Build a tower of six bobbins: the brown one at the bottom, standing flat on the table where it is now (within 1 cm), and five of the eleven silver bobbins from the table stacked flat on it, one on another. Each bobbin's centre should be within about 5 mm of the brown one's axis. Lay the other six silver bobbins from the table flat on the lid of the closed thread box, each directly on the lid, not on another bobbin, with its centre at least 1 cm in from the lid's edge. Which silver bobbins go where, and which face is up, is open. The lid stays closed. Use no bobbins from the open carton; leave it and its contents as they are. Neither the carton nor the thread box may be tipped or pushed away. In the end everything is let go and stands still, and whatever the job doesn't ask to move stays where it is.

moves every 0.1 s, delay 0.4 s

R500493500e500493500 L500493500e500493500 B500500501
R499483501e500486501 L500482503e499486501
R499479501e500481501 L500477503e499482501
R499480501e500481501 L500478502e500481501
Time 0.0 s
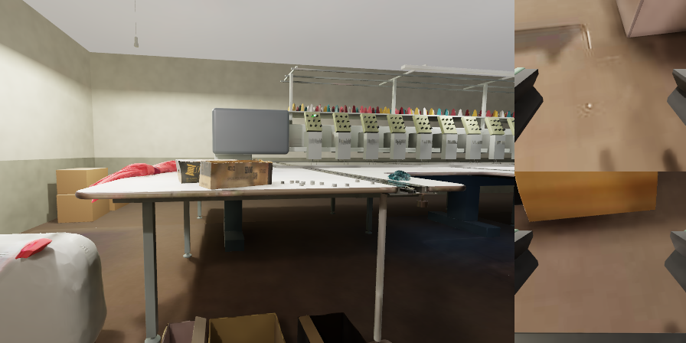C504 R599692415498567574600500503076e607649276 L388705401503567574600497499077e382651261 E500504

R499480501e500481501 L500480501e500482501
R499480501e500482501 L500480501e500482501
R499479501e500482501 L500480501e500482501
R499480501e500481501 L500480501e500481501
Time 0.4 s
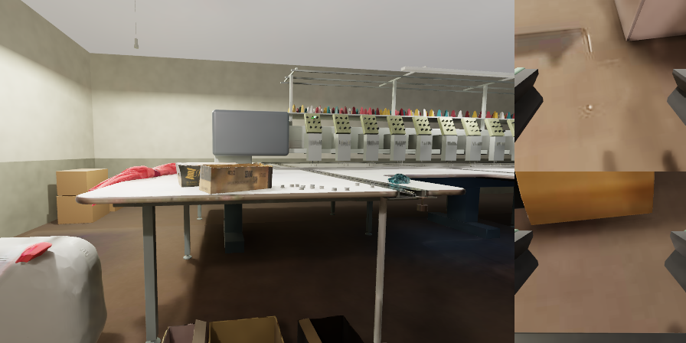C504 R603692416498568574600500503076e611649277 L391705402503567574600497499077e386651262 E500504

R499480501e500481501 L500480501e500481501
R499480501e500482500 L500480501e500482501
R499481500e500482500 L500480501e500482501
R499481500e500482500 L500480502e500482501
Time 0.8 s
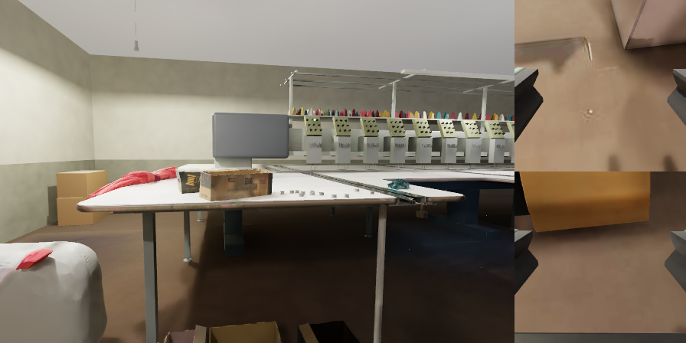C505 R604693417498567574600500503076e612651278 L392706403503567574600497499077e387653262 E500504

R500481500e500481500 L500480502e499481501
R500481501e500481501 L500480501e499481500
R499480501e500482501 L500480501e500482500
R499480501e500482501 L500480501e500482501
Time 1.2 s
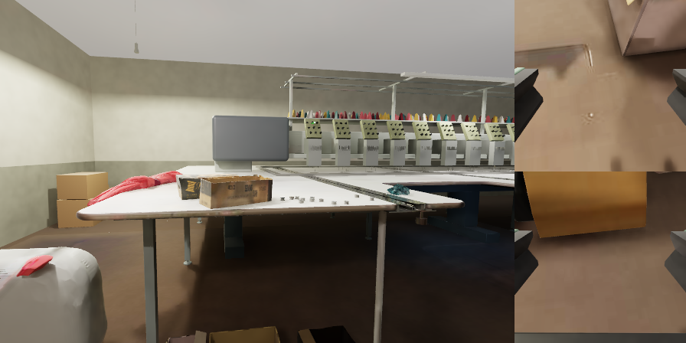C504 R603692416498567574600500502076e610649277 L391705403503567574600497499077e385651263 E500504

R499481501e500482500 L500480501e500482500
R499481500e500481500 L500480501e500481501
R499480500e500481500 L500480501e500481501
R499480500e500482500 L501480501e500482501
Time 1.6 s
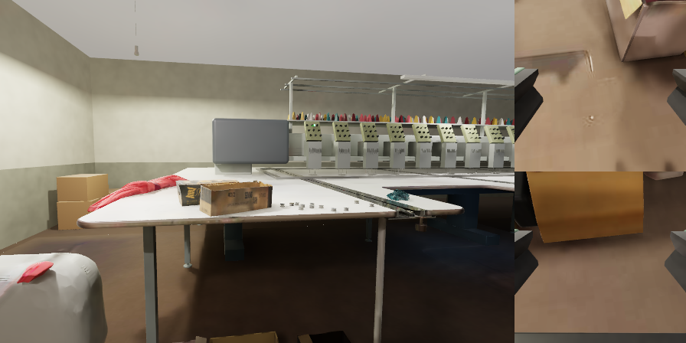C504 R604692418498568574600500503076e613650279 L392705402502567574600497500077e388652262 E500504

R499481501e500482500 L501480501e500482501
R500481501e500482500 L500480501e500482501
R500480500e500481500 L500480502e500481501
R499481500e500481500 L500480502e499481501
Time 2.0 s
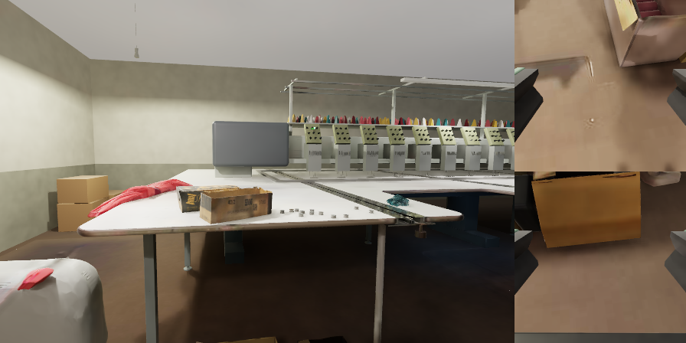C504 R604692416499567574600500502076e612649277 L392705403503567574600497499077e387651263 E500504

R499481501e500482501 L500479501e500482501
R499481501e500482501 L500480501e500482500
R499480500e500482500 L500480501e500482501
R500480500e500481500 L500480501e500481501
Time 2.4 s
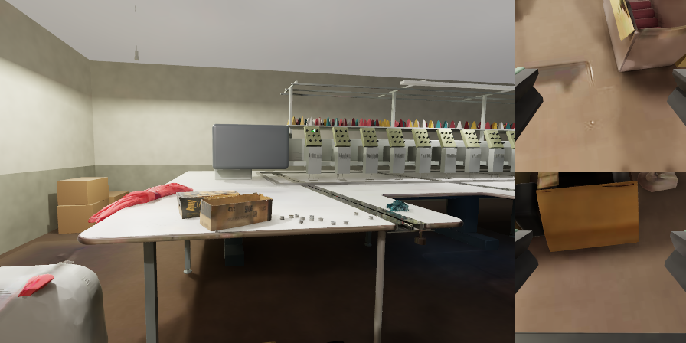C505 R606693417498568574600500503076e614650278 L394706403503567574600497499077e389652262 E500504

R500481501e500481500 L500480501e500481501
R499481501e500482501 L500480501e499482501
R499480500e500482500 L500480501e499482501
R499480500e500482500 L500480501e500482501
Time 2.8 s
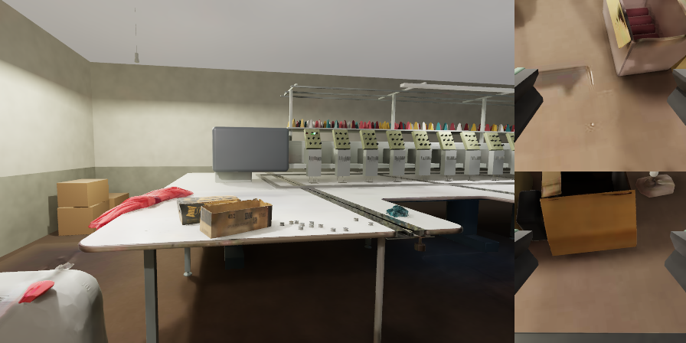C504 R608695415498567574600500502076e615653276 L396708402503567574600497499077e391655262 E500504

R499481501e500481500 L500480502e500481501
R499481501e500481501 L500480501e500481501
R500480500e500482500 L500479501e500482500
R500481500e500482500 L500480501e500482501
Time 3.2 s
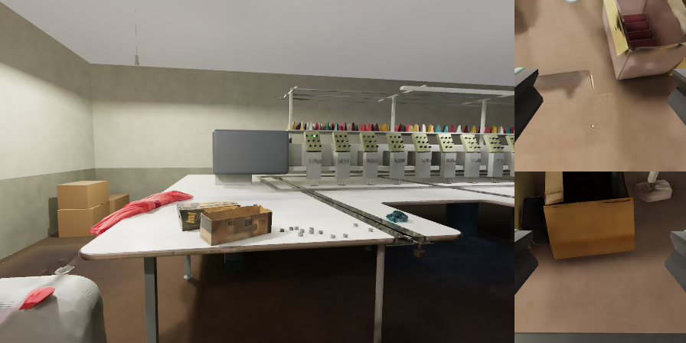C504 R603692417497567574600500504076e612649278 L391705401502567574600497500077e388651260 E500504

R499481501e500482500 L500480501e500481501
R499480501e500481501 L500480501e500481501
R500481500e500482500 L500480501e500482501
R500481500e500482500 L500480501e499482501
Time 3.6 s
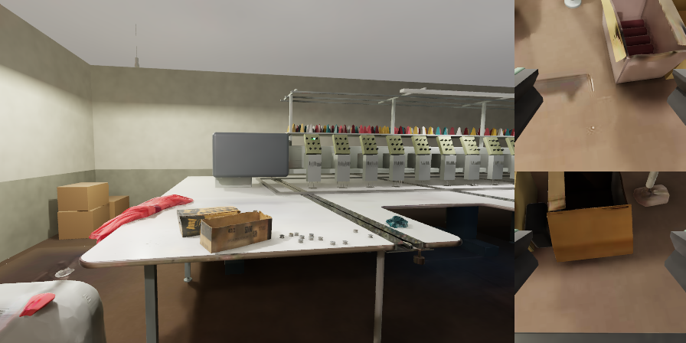C505 R603693415498567574600500503076e612651276 L392706400502567574600497499077e387653260 E500504

R499481501e500481500 L500480502e499481501
R499480501e500481501 L500480502e500481501
R499480500e500482500 L500480501e500482501
R499481500e500482500 L500480501e500482500
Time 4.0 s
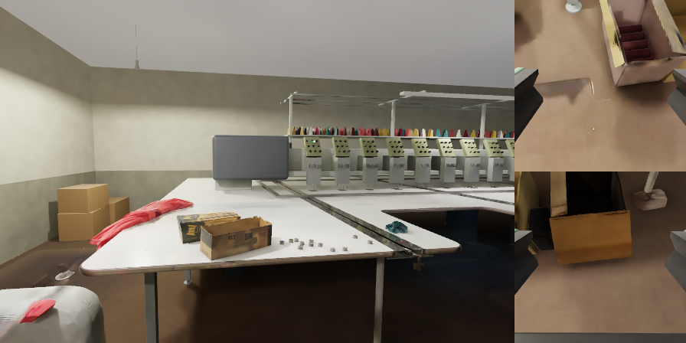C504 R607696417499568574600500502076e614654278 L395709404503567574600497499077e389656264 E500504

R499481501e500482500 L500480501e500482501
R499481501e500481501 L501480501e500481500
R500481500e500481500 L500480501e500481501
R500480500e500482500 L500480501e500482501
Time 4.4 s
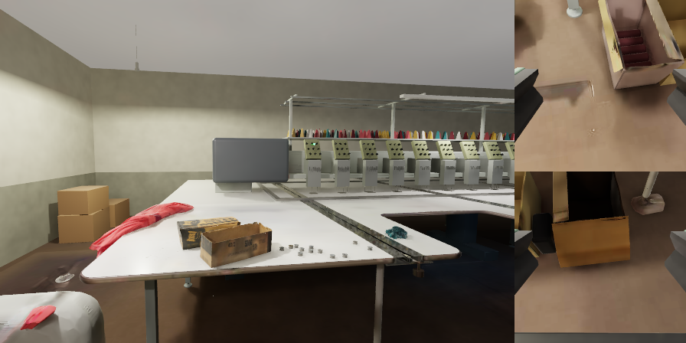C504 R605689416498567574600500503076e614647277 L393702401502567574600497500077e389649260 E500504

R499480501e500482501 L500480502e500482501
R499481501e500482500 L500480501e500482501
R499481500e500481500 L500480501e499481500
R500481500e500482500 L500480501e499481501
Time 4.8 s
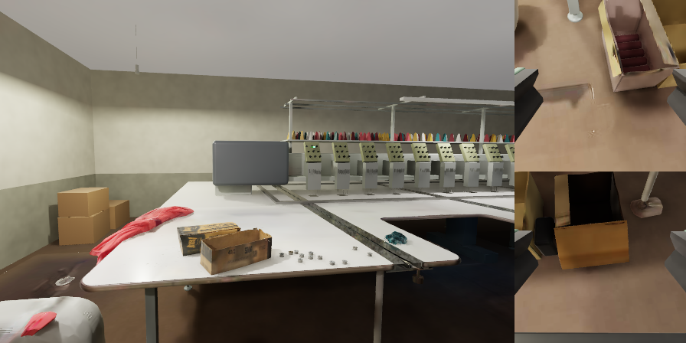C504 R605693417498567574600500503076e613651278 L393706402502567574600497500077e388652262 E500504

R500480501e500482501 L500480501e500482501
R499481500e500482501 L500480501e500482501
R499481500e500481500 L500480501e500481501
R499480501e500481501 L500480502e500481501
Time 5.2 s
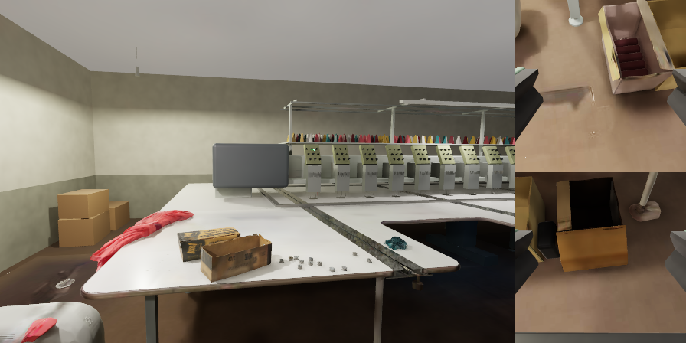C504 R605693417499568574600500502076e612650277 L392705404503567574600497499077e387652263 E500504

R499480501e500482501 L501480502e500482501
R499487500e500488500 L501486501e500488500
R500494500e500495500 L500493501e500494500
R500498500e500498500 L500497501e500498500
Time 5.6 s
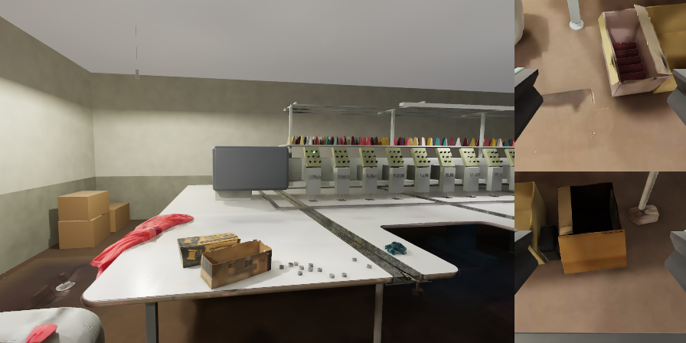C504 R604691416498567574600500503076e612649277 L392704402503567574600497499077e387651261 E500504

R499498501e500498500 L500497501e500498500
R499498501e500498501 L500497501e500498500
Re500498500 Le500498500
hold
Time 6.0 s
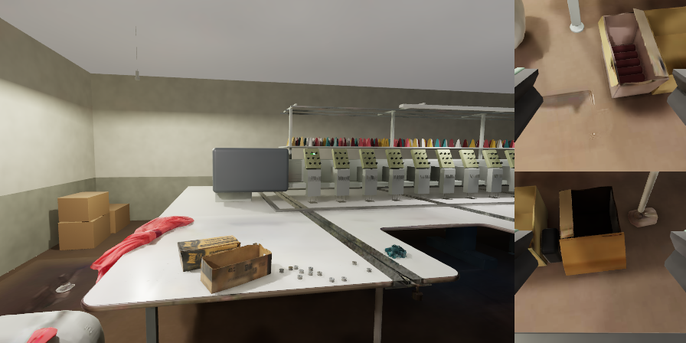C504 R600692414499567574600500501076e606649274 L388705402504567574600497498077e381651262 E500504

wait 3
R502497498 L500497500
R505496496499501500500 L500496499
R510491492498502501500 L500491498
R514487488497502501500 L500486497e488497499
R520483484495502501500 L500482495e485497498
R523480481494503501500 L499480494
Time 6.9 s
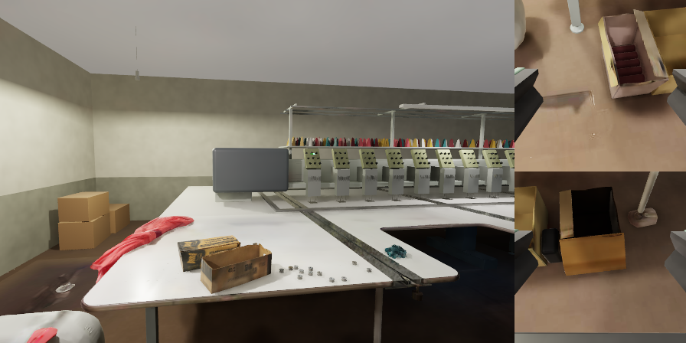C504 R600690413499568574600500501076e607649275 L388704402504567574600497498077e380651262 E500504

R528475479494504501500 L500476494
R530472476494504502500 L500473493
R535469473493505502500 L500469492
R537468470492505502500 L500467492e487497502
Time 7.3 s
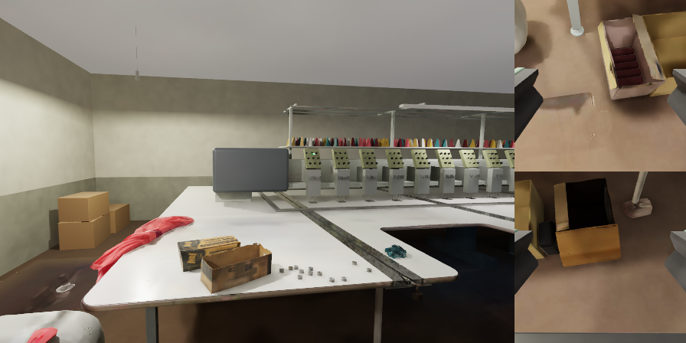C504 R607685408500572570600501498076e610649275 L388697401504566575600497498077e377651261 E500504

R540465469492505502500 L500465491e486496504
R541463468491506502500 L499464490
R543461466490506502500 L499462491
R544459466491506502500 L500460491
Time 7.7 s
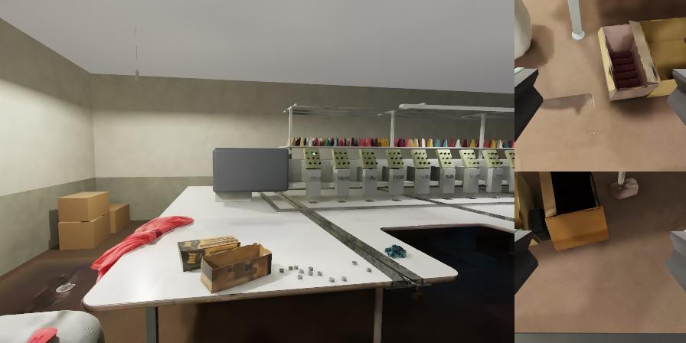C504 R620674396503579561600504491076e618647278 L388685398504566575600497498077e375650261 E500504

R546458465491506502500 L500459490
R546458464490506502500 L500458490
R546457464490506502500 L500458491
R546457463490506502500 L500458491
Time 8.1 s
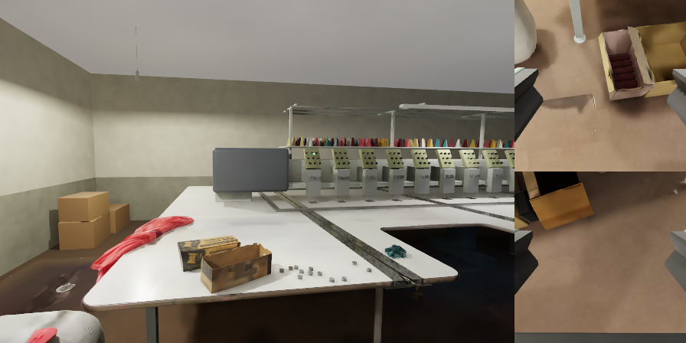C504 R637659382504587549598505482076e631640286 L387670394503567574600497498077e371649264 E500504

R546458464490507502500 L500458491
R545458464491507502500 L501458491
R543459465491506502500 L501460493500500500500
R525477481495503501500e525466484 L500477496
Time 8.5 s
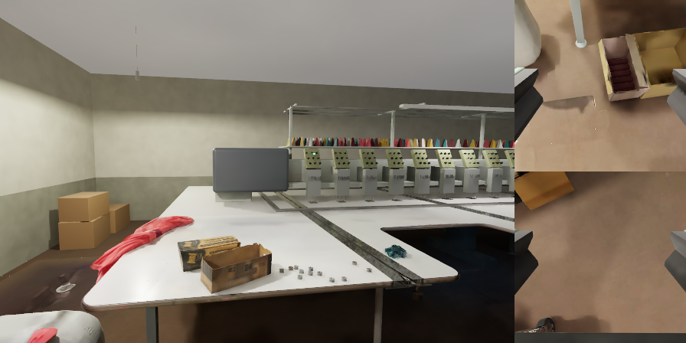C504 R656642366505593535596506473076e648627294 L387653390503567574600497498077e370648272 E500504

R525476481495503501500e524463479 L501477497499499500500e570486508
R517483484496502501500 L500483494500500500500e561487493
R523477482495504501500 L507478497500499497500
R516485486496502501500 L499484494501500499500
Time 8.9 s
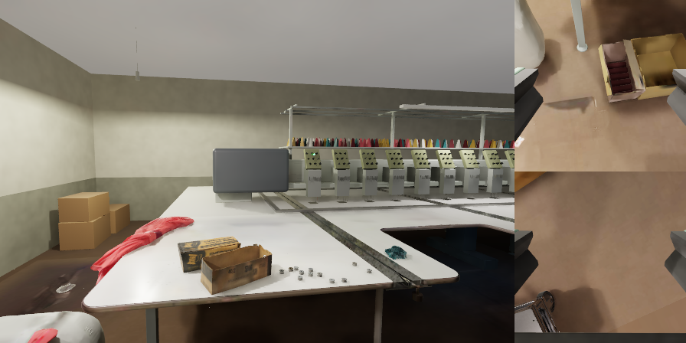C505 R680629353504597523593505464076e671613297 L394640387503566575600497498077e381648282 E500504

R522478482495503500500e517463479 L500478497500500500500e507475495
R515485486496502501500e513469478 L500486494500500500500
R507492495 L501490496
R513487488497502501500 L499488494e471480487
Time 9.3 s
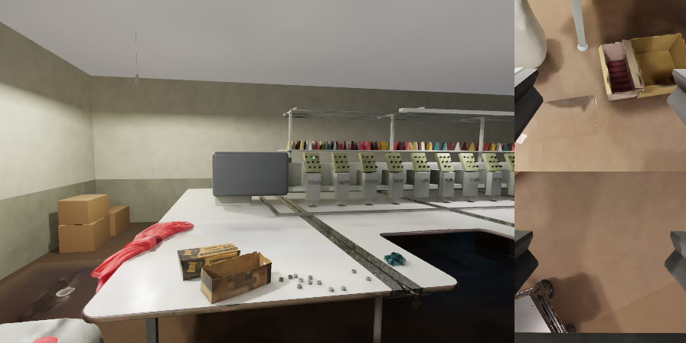C504 R684629346503599516592504460076e673608290 L391640386503567574600498498077e391648281 E500504

R513487489497502500500 L500487496e466479486
R518481485496503500500 L498483496
R513487489497502501500e510472484 L500487495
R516484487497502501500e512468483 L499483495e481476489
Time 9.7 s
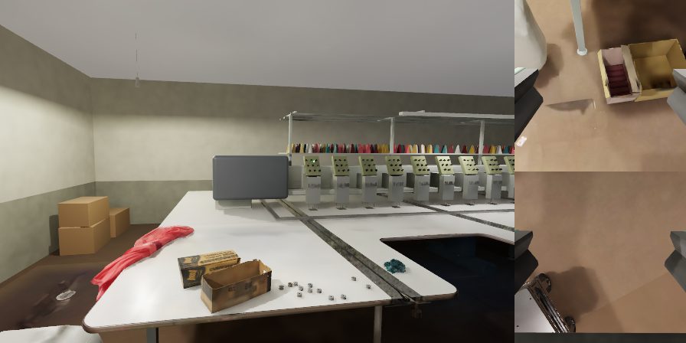C504 R693634340502599511591503458076e680608282 L394645382503567574600496499077e394650272 E500504

R521481482495502501500 L500481496e473472491
R514485488497502500500 L498486496
R510488491497502500500 L499488495
R513487489497502501500 L500487495
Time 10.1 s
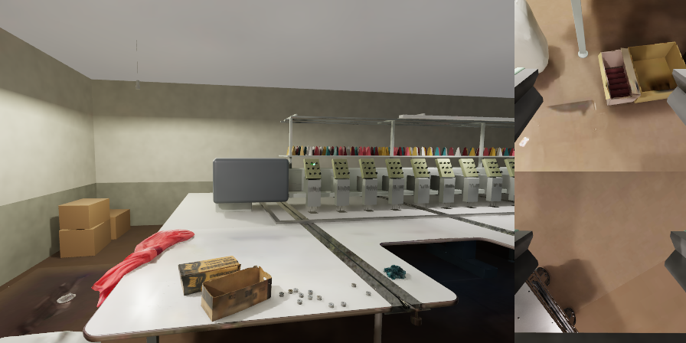C505 R695639337501600507589502454076e679608279 L390650383503566575600497498077e383652271 E500504

R512488491498502501500 L500488497
R507492494e506482492 L500492498
R503496497e505489494 L500496499e493494497
R501498499 Le493497499
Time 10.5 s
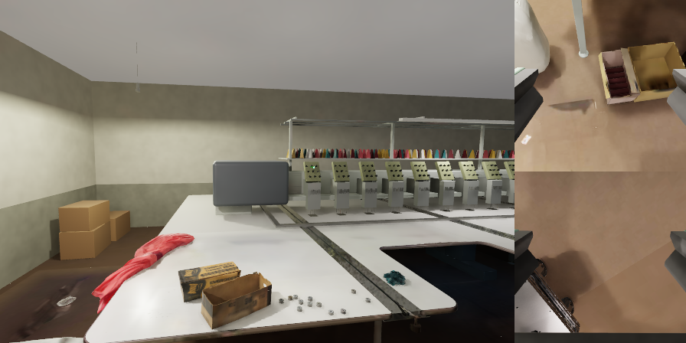C504 R702642329500600502588500452076e681607272 L390652380503567574600497498077e377653266 E500504

hold
hold
hold
hold
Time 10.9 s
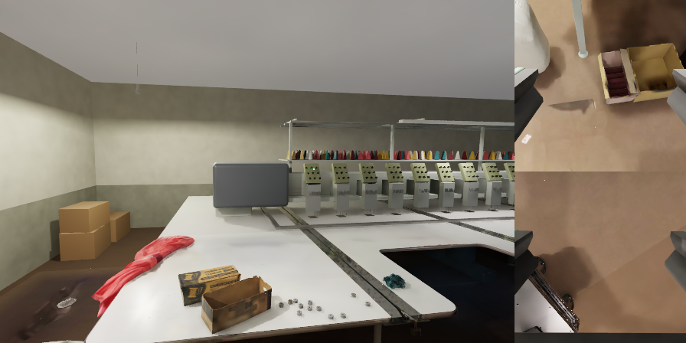C505 R706645330500600500587500451076e685608273 L392657380503567574600497499077e378655264 E500504

E257686
E257686
E300642
E369573
E441519
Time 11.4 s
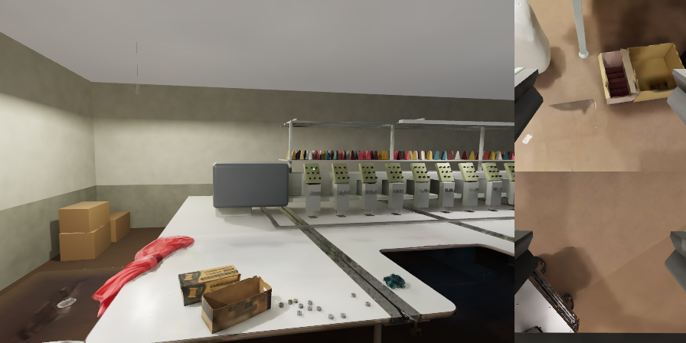C505 R706646330500600500587500451076e685608273 L392657380503567574600497499077e378655264 E489513

E486501
hold
hold
B505501503
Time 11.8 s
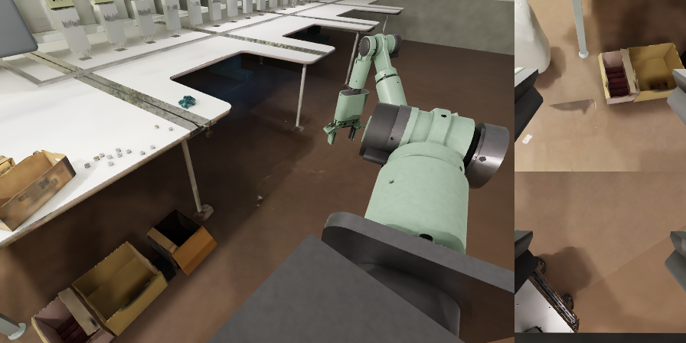C542 R579636443500600500596500529076e605598388 L324647252448567554570497571077e397645162 E454541

B510503505
B514504508
B518505509
B519506510
B519506510
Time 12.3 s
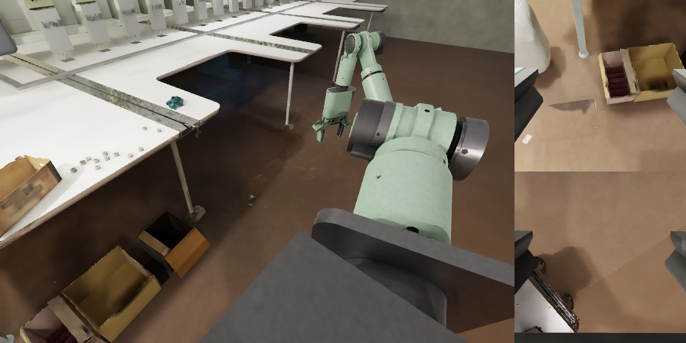C542 R568636447500600500594500533076e596598394 L323647244446567551567497574077e400645157 E451541

B519506510
B519506510
B519506510
B519506510
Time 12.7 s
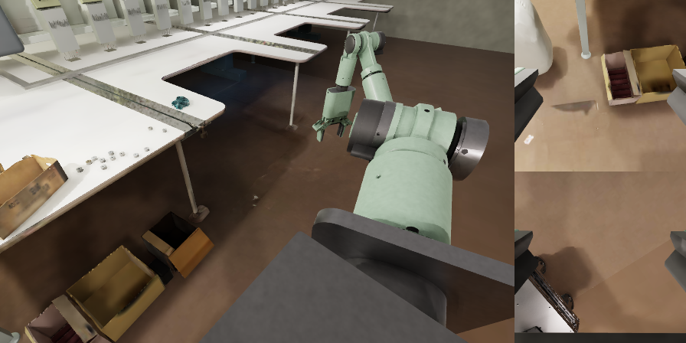C542 R569635448500600500594500534076e599598394 L325646244446567551567497574077e403645158 E451541

B519506510
B519506510
B519506511
B519506511
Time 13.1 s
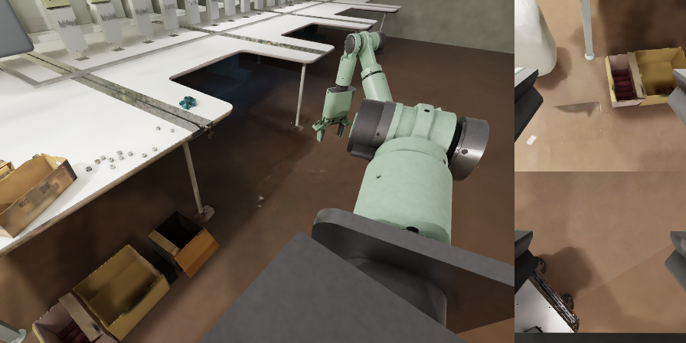C542 R568638449500600500594500535076e598600396 L326649242445567550566497575077e405647157 E451541

B519506510
B519506510
B519506510
B519506510
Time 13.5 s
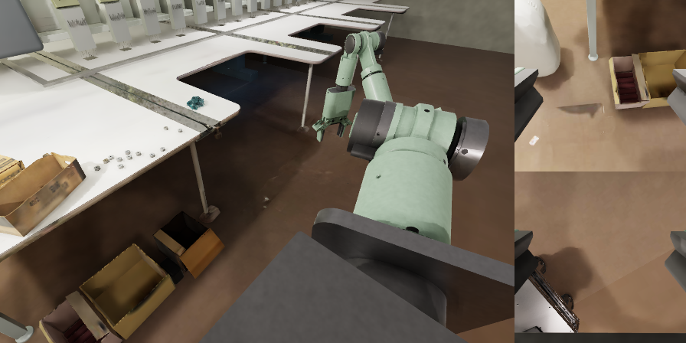C541 R569634451500600500594500534076e599597397 L326645246445567551566497575077e404644160 E451541

B519506511
B519506511
B519506510
B519506510
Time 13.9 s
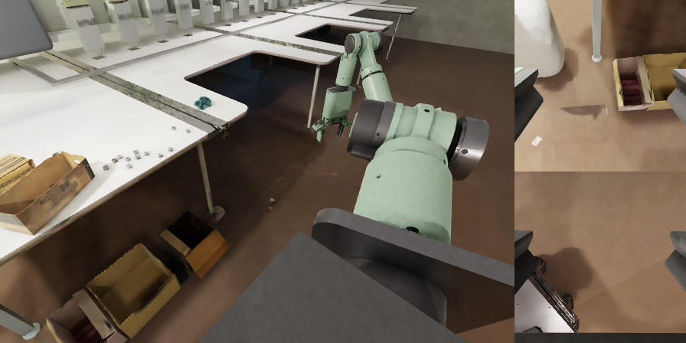C541 R568635448500600500594500533076e597597394 L323646244446567551567497574077e401644158 E451541

B519506510
B519506510
B519506510
B519506511
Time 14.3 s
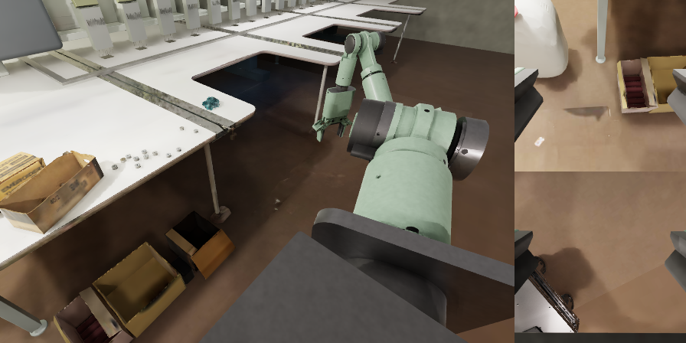C541 R569636451500600500594500534076e599599397 L326647246445567551566497575077e404646160 E451541

B519506511
B519506510
B519506510
B519505510
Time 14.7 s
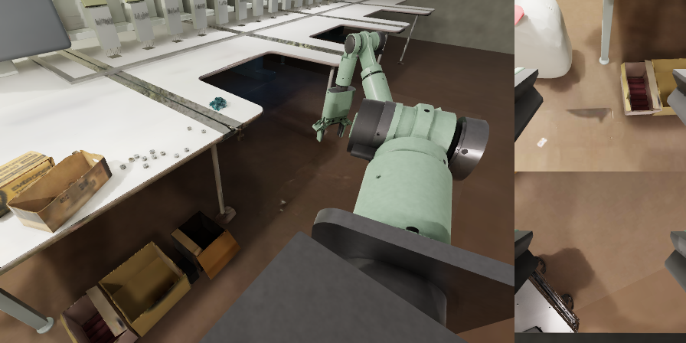C541 R565631452500600500594500534076e595593399 L321642248446567551567497575077e399640162 E451541

B519505510
B519506510
B519506511
B519506511
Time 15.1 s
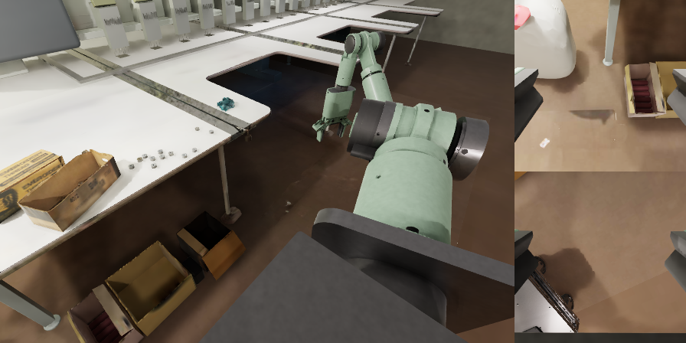C541 R574639449500600500594500534076e603602396 L330650245446567551567497575077e408649159 E451541

B519506510
B519506510
B519506510
B519506510
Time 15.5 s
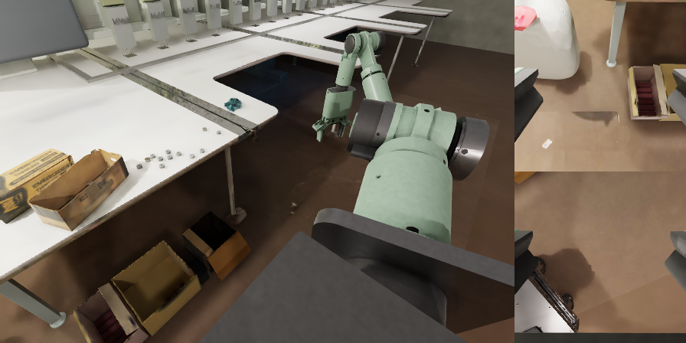C541 R567634449500600500594500533076e597596395 L322645246446567551567497574077e399644159 E451541

B519506511
B519506511
B519506511
B519506510
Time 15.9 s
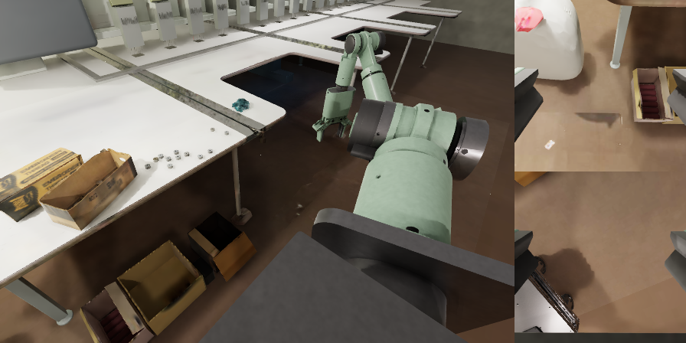C542 R569635449500600500594500534076e598597396 L325646245446567551567497575077e403645158 E451541

B519506510
B519506510
B519506510
B519506510
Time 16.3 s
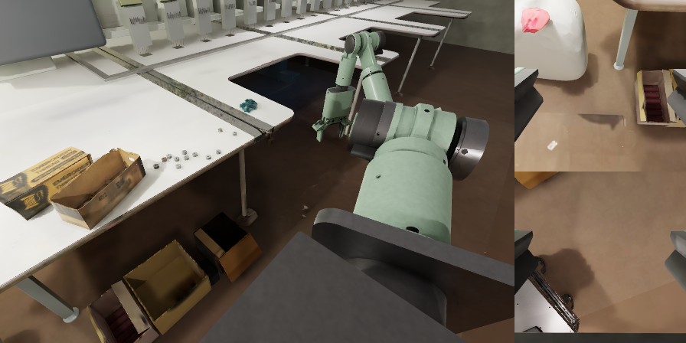C542 R569636449500600500594500534076e598598395 L324647245446567551567497575077e402645158 E451541

B519505510
B519505511
B519505511
B519506510
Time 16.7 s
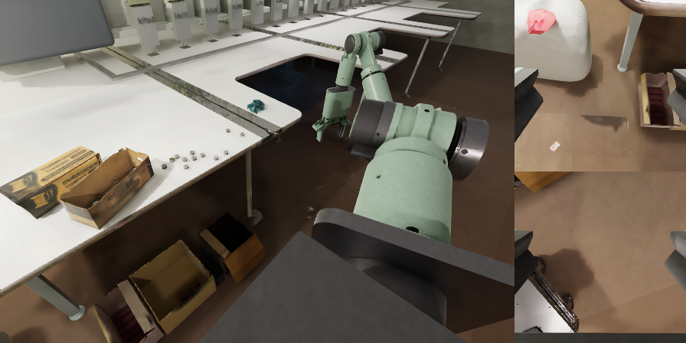C541 R568634455500600500594500533076e597596401 L323645251446567551567497574077e401644165 E451541

B519506510
B519506510
B519506510
B519506510
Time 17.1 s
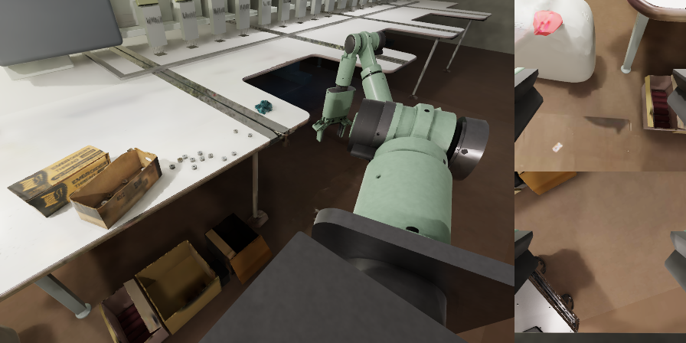C541 R567633452500600500594500534076e597596399 L324644246445567551566497575077e403643160 E451541

B519506511
B520506511
B520506510
B520506510
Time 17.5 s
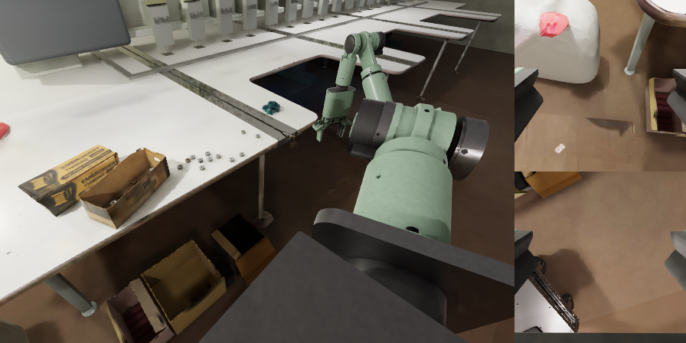C542 R568636448500600500594500534076e598599395 L325647243446567551566497575077e403646157 E451541

B519506510
B519506510
B519506510
B519505511
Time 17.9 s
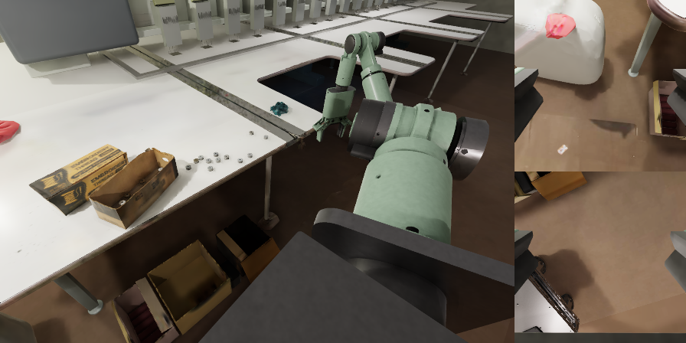C542 R571636447500600500595500532076e599598393 L324647246446567552568497574077e401645159 E451541

B519505511
B519505510
B519506510
B519506510
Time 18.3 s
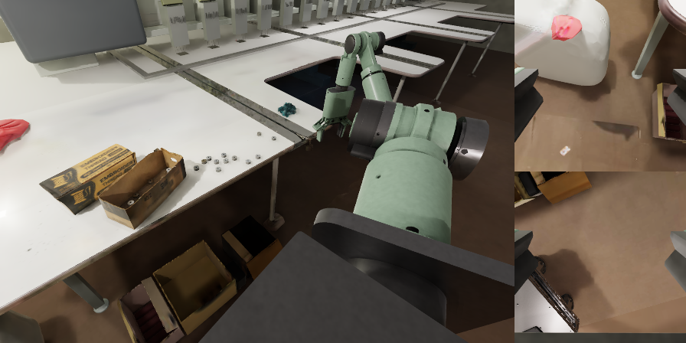C541 R565635448500600500594500533076e594597395 L320646245446567551567497574077e398644159 E451541

B520506510
B520506511
B520506511
B519506511
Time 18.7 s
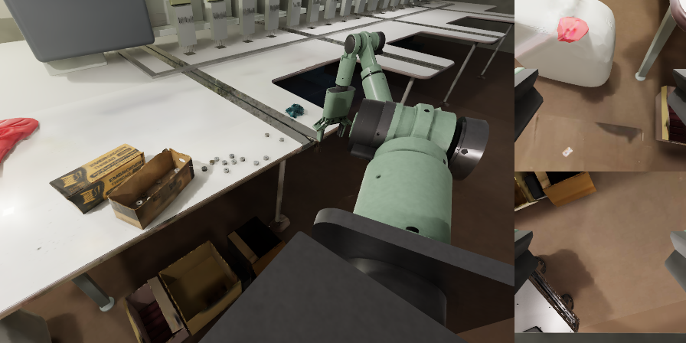C541 R571634447500600500595500533076e600596393 L324644246446567552567497574077e401643158 E451541

B519506510
B519506510
B519505510
B519505510
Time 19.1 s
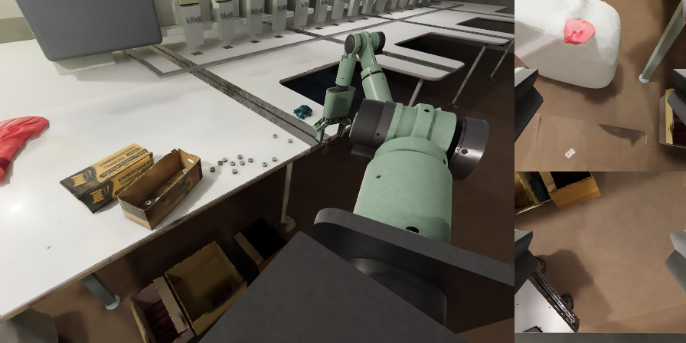C541 R563633452500600500594500534076e592596398 L318644247446567551567497575077e397643161 E451541

B519505510
B519506510
B520506510
B520506511
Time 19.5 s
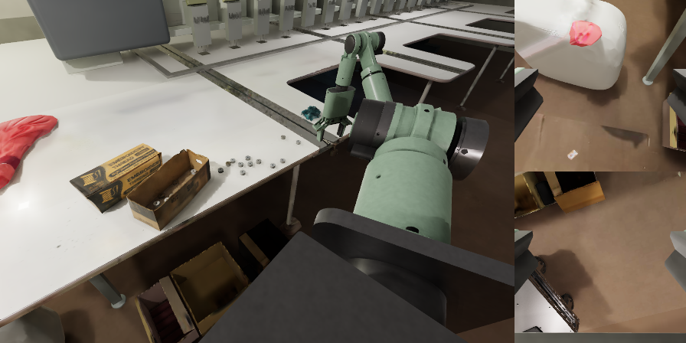C541 R571636447500600500594500533076e600599393 L325647244446567551567497574077e402646157 E451541

B520506511
B520506511
B519506510
B519506510
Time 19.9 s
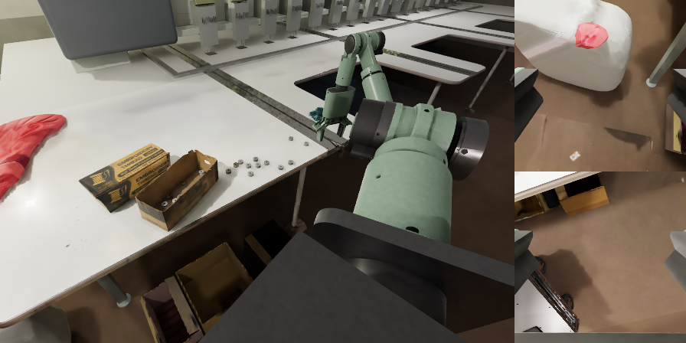C541 R568635450500600500594500534076e597597396 L324646245446567551567497575077e402644159 E451541

B519505510
B519505510
B519505511
B520506510
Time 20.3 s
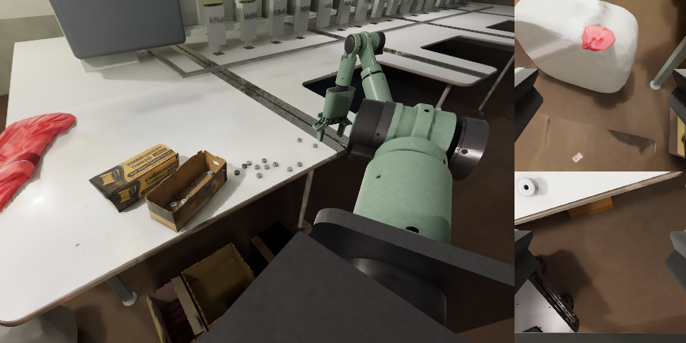C542 R568636450500600500594500534076e598598397 L325647244445567551566497575077e404645158 E451541

B520506510
B520506510
B520506510
B519506511
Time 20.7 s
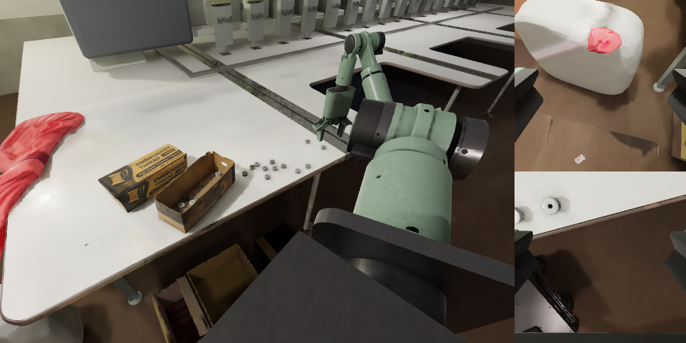C541 R568636450500600500594500534076e597598396 L324647245446567551566497575077e402645159 E451541

B519506511
B519505510
B519505510
B520505510
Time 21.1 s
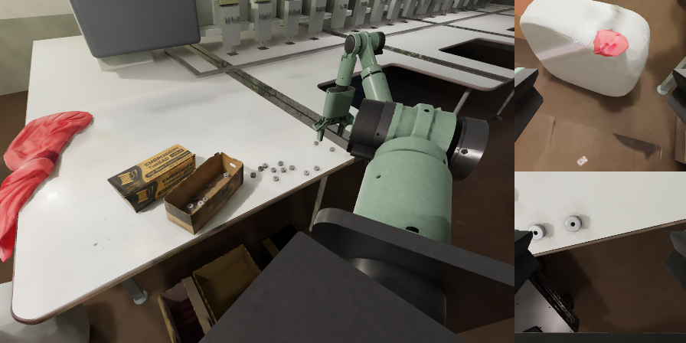C541 R571635449500600500594500533076e600598396 L326646246446567551567497574077e403645159 E451541

B520506510
B520506510
B520506510
B519506511
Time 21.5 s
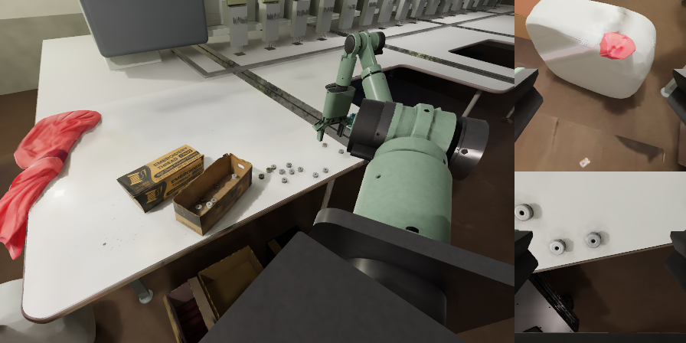C542 R570637449500600500594500534076e599599396 L326648245446567551567497574077e404647159 E451541

B519505511
B519505511
B519505510
B520506510
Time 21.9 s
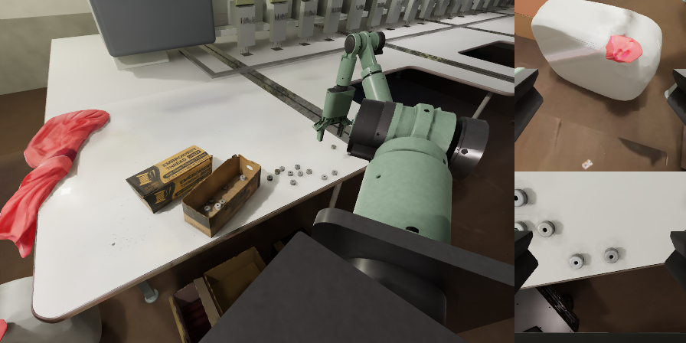C541 R567634447500600500594500534076e597597393 L323645242445567551566497575077e402644156 E451541

B520506510
B520506510
B520506510
B519505510
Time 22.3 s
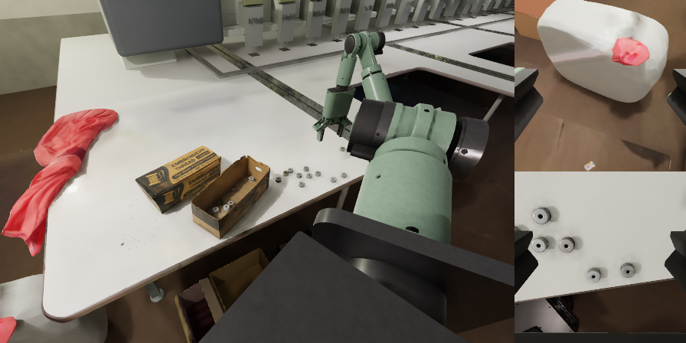C542 R569638450500600500594500534076e598600397 L325649245445567551566497575077e404647159 E451541

B519505510
B519505510
B515504508
B510503505
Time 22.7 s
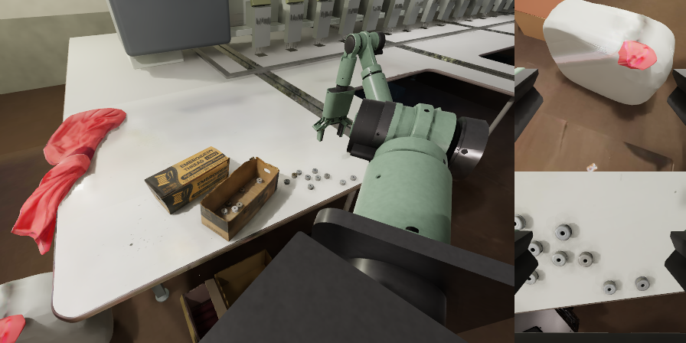C542 R572633451500600500595500533076e601596397 L325644250446567552567497574077e403643162 E451541

B506502503
hold
hold
hold
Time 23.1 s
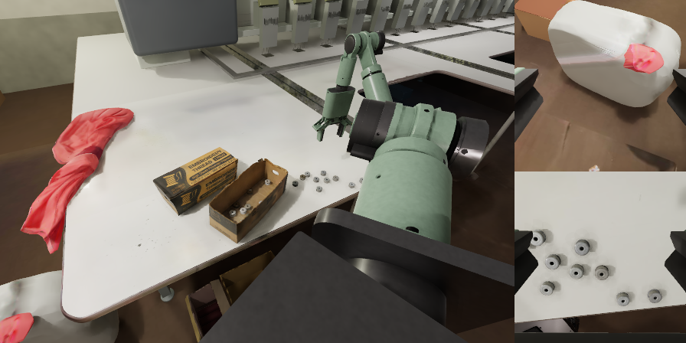C541 R571632447500600500595500532076e601595392 L324643246447567552568497573077e401642159 E451541

hold
R505502502499500499460
R510504504499500499460
R521510508500500499464
R531515512500500500483
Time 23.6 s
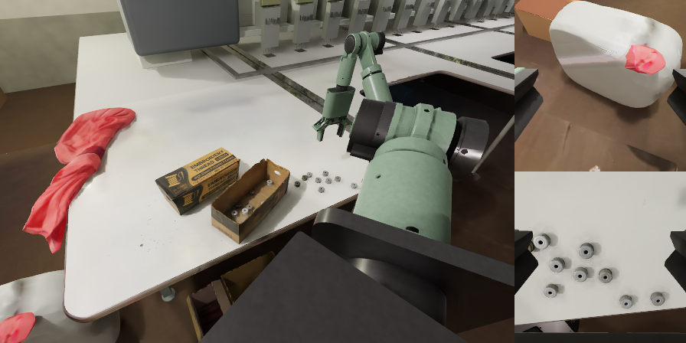C541 R571635448500600500594500533076e601597394 L326646245446567551567497574077e404644158 E451541

R543522516
R550526519
R554527520
R554527521
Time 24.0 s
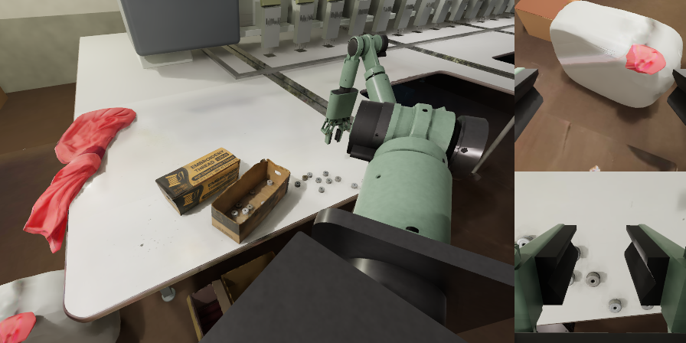C541 R577638450500600500594500534030e603596393 L326646245446567551567497574077e403644158 E451541

R549525519
R545522517
R536517513
R528513511
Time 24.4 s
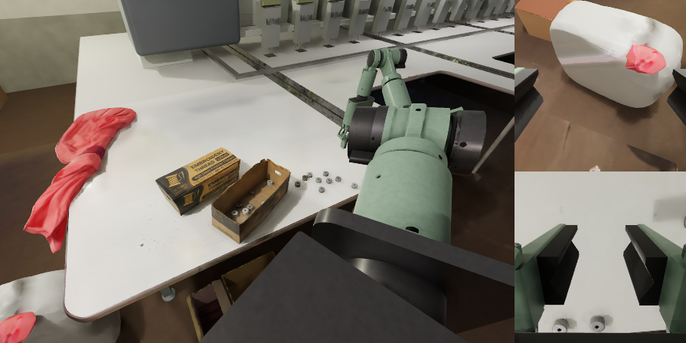C541 R598649458500600499594500534030e611593389 L326646245446567551567497574077e403644158 E451541

R518509507
R511505505
R504501502
hold
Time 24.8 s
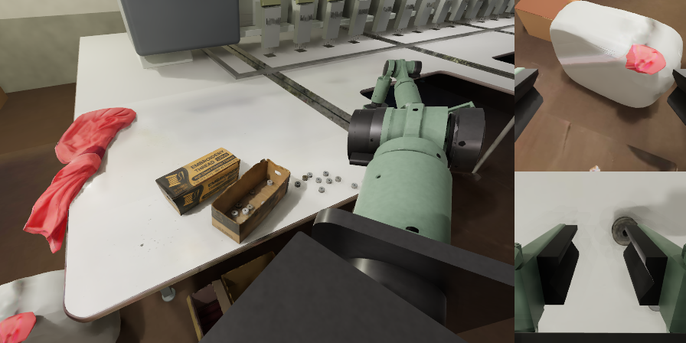C541 R616659465500600499594500534030e613589390 L326646245446567551567497574077e403644158 E451541

hold
hold
hold
R499503498
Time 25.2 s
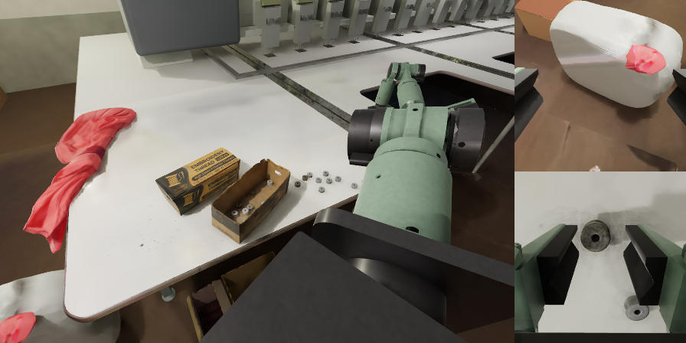C541 R619660467501600499594499534030e614587390 L326646245446567551567497574077e403644158 E451541

R497507496
R497509497
R499510499
R500507500
R500504500
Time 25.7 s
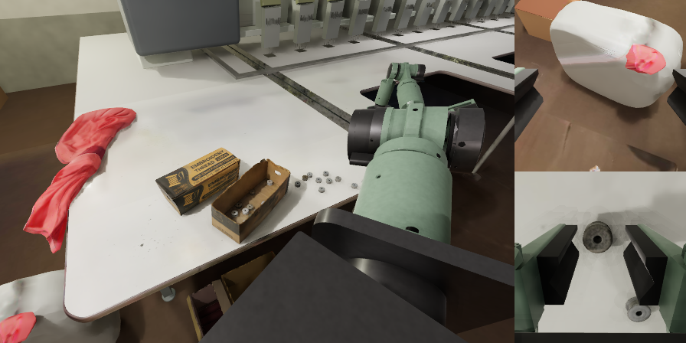C541 R619661466501600500594499533030e613587390 L326646245446567551567497574077e403644158 E451541

R500502500500500500479
R500500500500500500479
R500499500500500500484
R500499500500500500494
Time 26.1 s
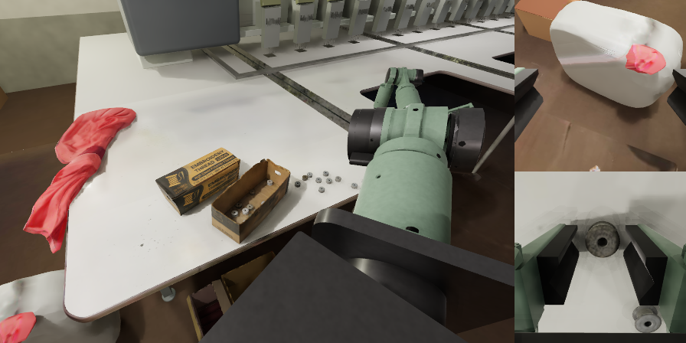C541 R619664465501600499594500533030e613589389 L326646245446567551567497574077e403644158 E451541

R500500500500500500494
R500499500500500500494
R500493500
R500488500
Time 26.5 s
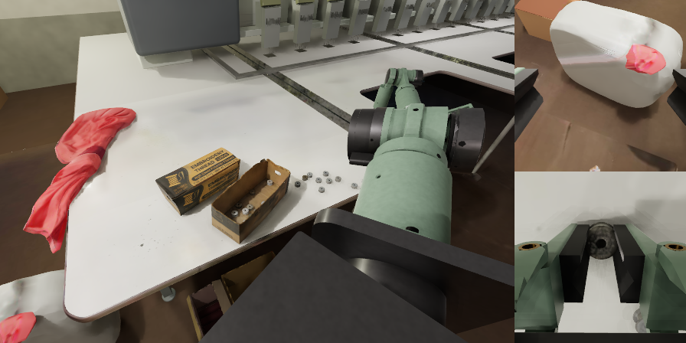C541 R619665465501600499594500533015e613590389 L326646245446567551567497574077e403644158 E451541

R488483496
R475480492
R460480487500500500504
R448482484
R441483482500499500490
R440483481
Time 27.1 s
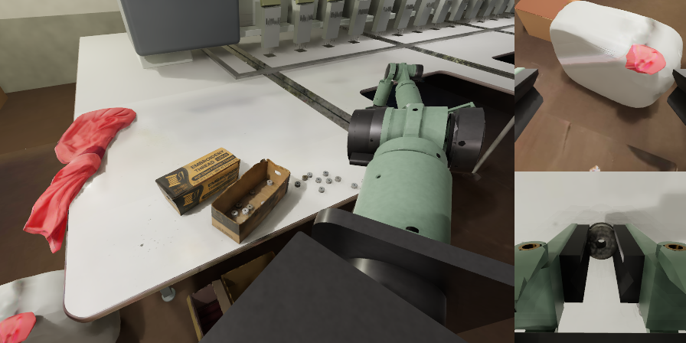C541 R614658464501600500594499533015e613591389 L326646245446567551567497574077e403644158 E451541

R439483481500499500504
R439484481
R439483482
R438483482
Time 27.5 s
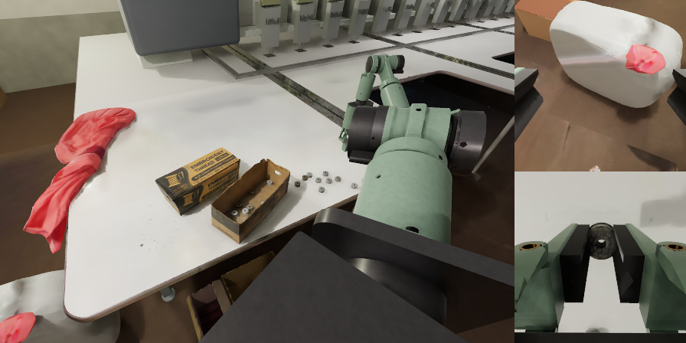C541 R594652458501600500595499532015e608596389 L326646245446567551567497574077e403644158 E451541

R438482482
R438482482
R438483482
R438483482
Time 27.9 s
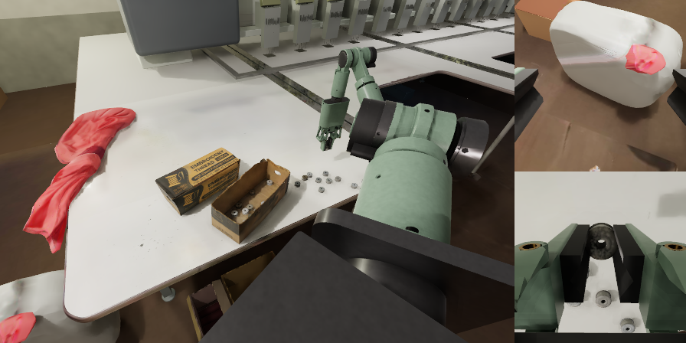C541 R565644449502600499595499532015e594602394 L326646245446567551567497574077e404644158 E451541

R437485482
R437486482
R436489482e451497507
R436492482e451495505
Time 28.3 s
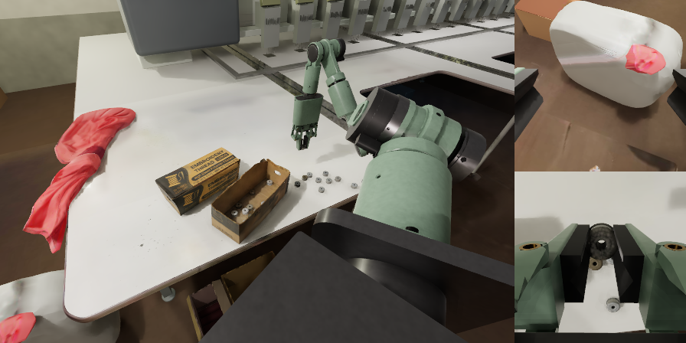C541 R539638441501600499595499532015e576604399 L326646245446567551567497574077e404644158 E451541

R436496482
R435498482
R435499482
R435500481
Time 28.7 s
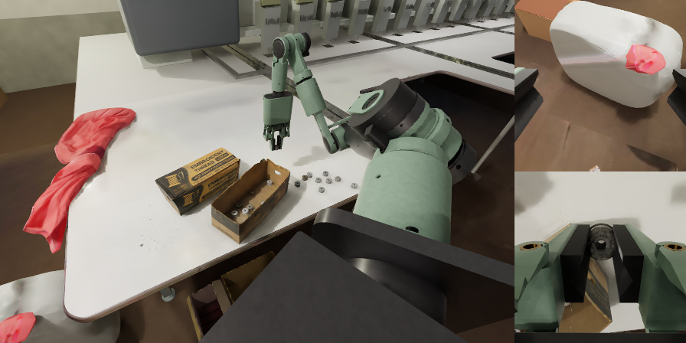C541 R512634433501600499595499533015e554604402 L326646245446567551567497574077e404644158 E451541

R436500482
R438500482e455489489
R444501484e461489489
R450501486
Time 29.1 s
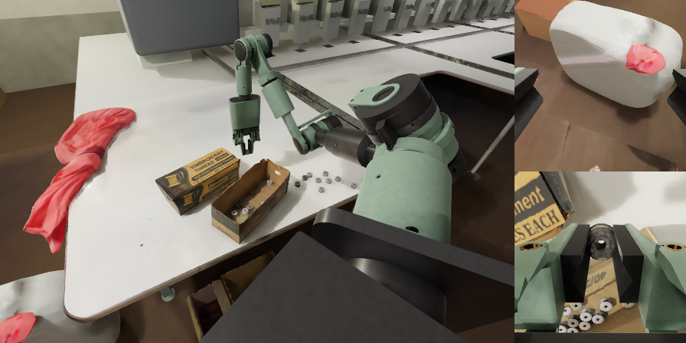C541 R486634426501600499594499533015e532603399 L326646245446567551567497574077e404644158 E451541

R458502488
R464503489
R475507492
R483510495
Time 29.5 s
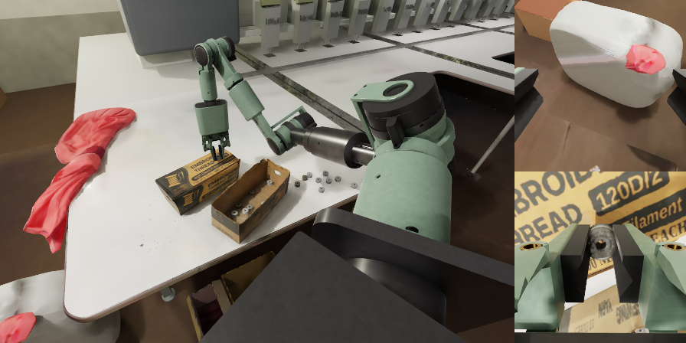C541 R462635419501600499594499533015e515600395 L326646245446567551567497574077e404644158 E451541

R492510498
R498508499
R500503500
hold
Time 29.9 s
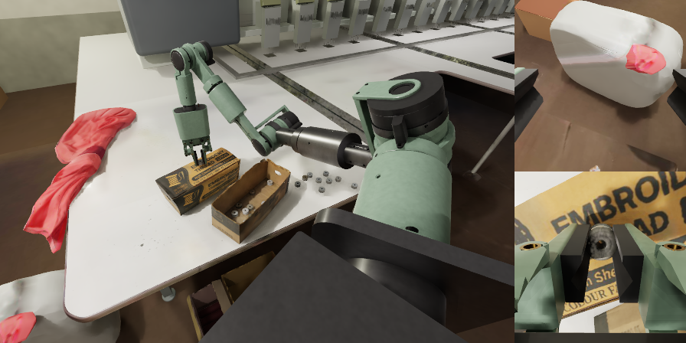C541 R451638416501600499594499533015e507598391 L326646245446567551567497574077e404644158 E451541

hold
hold
R500500499500500500514
R500499499500500500509
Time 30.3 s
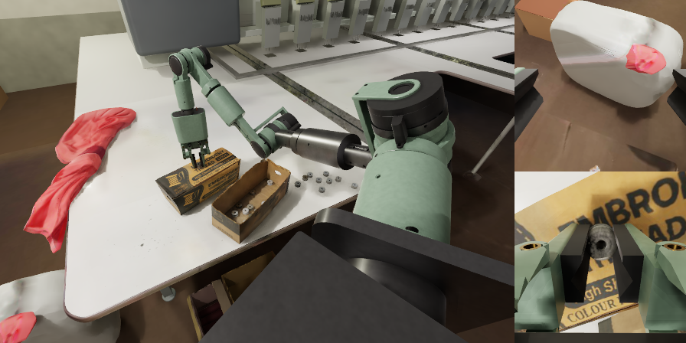C541 R450640416501600499594499533015e507599390 L326646245446567551567497574077e404644158 E451541

R500494500500500500510
R500488500
R510487503
R520488506
R535492510500500500508
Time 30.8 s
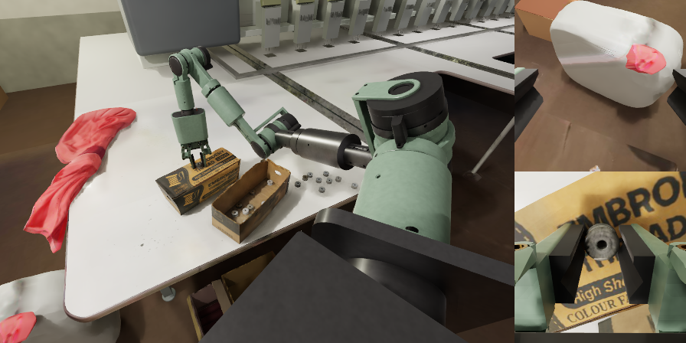C541 R450640416501600499594499533023e507599390 L326646245446567551567497574077e404644158 E451541

R547495514500500500508
R557497517500500500507
R561497518
R563498518
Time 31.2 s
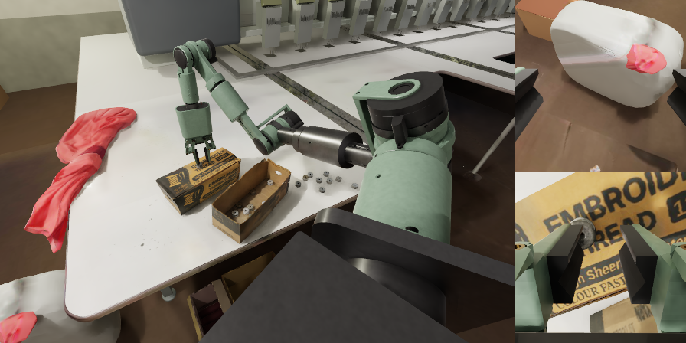C541 R458635418501600499594500534025e513599394 L326646245446567551567497574077e404644158 E451541

R563498518
R563498518
R563498518
R563499517
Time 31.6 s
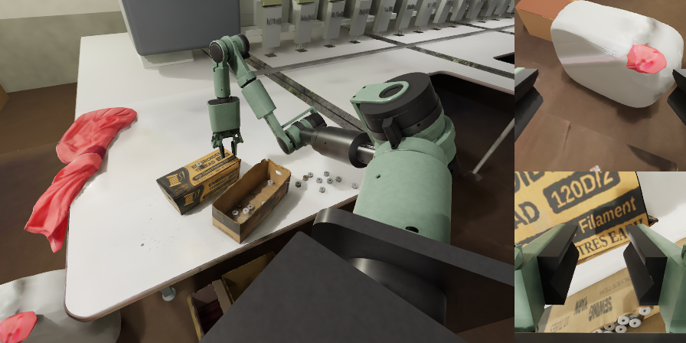C541 R482634425500600499594500534030e531602399 L326646245446567551567497574077e404644158 E451541

R564501515
R564506505
R563511497e568501489
R559518485e568505480
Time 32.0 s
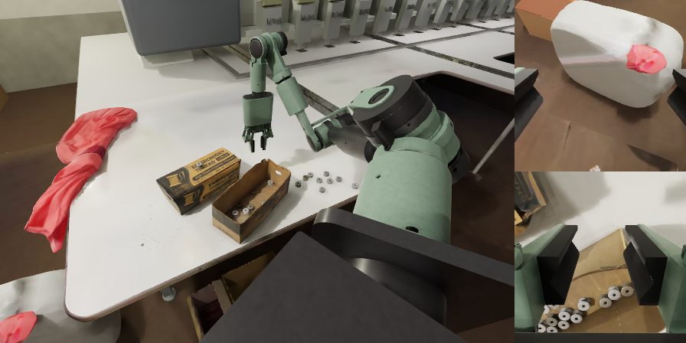C541 R505633432500600499594500534030e551603403 L326646245446567551567497574077e404644158 E451541

R556523476
R550528467
R545530462
R538529464
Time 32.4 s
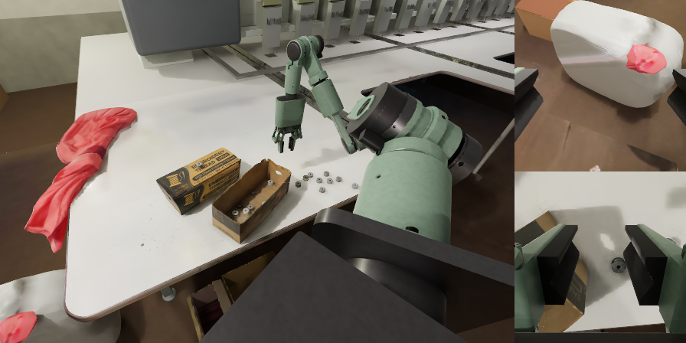C541 R534637432500600500594500534030e579605397 L326646245446567551567497574077e404644158 E451541

R534527468e542509457
R526524475e535504464
R521521480
R512514489
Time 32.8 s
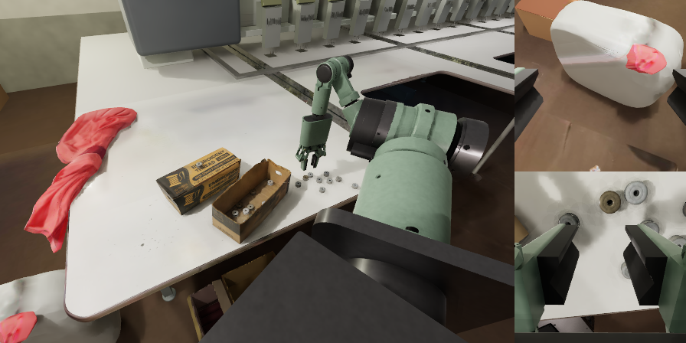C541 R553649418500600500594500533030e599612382 L326646245446567551567497574077e403644158 E451541

R506510494
R502505498
hold
hold
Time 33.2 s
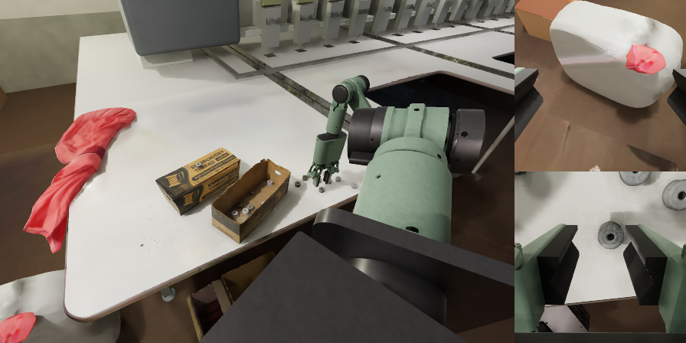C541 R561657410501600499594500533030e609614370 L326646245446567551567497574077e404644158 E451541

hold
R501503501
R502508503
R502511502
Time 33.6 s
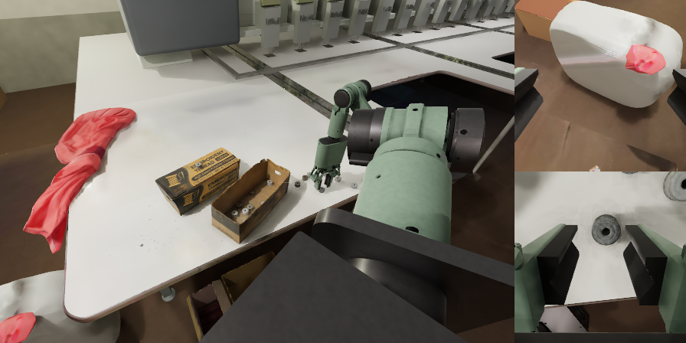C541 R561659410500600499594500533030e611615367 L326646245446567551567497574077e404644158 E451541

R501512500
R500509499
R500505499
R500501500500500500479
R500500500500500500479
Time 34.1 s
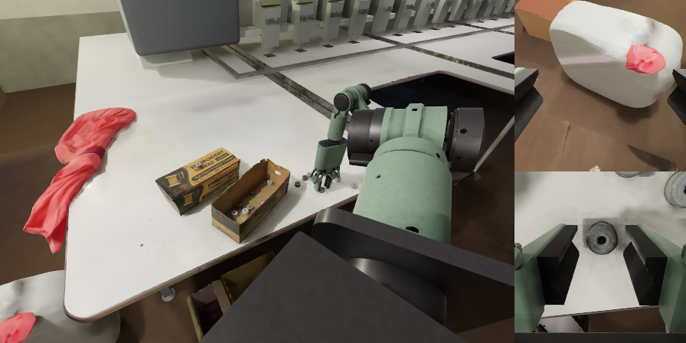C541 R562663410500600500594500533030e611616366 L326646245446567551567497574077e404644158 E451541

R500500500500500500484
R500499500500500500495
R500499500500500500495
R500499500500500500495
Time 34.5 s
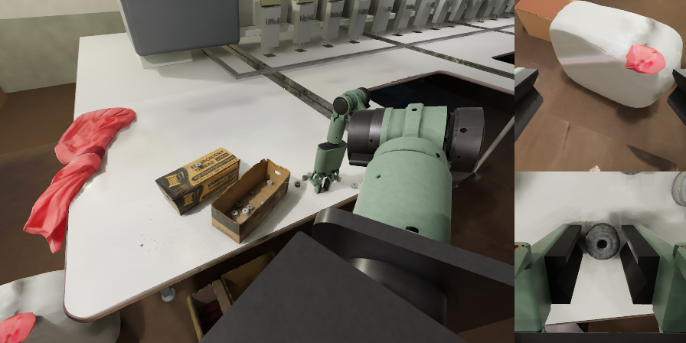C541 R562665410500600500594500533020e612616365 L326646245446567551567497574077e404644158 E451541

R500494500500500500504
R500488500
R491478509
R482471517
R470466528
R463464535500498500500
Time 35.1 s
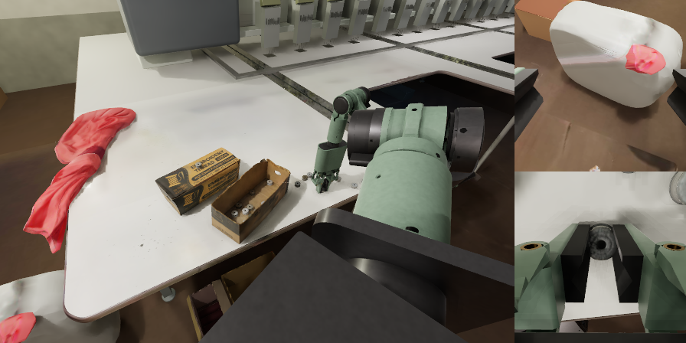C541 R562663410501600499594499533014e610615368 L326646245446567551567497574077e404644158 E451541

R458462538501497501500
R456462538501497501500
R451466531501497500500
R445469524501497500500e450474537
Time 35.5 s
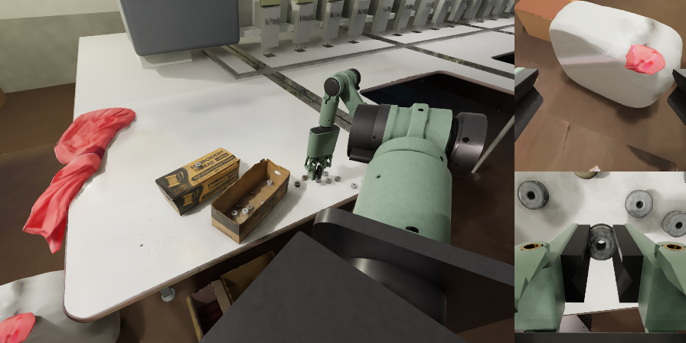C541 R553652418501600499594499534014e602611380 L326646245446567551567497574077e404644158 E451541

R439477510500496501500e447482527
R436483499500496501500
R435492485500496500500
R437497478500496500500
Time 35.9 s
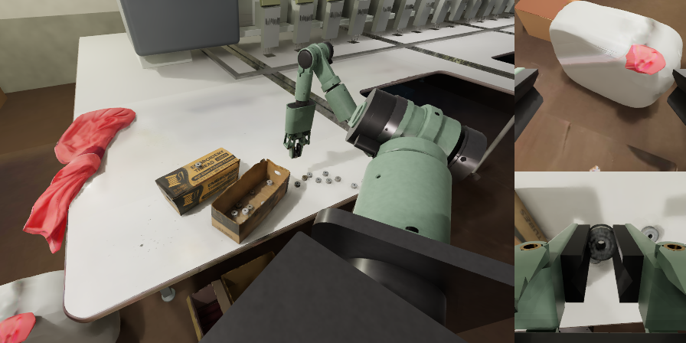C541 R534639432501600499593499538015e582603399 L326646245446567551567497574077e404644158 E451541

R438499474500496501500
R438499474500496501500
R439500474500496500500e450497494
R441500474500496500500e452495492
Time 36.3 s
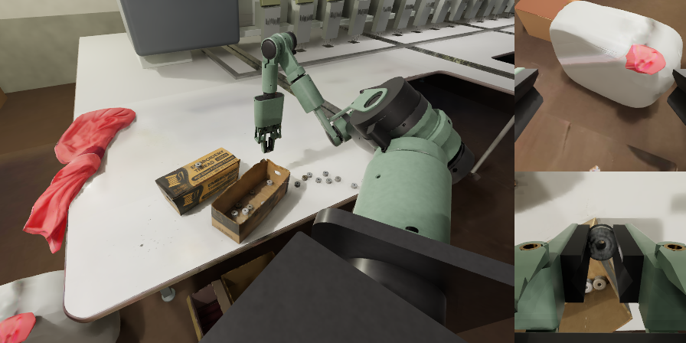C541 R505634428501600499590500543015e556600405 L326646245446567551567497574077e404644158 E451541

R447500477500496500500
R452501479500497500500
R459503483
R465504485500498501500
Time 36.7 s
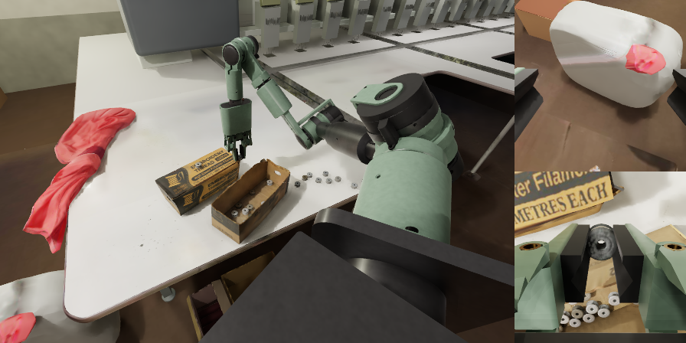C541 R480634417501600499588500548015e535601402 L326646245446567551567497574077e404644158 E451541

R476507489
R484510492
R492510496
R498507499
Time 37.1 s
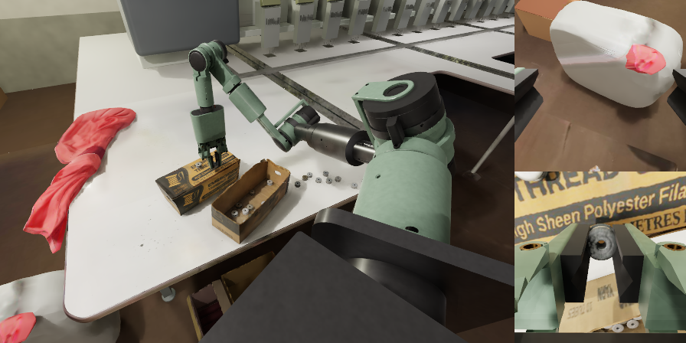C541 R462636410501600499586500551015e521600398 L326646245446567551567497574077e404644158 E451541

R500503500
hold
hold
hold
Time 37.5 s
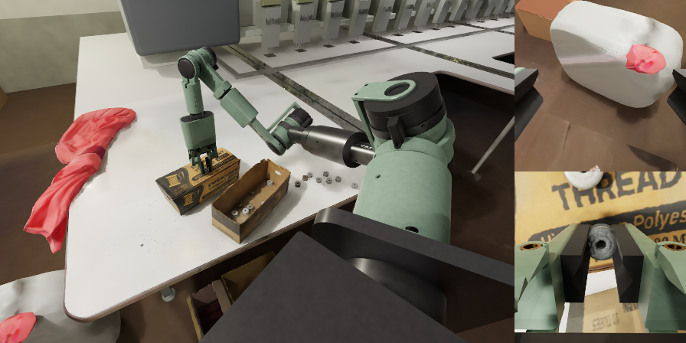C541 R458640408500600499586501552015e517601396 L326646245446567551567497574077e404644158 E451541

R501500500500500500514
R501499500500500500509
R500493500500500500510
R500488500
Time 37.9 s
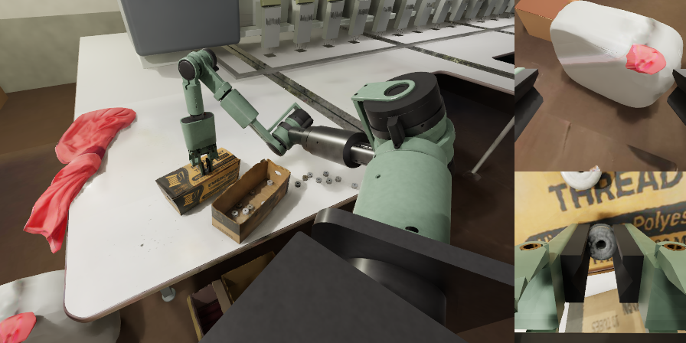C541 R458640408500600499586501552015e518601395 L326646245446567551567497574077e404644158 E451541

R510487505
R520488509
R535492516501499500508
R547495521500499499508
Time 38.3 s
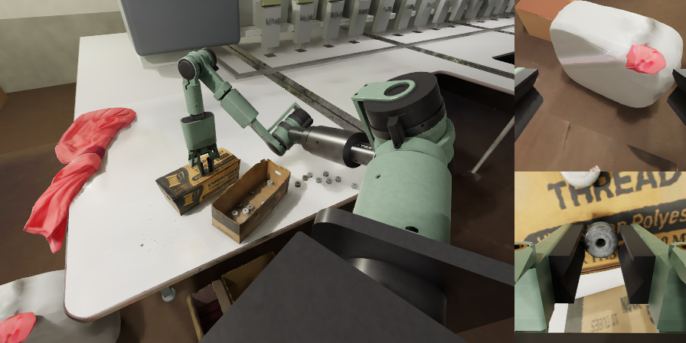C541 R458639408500600499586500552023e518601396 L326646245446567551567497574077e404644158 E451541

R557497524500499499507
R560498526500498500500
R562498527500497500500
R562498526500497500500
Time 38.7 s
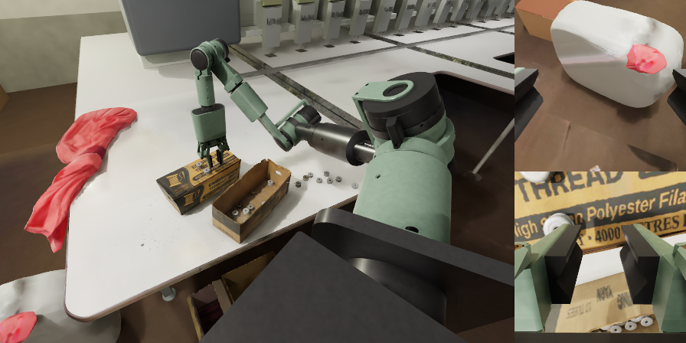C541 R468635413500600500585500552027e525600400 L326646245446567551567497574077e404644158 E451541

R562498526500497499500
R562498526500497499500
R563501522500497500500
R564505518500497500500
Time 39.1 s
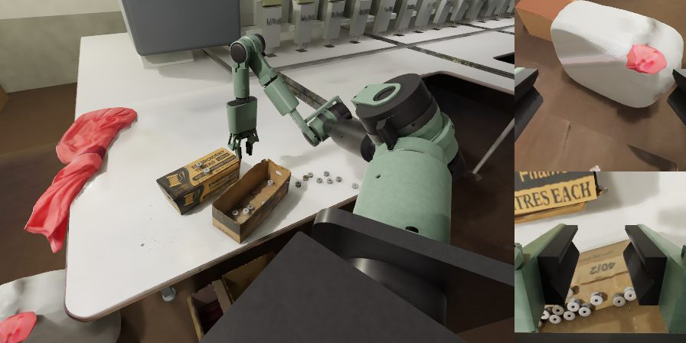C541 R496634425500600499582500557030e551599406 L326646245446567551567497574077e404644158 E451541

R564513509501497499500
R564519500501497499500
R560527488500497499500e569495470
R555533480499497499500
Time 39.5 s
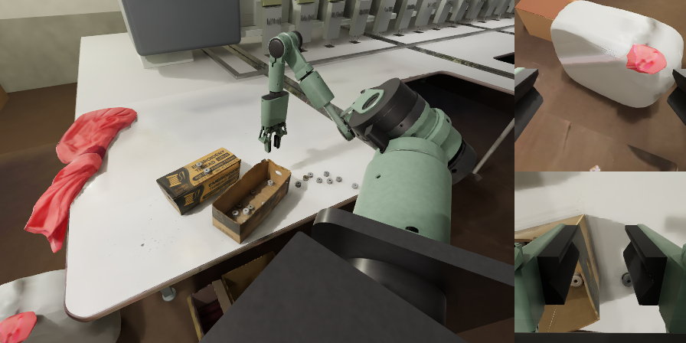C541 R522634434500600499579501561030e577595405 L326646245446567551567497574077e404644158 E451541

R548534477499497499500
R542532478499498499500
R532527483
R524524487500499500500
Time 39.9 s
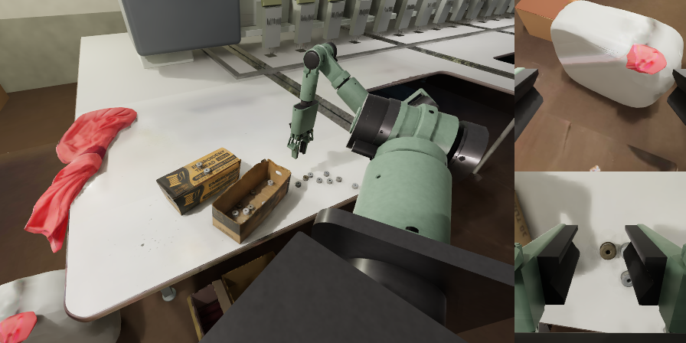C541 R543643432500600501576500565030e601593396 L326646245446567551567497574077e404644158 E451541

R513517492
R507511496
R502504499
hold
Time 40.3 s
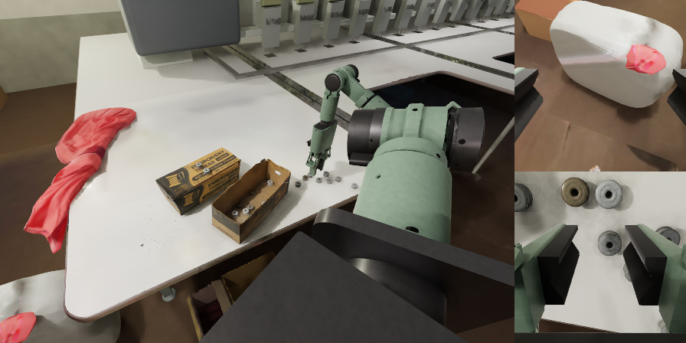C541 R559655424501600500574500567030e616596383 L326646245446567551567497574077e404644158 E451541

hold
hold
R502504500
R503509500
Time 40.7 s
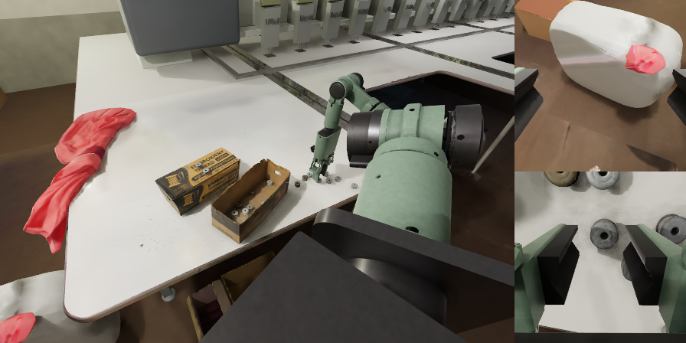C541 R561659423500600500574500567030e619598378 L326646245446567551567497574077e404644158 E451541

R502511500
R500512500
R500509500
R500505500
R500501500500500500479
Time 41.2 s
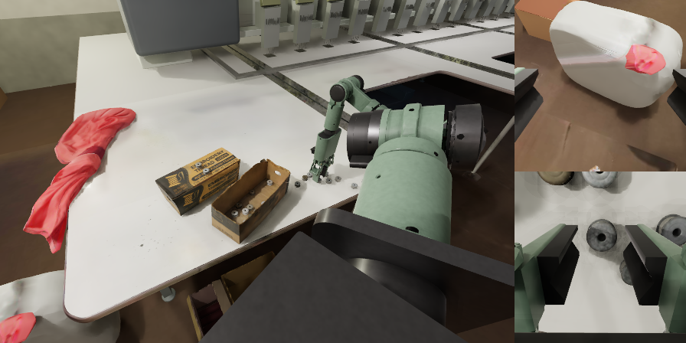C541 R562662423500600500574500567030e619599377 L326646245446567551567497574077e404644158 E451541

R500500500500500500479
R500500500500500500485
R500499500500500500494
R500499500500500500494
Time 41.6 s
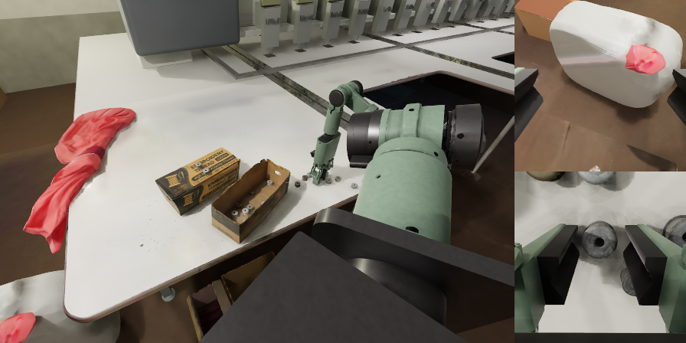C541 R562665423501600500574500567025e619600376 L326646245446567551567497574077e404644158 E451541

R500499500500500500494
R500493500
R499487500
R488478504
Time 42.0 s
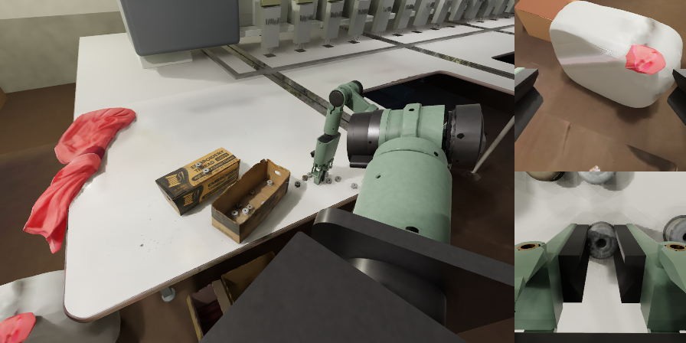C541 R562665423501600500574500567016e619600376 L326646245446567551567497574077e404644158 E451541

R476471508
R461465513500501500490
R451462516
R445461518501502500490
R444462518501503501490
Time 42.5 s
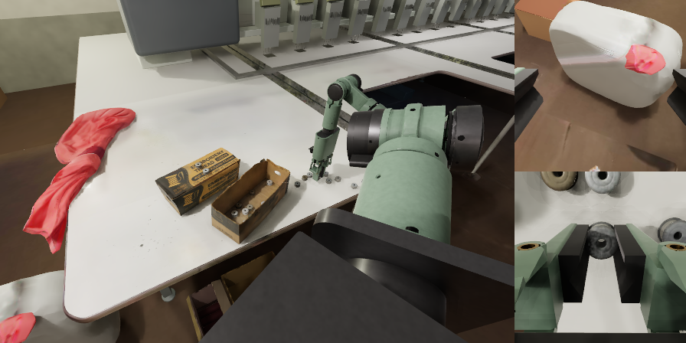C541 R559659424501600500574500567016e616598381 L326646245446567551567497574077e404644158 E451541

R440467514501503501490
R437471510501503501490
R434478504500503501504
R432484499500504501500
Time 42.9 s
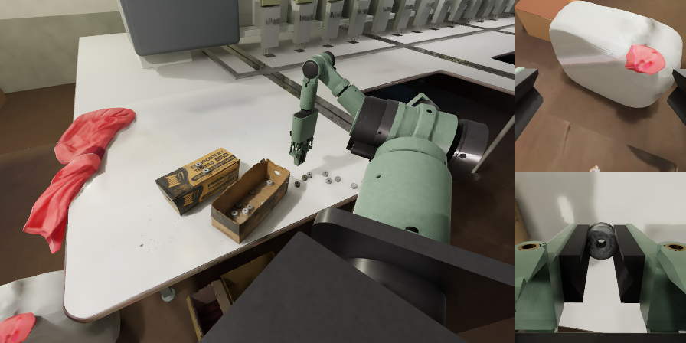C541 R538645430501600499576500565016e597595397 L326646245446567551567497574077e404644158 E451541

R432491493500504500500
R432496489500503500500
R433499488500503501500
R435500487500503501500
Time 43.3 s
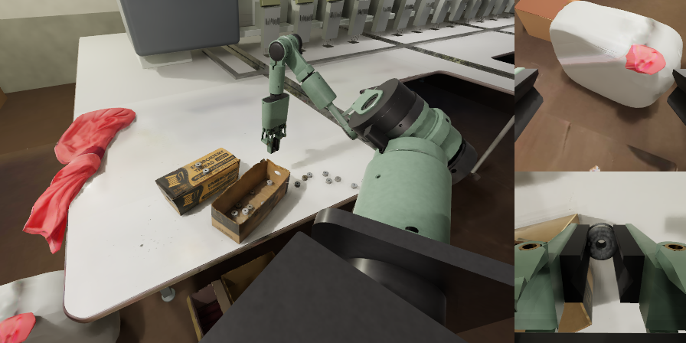C541 R513635433501600499580500560015e569595407 L326646245446567551567497574077e404644158 E451541

R442501488500503500500
R447501489500503500500
R456502491
R462504492500501500500
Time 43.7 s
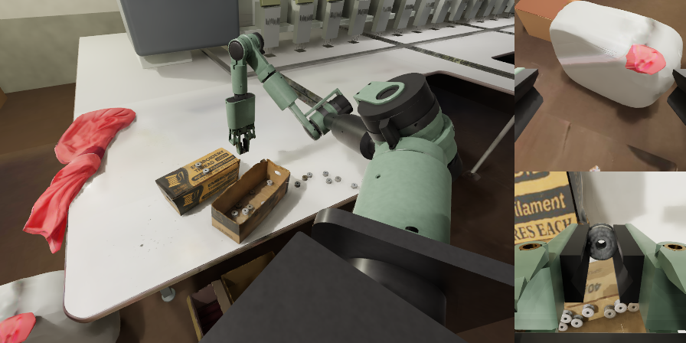C541 R485634429501600499583500555015e542595407 L326646245446567551567497574077e404644158 E451541

R473508494
R482511496
R492510498e492507491
R498507499e496508493
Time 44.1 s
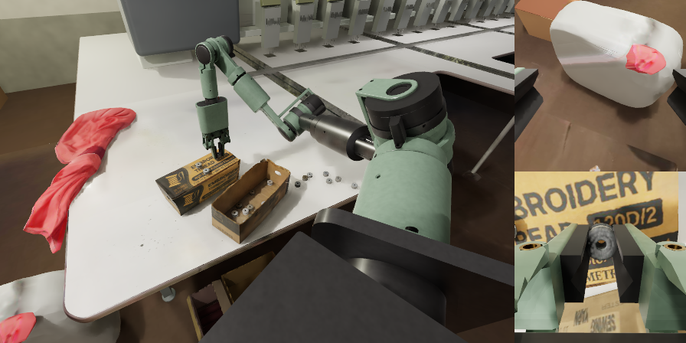C541 R463636425501600499585500552015e524594403 L326646245446567551567497574077e404644158 E451541

R500504499
hold
hold
hold
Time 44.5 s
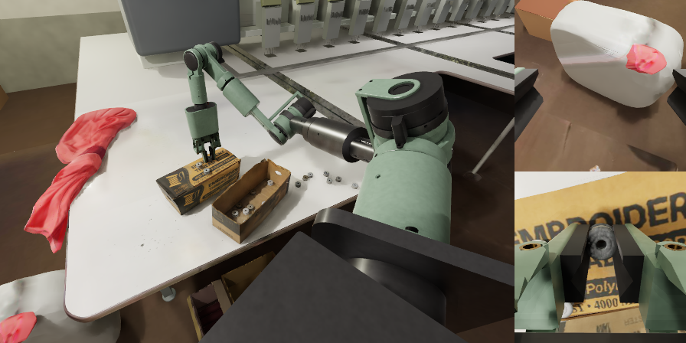C541 R458640424501600499586500552015e518595400 L326646245446567551567497574077e404644158 E451541

R500499500500500500514
R500499500500500500509
R500493500500500500510
R500487500
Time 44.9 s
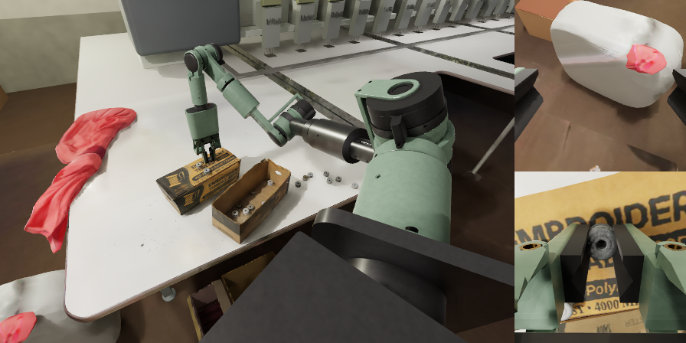C541 R458640424501600499586500552015e518596400 L326646245446567551567497574077e404644158 E451541

R511487502
R521488505
R538491508500501500508
R551494510500502500508e537510508
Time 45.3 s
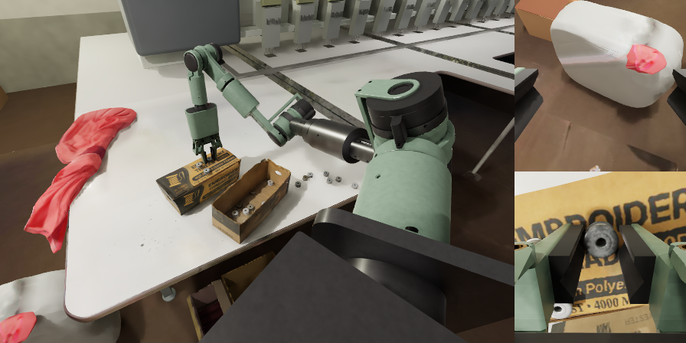C541 R458639424501600499586500552023e519596400 L326646245446567551567497574077e404644158 E451541

R560497513500503500506e546511508
R564497513501503500500
R566497513501503500500
R566498513500504499500
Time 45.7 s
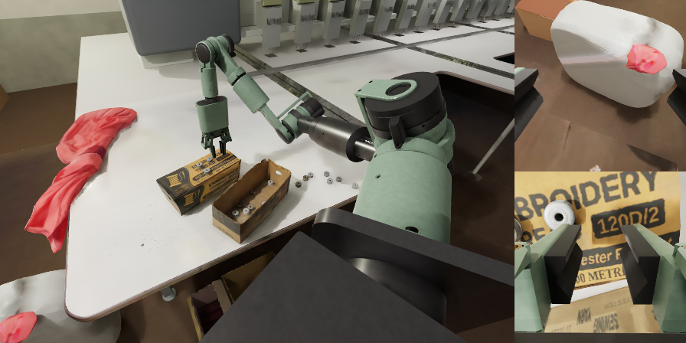C541 R469635426500600499586500551027e527596403 L326646245446567551567497574077e404644158 E451541

R566501512500504499500
R566503511500504500500
R566509507500504500500
R565513505500505499500
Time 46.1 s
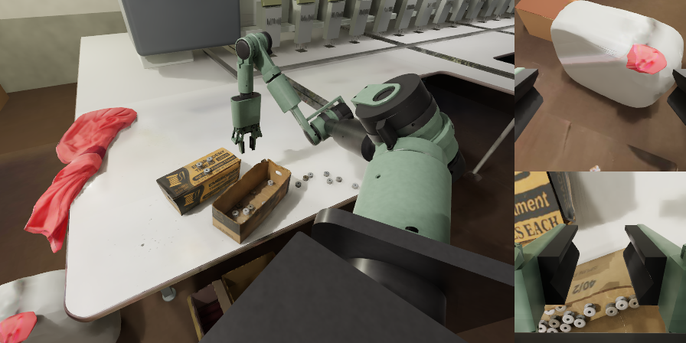C541 R496633431500600500588500547030e548599405 L326646245446567551567497574077e404644158 E451541

R564519501500505499500e569497481
R563523499500504500500e568497475
R563526497500503499500
R562527496499504499500
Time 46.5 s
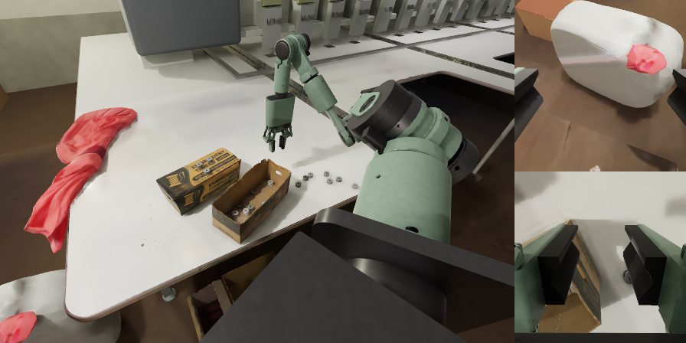C541 R523636435500600500591500542030e574599403 L326646245446567551567497574077e404644158 E451541

R556527495499504499500
R550526495500503499500
R538522496
R529520497500502500500
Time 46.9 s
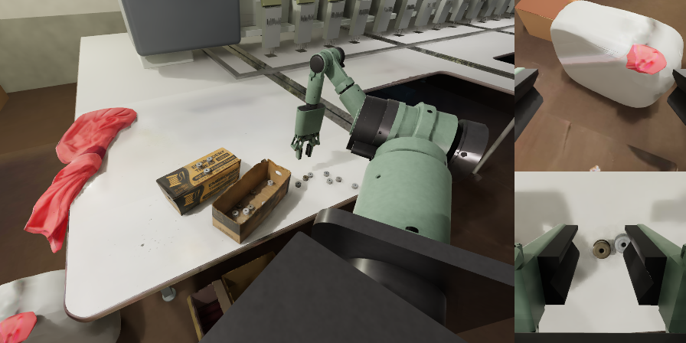C541 R549646435500600500593500537030e600599393 L326646245446567551567497574077e404644158 E451541

R517515498
R508510499
R502504500
hold
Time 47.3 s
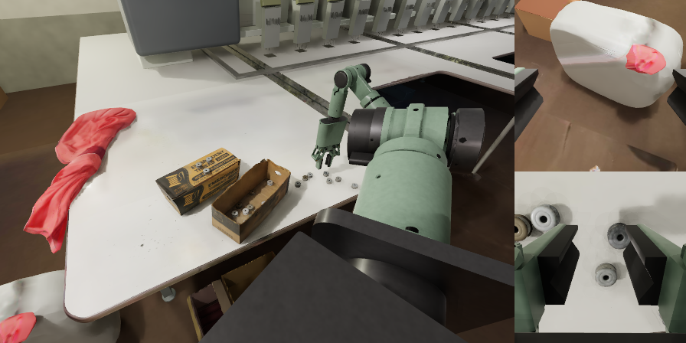C541 R567656433501600500594499534030e614601381 L326646245446567551567497574077e404644158 E451541

hold
hold
R501504500
R501509500
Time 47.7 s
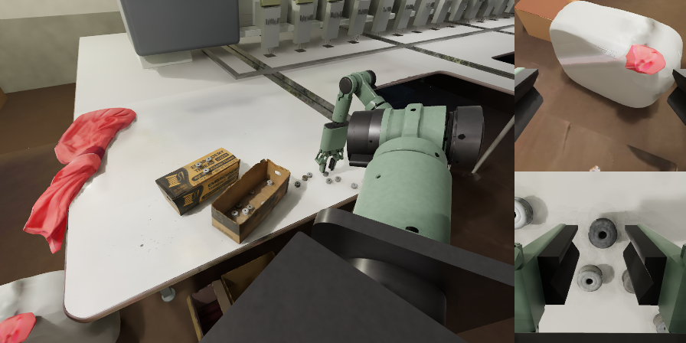C541 R570659433500600500594500534030e616602377 L326646245446567551567497574077e404644158 E451541

R500511500
R500512500
R500508500
R500504499
R500502500500500500479
R500500500500500500479
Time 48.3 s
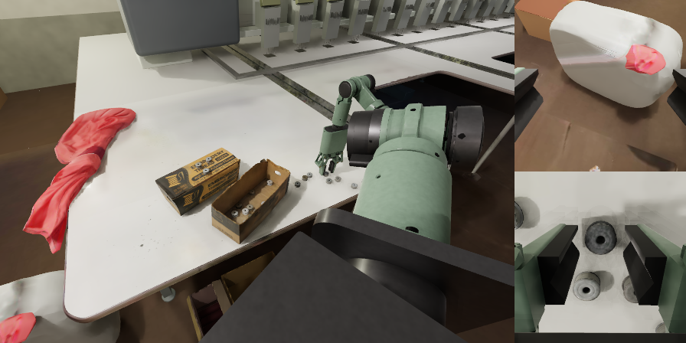C541 R571663433500600500594500533030e616603376 L326646245446567551567497574077e404644158 E451541

R500499500500500500485
R500499500500500500495
R500499500500500500495
R500499500500500500495
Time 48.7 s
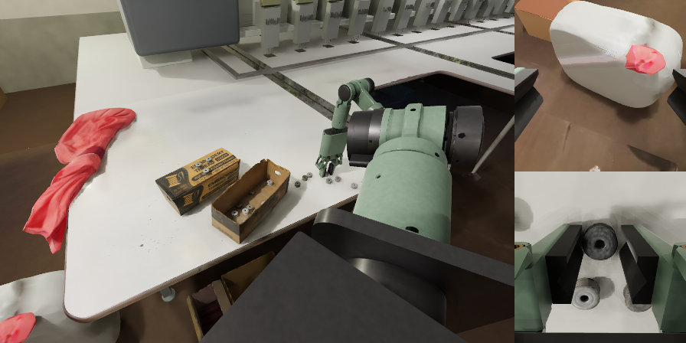C541 R571665433501600500594499533015e616604375 L326646245446567551567497574077e404644158 E451541

R500493500500500500504
R500487500
R487479501
R474473502500501500500
R457468504500503500500
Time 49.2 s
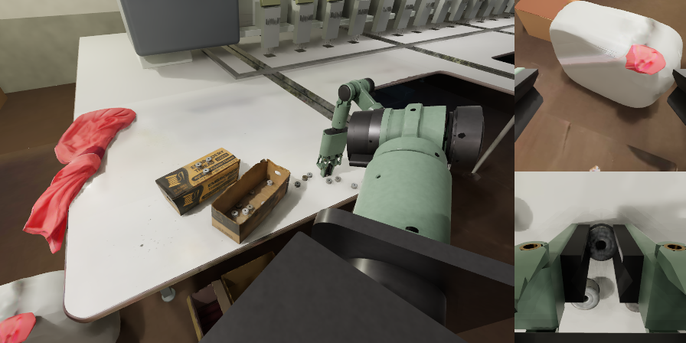C541 R571665433501600500594499533015e615604376 L326646245446567551567497574077e404644158 E451541

R446466504500505500500
R441464506501506501500
R440465506501508501500
R438468503500510500500
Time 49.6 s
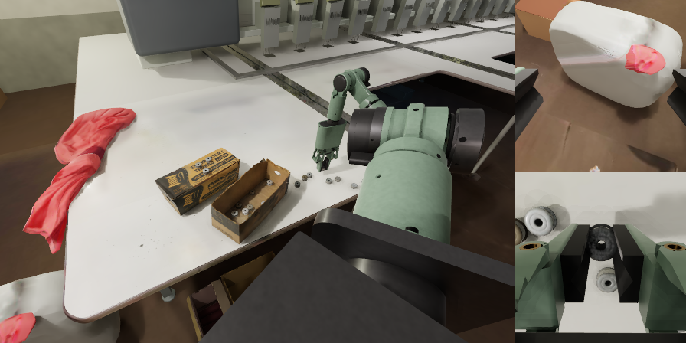C541 R561655433501600499595499530015e608602384 L326646245446567551567497574077e404644158 E451541

R436471501500510500500
R434476496501511501500
R433481491501512501500
R433489485500511501500
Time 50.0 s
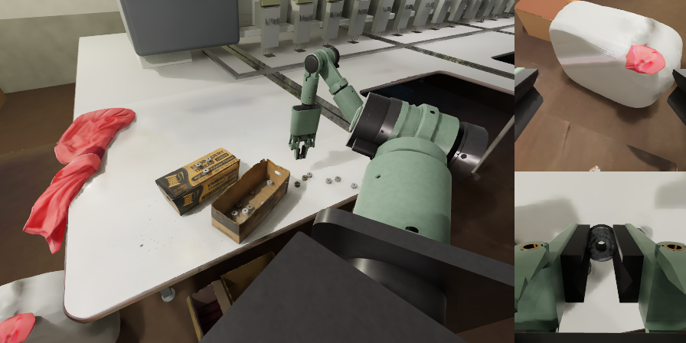C541 R536641434501600499598499517015e586601398 L326646245446567551567497574077e404644158 E451541

R433494481500511501500
R436498478500511500500
R437499477500511500500e445499492
R443501479500509500500e453497491
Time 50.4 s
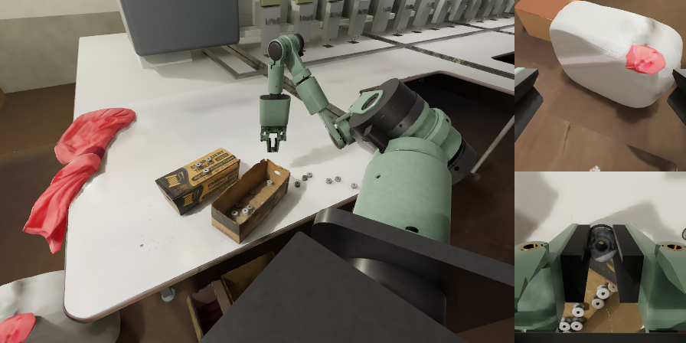C541 R509634431501600500600499499015e558601404 L326646245446567551567497574077e404644158 E451541

R449501482500508501500
R457503484500506501500
R463505486500505500500
R474508490500503500500
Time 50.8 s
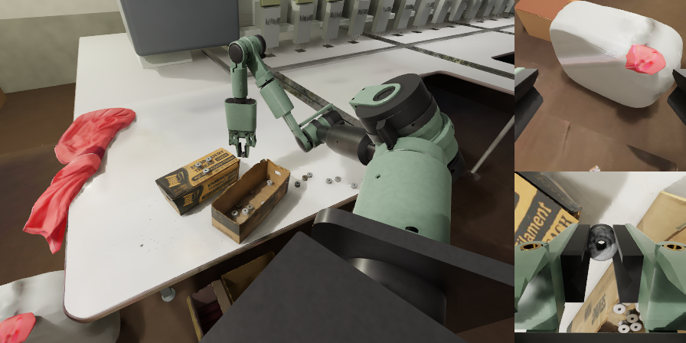C541 R487635423501600499599499484015e537602402 L326646245446567551567497574077e404644158 E451541

R482511493
R492510497
R498508499
R500504500
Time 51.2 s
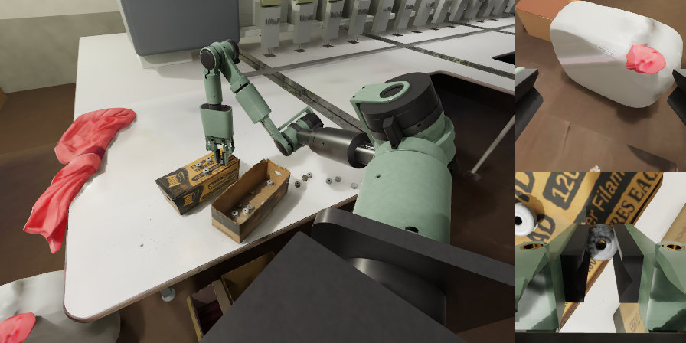C541 R468637416500600499597500475015e523603397 L326646244446567551567497574077e404644158 E451541

hold
hold
hold
R500499499500500500514
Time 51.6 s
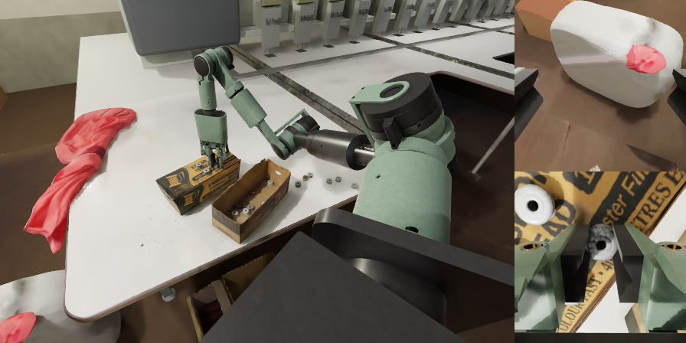C541 R466640416500600499597500475015e521604395 L326646245446567551567497574077e404644158 E451541

R500499499500500500509
R500493500500500500510
R500488500
R510486504
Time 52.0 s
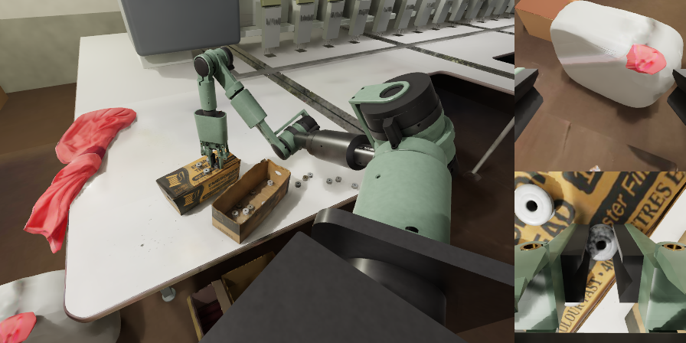C541 R466640416500600499597500475016e521604395 L326646245446567551567497574077e404644158 E451541

R520487508500501500500
R536491513500504500508
R548494517500506500508
R558496521500509499507
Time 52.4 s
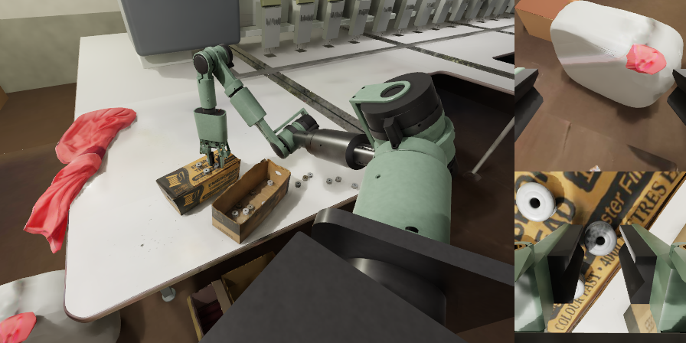C541 R467637416500600499597500475024e523603396 L326646244446567551567497574077e404644158 E451541

R561497523500511499500
R563498522500513500500
R564499521500515500500e559497507
R564507513500516499500e562501500
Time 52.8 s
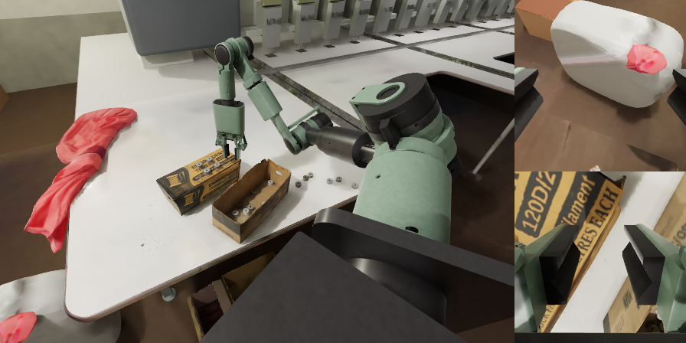C541 R483634422500600499595500468029e533603400 L326646245446567551567497574077e404644158 E451541

R564513506500515499500
R557525491500514500500
R550534479500514500500
R540538472500512499500
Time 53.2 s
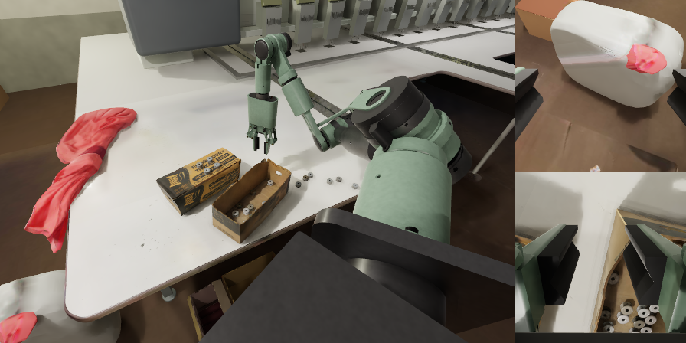C541 R509634430500600499586500450030e555604402 L326646245446567551567497574077e404644158 E451541

R531537472500511499500
R522531477499509500500e531516470
R517526483499506500500e526510476
R510518491
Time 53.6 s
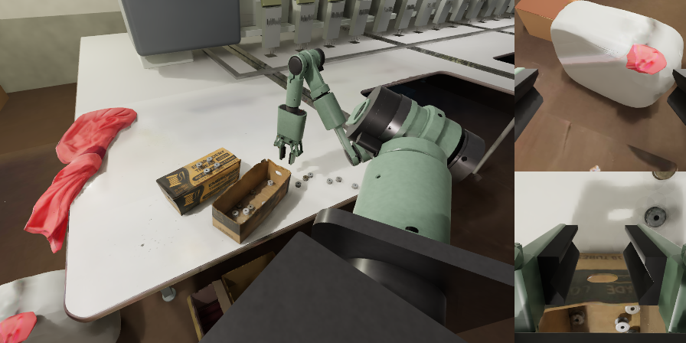C541 R533647424500600500572500431030e579612392 L326646245446567551567497574077e404644158 E451541

R504512495
R501505498
hold
hold
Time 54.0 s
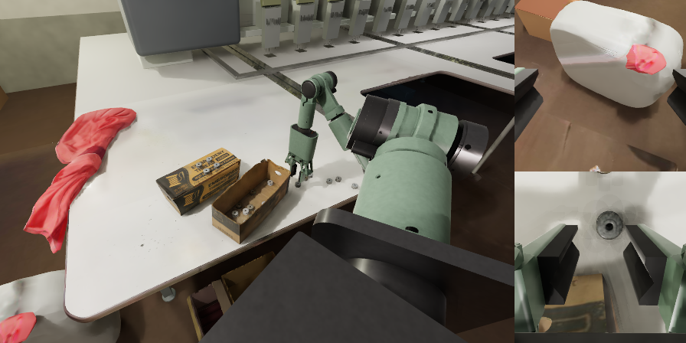C541 R541658417500600499566499425030e588618382 L326646245446567551567497574077e404644158 E451541

hold
R500504501
R501509502
R501511501
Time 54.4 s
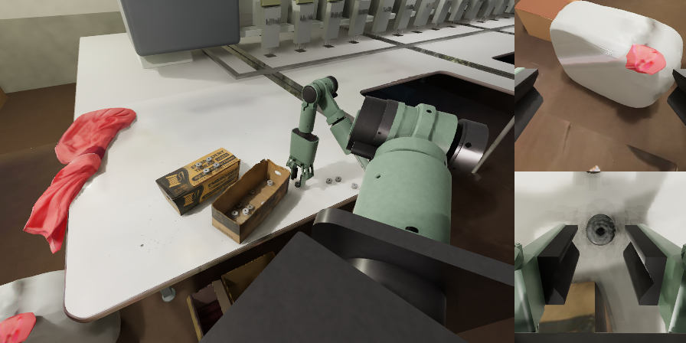C541 R540660417500600499566499424030e590620380 L326646245446567551567497574077e404644158 E451541

R500511500
R500508499
R500505499
R500502500500500500479
R500500500500500500479
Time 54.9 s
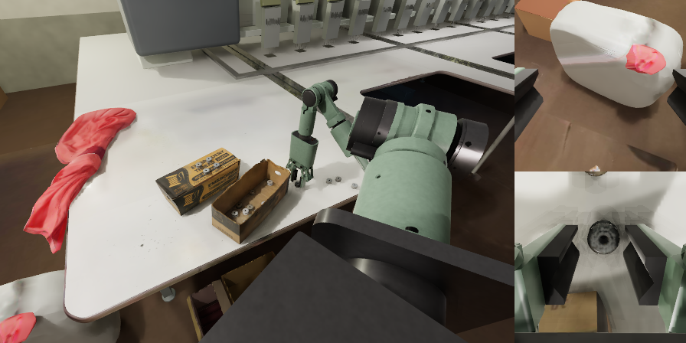C541 R540664418500600499566500424030e591621378 L326646245446567551567497574077e404644158 E451541

R500499500500500500485
R500499500500500500495
R500499500500500500495
R500499500500500500495
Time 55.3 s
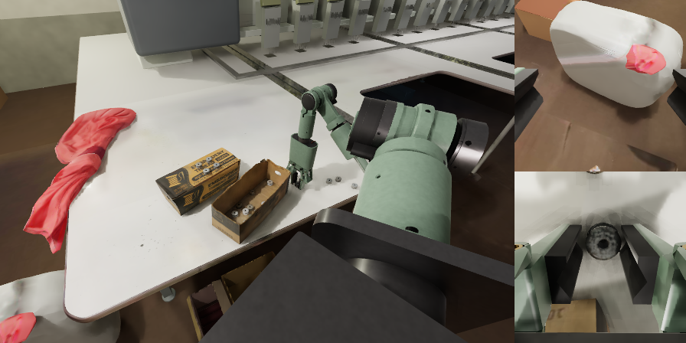C541 R541665417500600499565500424015e591621377 L326646245446567551567497574077e404644158 E451541

R500494500500500500504
R500488500
R494478506
R488470512
R479461521
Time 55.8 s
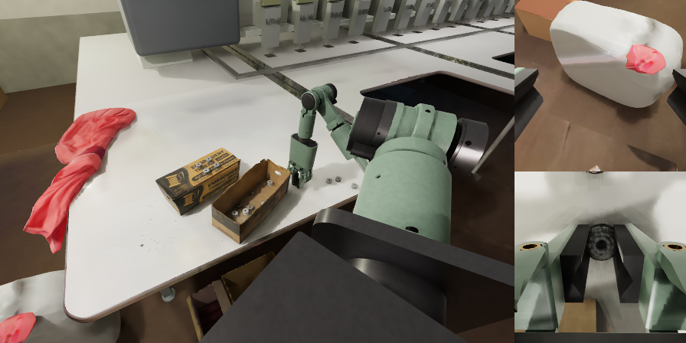C541 R541665417501600499566499425015e590620379 L326646245446567551567497574077e404644158 E451541

R473455528
R464455530
R459458528
R450467521
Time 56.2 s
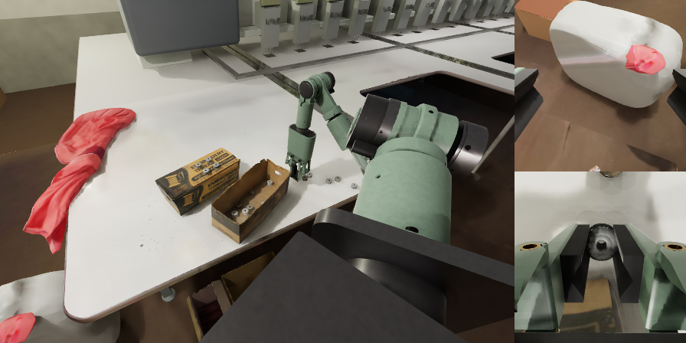C541 R536653421501600499565499424015e583615387 L326646245446567551567497574077e404644158 E451541

R443475515
R438485506e448483513
R436492500e449487506
R439497496
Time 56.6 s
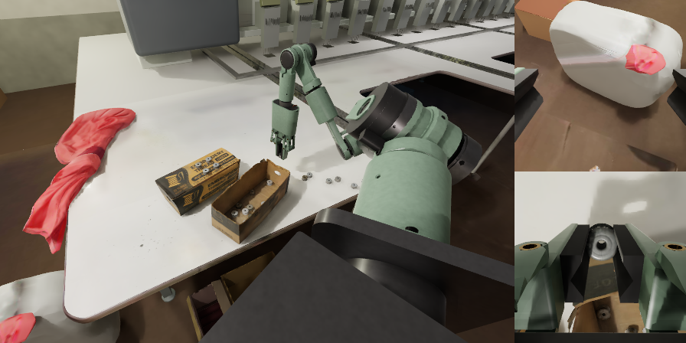C541 R522639432501600499566499424015e567607400 L326646245446567551567497574077e404644158 E451541

R440499495
R446501495
R452502495
R460503496
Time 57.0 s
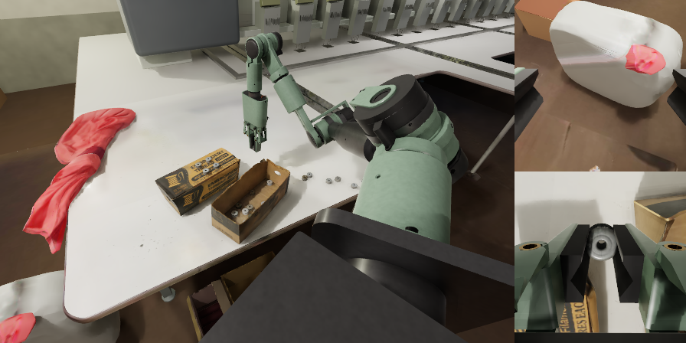C541 R494634433501600499566499424015e543600404 L326646244446567551567497574077e404644158 E451541

R466504497
R477508497
R485511498
R493510499
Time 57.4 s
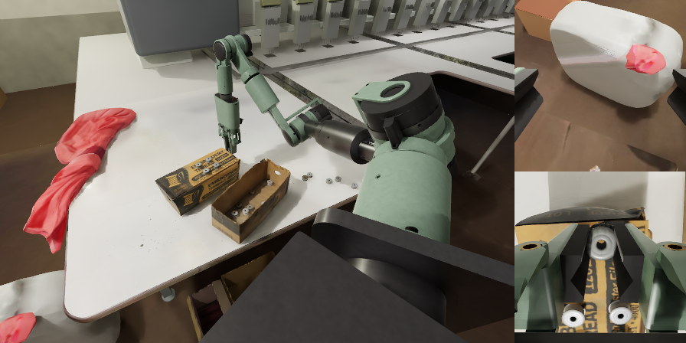C541 R474636432500600499566499425015e527598402 L326646244446567551567497574077e404644158 E451541

R498507500
R500503500
hold
hold
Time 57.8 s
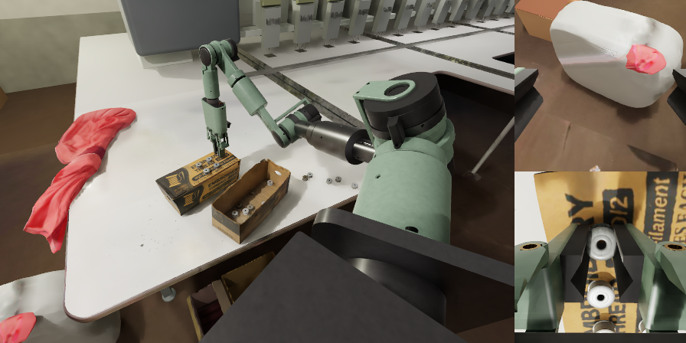C541 R466640431500600499566499425015e521597400 L326646245446567551567497574077e404644158 E451541

hold
R501500500500501500514
R501499500500501500509
R500494500500500500510
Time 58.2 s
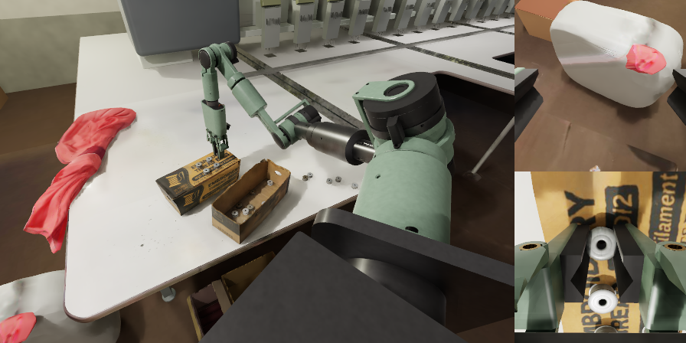C541 R466640431500600499566499425015e521598399 L326646245446567551567497574077e404644158 E451541

R500489500
R508487501
R517487502
R533490503500500500508
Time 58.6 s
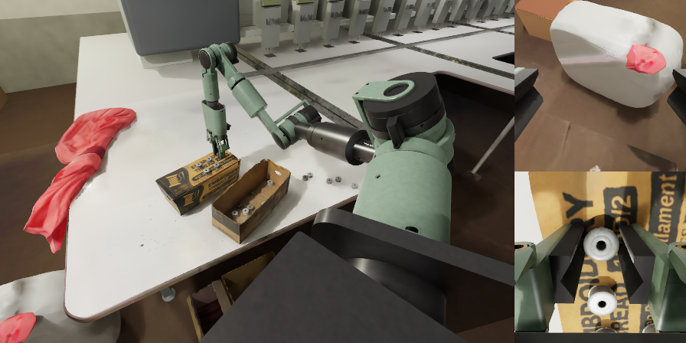C541 R467641431500600499565499424023e522598400 L326646245446567551567497574077e404644158 E451541

R545493504500500500508
R556496506500501500507
R561497506
R563499505
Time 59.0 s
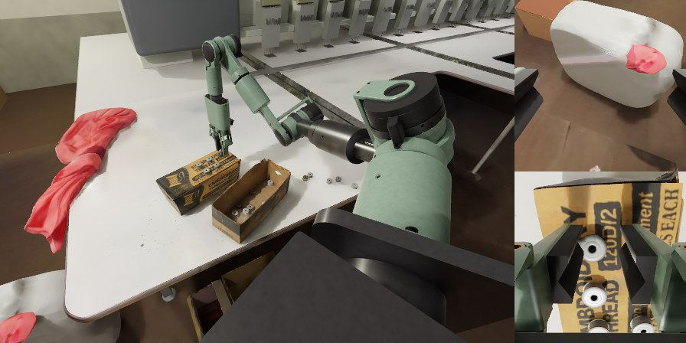C541 R473635432500600499566500425026e527597402 L326646244446567551567497574077e404644158 E451541

R563500505
R563504504
R563508502
R561515499
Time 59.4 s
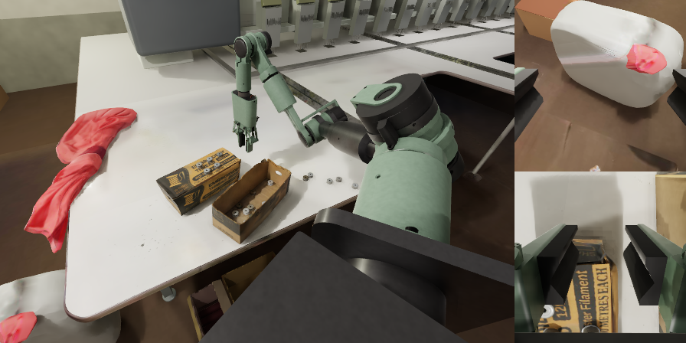C541 R498634434499600499565500424030e546600404 L326646245446567551567497574077e404644158 E451541

R559521498
R556527495
R553531493
R546532492
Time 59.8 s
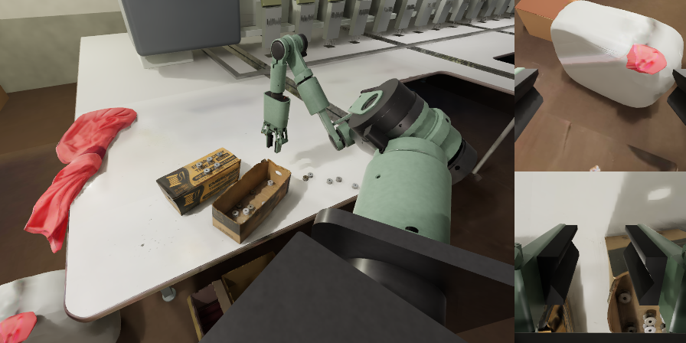C541 R520636435499600499565500424030e567603402 L326646245446567551567497574077e404644158 E451541

R540530492
R530526494
R522522496
R512515497
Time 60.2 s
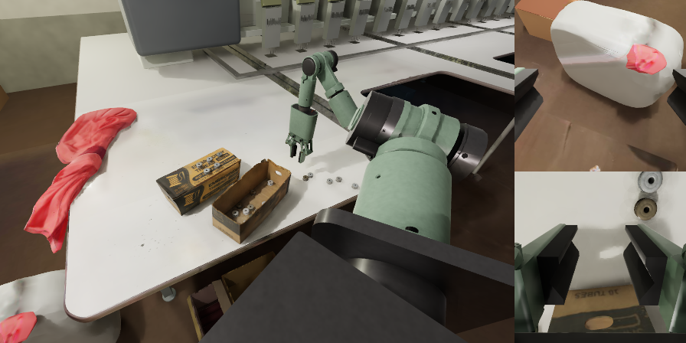C541 R542647433500600500565500424030e589607393 L326646245446567551567497574077e404644158 E451541

R506510498
R502504500
hold
hold
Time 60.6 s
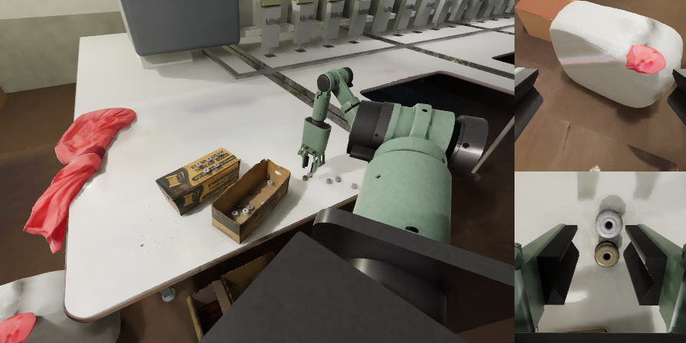C541 R553658431500600499565499424030e600610384 L326646245446567551567497574077e404644158 E451541

hold
R501504500
R501509500
R500511500
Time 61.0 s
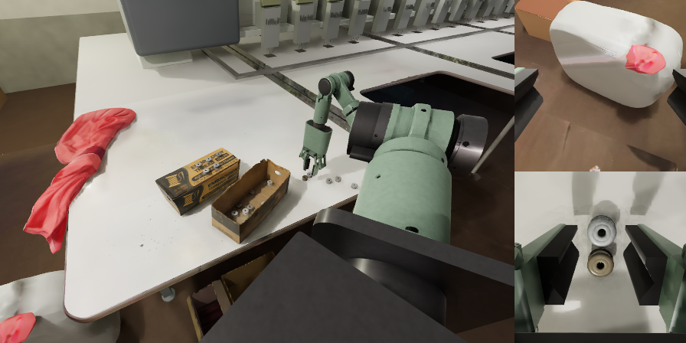C541 R554660430500600499565500424030e601611382 L326646245446567551567497574077e404644158 E451541

R500511500
R500508500
R500505500
R500501500500500500479
R500500500500500500479
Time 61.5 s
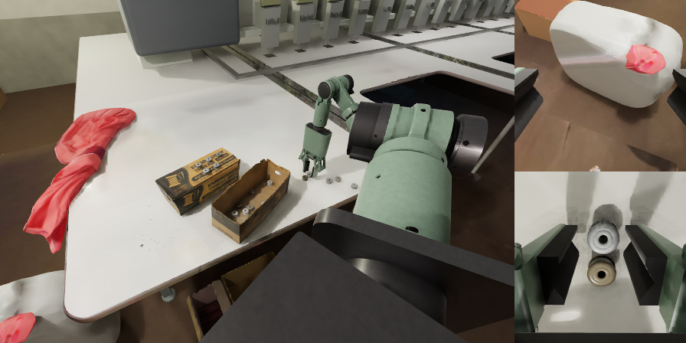C541 R554664431500600500565500424030e601612381 L326646245446567551567497574077e404644158 E451541

R500499500500500500484
R500499500500500500495
R500499500500500500495
R500499500500500500495
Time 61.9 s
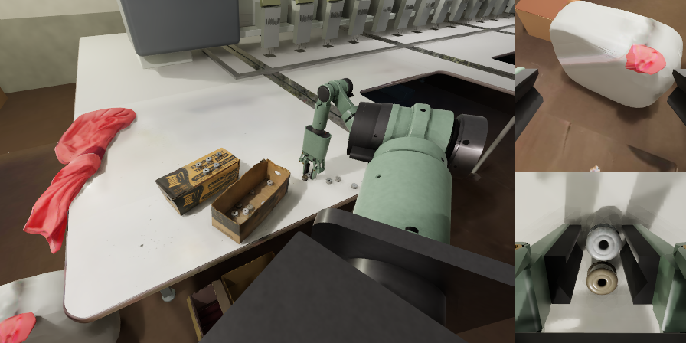C541 R554665431500600500565500424015e601613380 L326646245446567551567497574077e404644158 E451541

R500494500500500500504
R500488500
R491479502
R481471503
R468464506
R458460507
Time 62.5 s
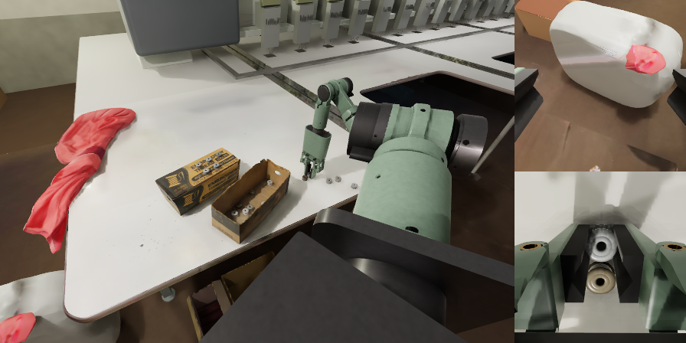C541 R555663431500600499565499424015e600612382 L326646245446567551567497574077e404644158 E451541

R451459508
R448460507
R444467503
R441473500
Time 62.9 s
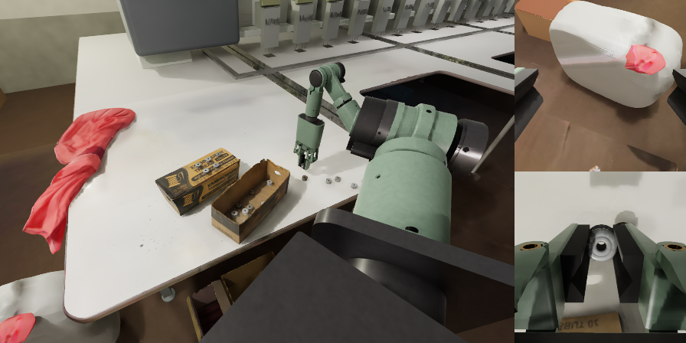C541 R542650432500600499565499424015e589608391 L326646245446567551567497574077e404644158 E451541

R438481494
R437487490
R439494487
R442499486
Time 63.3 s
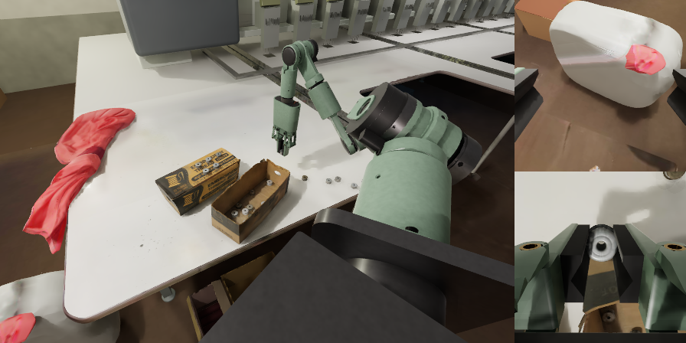C541 R520637434500600499565499424015e567603402 L326646245446567551567497574077e404644158 E451541

R448502486
R453502487
R461504489e472496496
R467506491e478496496
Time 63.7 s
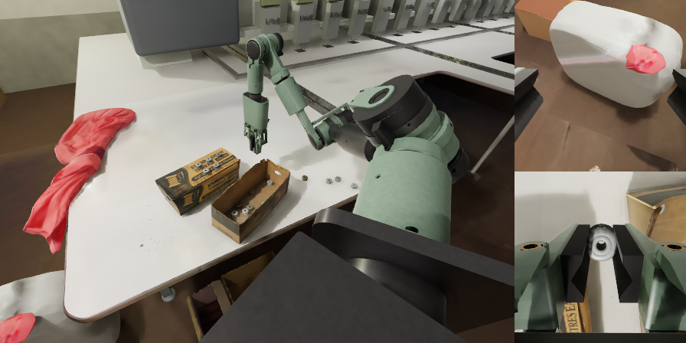C541 R495634429500600499565499424015e544602403 L326646245446567551567497574077e404644158 E451541

R478509494
R486512496
R494510499
R499507499
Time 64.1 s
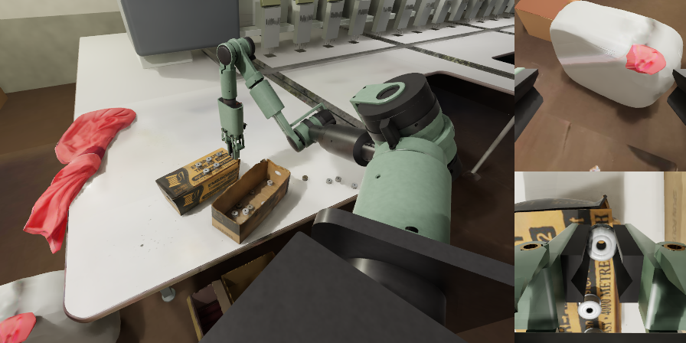C541 R478637424500600499565499424015e532602401 L326646244446567551567497574077e404644158 E451541

R500503500
hold
hold
hold
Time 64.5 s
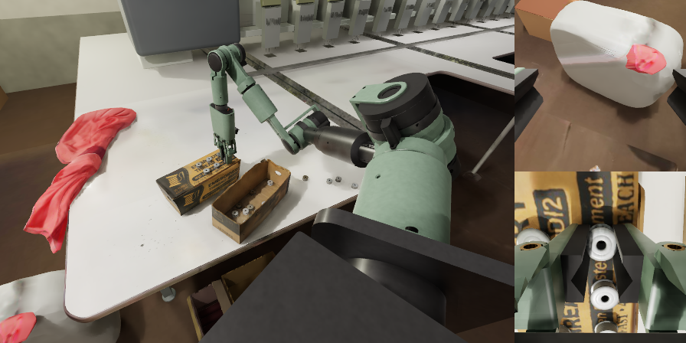C541 R474640423500600499565500424015e529603399 L326646245446567551567497574077e404644158 E451541

R500500500500500500514
R500500500500500500509
R500494500500500500510
R500488499
R510486502
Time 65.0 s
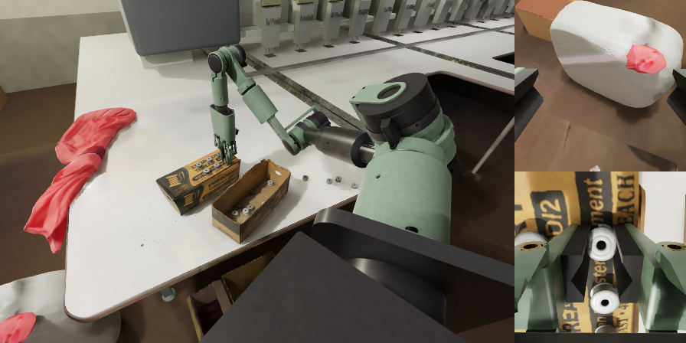C541 R474641423500600499565500424016e529603399 L326646245446567551567497574077e404644158 E451541

R520486506
R537489512501500500508
R549493515500500500508
R559496518500501499507
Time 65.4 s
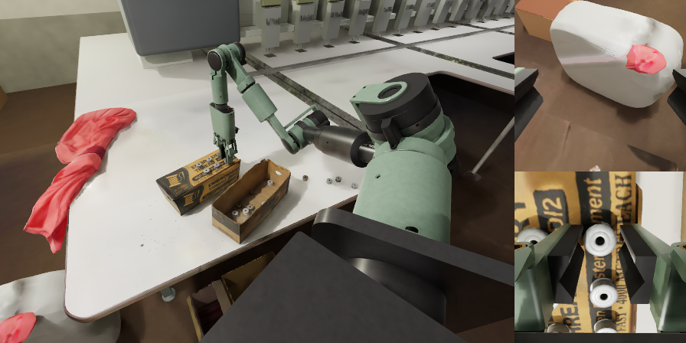C541 R475638423500600499565500424024e530602400 L326646244446567551567497574077e404644158 E451541

R563497519
R564498519
R564498519
R565499516e565488500
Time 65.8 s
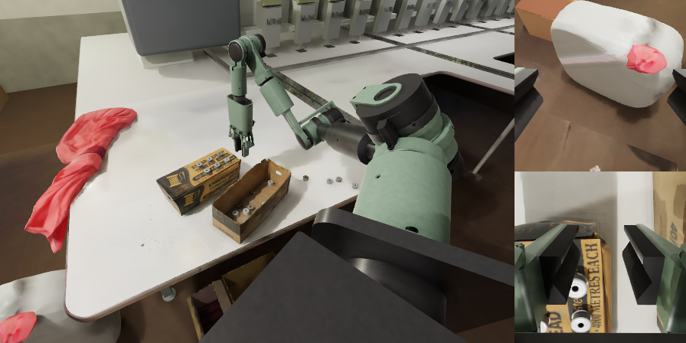C541 R491634428500600500565500424029e542601403 L326646245446567551567497574077e404644158 E451541

R565501515e567486496
R566507509
R566511502
R564518493
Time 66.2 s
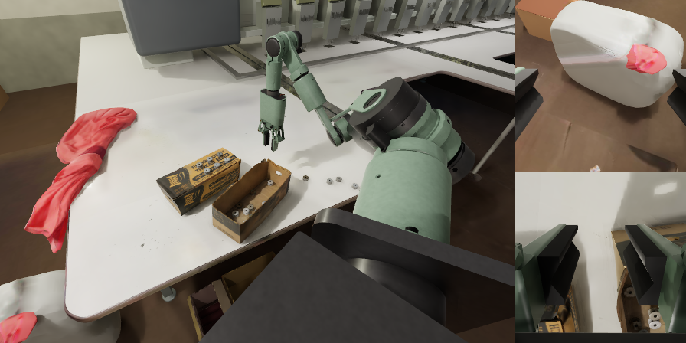C541 R521633437500600500565500424030e569599404 L326646245446567551567497574077e404644158 E451541

R562523487
R559528481
R557530477
R550529478
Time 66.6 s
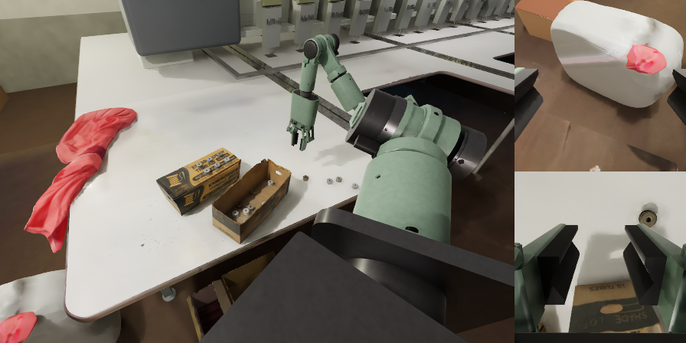C541 R547638438500600501565501424030e595597397 L326646245446567551567497574077e404644158 E451541

R545527480
R535524484
R527521487e513510472
R515515493e505508483
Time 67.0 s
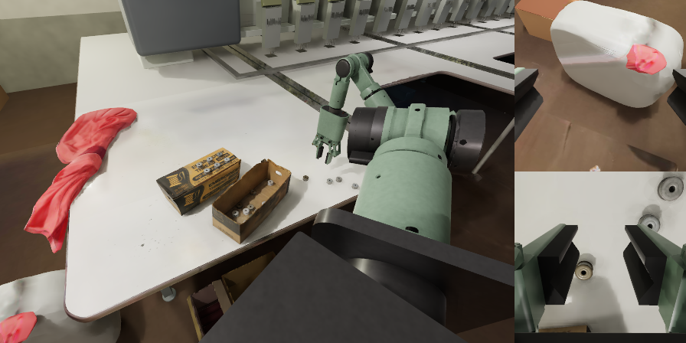C541 R568648431500600500565500424030e612600382 L326646245446567551567497574077e404644158 E451541

R507511497
R502505499
hold
hold
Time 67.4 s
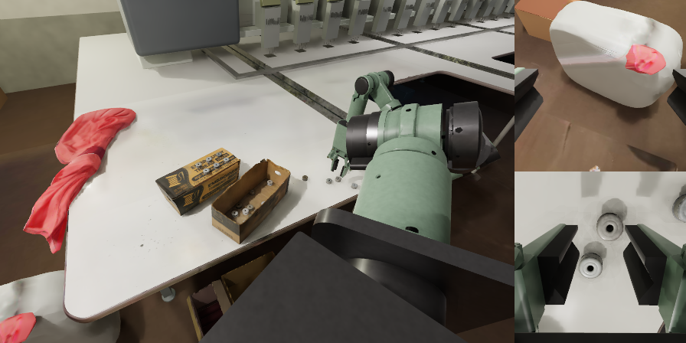C541 R581657425501600500565500424030e621604369 L326646245446567551567497574077e404644158 E451541

hold
R500504499
R499508499
R499511499
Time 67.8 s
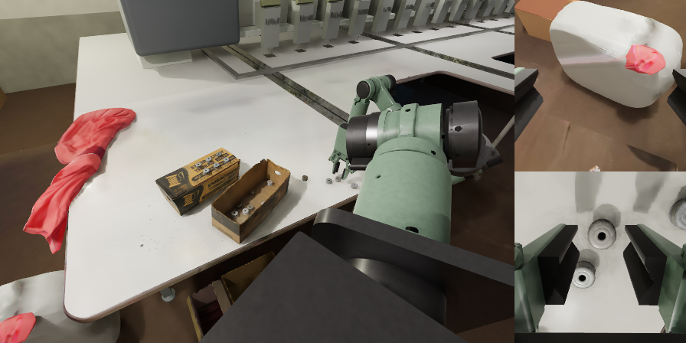C541 R582659425500600500565500424030e621605367 L326646245446567551567497574077e404644158 E451541

R500511500
R500508500
R500505500
R500502500500500500479
R500500500500500500479
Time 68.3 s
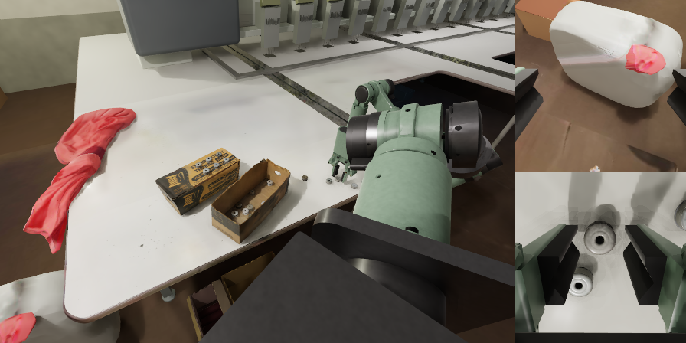C541 R582663425501600500565500424030e621606365 L326646245446567551567497574077e404644158 E451541

R500499500500500500485
R500499500500500500495
R500499500500500500495
R500499499500500500495
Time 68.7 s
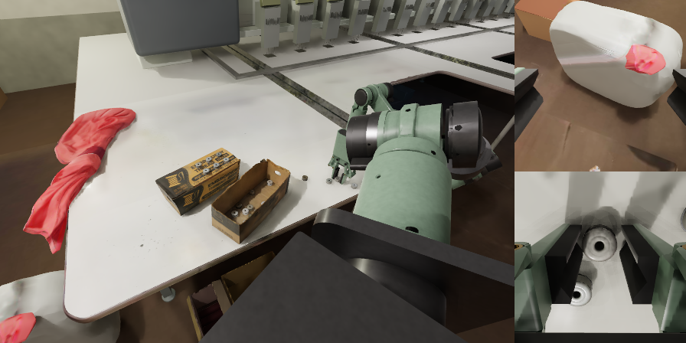C541 R582665425501600500565500424015e621607365 L326646245446567551567497574077e404644158 E451541

R500494500500500500504
R500488500
R488484500
R476482499
R460483499
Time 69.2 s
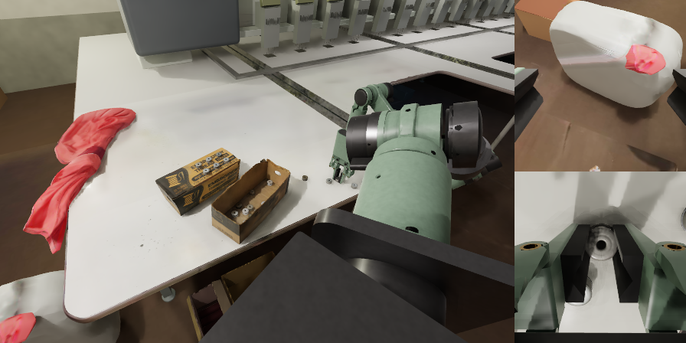C541 R582665425501600500565500424015e621607365 L326646245446567551567497574077e404644158 E451541

R450486499
R449489499
R452492499
R459494500
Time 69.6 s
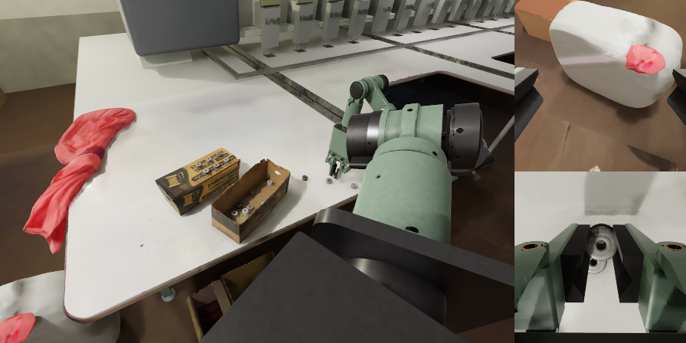C541 R572658424501600500564499423015e615607372 L326646245446567551567497574077e404644158 E451541

R465496500
R477502500
R486508500
R494509499e493508496
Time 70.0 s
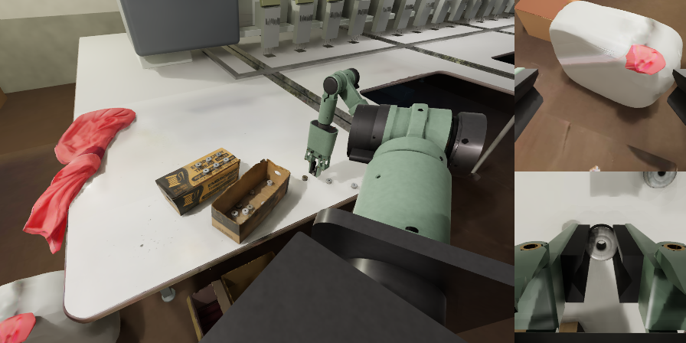C541 R554655423501600500565499424015e605610380 L326646245446567551567497574077e404644158 E451541

R498507499e496506495
R499503500
hold
hold
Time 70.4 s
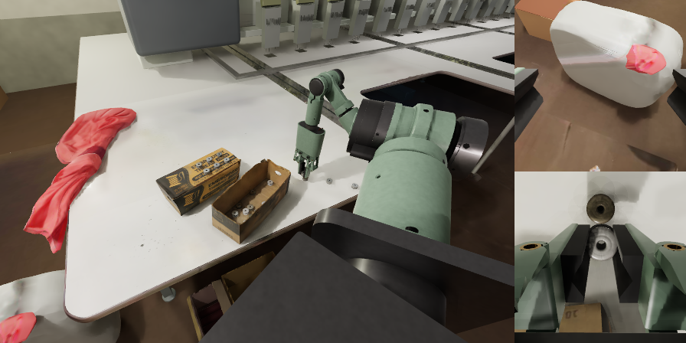C541 R546658423501600500565500424015e597612384 L326646245446567551567497574077e404644158 E451541

hold
R503500502
R506501505
R508503507
R509504508
R506506505
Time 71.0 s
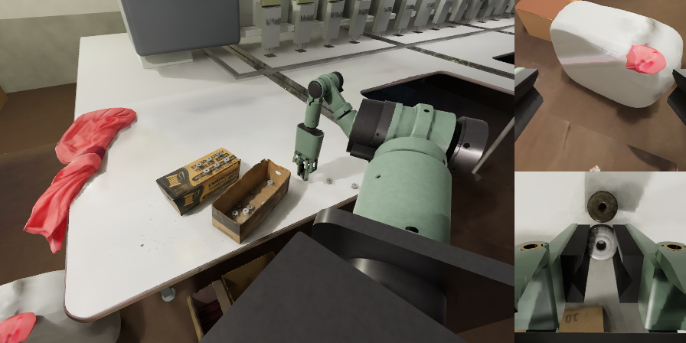C541 R546659423500600500565500424015e597613383 L326646245446567551567497574077e404644158 E451541

R503507502
R501505500
R500503500
R500501500500500500514
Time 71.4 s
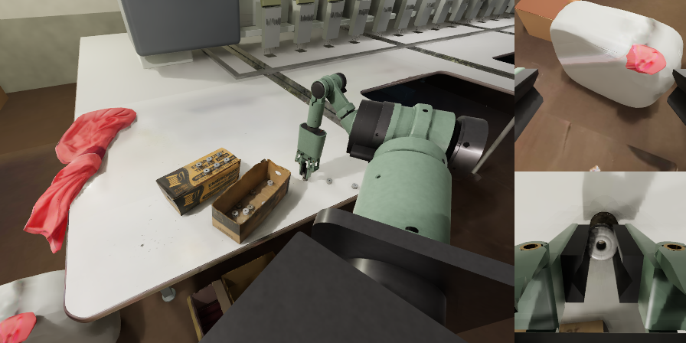C541 R549660427500600500565500424015e599613382 L326646245446567551567497574077e404644158 E451541

R500500500500500500512
R500499500500500500510
hold
hold
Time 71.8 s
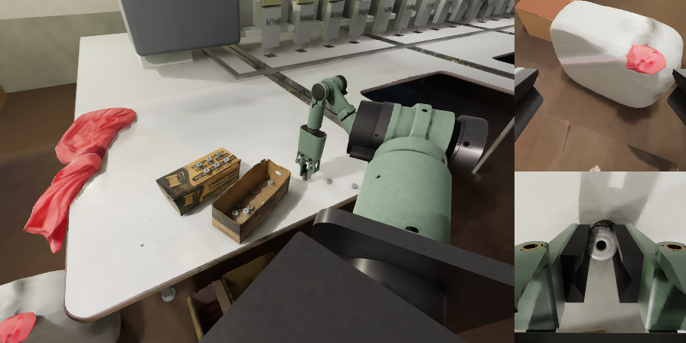C541 R549662427500600500565500424016e599613381 L326646245446567551567497574077e404644158 E451541

hold
hold
R500494500
R500488500
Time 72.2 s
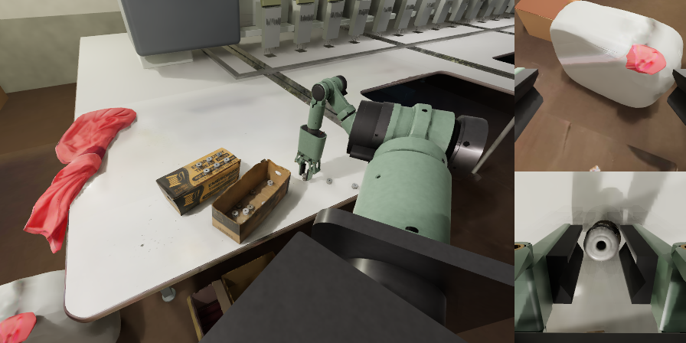C541 R549662427500600500565500424024e599613381 L326646245446567551567497574077e404644158 E451541

R511486498
R521487496
R535492492500500500508
R545495490500500500508
R541501490499500500506
R533505492
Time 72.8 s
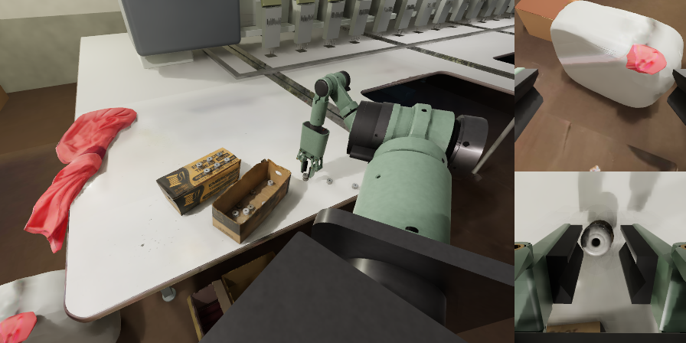C541 R552658426500600500565500424024e602611381 L326646245446567551567497574077e404644158 E451541

R520508495
R509509497
R503505499e498505496
hold
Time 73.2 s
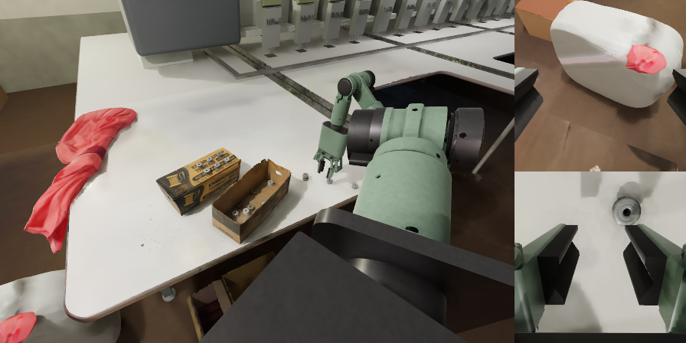C541 R570657422500600500565500424030e613609373 L326646245446567551567497574077e404644158 E451541

hold
hold
hold
R500504500
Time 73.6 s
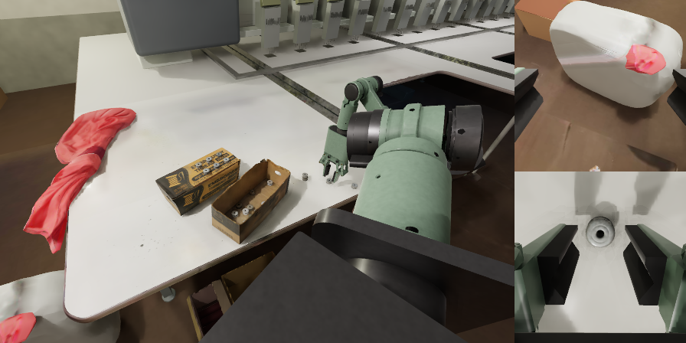C541 R572660422500600500565500424030e616609369 L326646245446567551567497574077e404644158 E451541

R500508500
R500511500
R500511500
R500508500
R500505500
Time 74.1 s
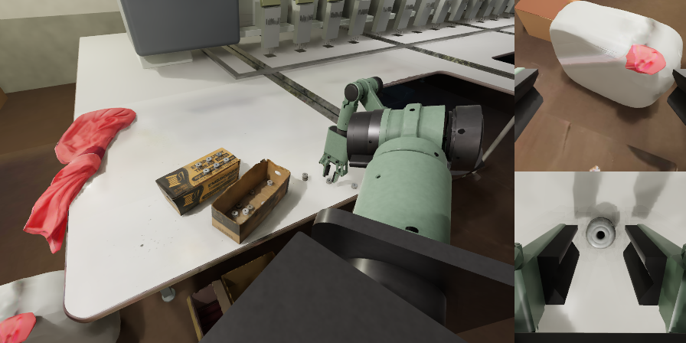C541 R572661422500600500565500424030e615610369 L326646245446567551567497574077e404644158 E451541

R500502500500500500479
R500500500500500500479
R500499500500500500485
R500499500500500500494
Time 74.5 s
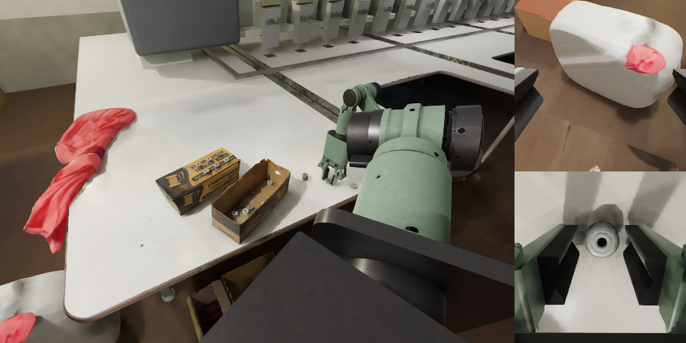C541 R572665422500600500565500424030e615611367 L326646245446567551567497574077e404644158 E451541

R500499500500500500494
R500500500500500500494
R500494500
R500488500
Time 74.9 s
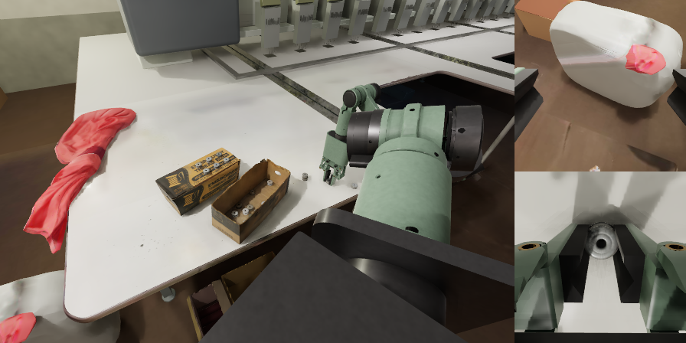C541 R572665422500600500565500424016e615611367 L326646245446567551567497574077e404644158 E451541

R488485501
R476483502
R465483503
R459484504
R461487504
R466489503
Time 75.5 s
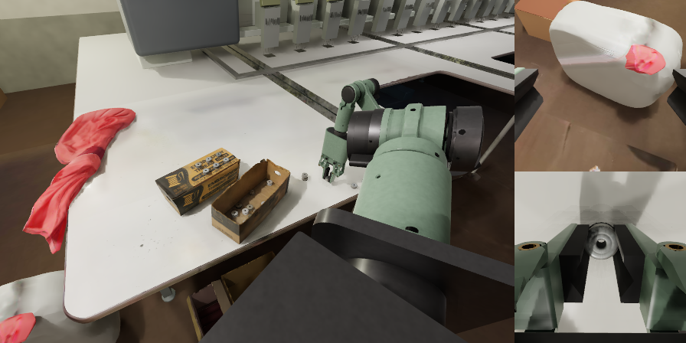C541 R569661422500600499565500424016e613611371 L326646245446567551567497574077e404644158 E451541

R474493502
R479497502
R488502501
R496504501
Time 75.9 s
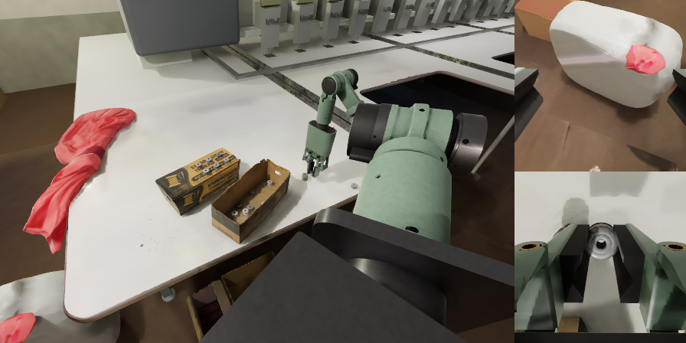C541 R553655423500600499565500424015e602612380 L326646245446567551567497574077e404644158 E451541

R500503500500500500504
R500501500500500500490
hold
R500499500500500500504
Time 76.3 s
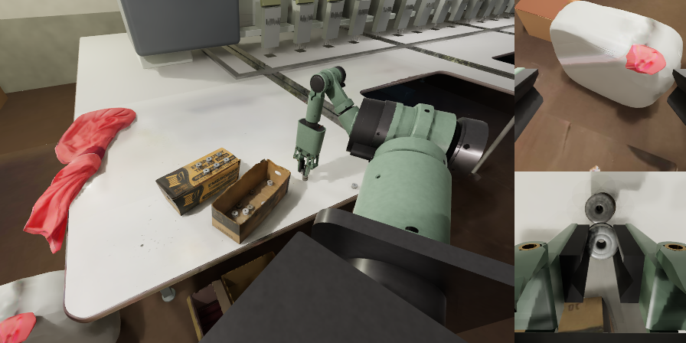C541 R546655424500600500565500424015e596612384 L326646245446567551567497574077e404644158 E451541

hold
R502500502
R505501504
R508503506
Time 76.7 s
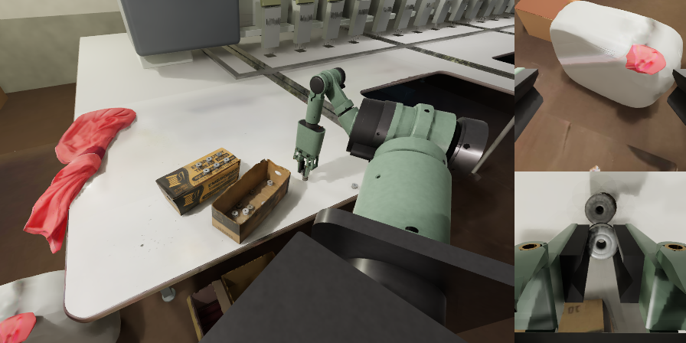C541 R546655424500600500565500424015e596613384 L326646245446567551567497574077e404644158 E451541

R509504507
R506506504
R502507501
R501505500
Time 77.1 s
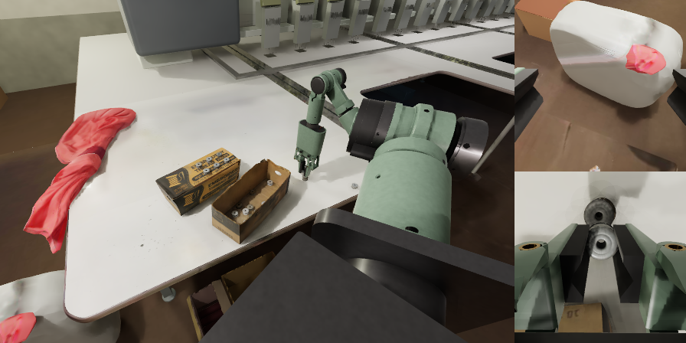C541 R548656425500600499566500425015e597612383 L326646245446567551567497574077e404644158 E451541

R500502500
R500501500500500499514
R500500500500500499512
R500499500500500500509
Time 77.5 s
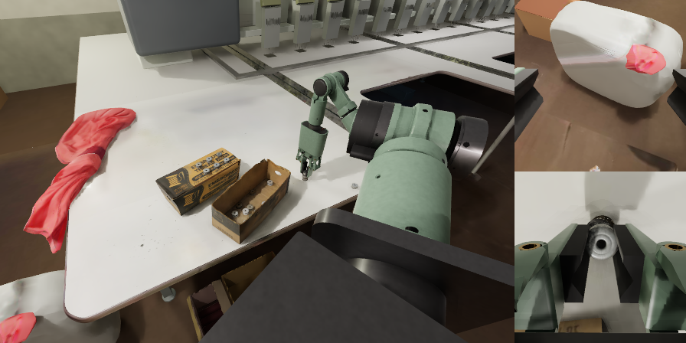C541 R549659426500600500565500424015e598612382 L326646245446567551567497574077e404644158 E451541

hold
hold
hold
hold
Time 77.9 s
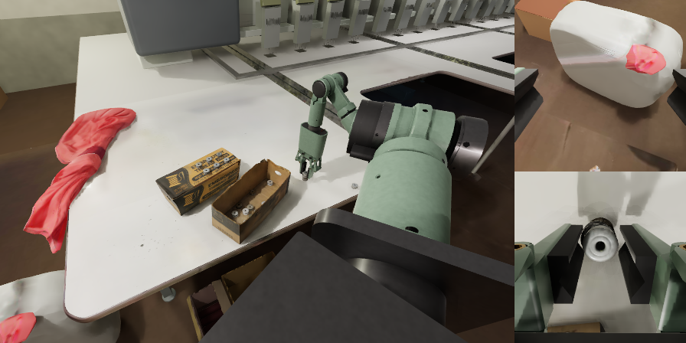C541 R549659426501600500565499424025e599613382 L326646245446567551567497574077e404644158 E451541

R500494500
R500489500
R508487499
R516486499
R533492498500500500507
R545498497500500500507
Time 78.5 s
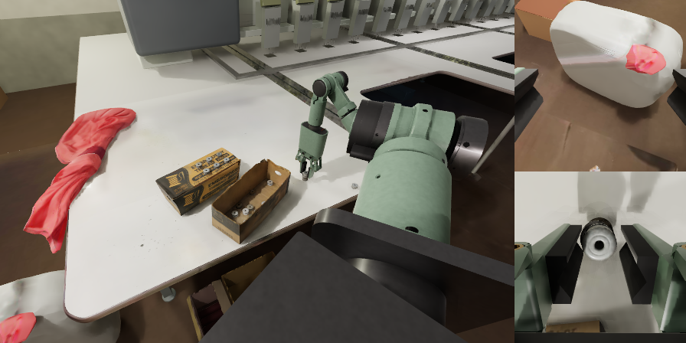C541 R550658426501600500565499424025e600612382 L326646245446567551567497574077e404644158 E451541

R556504495500501499506
R561506494
R562508494
R562508494
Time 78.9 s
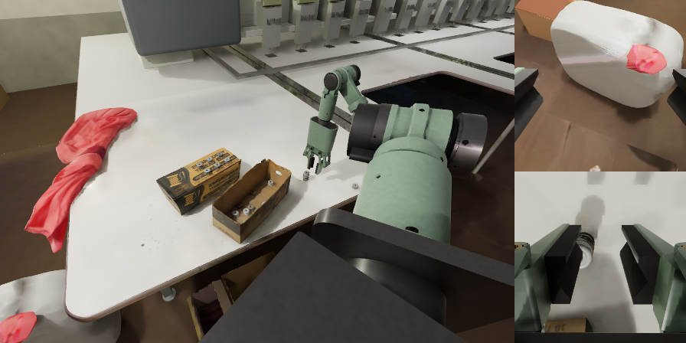C541 R559654426500600500566500425027e606609380 L326646245446567551567497574077e404644158 E451541

R556507494
R550506495e518495473
R539504496e512497480
R531504497
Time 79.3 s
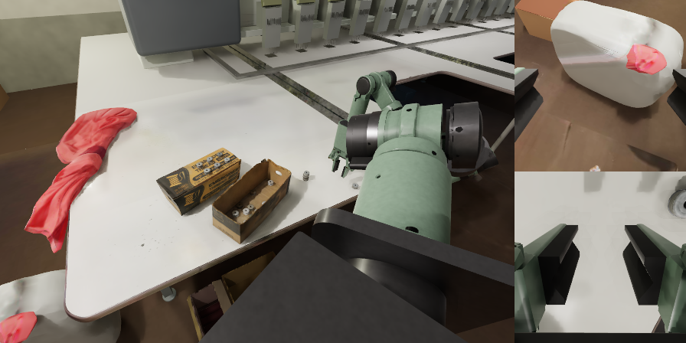C541 R584656424501600500566500425030e621605367 L326646245446567551567497574077e404644158 E451541

R521502498
R513501498
R505500499
hold
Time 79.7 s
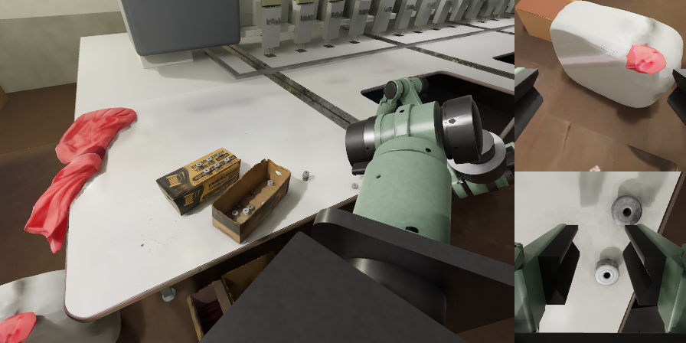C541 R603659422501600500565500424030e628603357 L326646245446567551567497574077e404644158 E451541

hold
hold
R500504500
R499509499
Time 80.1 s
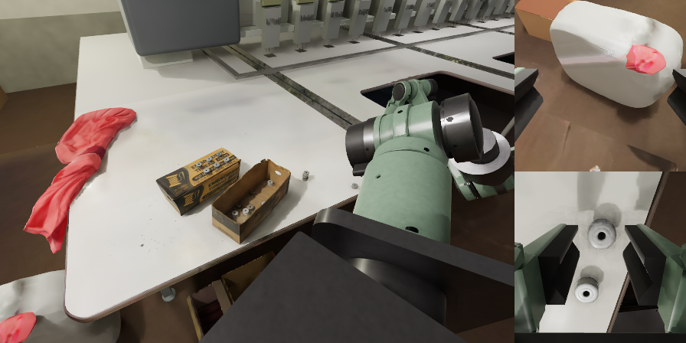C541 R607659422501600500565499424030e630602354 L326646245446567551567497574077e404644158 E451541

R499511499
R500511499
R500508500
R500505500
R500502500500500500480
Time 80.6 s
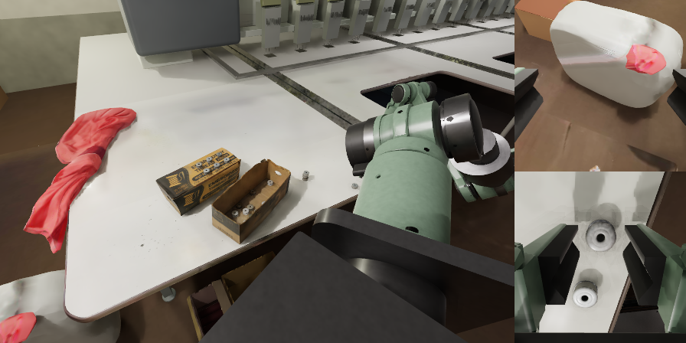C541 R607662421501600500565499424030e630603353 L326646245446567551567497574077e404644158 E451541

R500500500500500500480
R500499500500500500485
R500499500500500500495
R500500500500500500495
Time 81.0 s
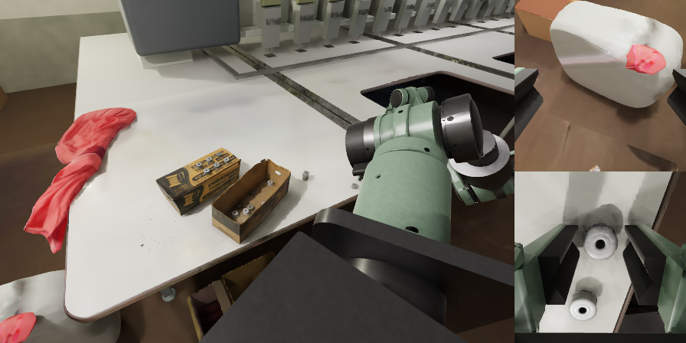C541 R607665421501600500565499424025e630604352 L326646245446567551567497574077e404644158 E451541

R500500500500500500495
R500494500500500500504
R500488500
R487486501
R475486501
R458486502
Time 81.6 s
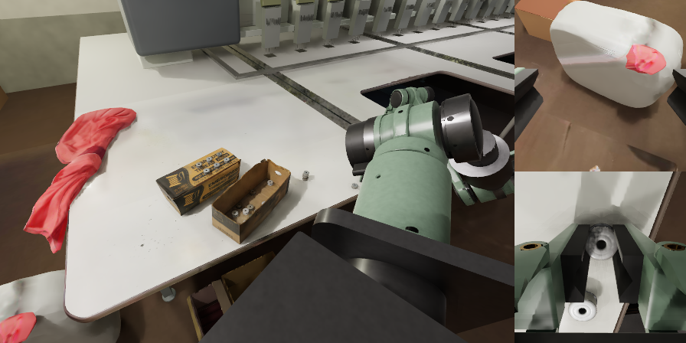C541 R607665421501600500565499424015e629604353 L326646245446567551567497574077e404644158 E451541

R447485503
R441485503
R438485503
R440486504
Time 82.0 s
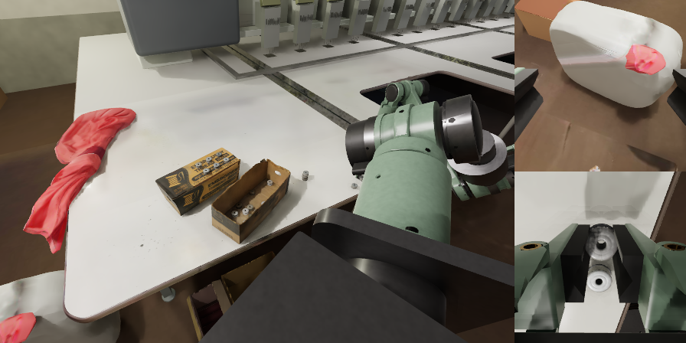C541 R600660421501600500564499424015e627604357 L326646245446567551567497574077e404644158 E451541

R442486504
R448488503e460507530
R453489503e462506526
R461492503
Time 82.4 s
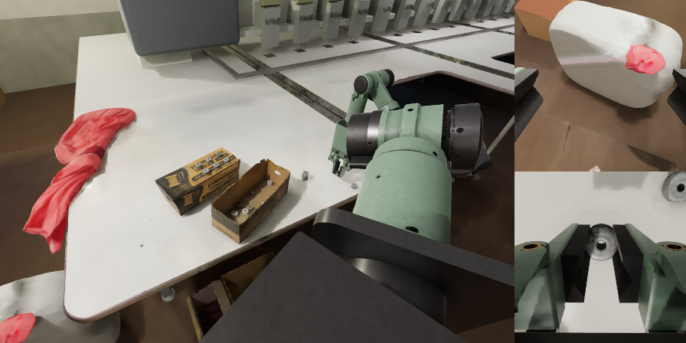C541 R572654422501600500565499424015e614608372 L326646245446567551567497574077e404644158 E451541

R467494503
R478501501
R486507501
R494508500
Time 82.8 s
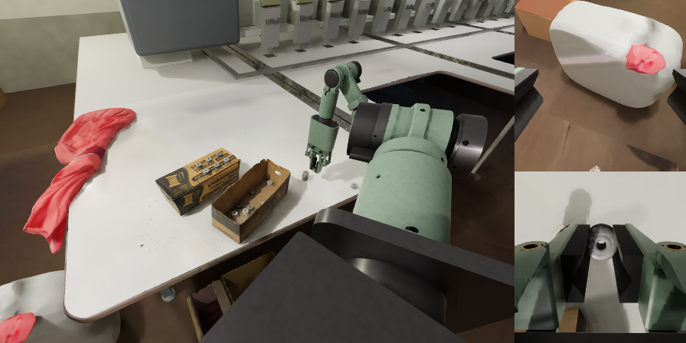C541 R552650423501600500565500424015e600611383 L326646244446567551567497574077e404644158 E451541

R498506500
R500503500
hold
hold
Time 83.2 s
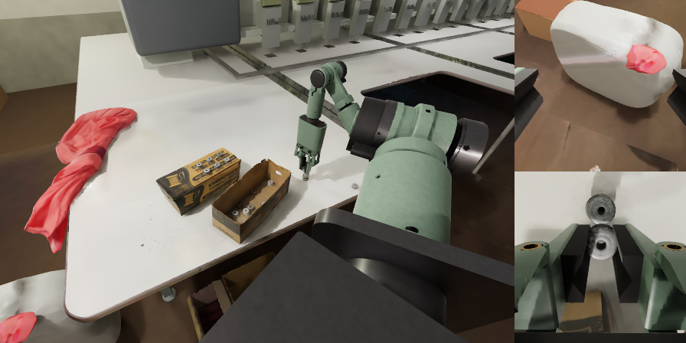C541 R546651424501600500565499424015e594612386 L326646245446567551567497574077e404644158 E451541

hold
R503500502
R505501504
R508503506
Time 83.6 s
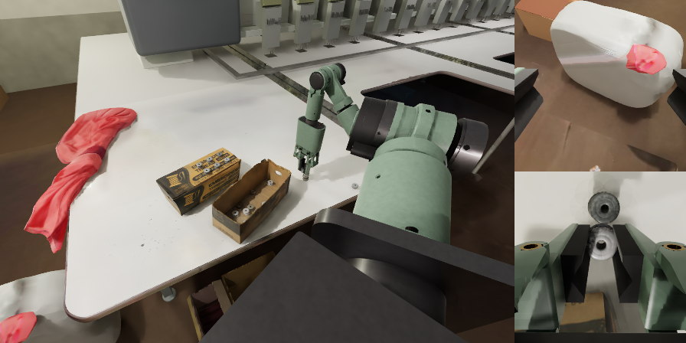C541 R546652424500600500565500424015e594612385 L326646245446567551567497574077e404644158 E451541

R510504507
R507506504
R503507501
R500505500
R500503500
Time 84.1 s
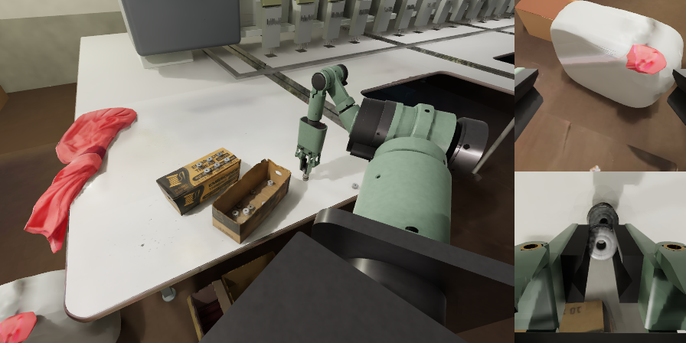C541 R548654425500600500565500424015e596612385 L326646245446567551567497574077e404644158 E451541

R500501500500500500514
R500500500500500500512
R500500500500500500510
hold
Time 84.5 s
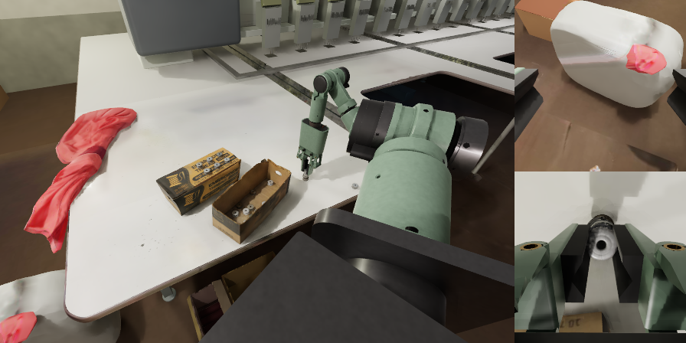C541 R550656426500600500565500424015e597612383 L326646245446567551567497574077e404644158 E451541

hold
hold
hold
R500494500
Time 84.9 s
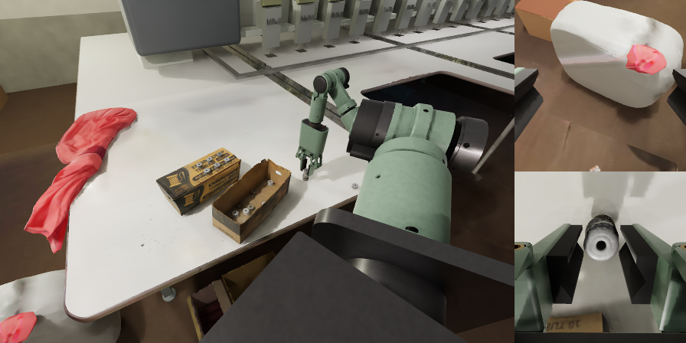C541 R550656426500600500565500424024e597612383 L326646245446567551567497574077e404644158 E451541

R500488500
R509486502
R517486506
R534492511500500500508
R547498514500500500508
R556504516500501500506
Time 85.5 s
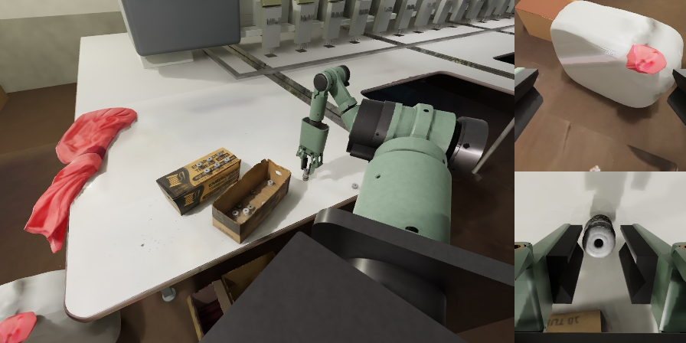C541 R550654426501600500565500424024e598611384 L326646245446567551567497574077e404644158 E451541

R560506518
R562507518
R562507518
R562507518
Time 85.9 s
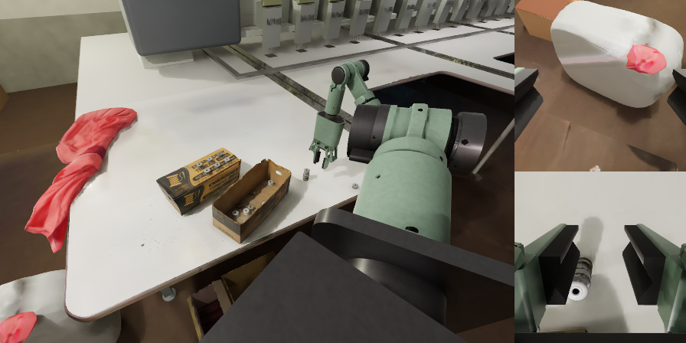C541 R568651432500600500566500425030e609605380 L326646245446567551567497574077e404644158 E451541

R562506518
R561506518e513485497
R561507518e509485501
R554506517
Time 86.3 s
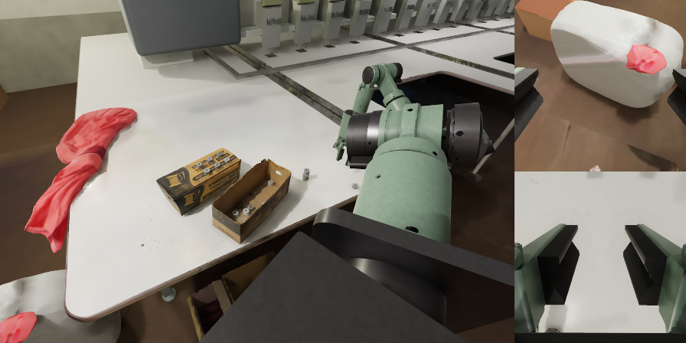C541 R591654439500600500566500425030e620600375 L326646245446567551567497574077e404644158 E451541

R549504515
R539503513
R531503510
R520501507
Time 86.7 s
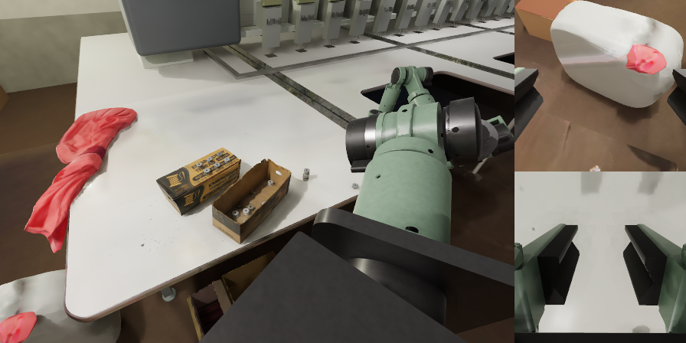C541 R620658448500600500566500425030e626593374 L326646245446567551567497574077e404644158 E451541

R512500504
R505499502
R502499501
hold
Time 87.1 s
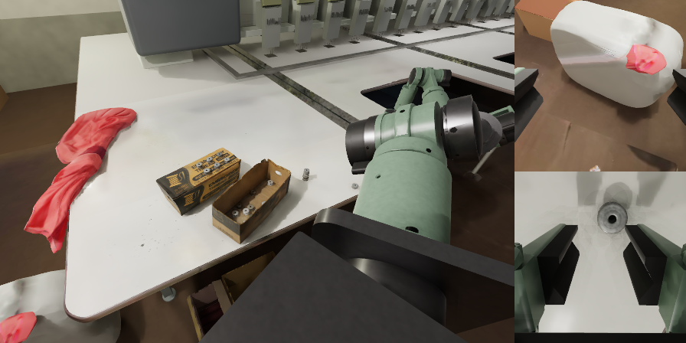C541 R633660452500600500565500424030e627587376 L326646245446567551567497574077e404644158 E451541

hold
hold
R500504499
R500509497
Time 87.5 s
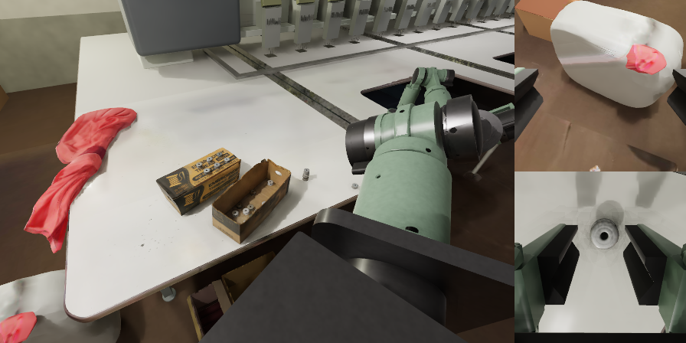C541 R634660452500600500565500424030e627587376 L326646245446567551567497574077e404644158 E451541

R500511498
R500511500
R500508500
R499505500
R500502500500500500479
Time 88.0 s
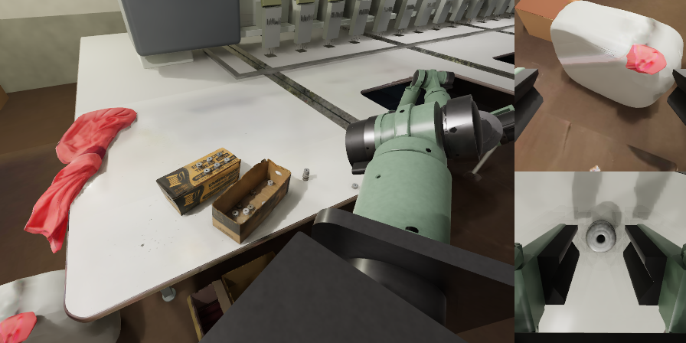C541 R635662452500600500565500424030e627587376 L326646245446567551567497574077e404644158 E451541

R500500500500500500479
R500500500499500500485
R500500499499500500494
R500499500500500500494
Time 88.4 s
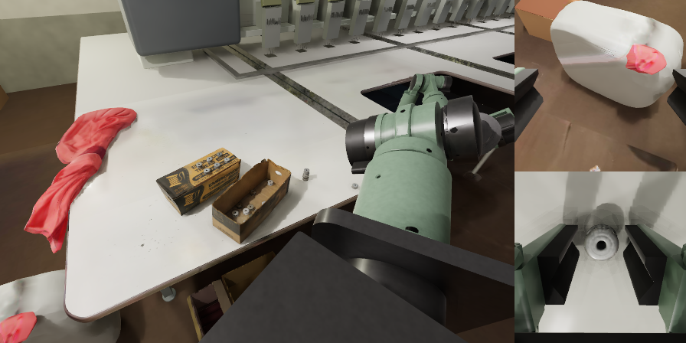C541 R634665452500600500565500424025e627589375 L326646245446567551567497574077e404644158 E451541

R500500500500500500494
R500494500
R499488500
R486486495
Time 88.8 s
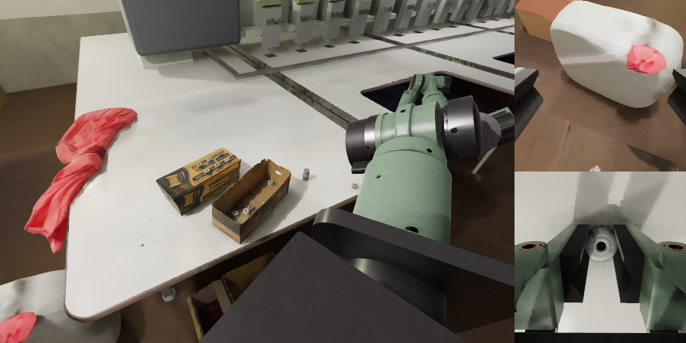C541 R634665452500600500565500424015e626588376 L326646245446567551567497574077e404644158 E451541

R474487491
R459488486
R448488483
R442489481
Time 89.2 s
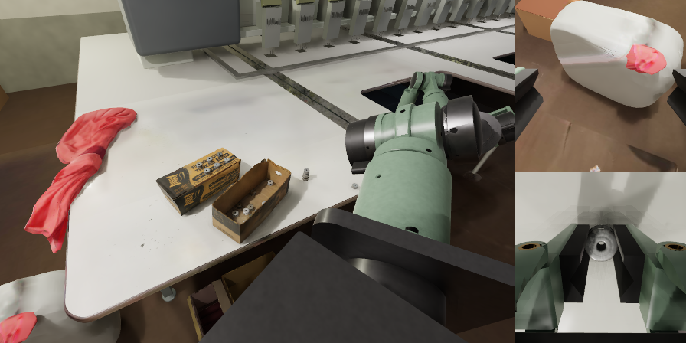C541 R633662452501600500565499424015e627589375 L326646245446567551567497574077e404644158 E451541

R439489480
R438489480
R438488480
R438488481
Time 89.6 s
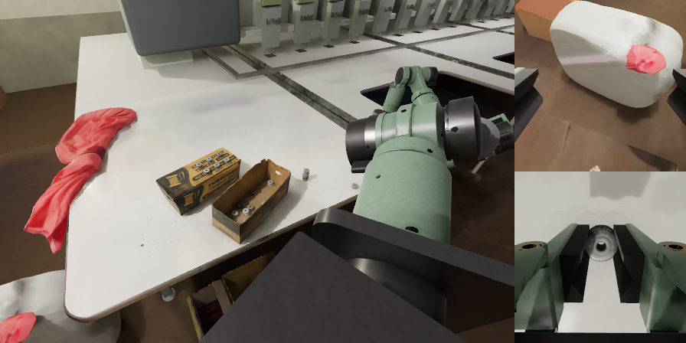C541 R612656445501600500565499424015e624595373 L326646245446567551567497574077e404644158 E451541

R438488481e468519515
R440488481e465519517
R441489483
R447490485
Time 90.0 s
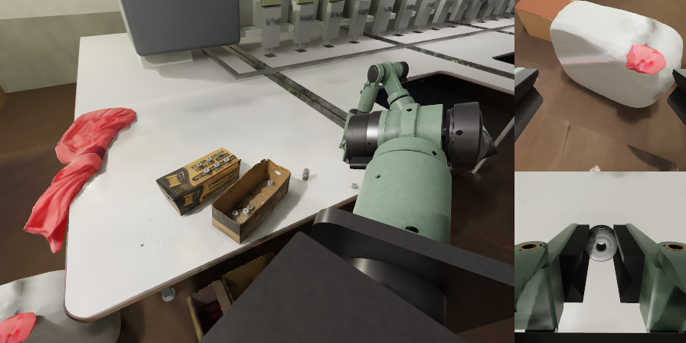C541 R589652437501600500564499424015e618601375 L326646245446567551567497574077e404644158 E451541

R453491486
R461493488
R466495490
R476502493
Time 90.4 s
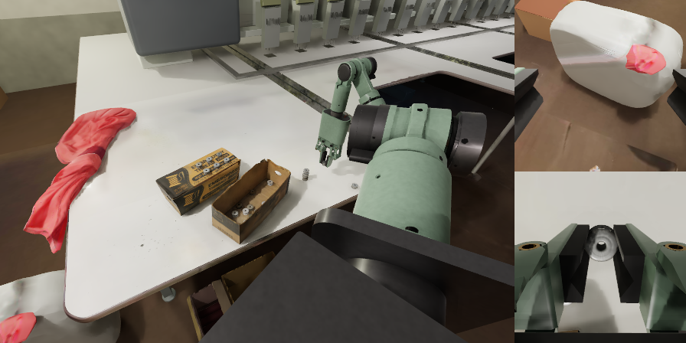C541 R564648429500600499565499424015e604608382 L326646245446567551567497574077e404644158 E451541

R485507496e497501501
R494508498e506498499
R499507500
R500504500
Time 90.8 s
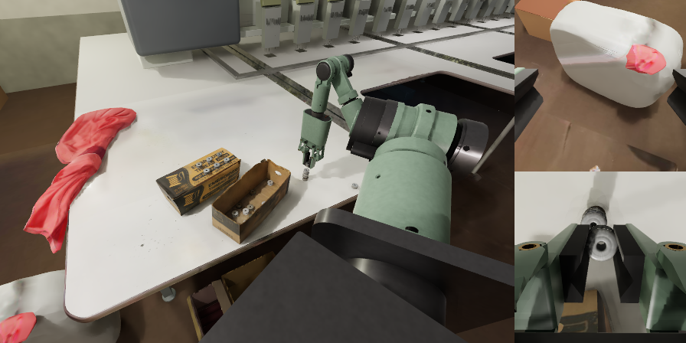C541 R547646424500600500565500424015e593611387 L326646244446567551567497574077e404644158 E451541

hold
hold
hold
R503500502
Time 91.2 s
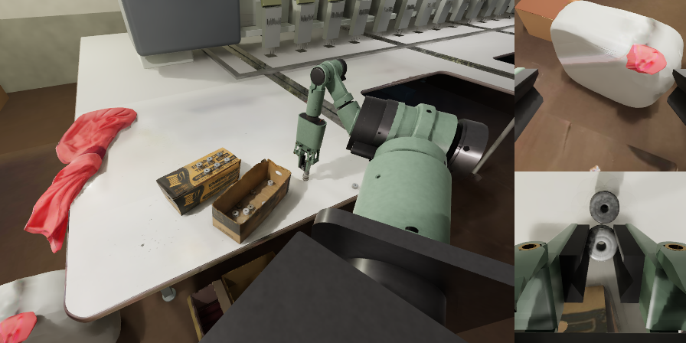C541 R546649424500600500565500424015e593612387 L326646245446567551567497574077e404644158 E451541

R506500504
R509502506
R511504507
R507506504
R503507501
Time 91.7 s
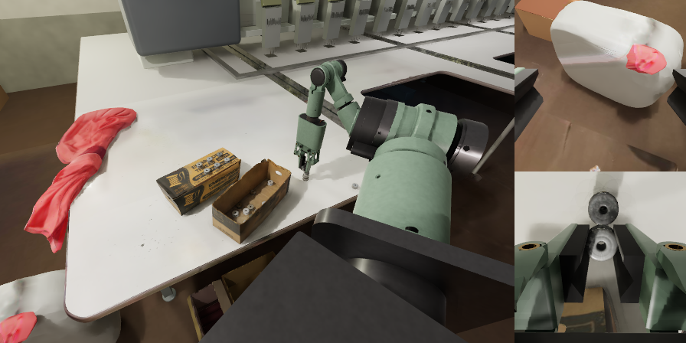C541 R547650424500600499565499424015e594611386 L326646245446567551567497574077e404644158 E451541

R501505500
R500503500
R500501501500500500514
R500500500500500500511
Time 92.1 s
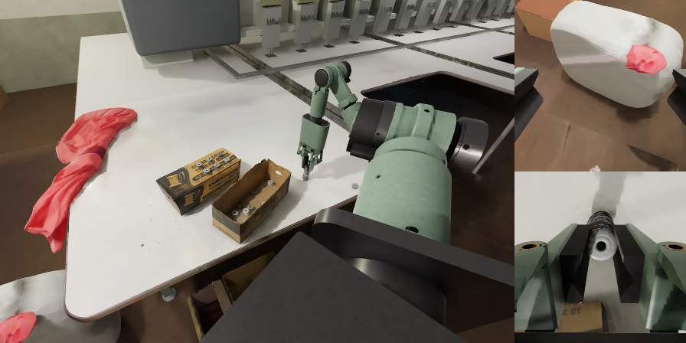C541 R550652426500600500565500424015e596611385 L326646245446567551567497574077e404644158 E451541

R500500500500500500509
hold
hold
hold
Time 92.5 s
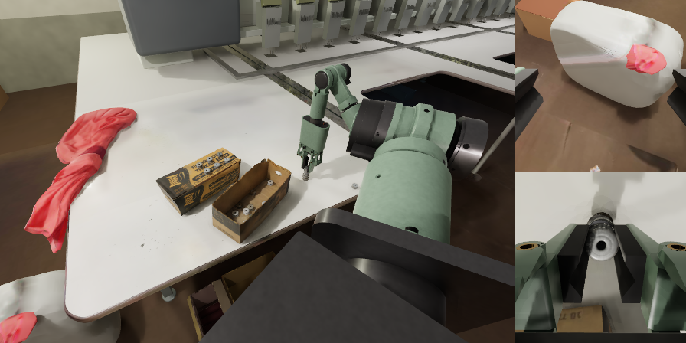C541 R550653426500600500565500424023e597611385 L326646245446567551567497574077e404644158 E451541

hold
R500494500
R500488500
R508483498
R515480497
R532492493500500500508
R545504489500500500508e541494473
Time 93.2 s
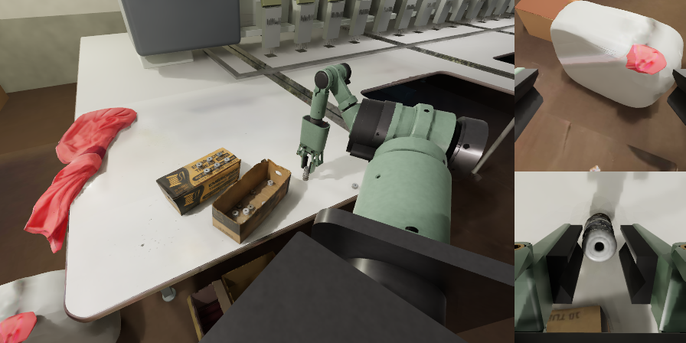C541 R550651426500600499565499424024e598611385 L326646245446567551567497574077e404644158 E451541

R556515485500501499507e546497460
R560520485
R557520485
R551518487
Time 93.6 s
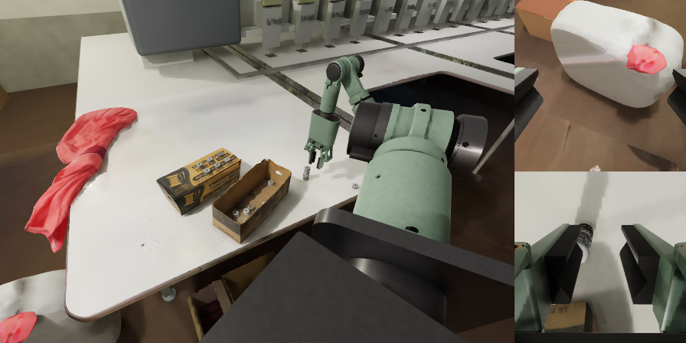C541 R559647424500600500566500425027e604608382 L326646245446567551567497574077e404644158 E451541

R541515489
R533512491
R521508494
R513504496
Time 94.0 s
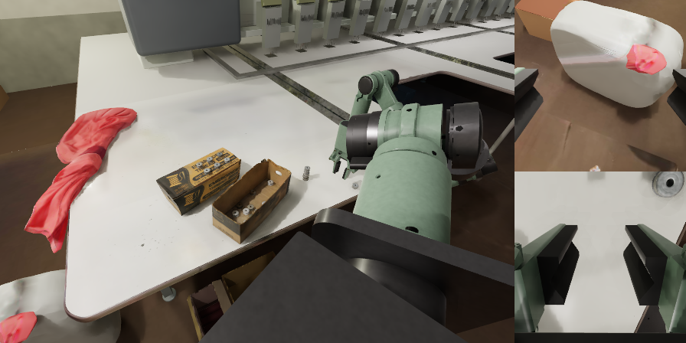C541 R582655419500600500566500425030e620608365 L326646245446567551567497574077e404644158 E451541

R506501499
hold
hold
hold
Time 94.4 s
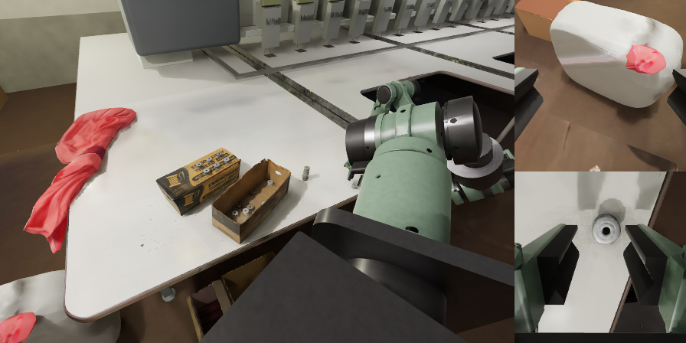C541 R595659415501600500565500424030e626607355 L326646245446567551567497574077e404644158 E451541

R499504500
R499509499
R500511499
R500512500
R500508500
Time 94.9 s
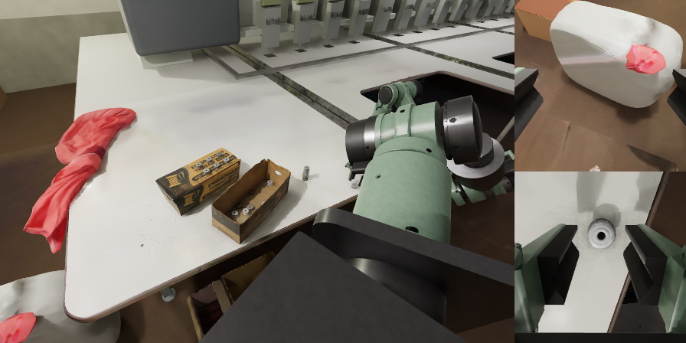C541 R595660416501600500565500424030e627607353 L326646245446567551567497574077e404644158 E451541

R500505500
R500502500500500500479
R500500500500500500479
R500499500500500500484
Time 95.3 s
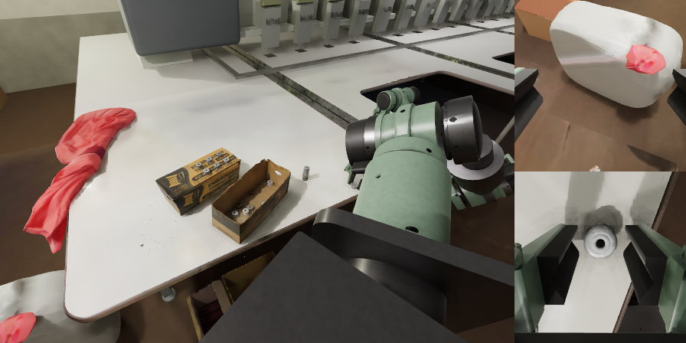C541 R595664415501600500565499424030e626608352 L326646245446567551567497574077e404644158 E451541

R500499500500500500495
R500499500500500500495
R500499500500500500495
R500494500500500500504
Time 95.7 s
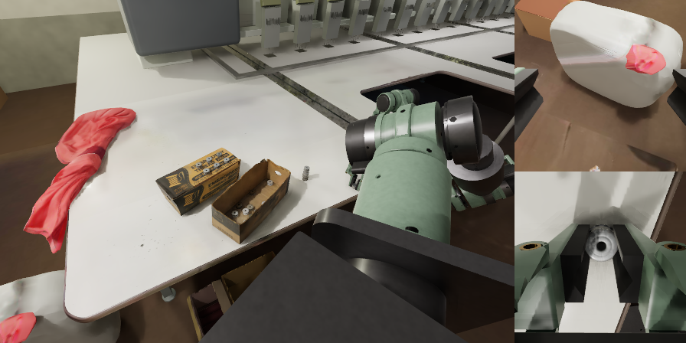C541 R595665415501600500565499424015e626609352 L326646245446567551567497574077e404644158 E451541

R500489500
R488485502
R475483504
R460480508
R449478509
R445478510
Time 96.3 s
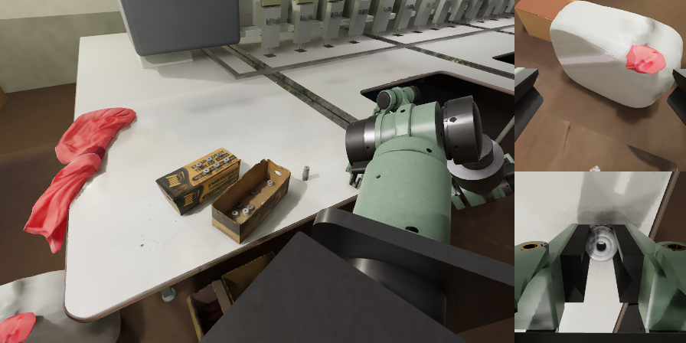C541 R594662415501600500565499424015e625608354 L326646245446567551567497574077e404644158 E451541

R445479511
R450481510
R454482509
R461486508
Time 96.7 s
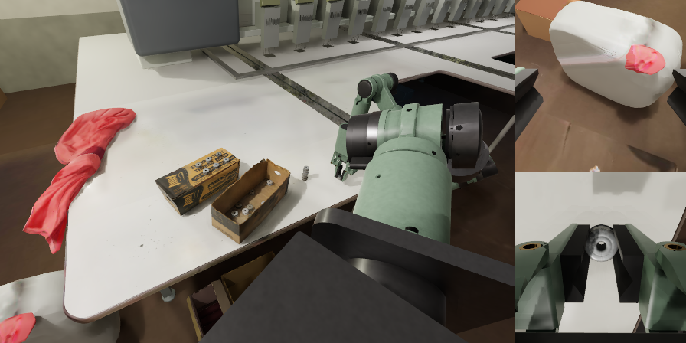C541 R577655418501600500564499423015e617609367 L326646245446567551567497574077e404644158 E451541

R466488507
R474493505
R479496504
R488500502
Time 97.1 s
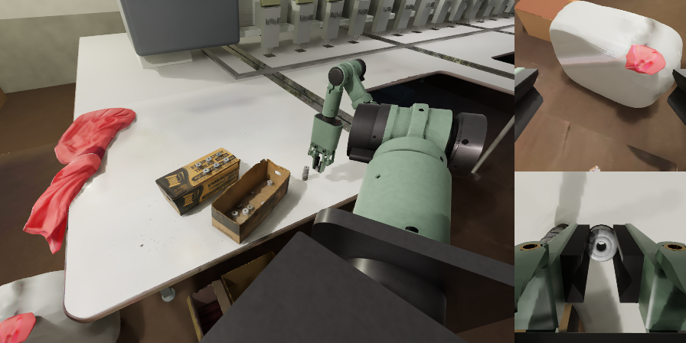C541 R554647422500600500565499424015e602609383 L326646244446567551567497574077e404644158 E451541

R496504501e504496501
R500503500e507496499
hold
hold
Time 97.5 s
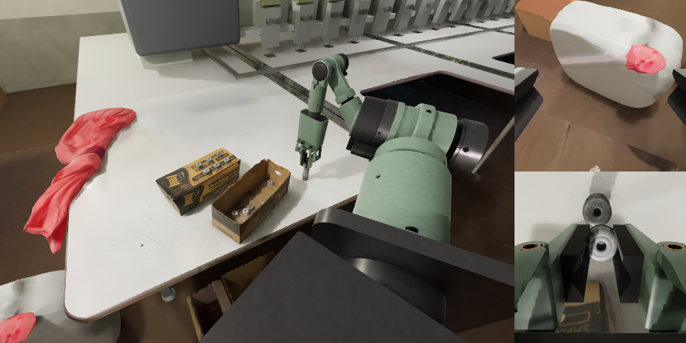C541 R545645424500600500565500424015e594609389 L326646244446567551567497574077e404644158 E451541

hold
R503500502
R506501504
R509502506
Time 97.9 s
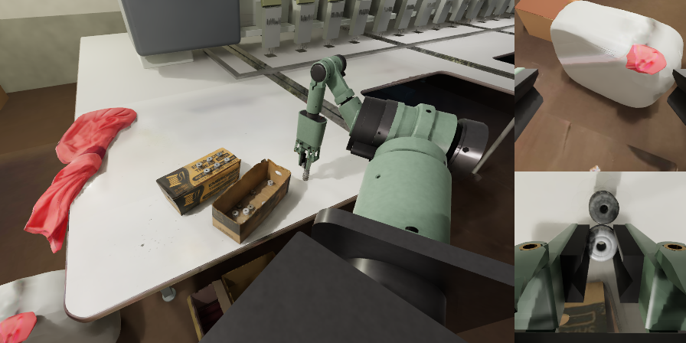C541 R546647424500600500565500424015e595608389 L326646245446567551567497574077e404644158 E451541

R510504506
R506506504
R503507501
R501505500
R500503500
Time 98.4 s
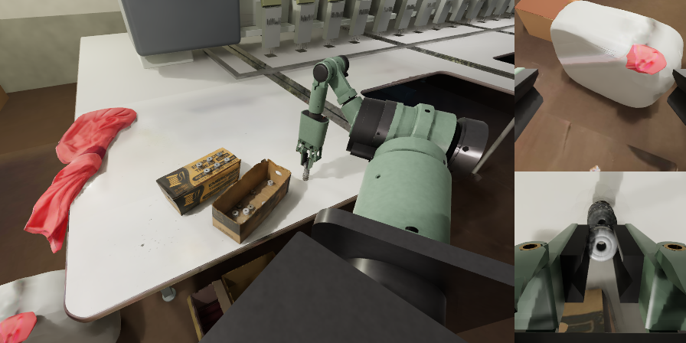C541 R549648426500600500565500424015e597608388 L326646245446567551567497574077e404644158 E451541

R500501500500500500514
R500500500500500500512
R500500500500500500510
hold
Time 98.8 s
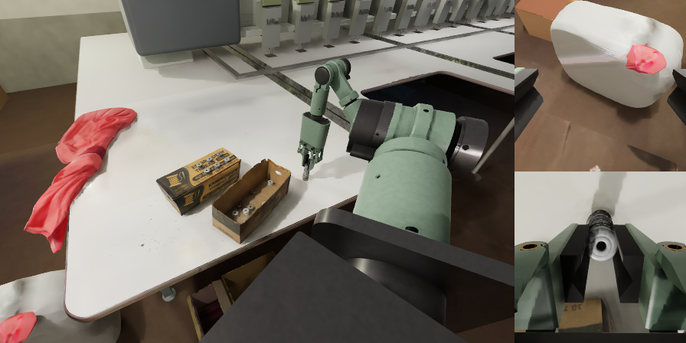C541 R550650426500600500565500424015e599608387 L326646245446567551567497574077e404644158 E451541

hold
hold
hold
R500494500
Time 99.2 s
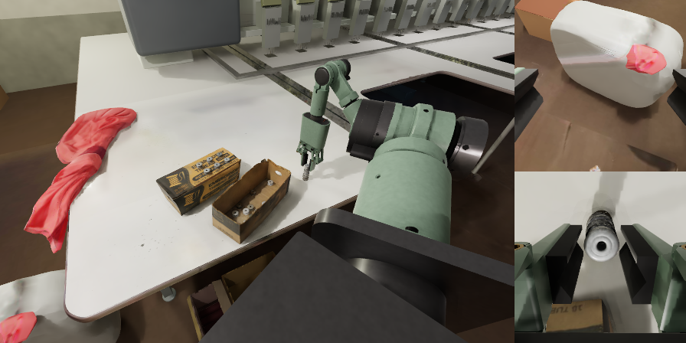C541 R550650426500600500565500424025e599608387 L326646245446567551567497574077e404644158 E451541

R500489500
R502479505
R504470509
R510469521
R514473531e509468518
R513480530e509472514
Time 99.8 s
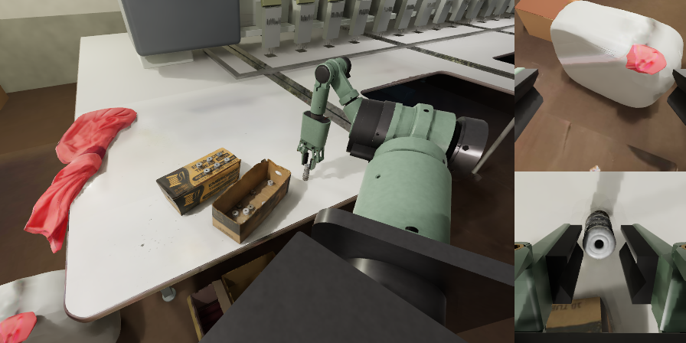C541 R550646427501600500565499424025e599605389 L326646245446567551567497574077e404644158 E451541

R512486525
R508491517
R505494511
R502497505
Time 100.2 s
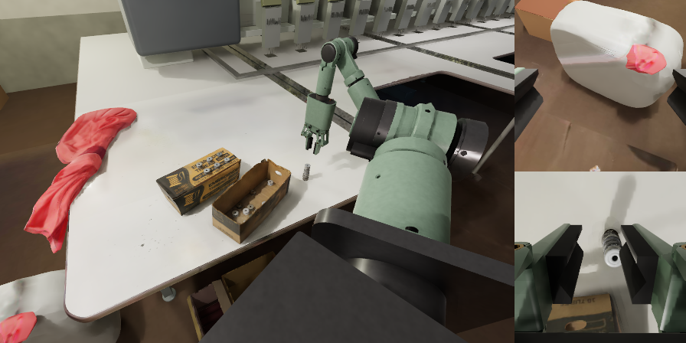C541 R555635437500600500565500424025e600596395 L326646245446567551567497574077e404644158 E451541

hold
hold
hold
hold
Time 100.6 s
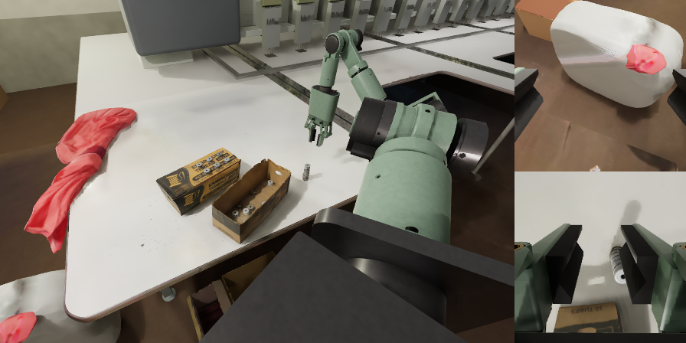C541 R557633442500600500565499424025e601592397 L326646245446567551567497574077e404644158 E451541

hold
hold
hold
hold
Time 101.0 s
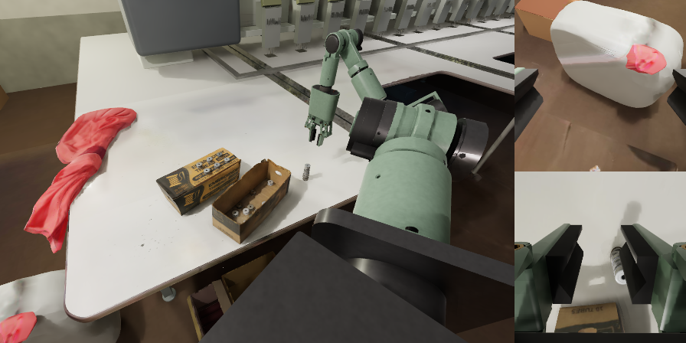C541 R557633442500600500565499424025e601591397 L326646245446567551567497574077e404644158 E451541

hold
hold
hold
hold
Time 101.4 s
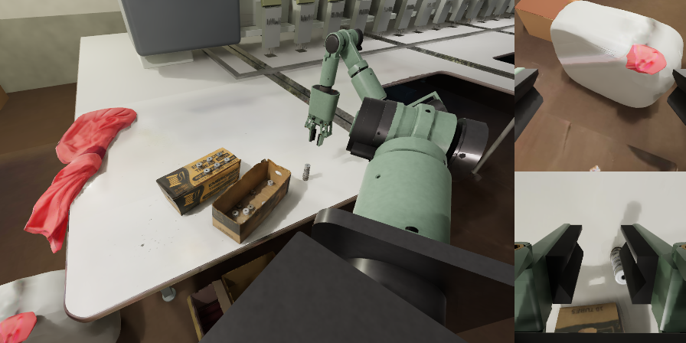C541 R557633442500600500565499424025e601591397 L326646245446567551567497574077e404644158 E451541

hold
hold
hold
hold
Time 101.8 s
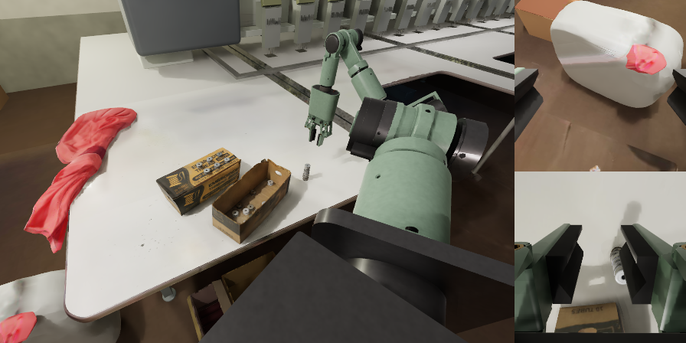C541 R557633442500600500565499424025e601591397 L326646245446567551567497574077e404644158 E451541

done
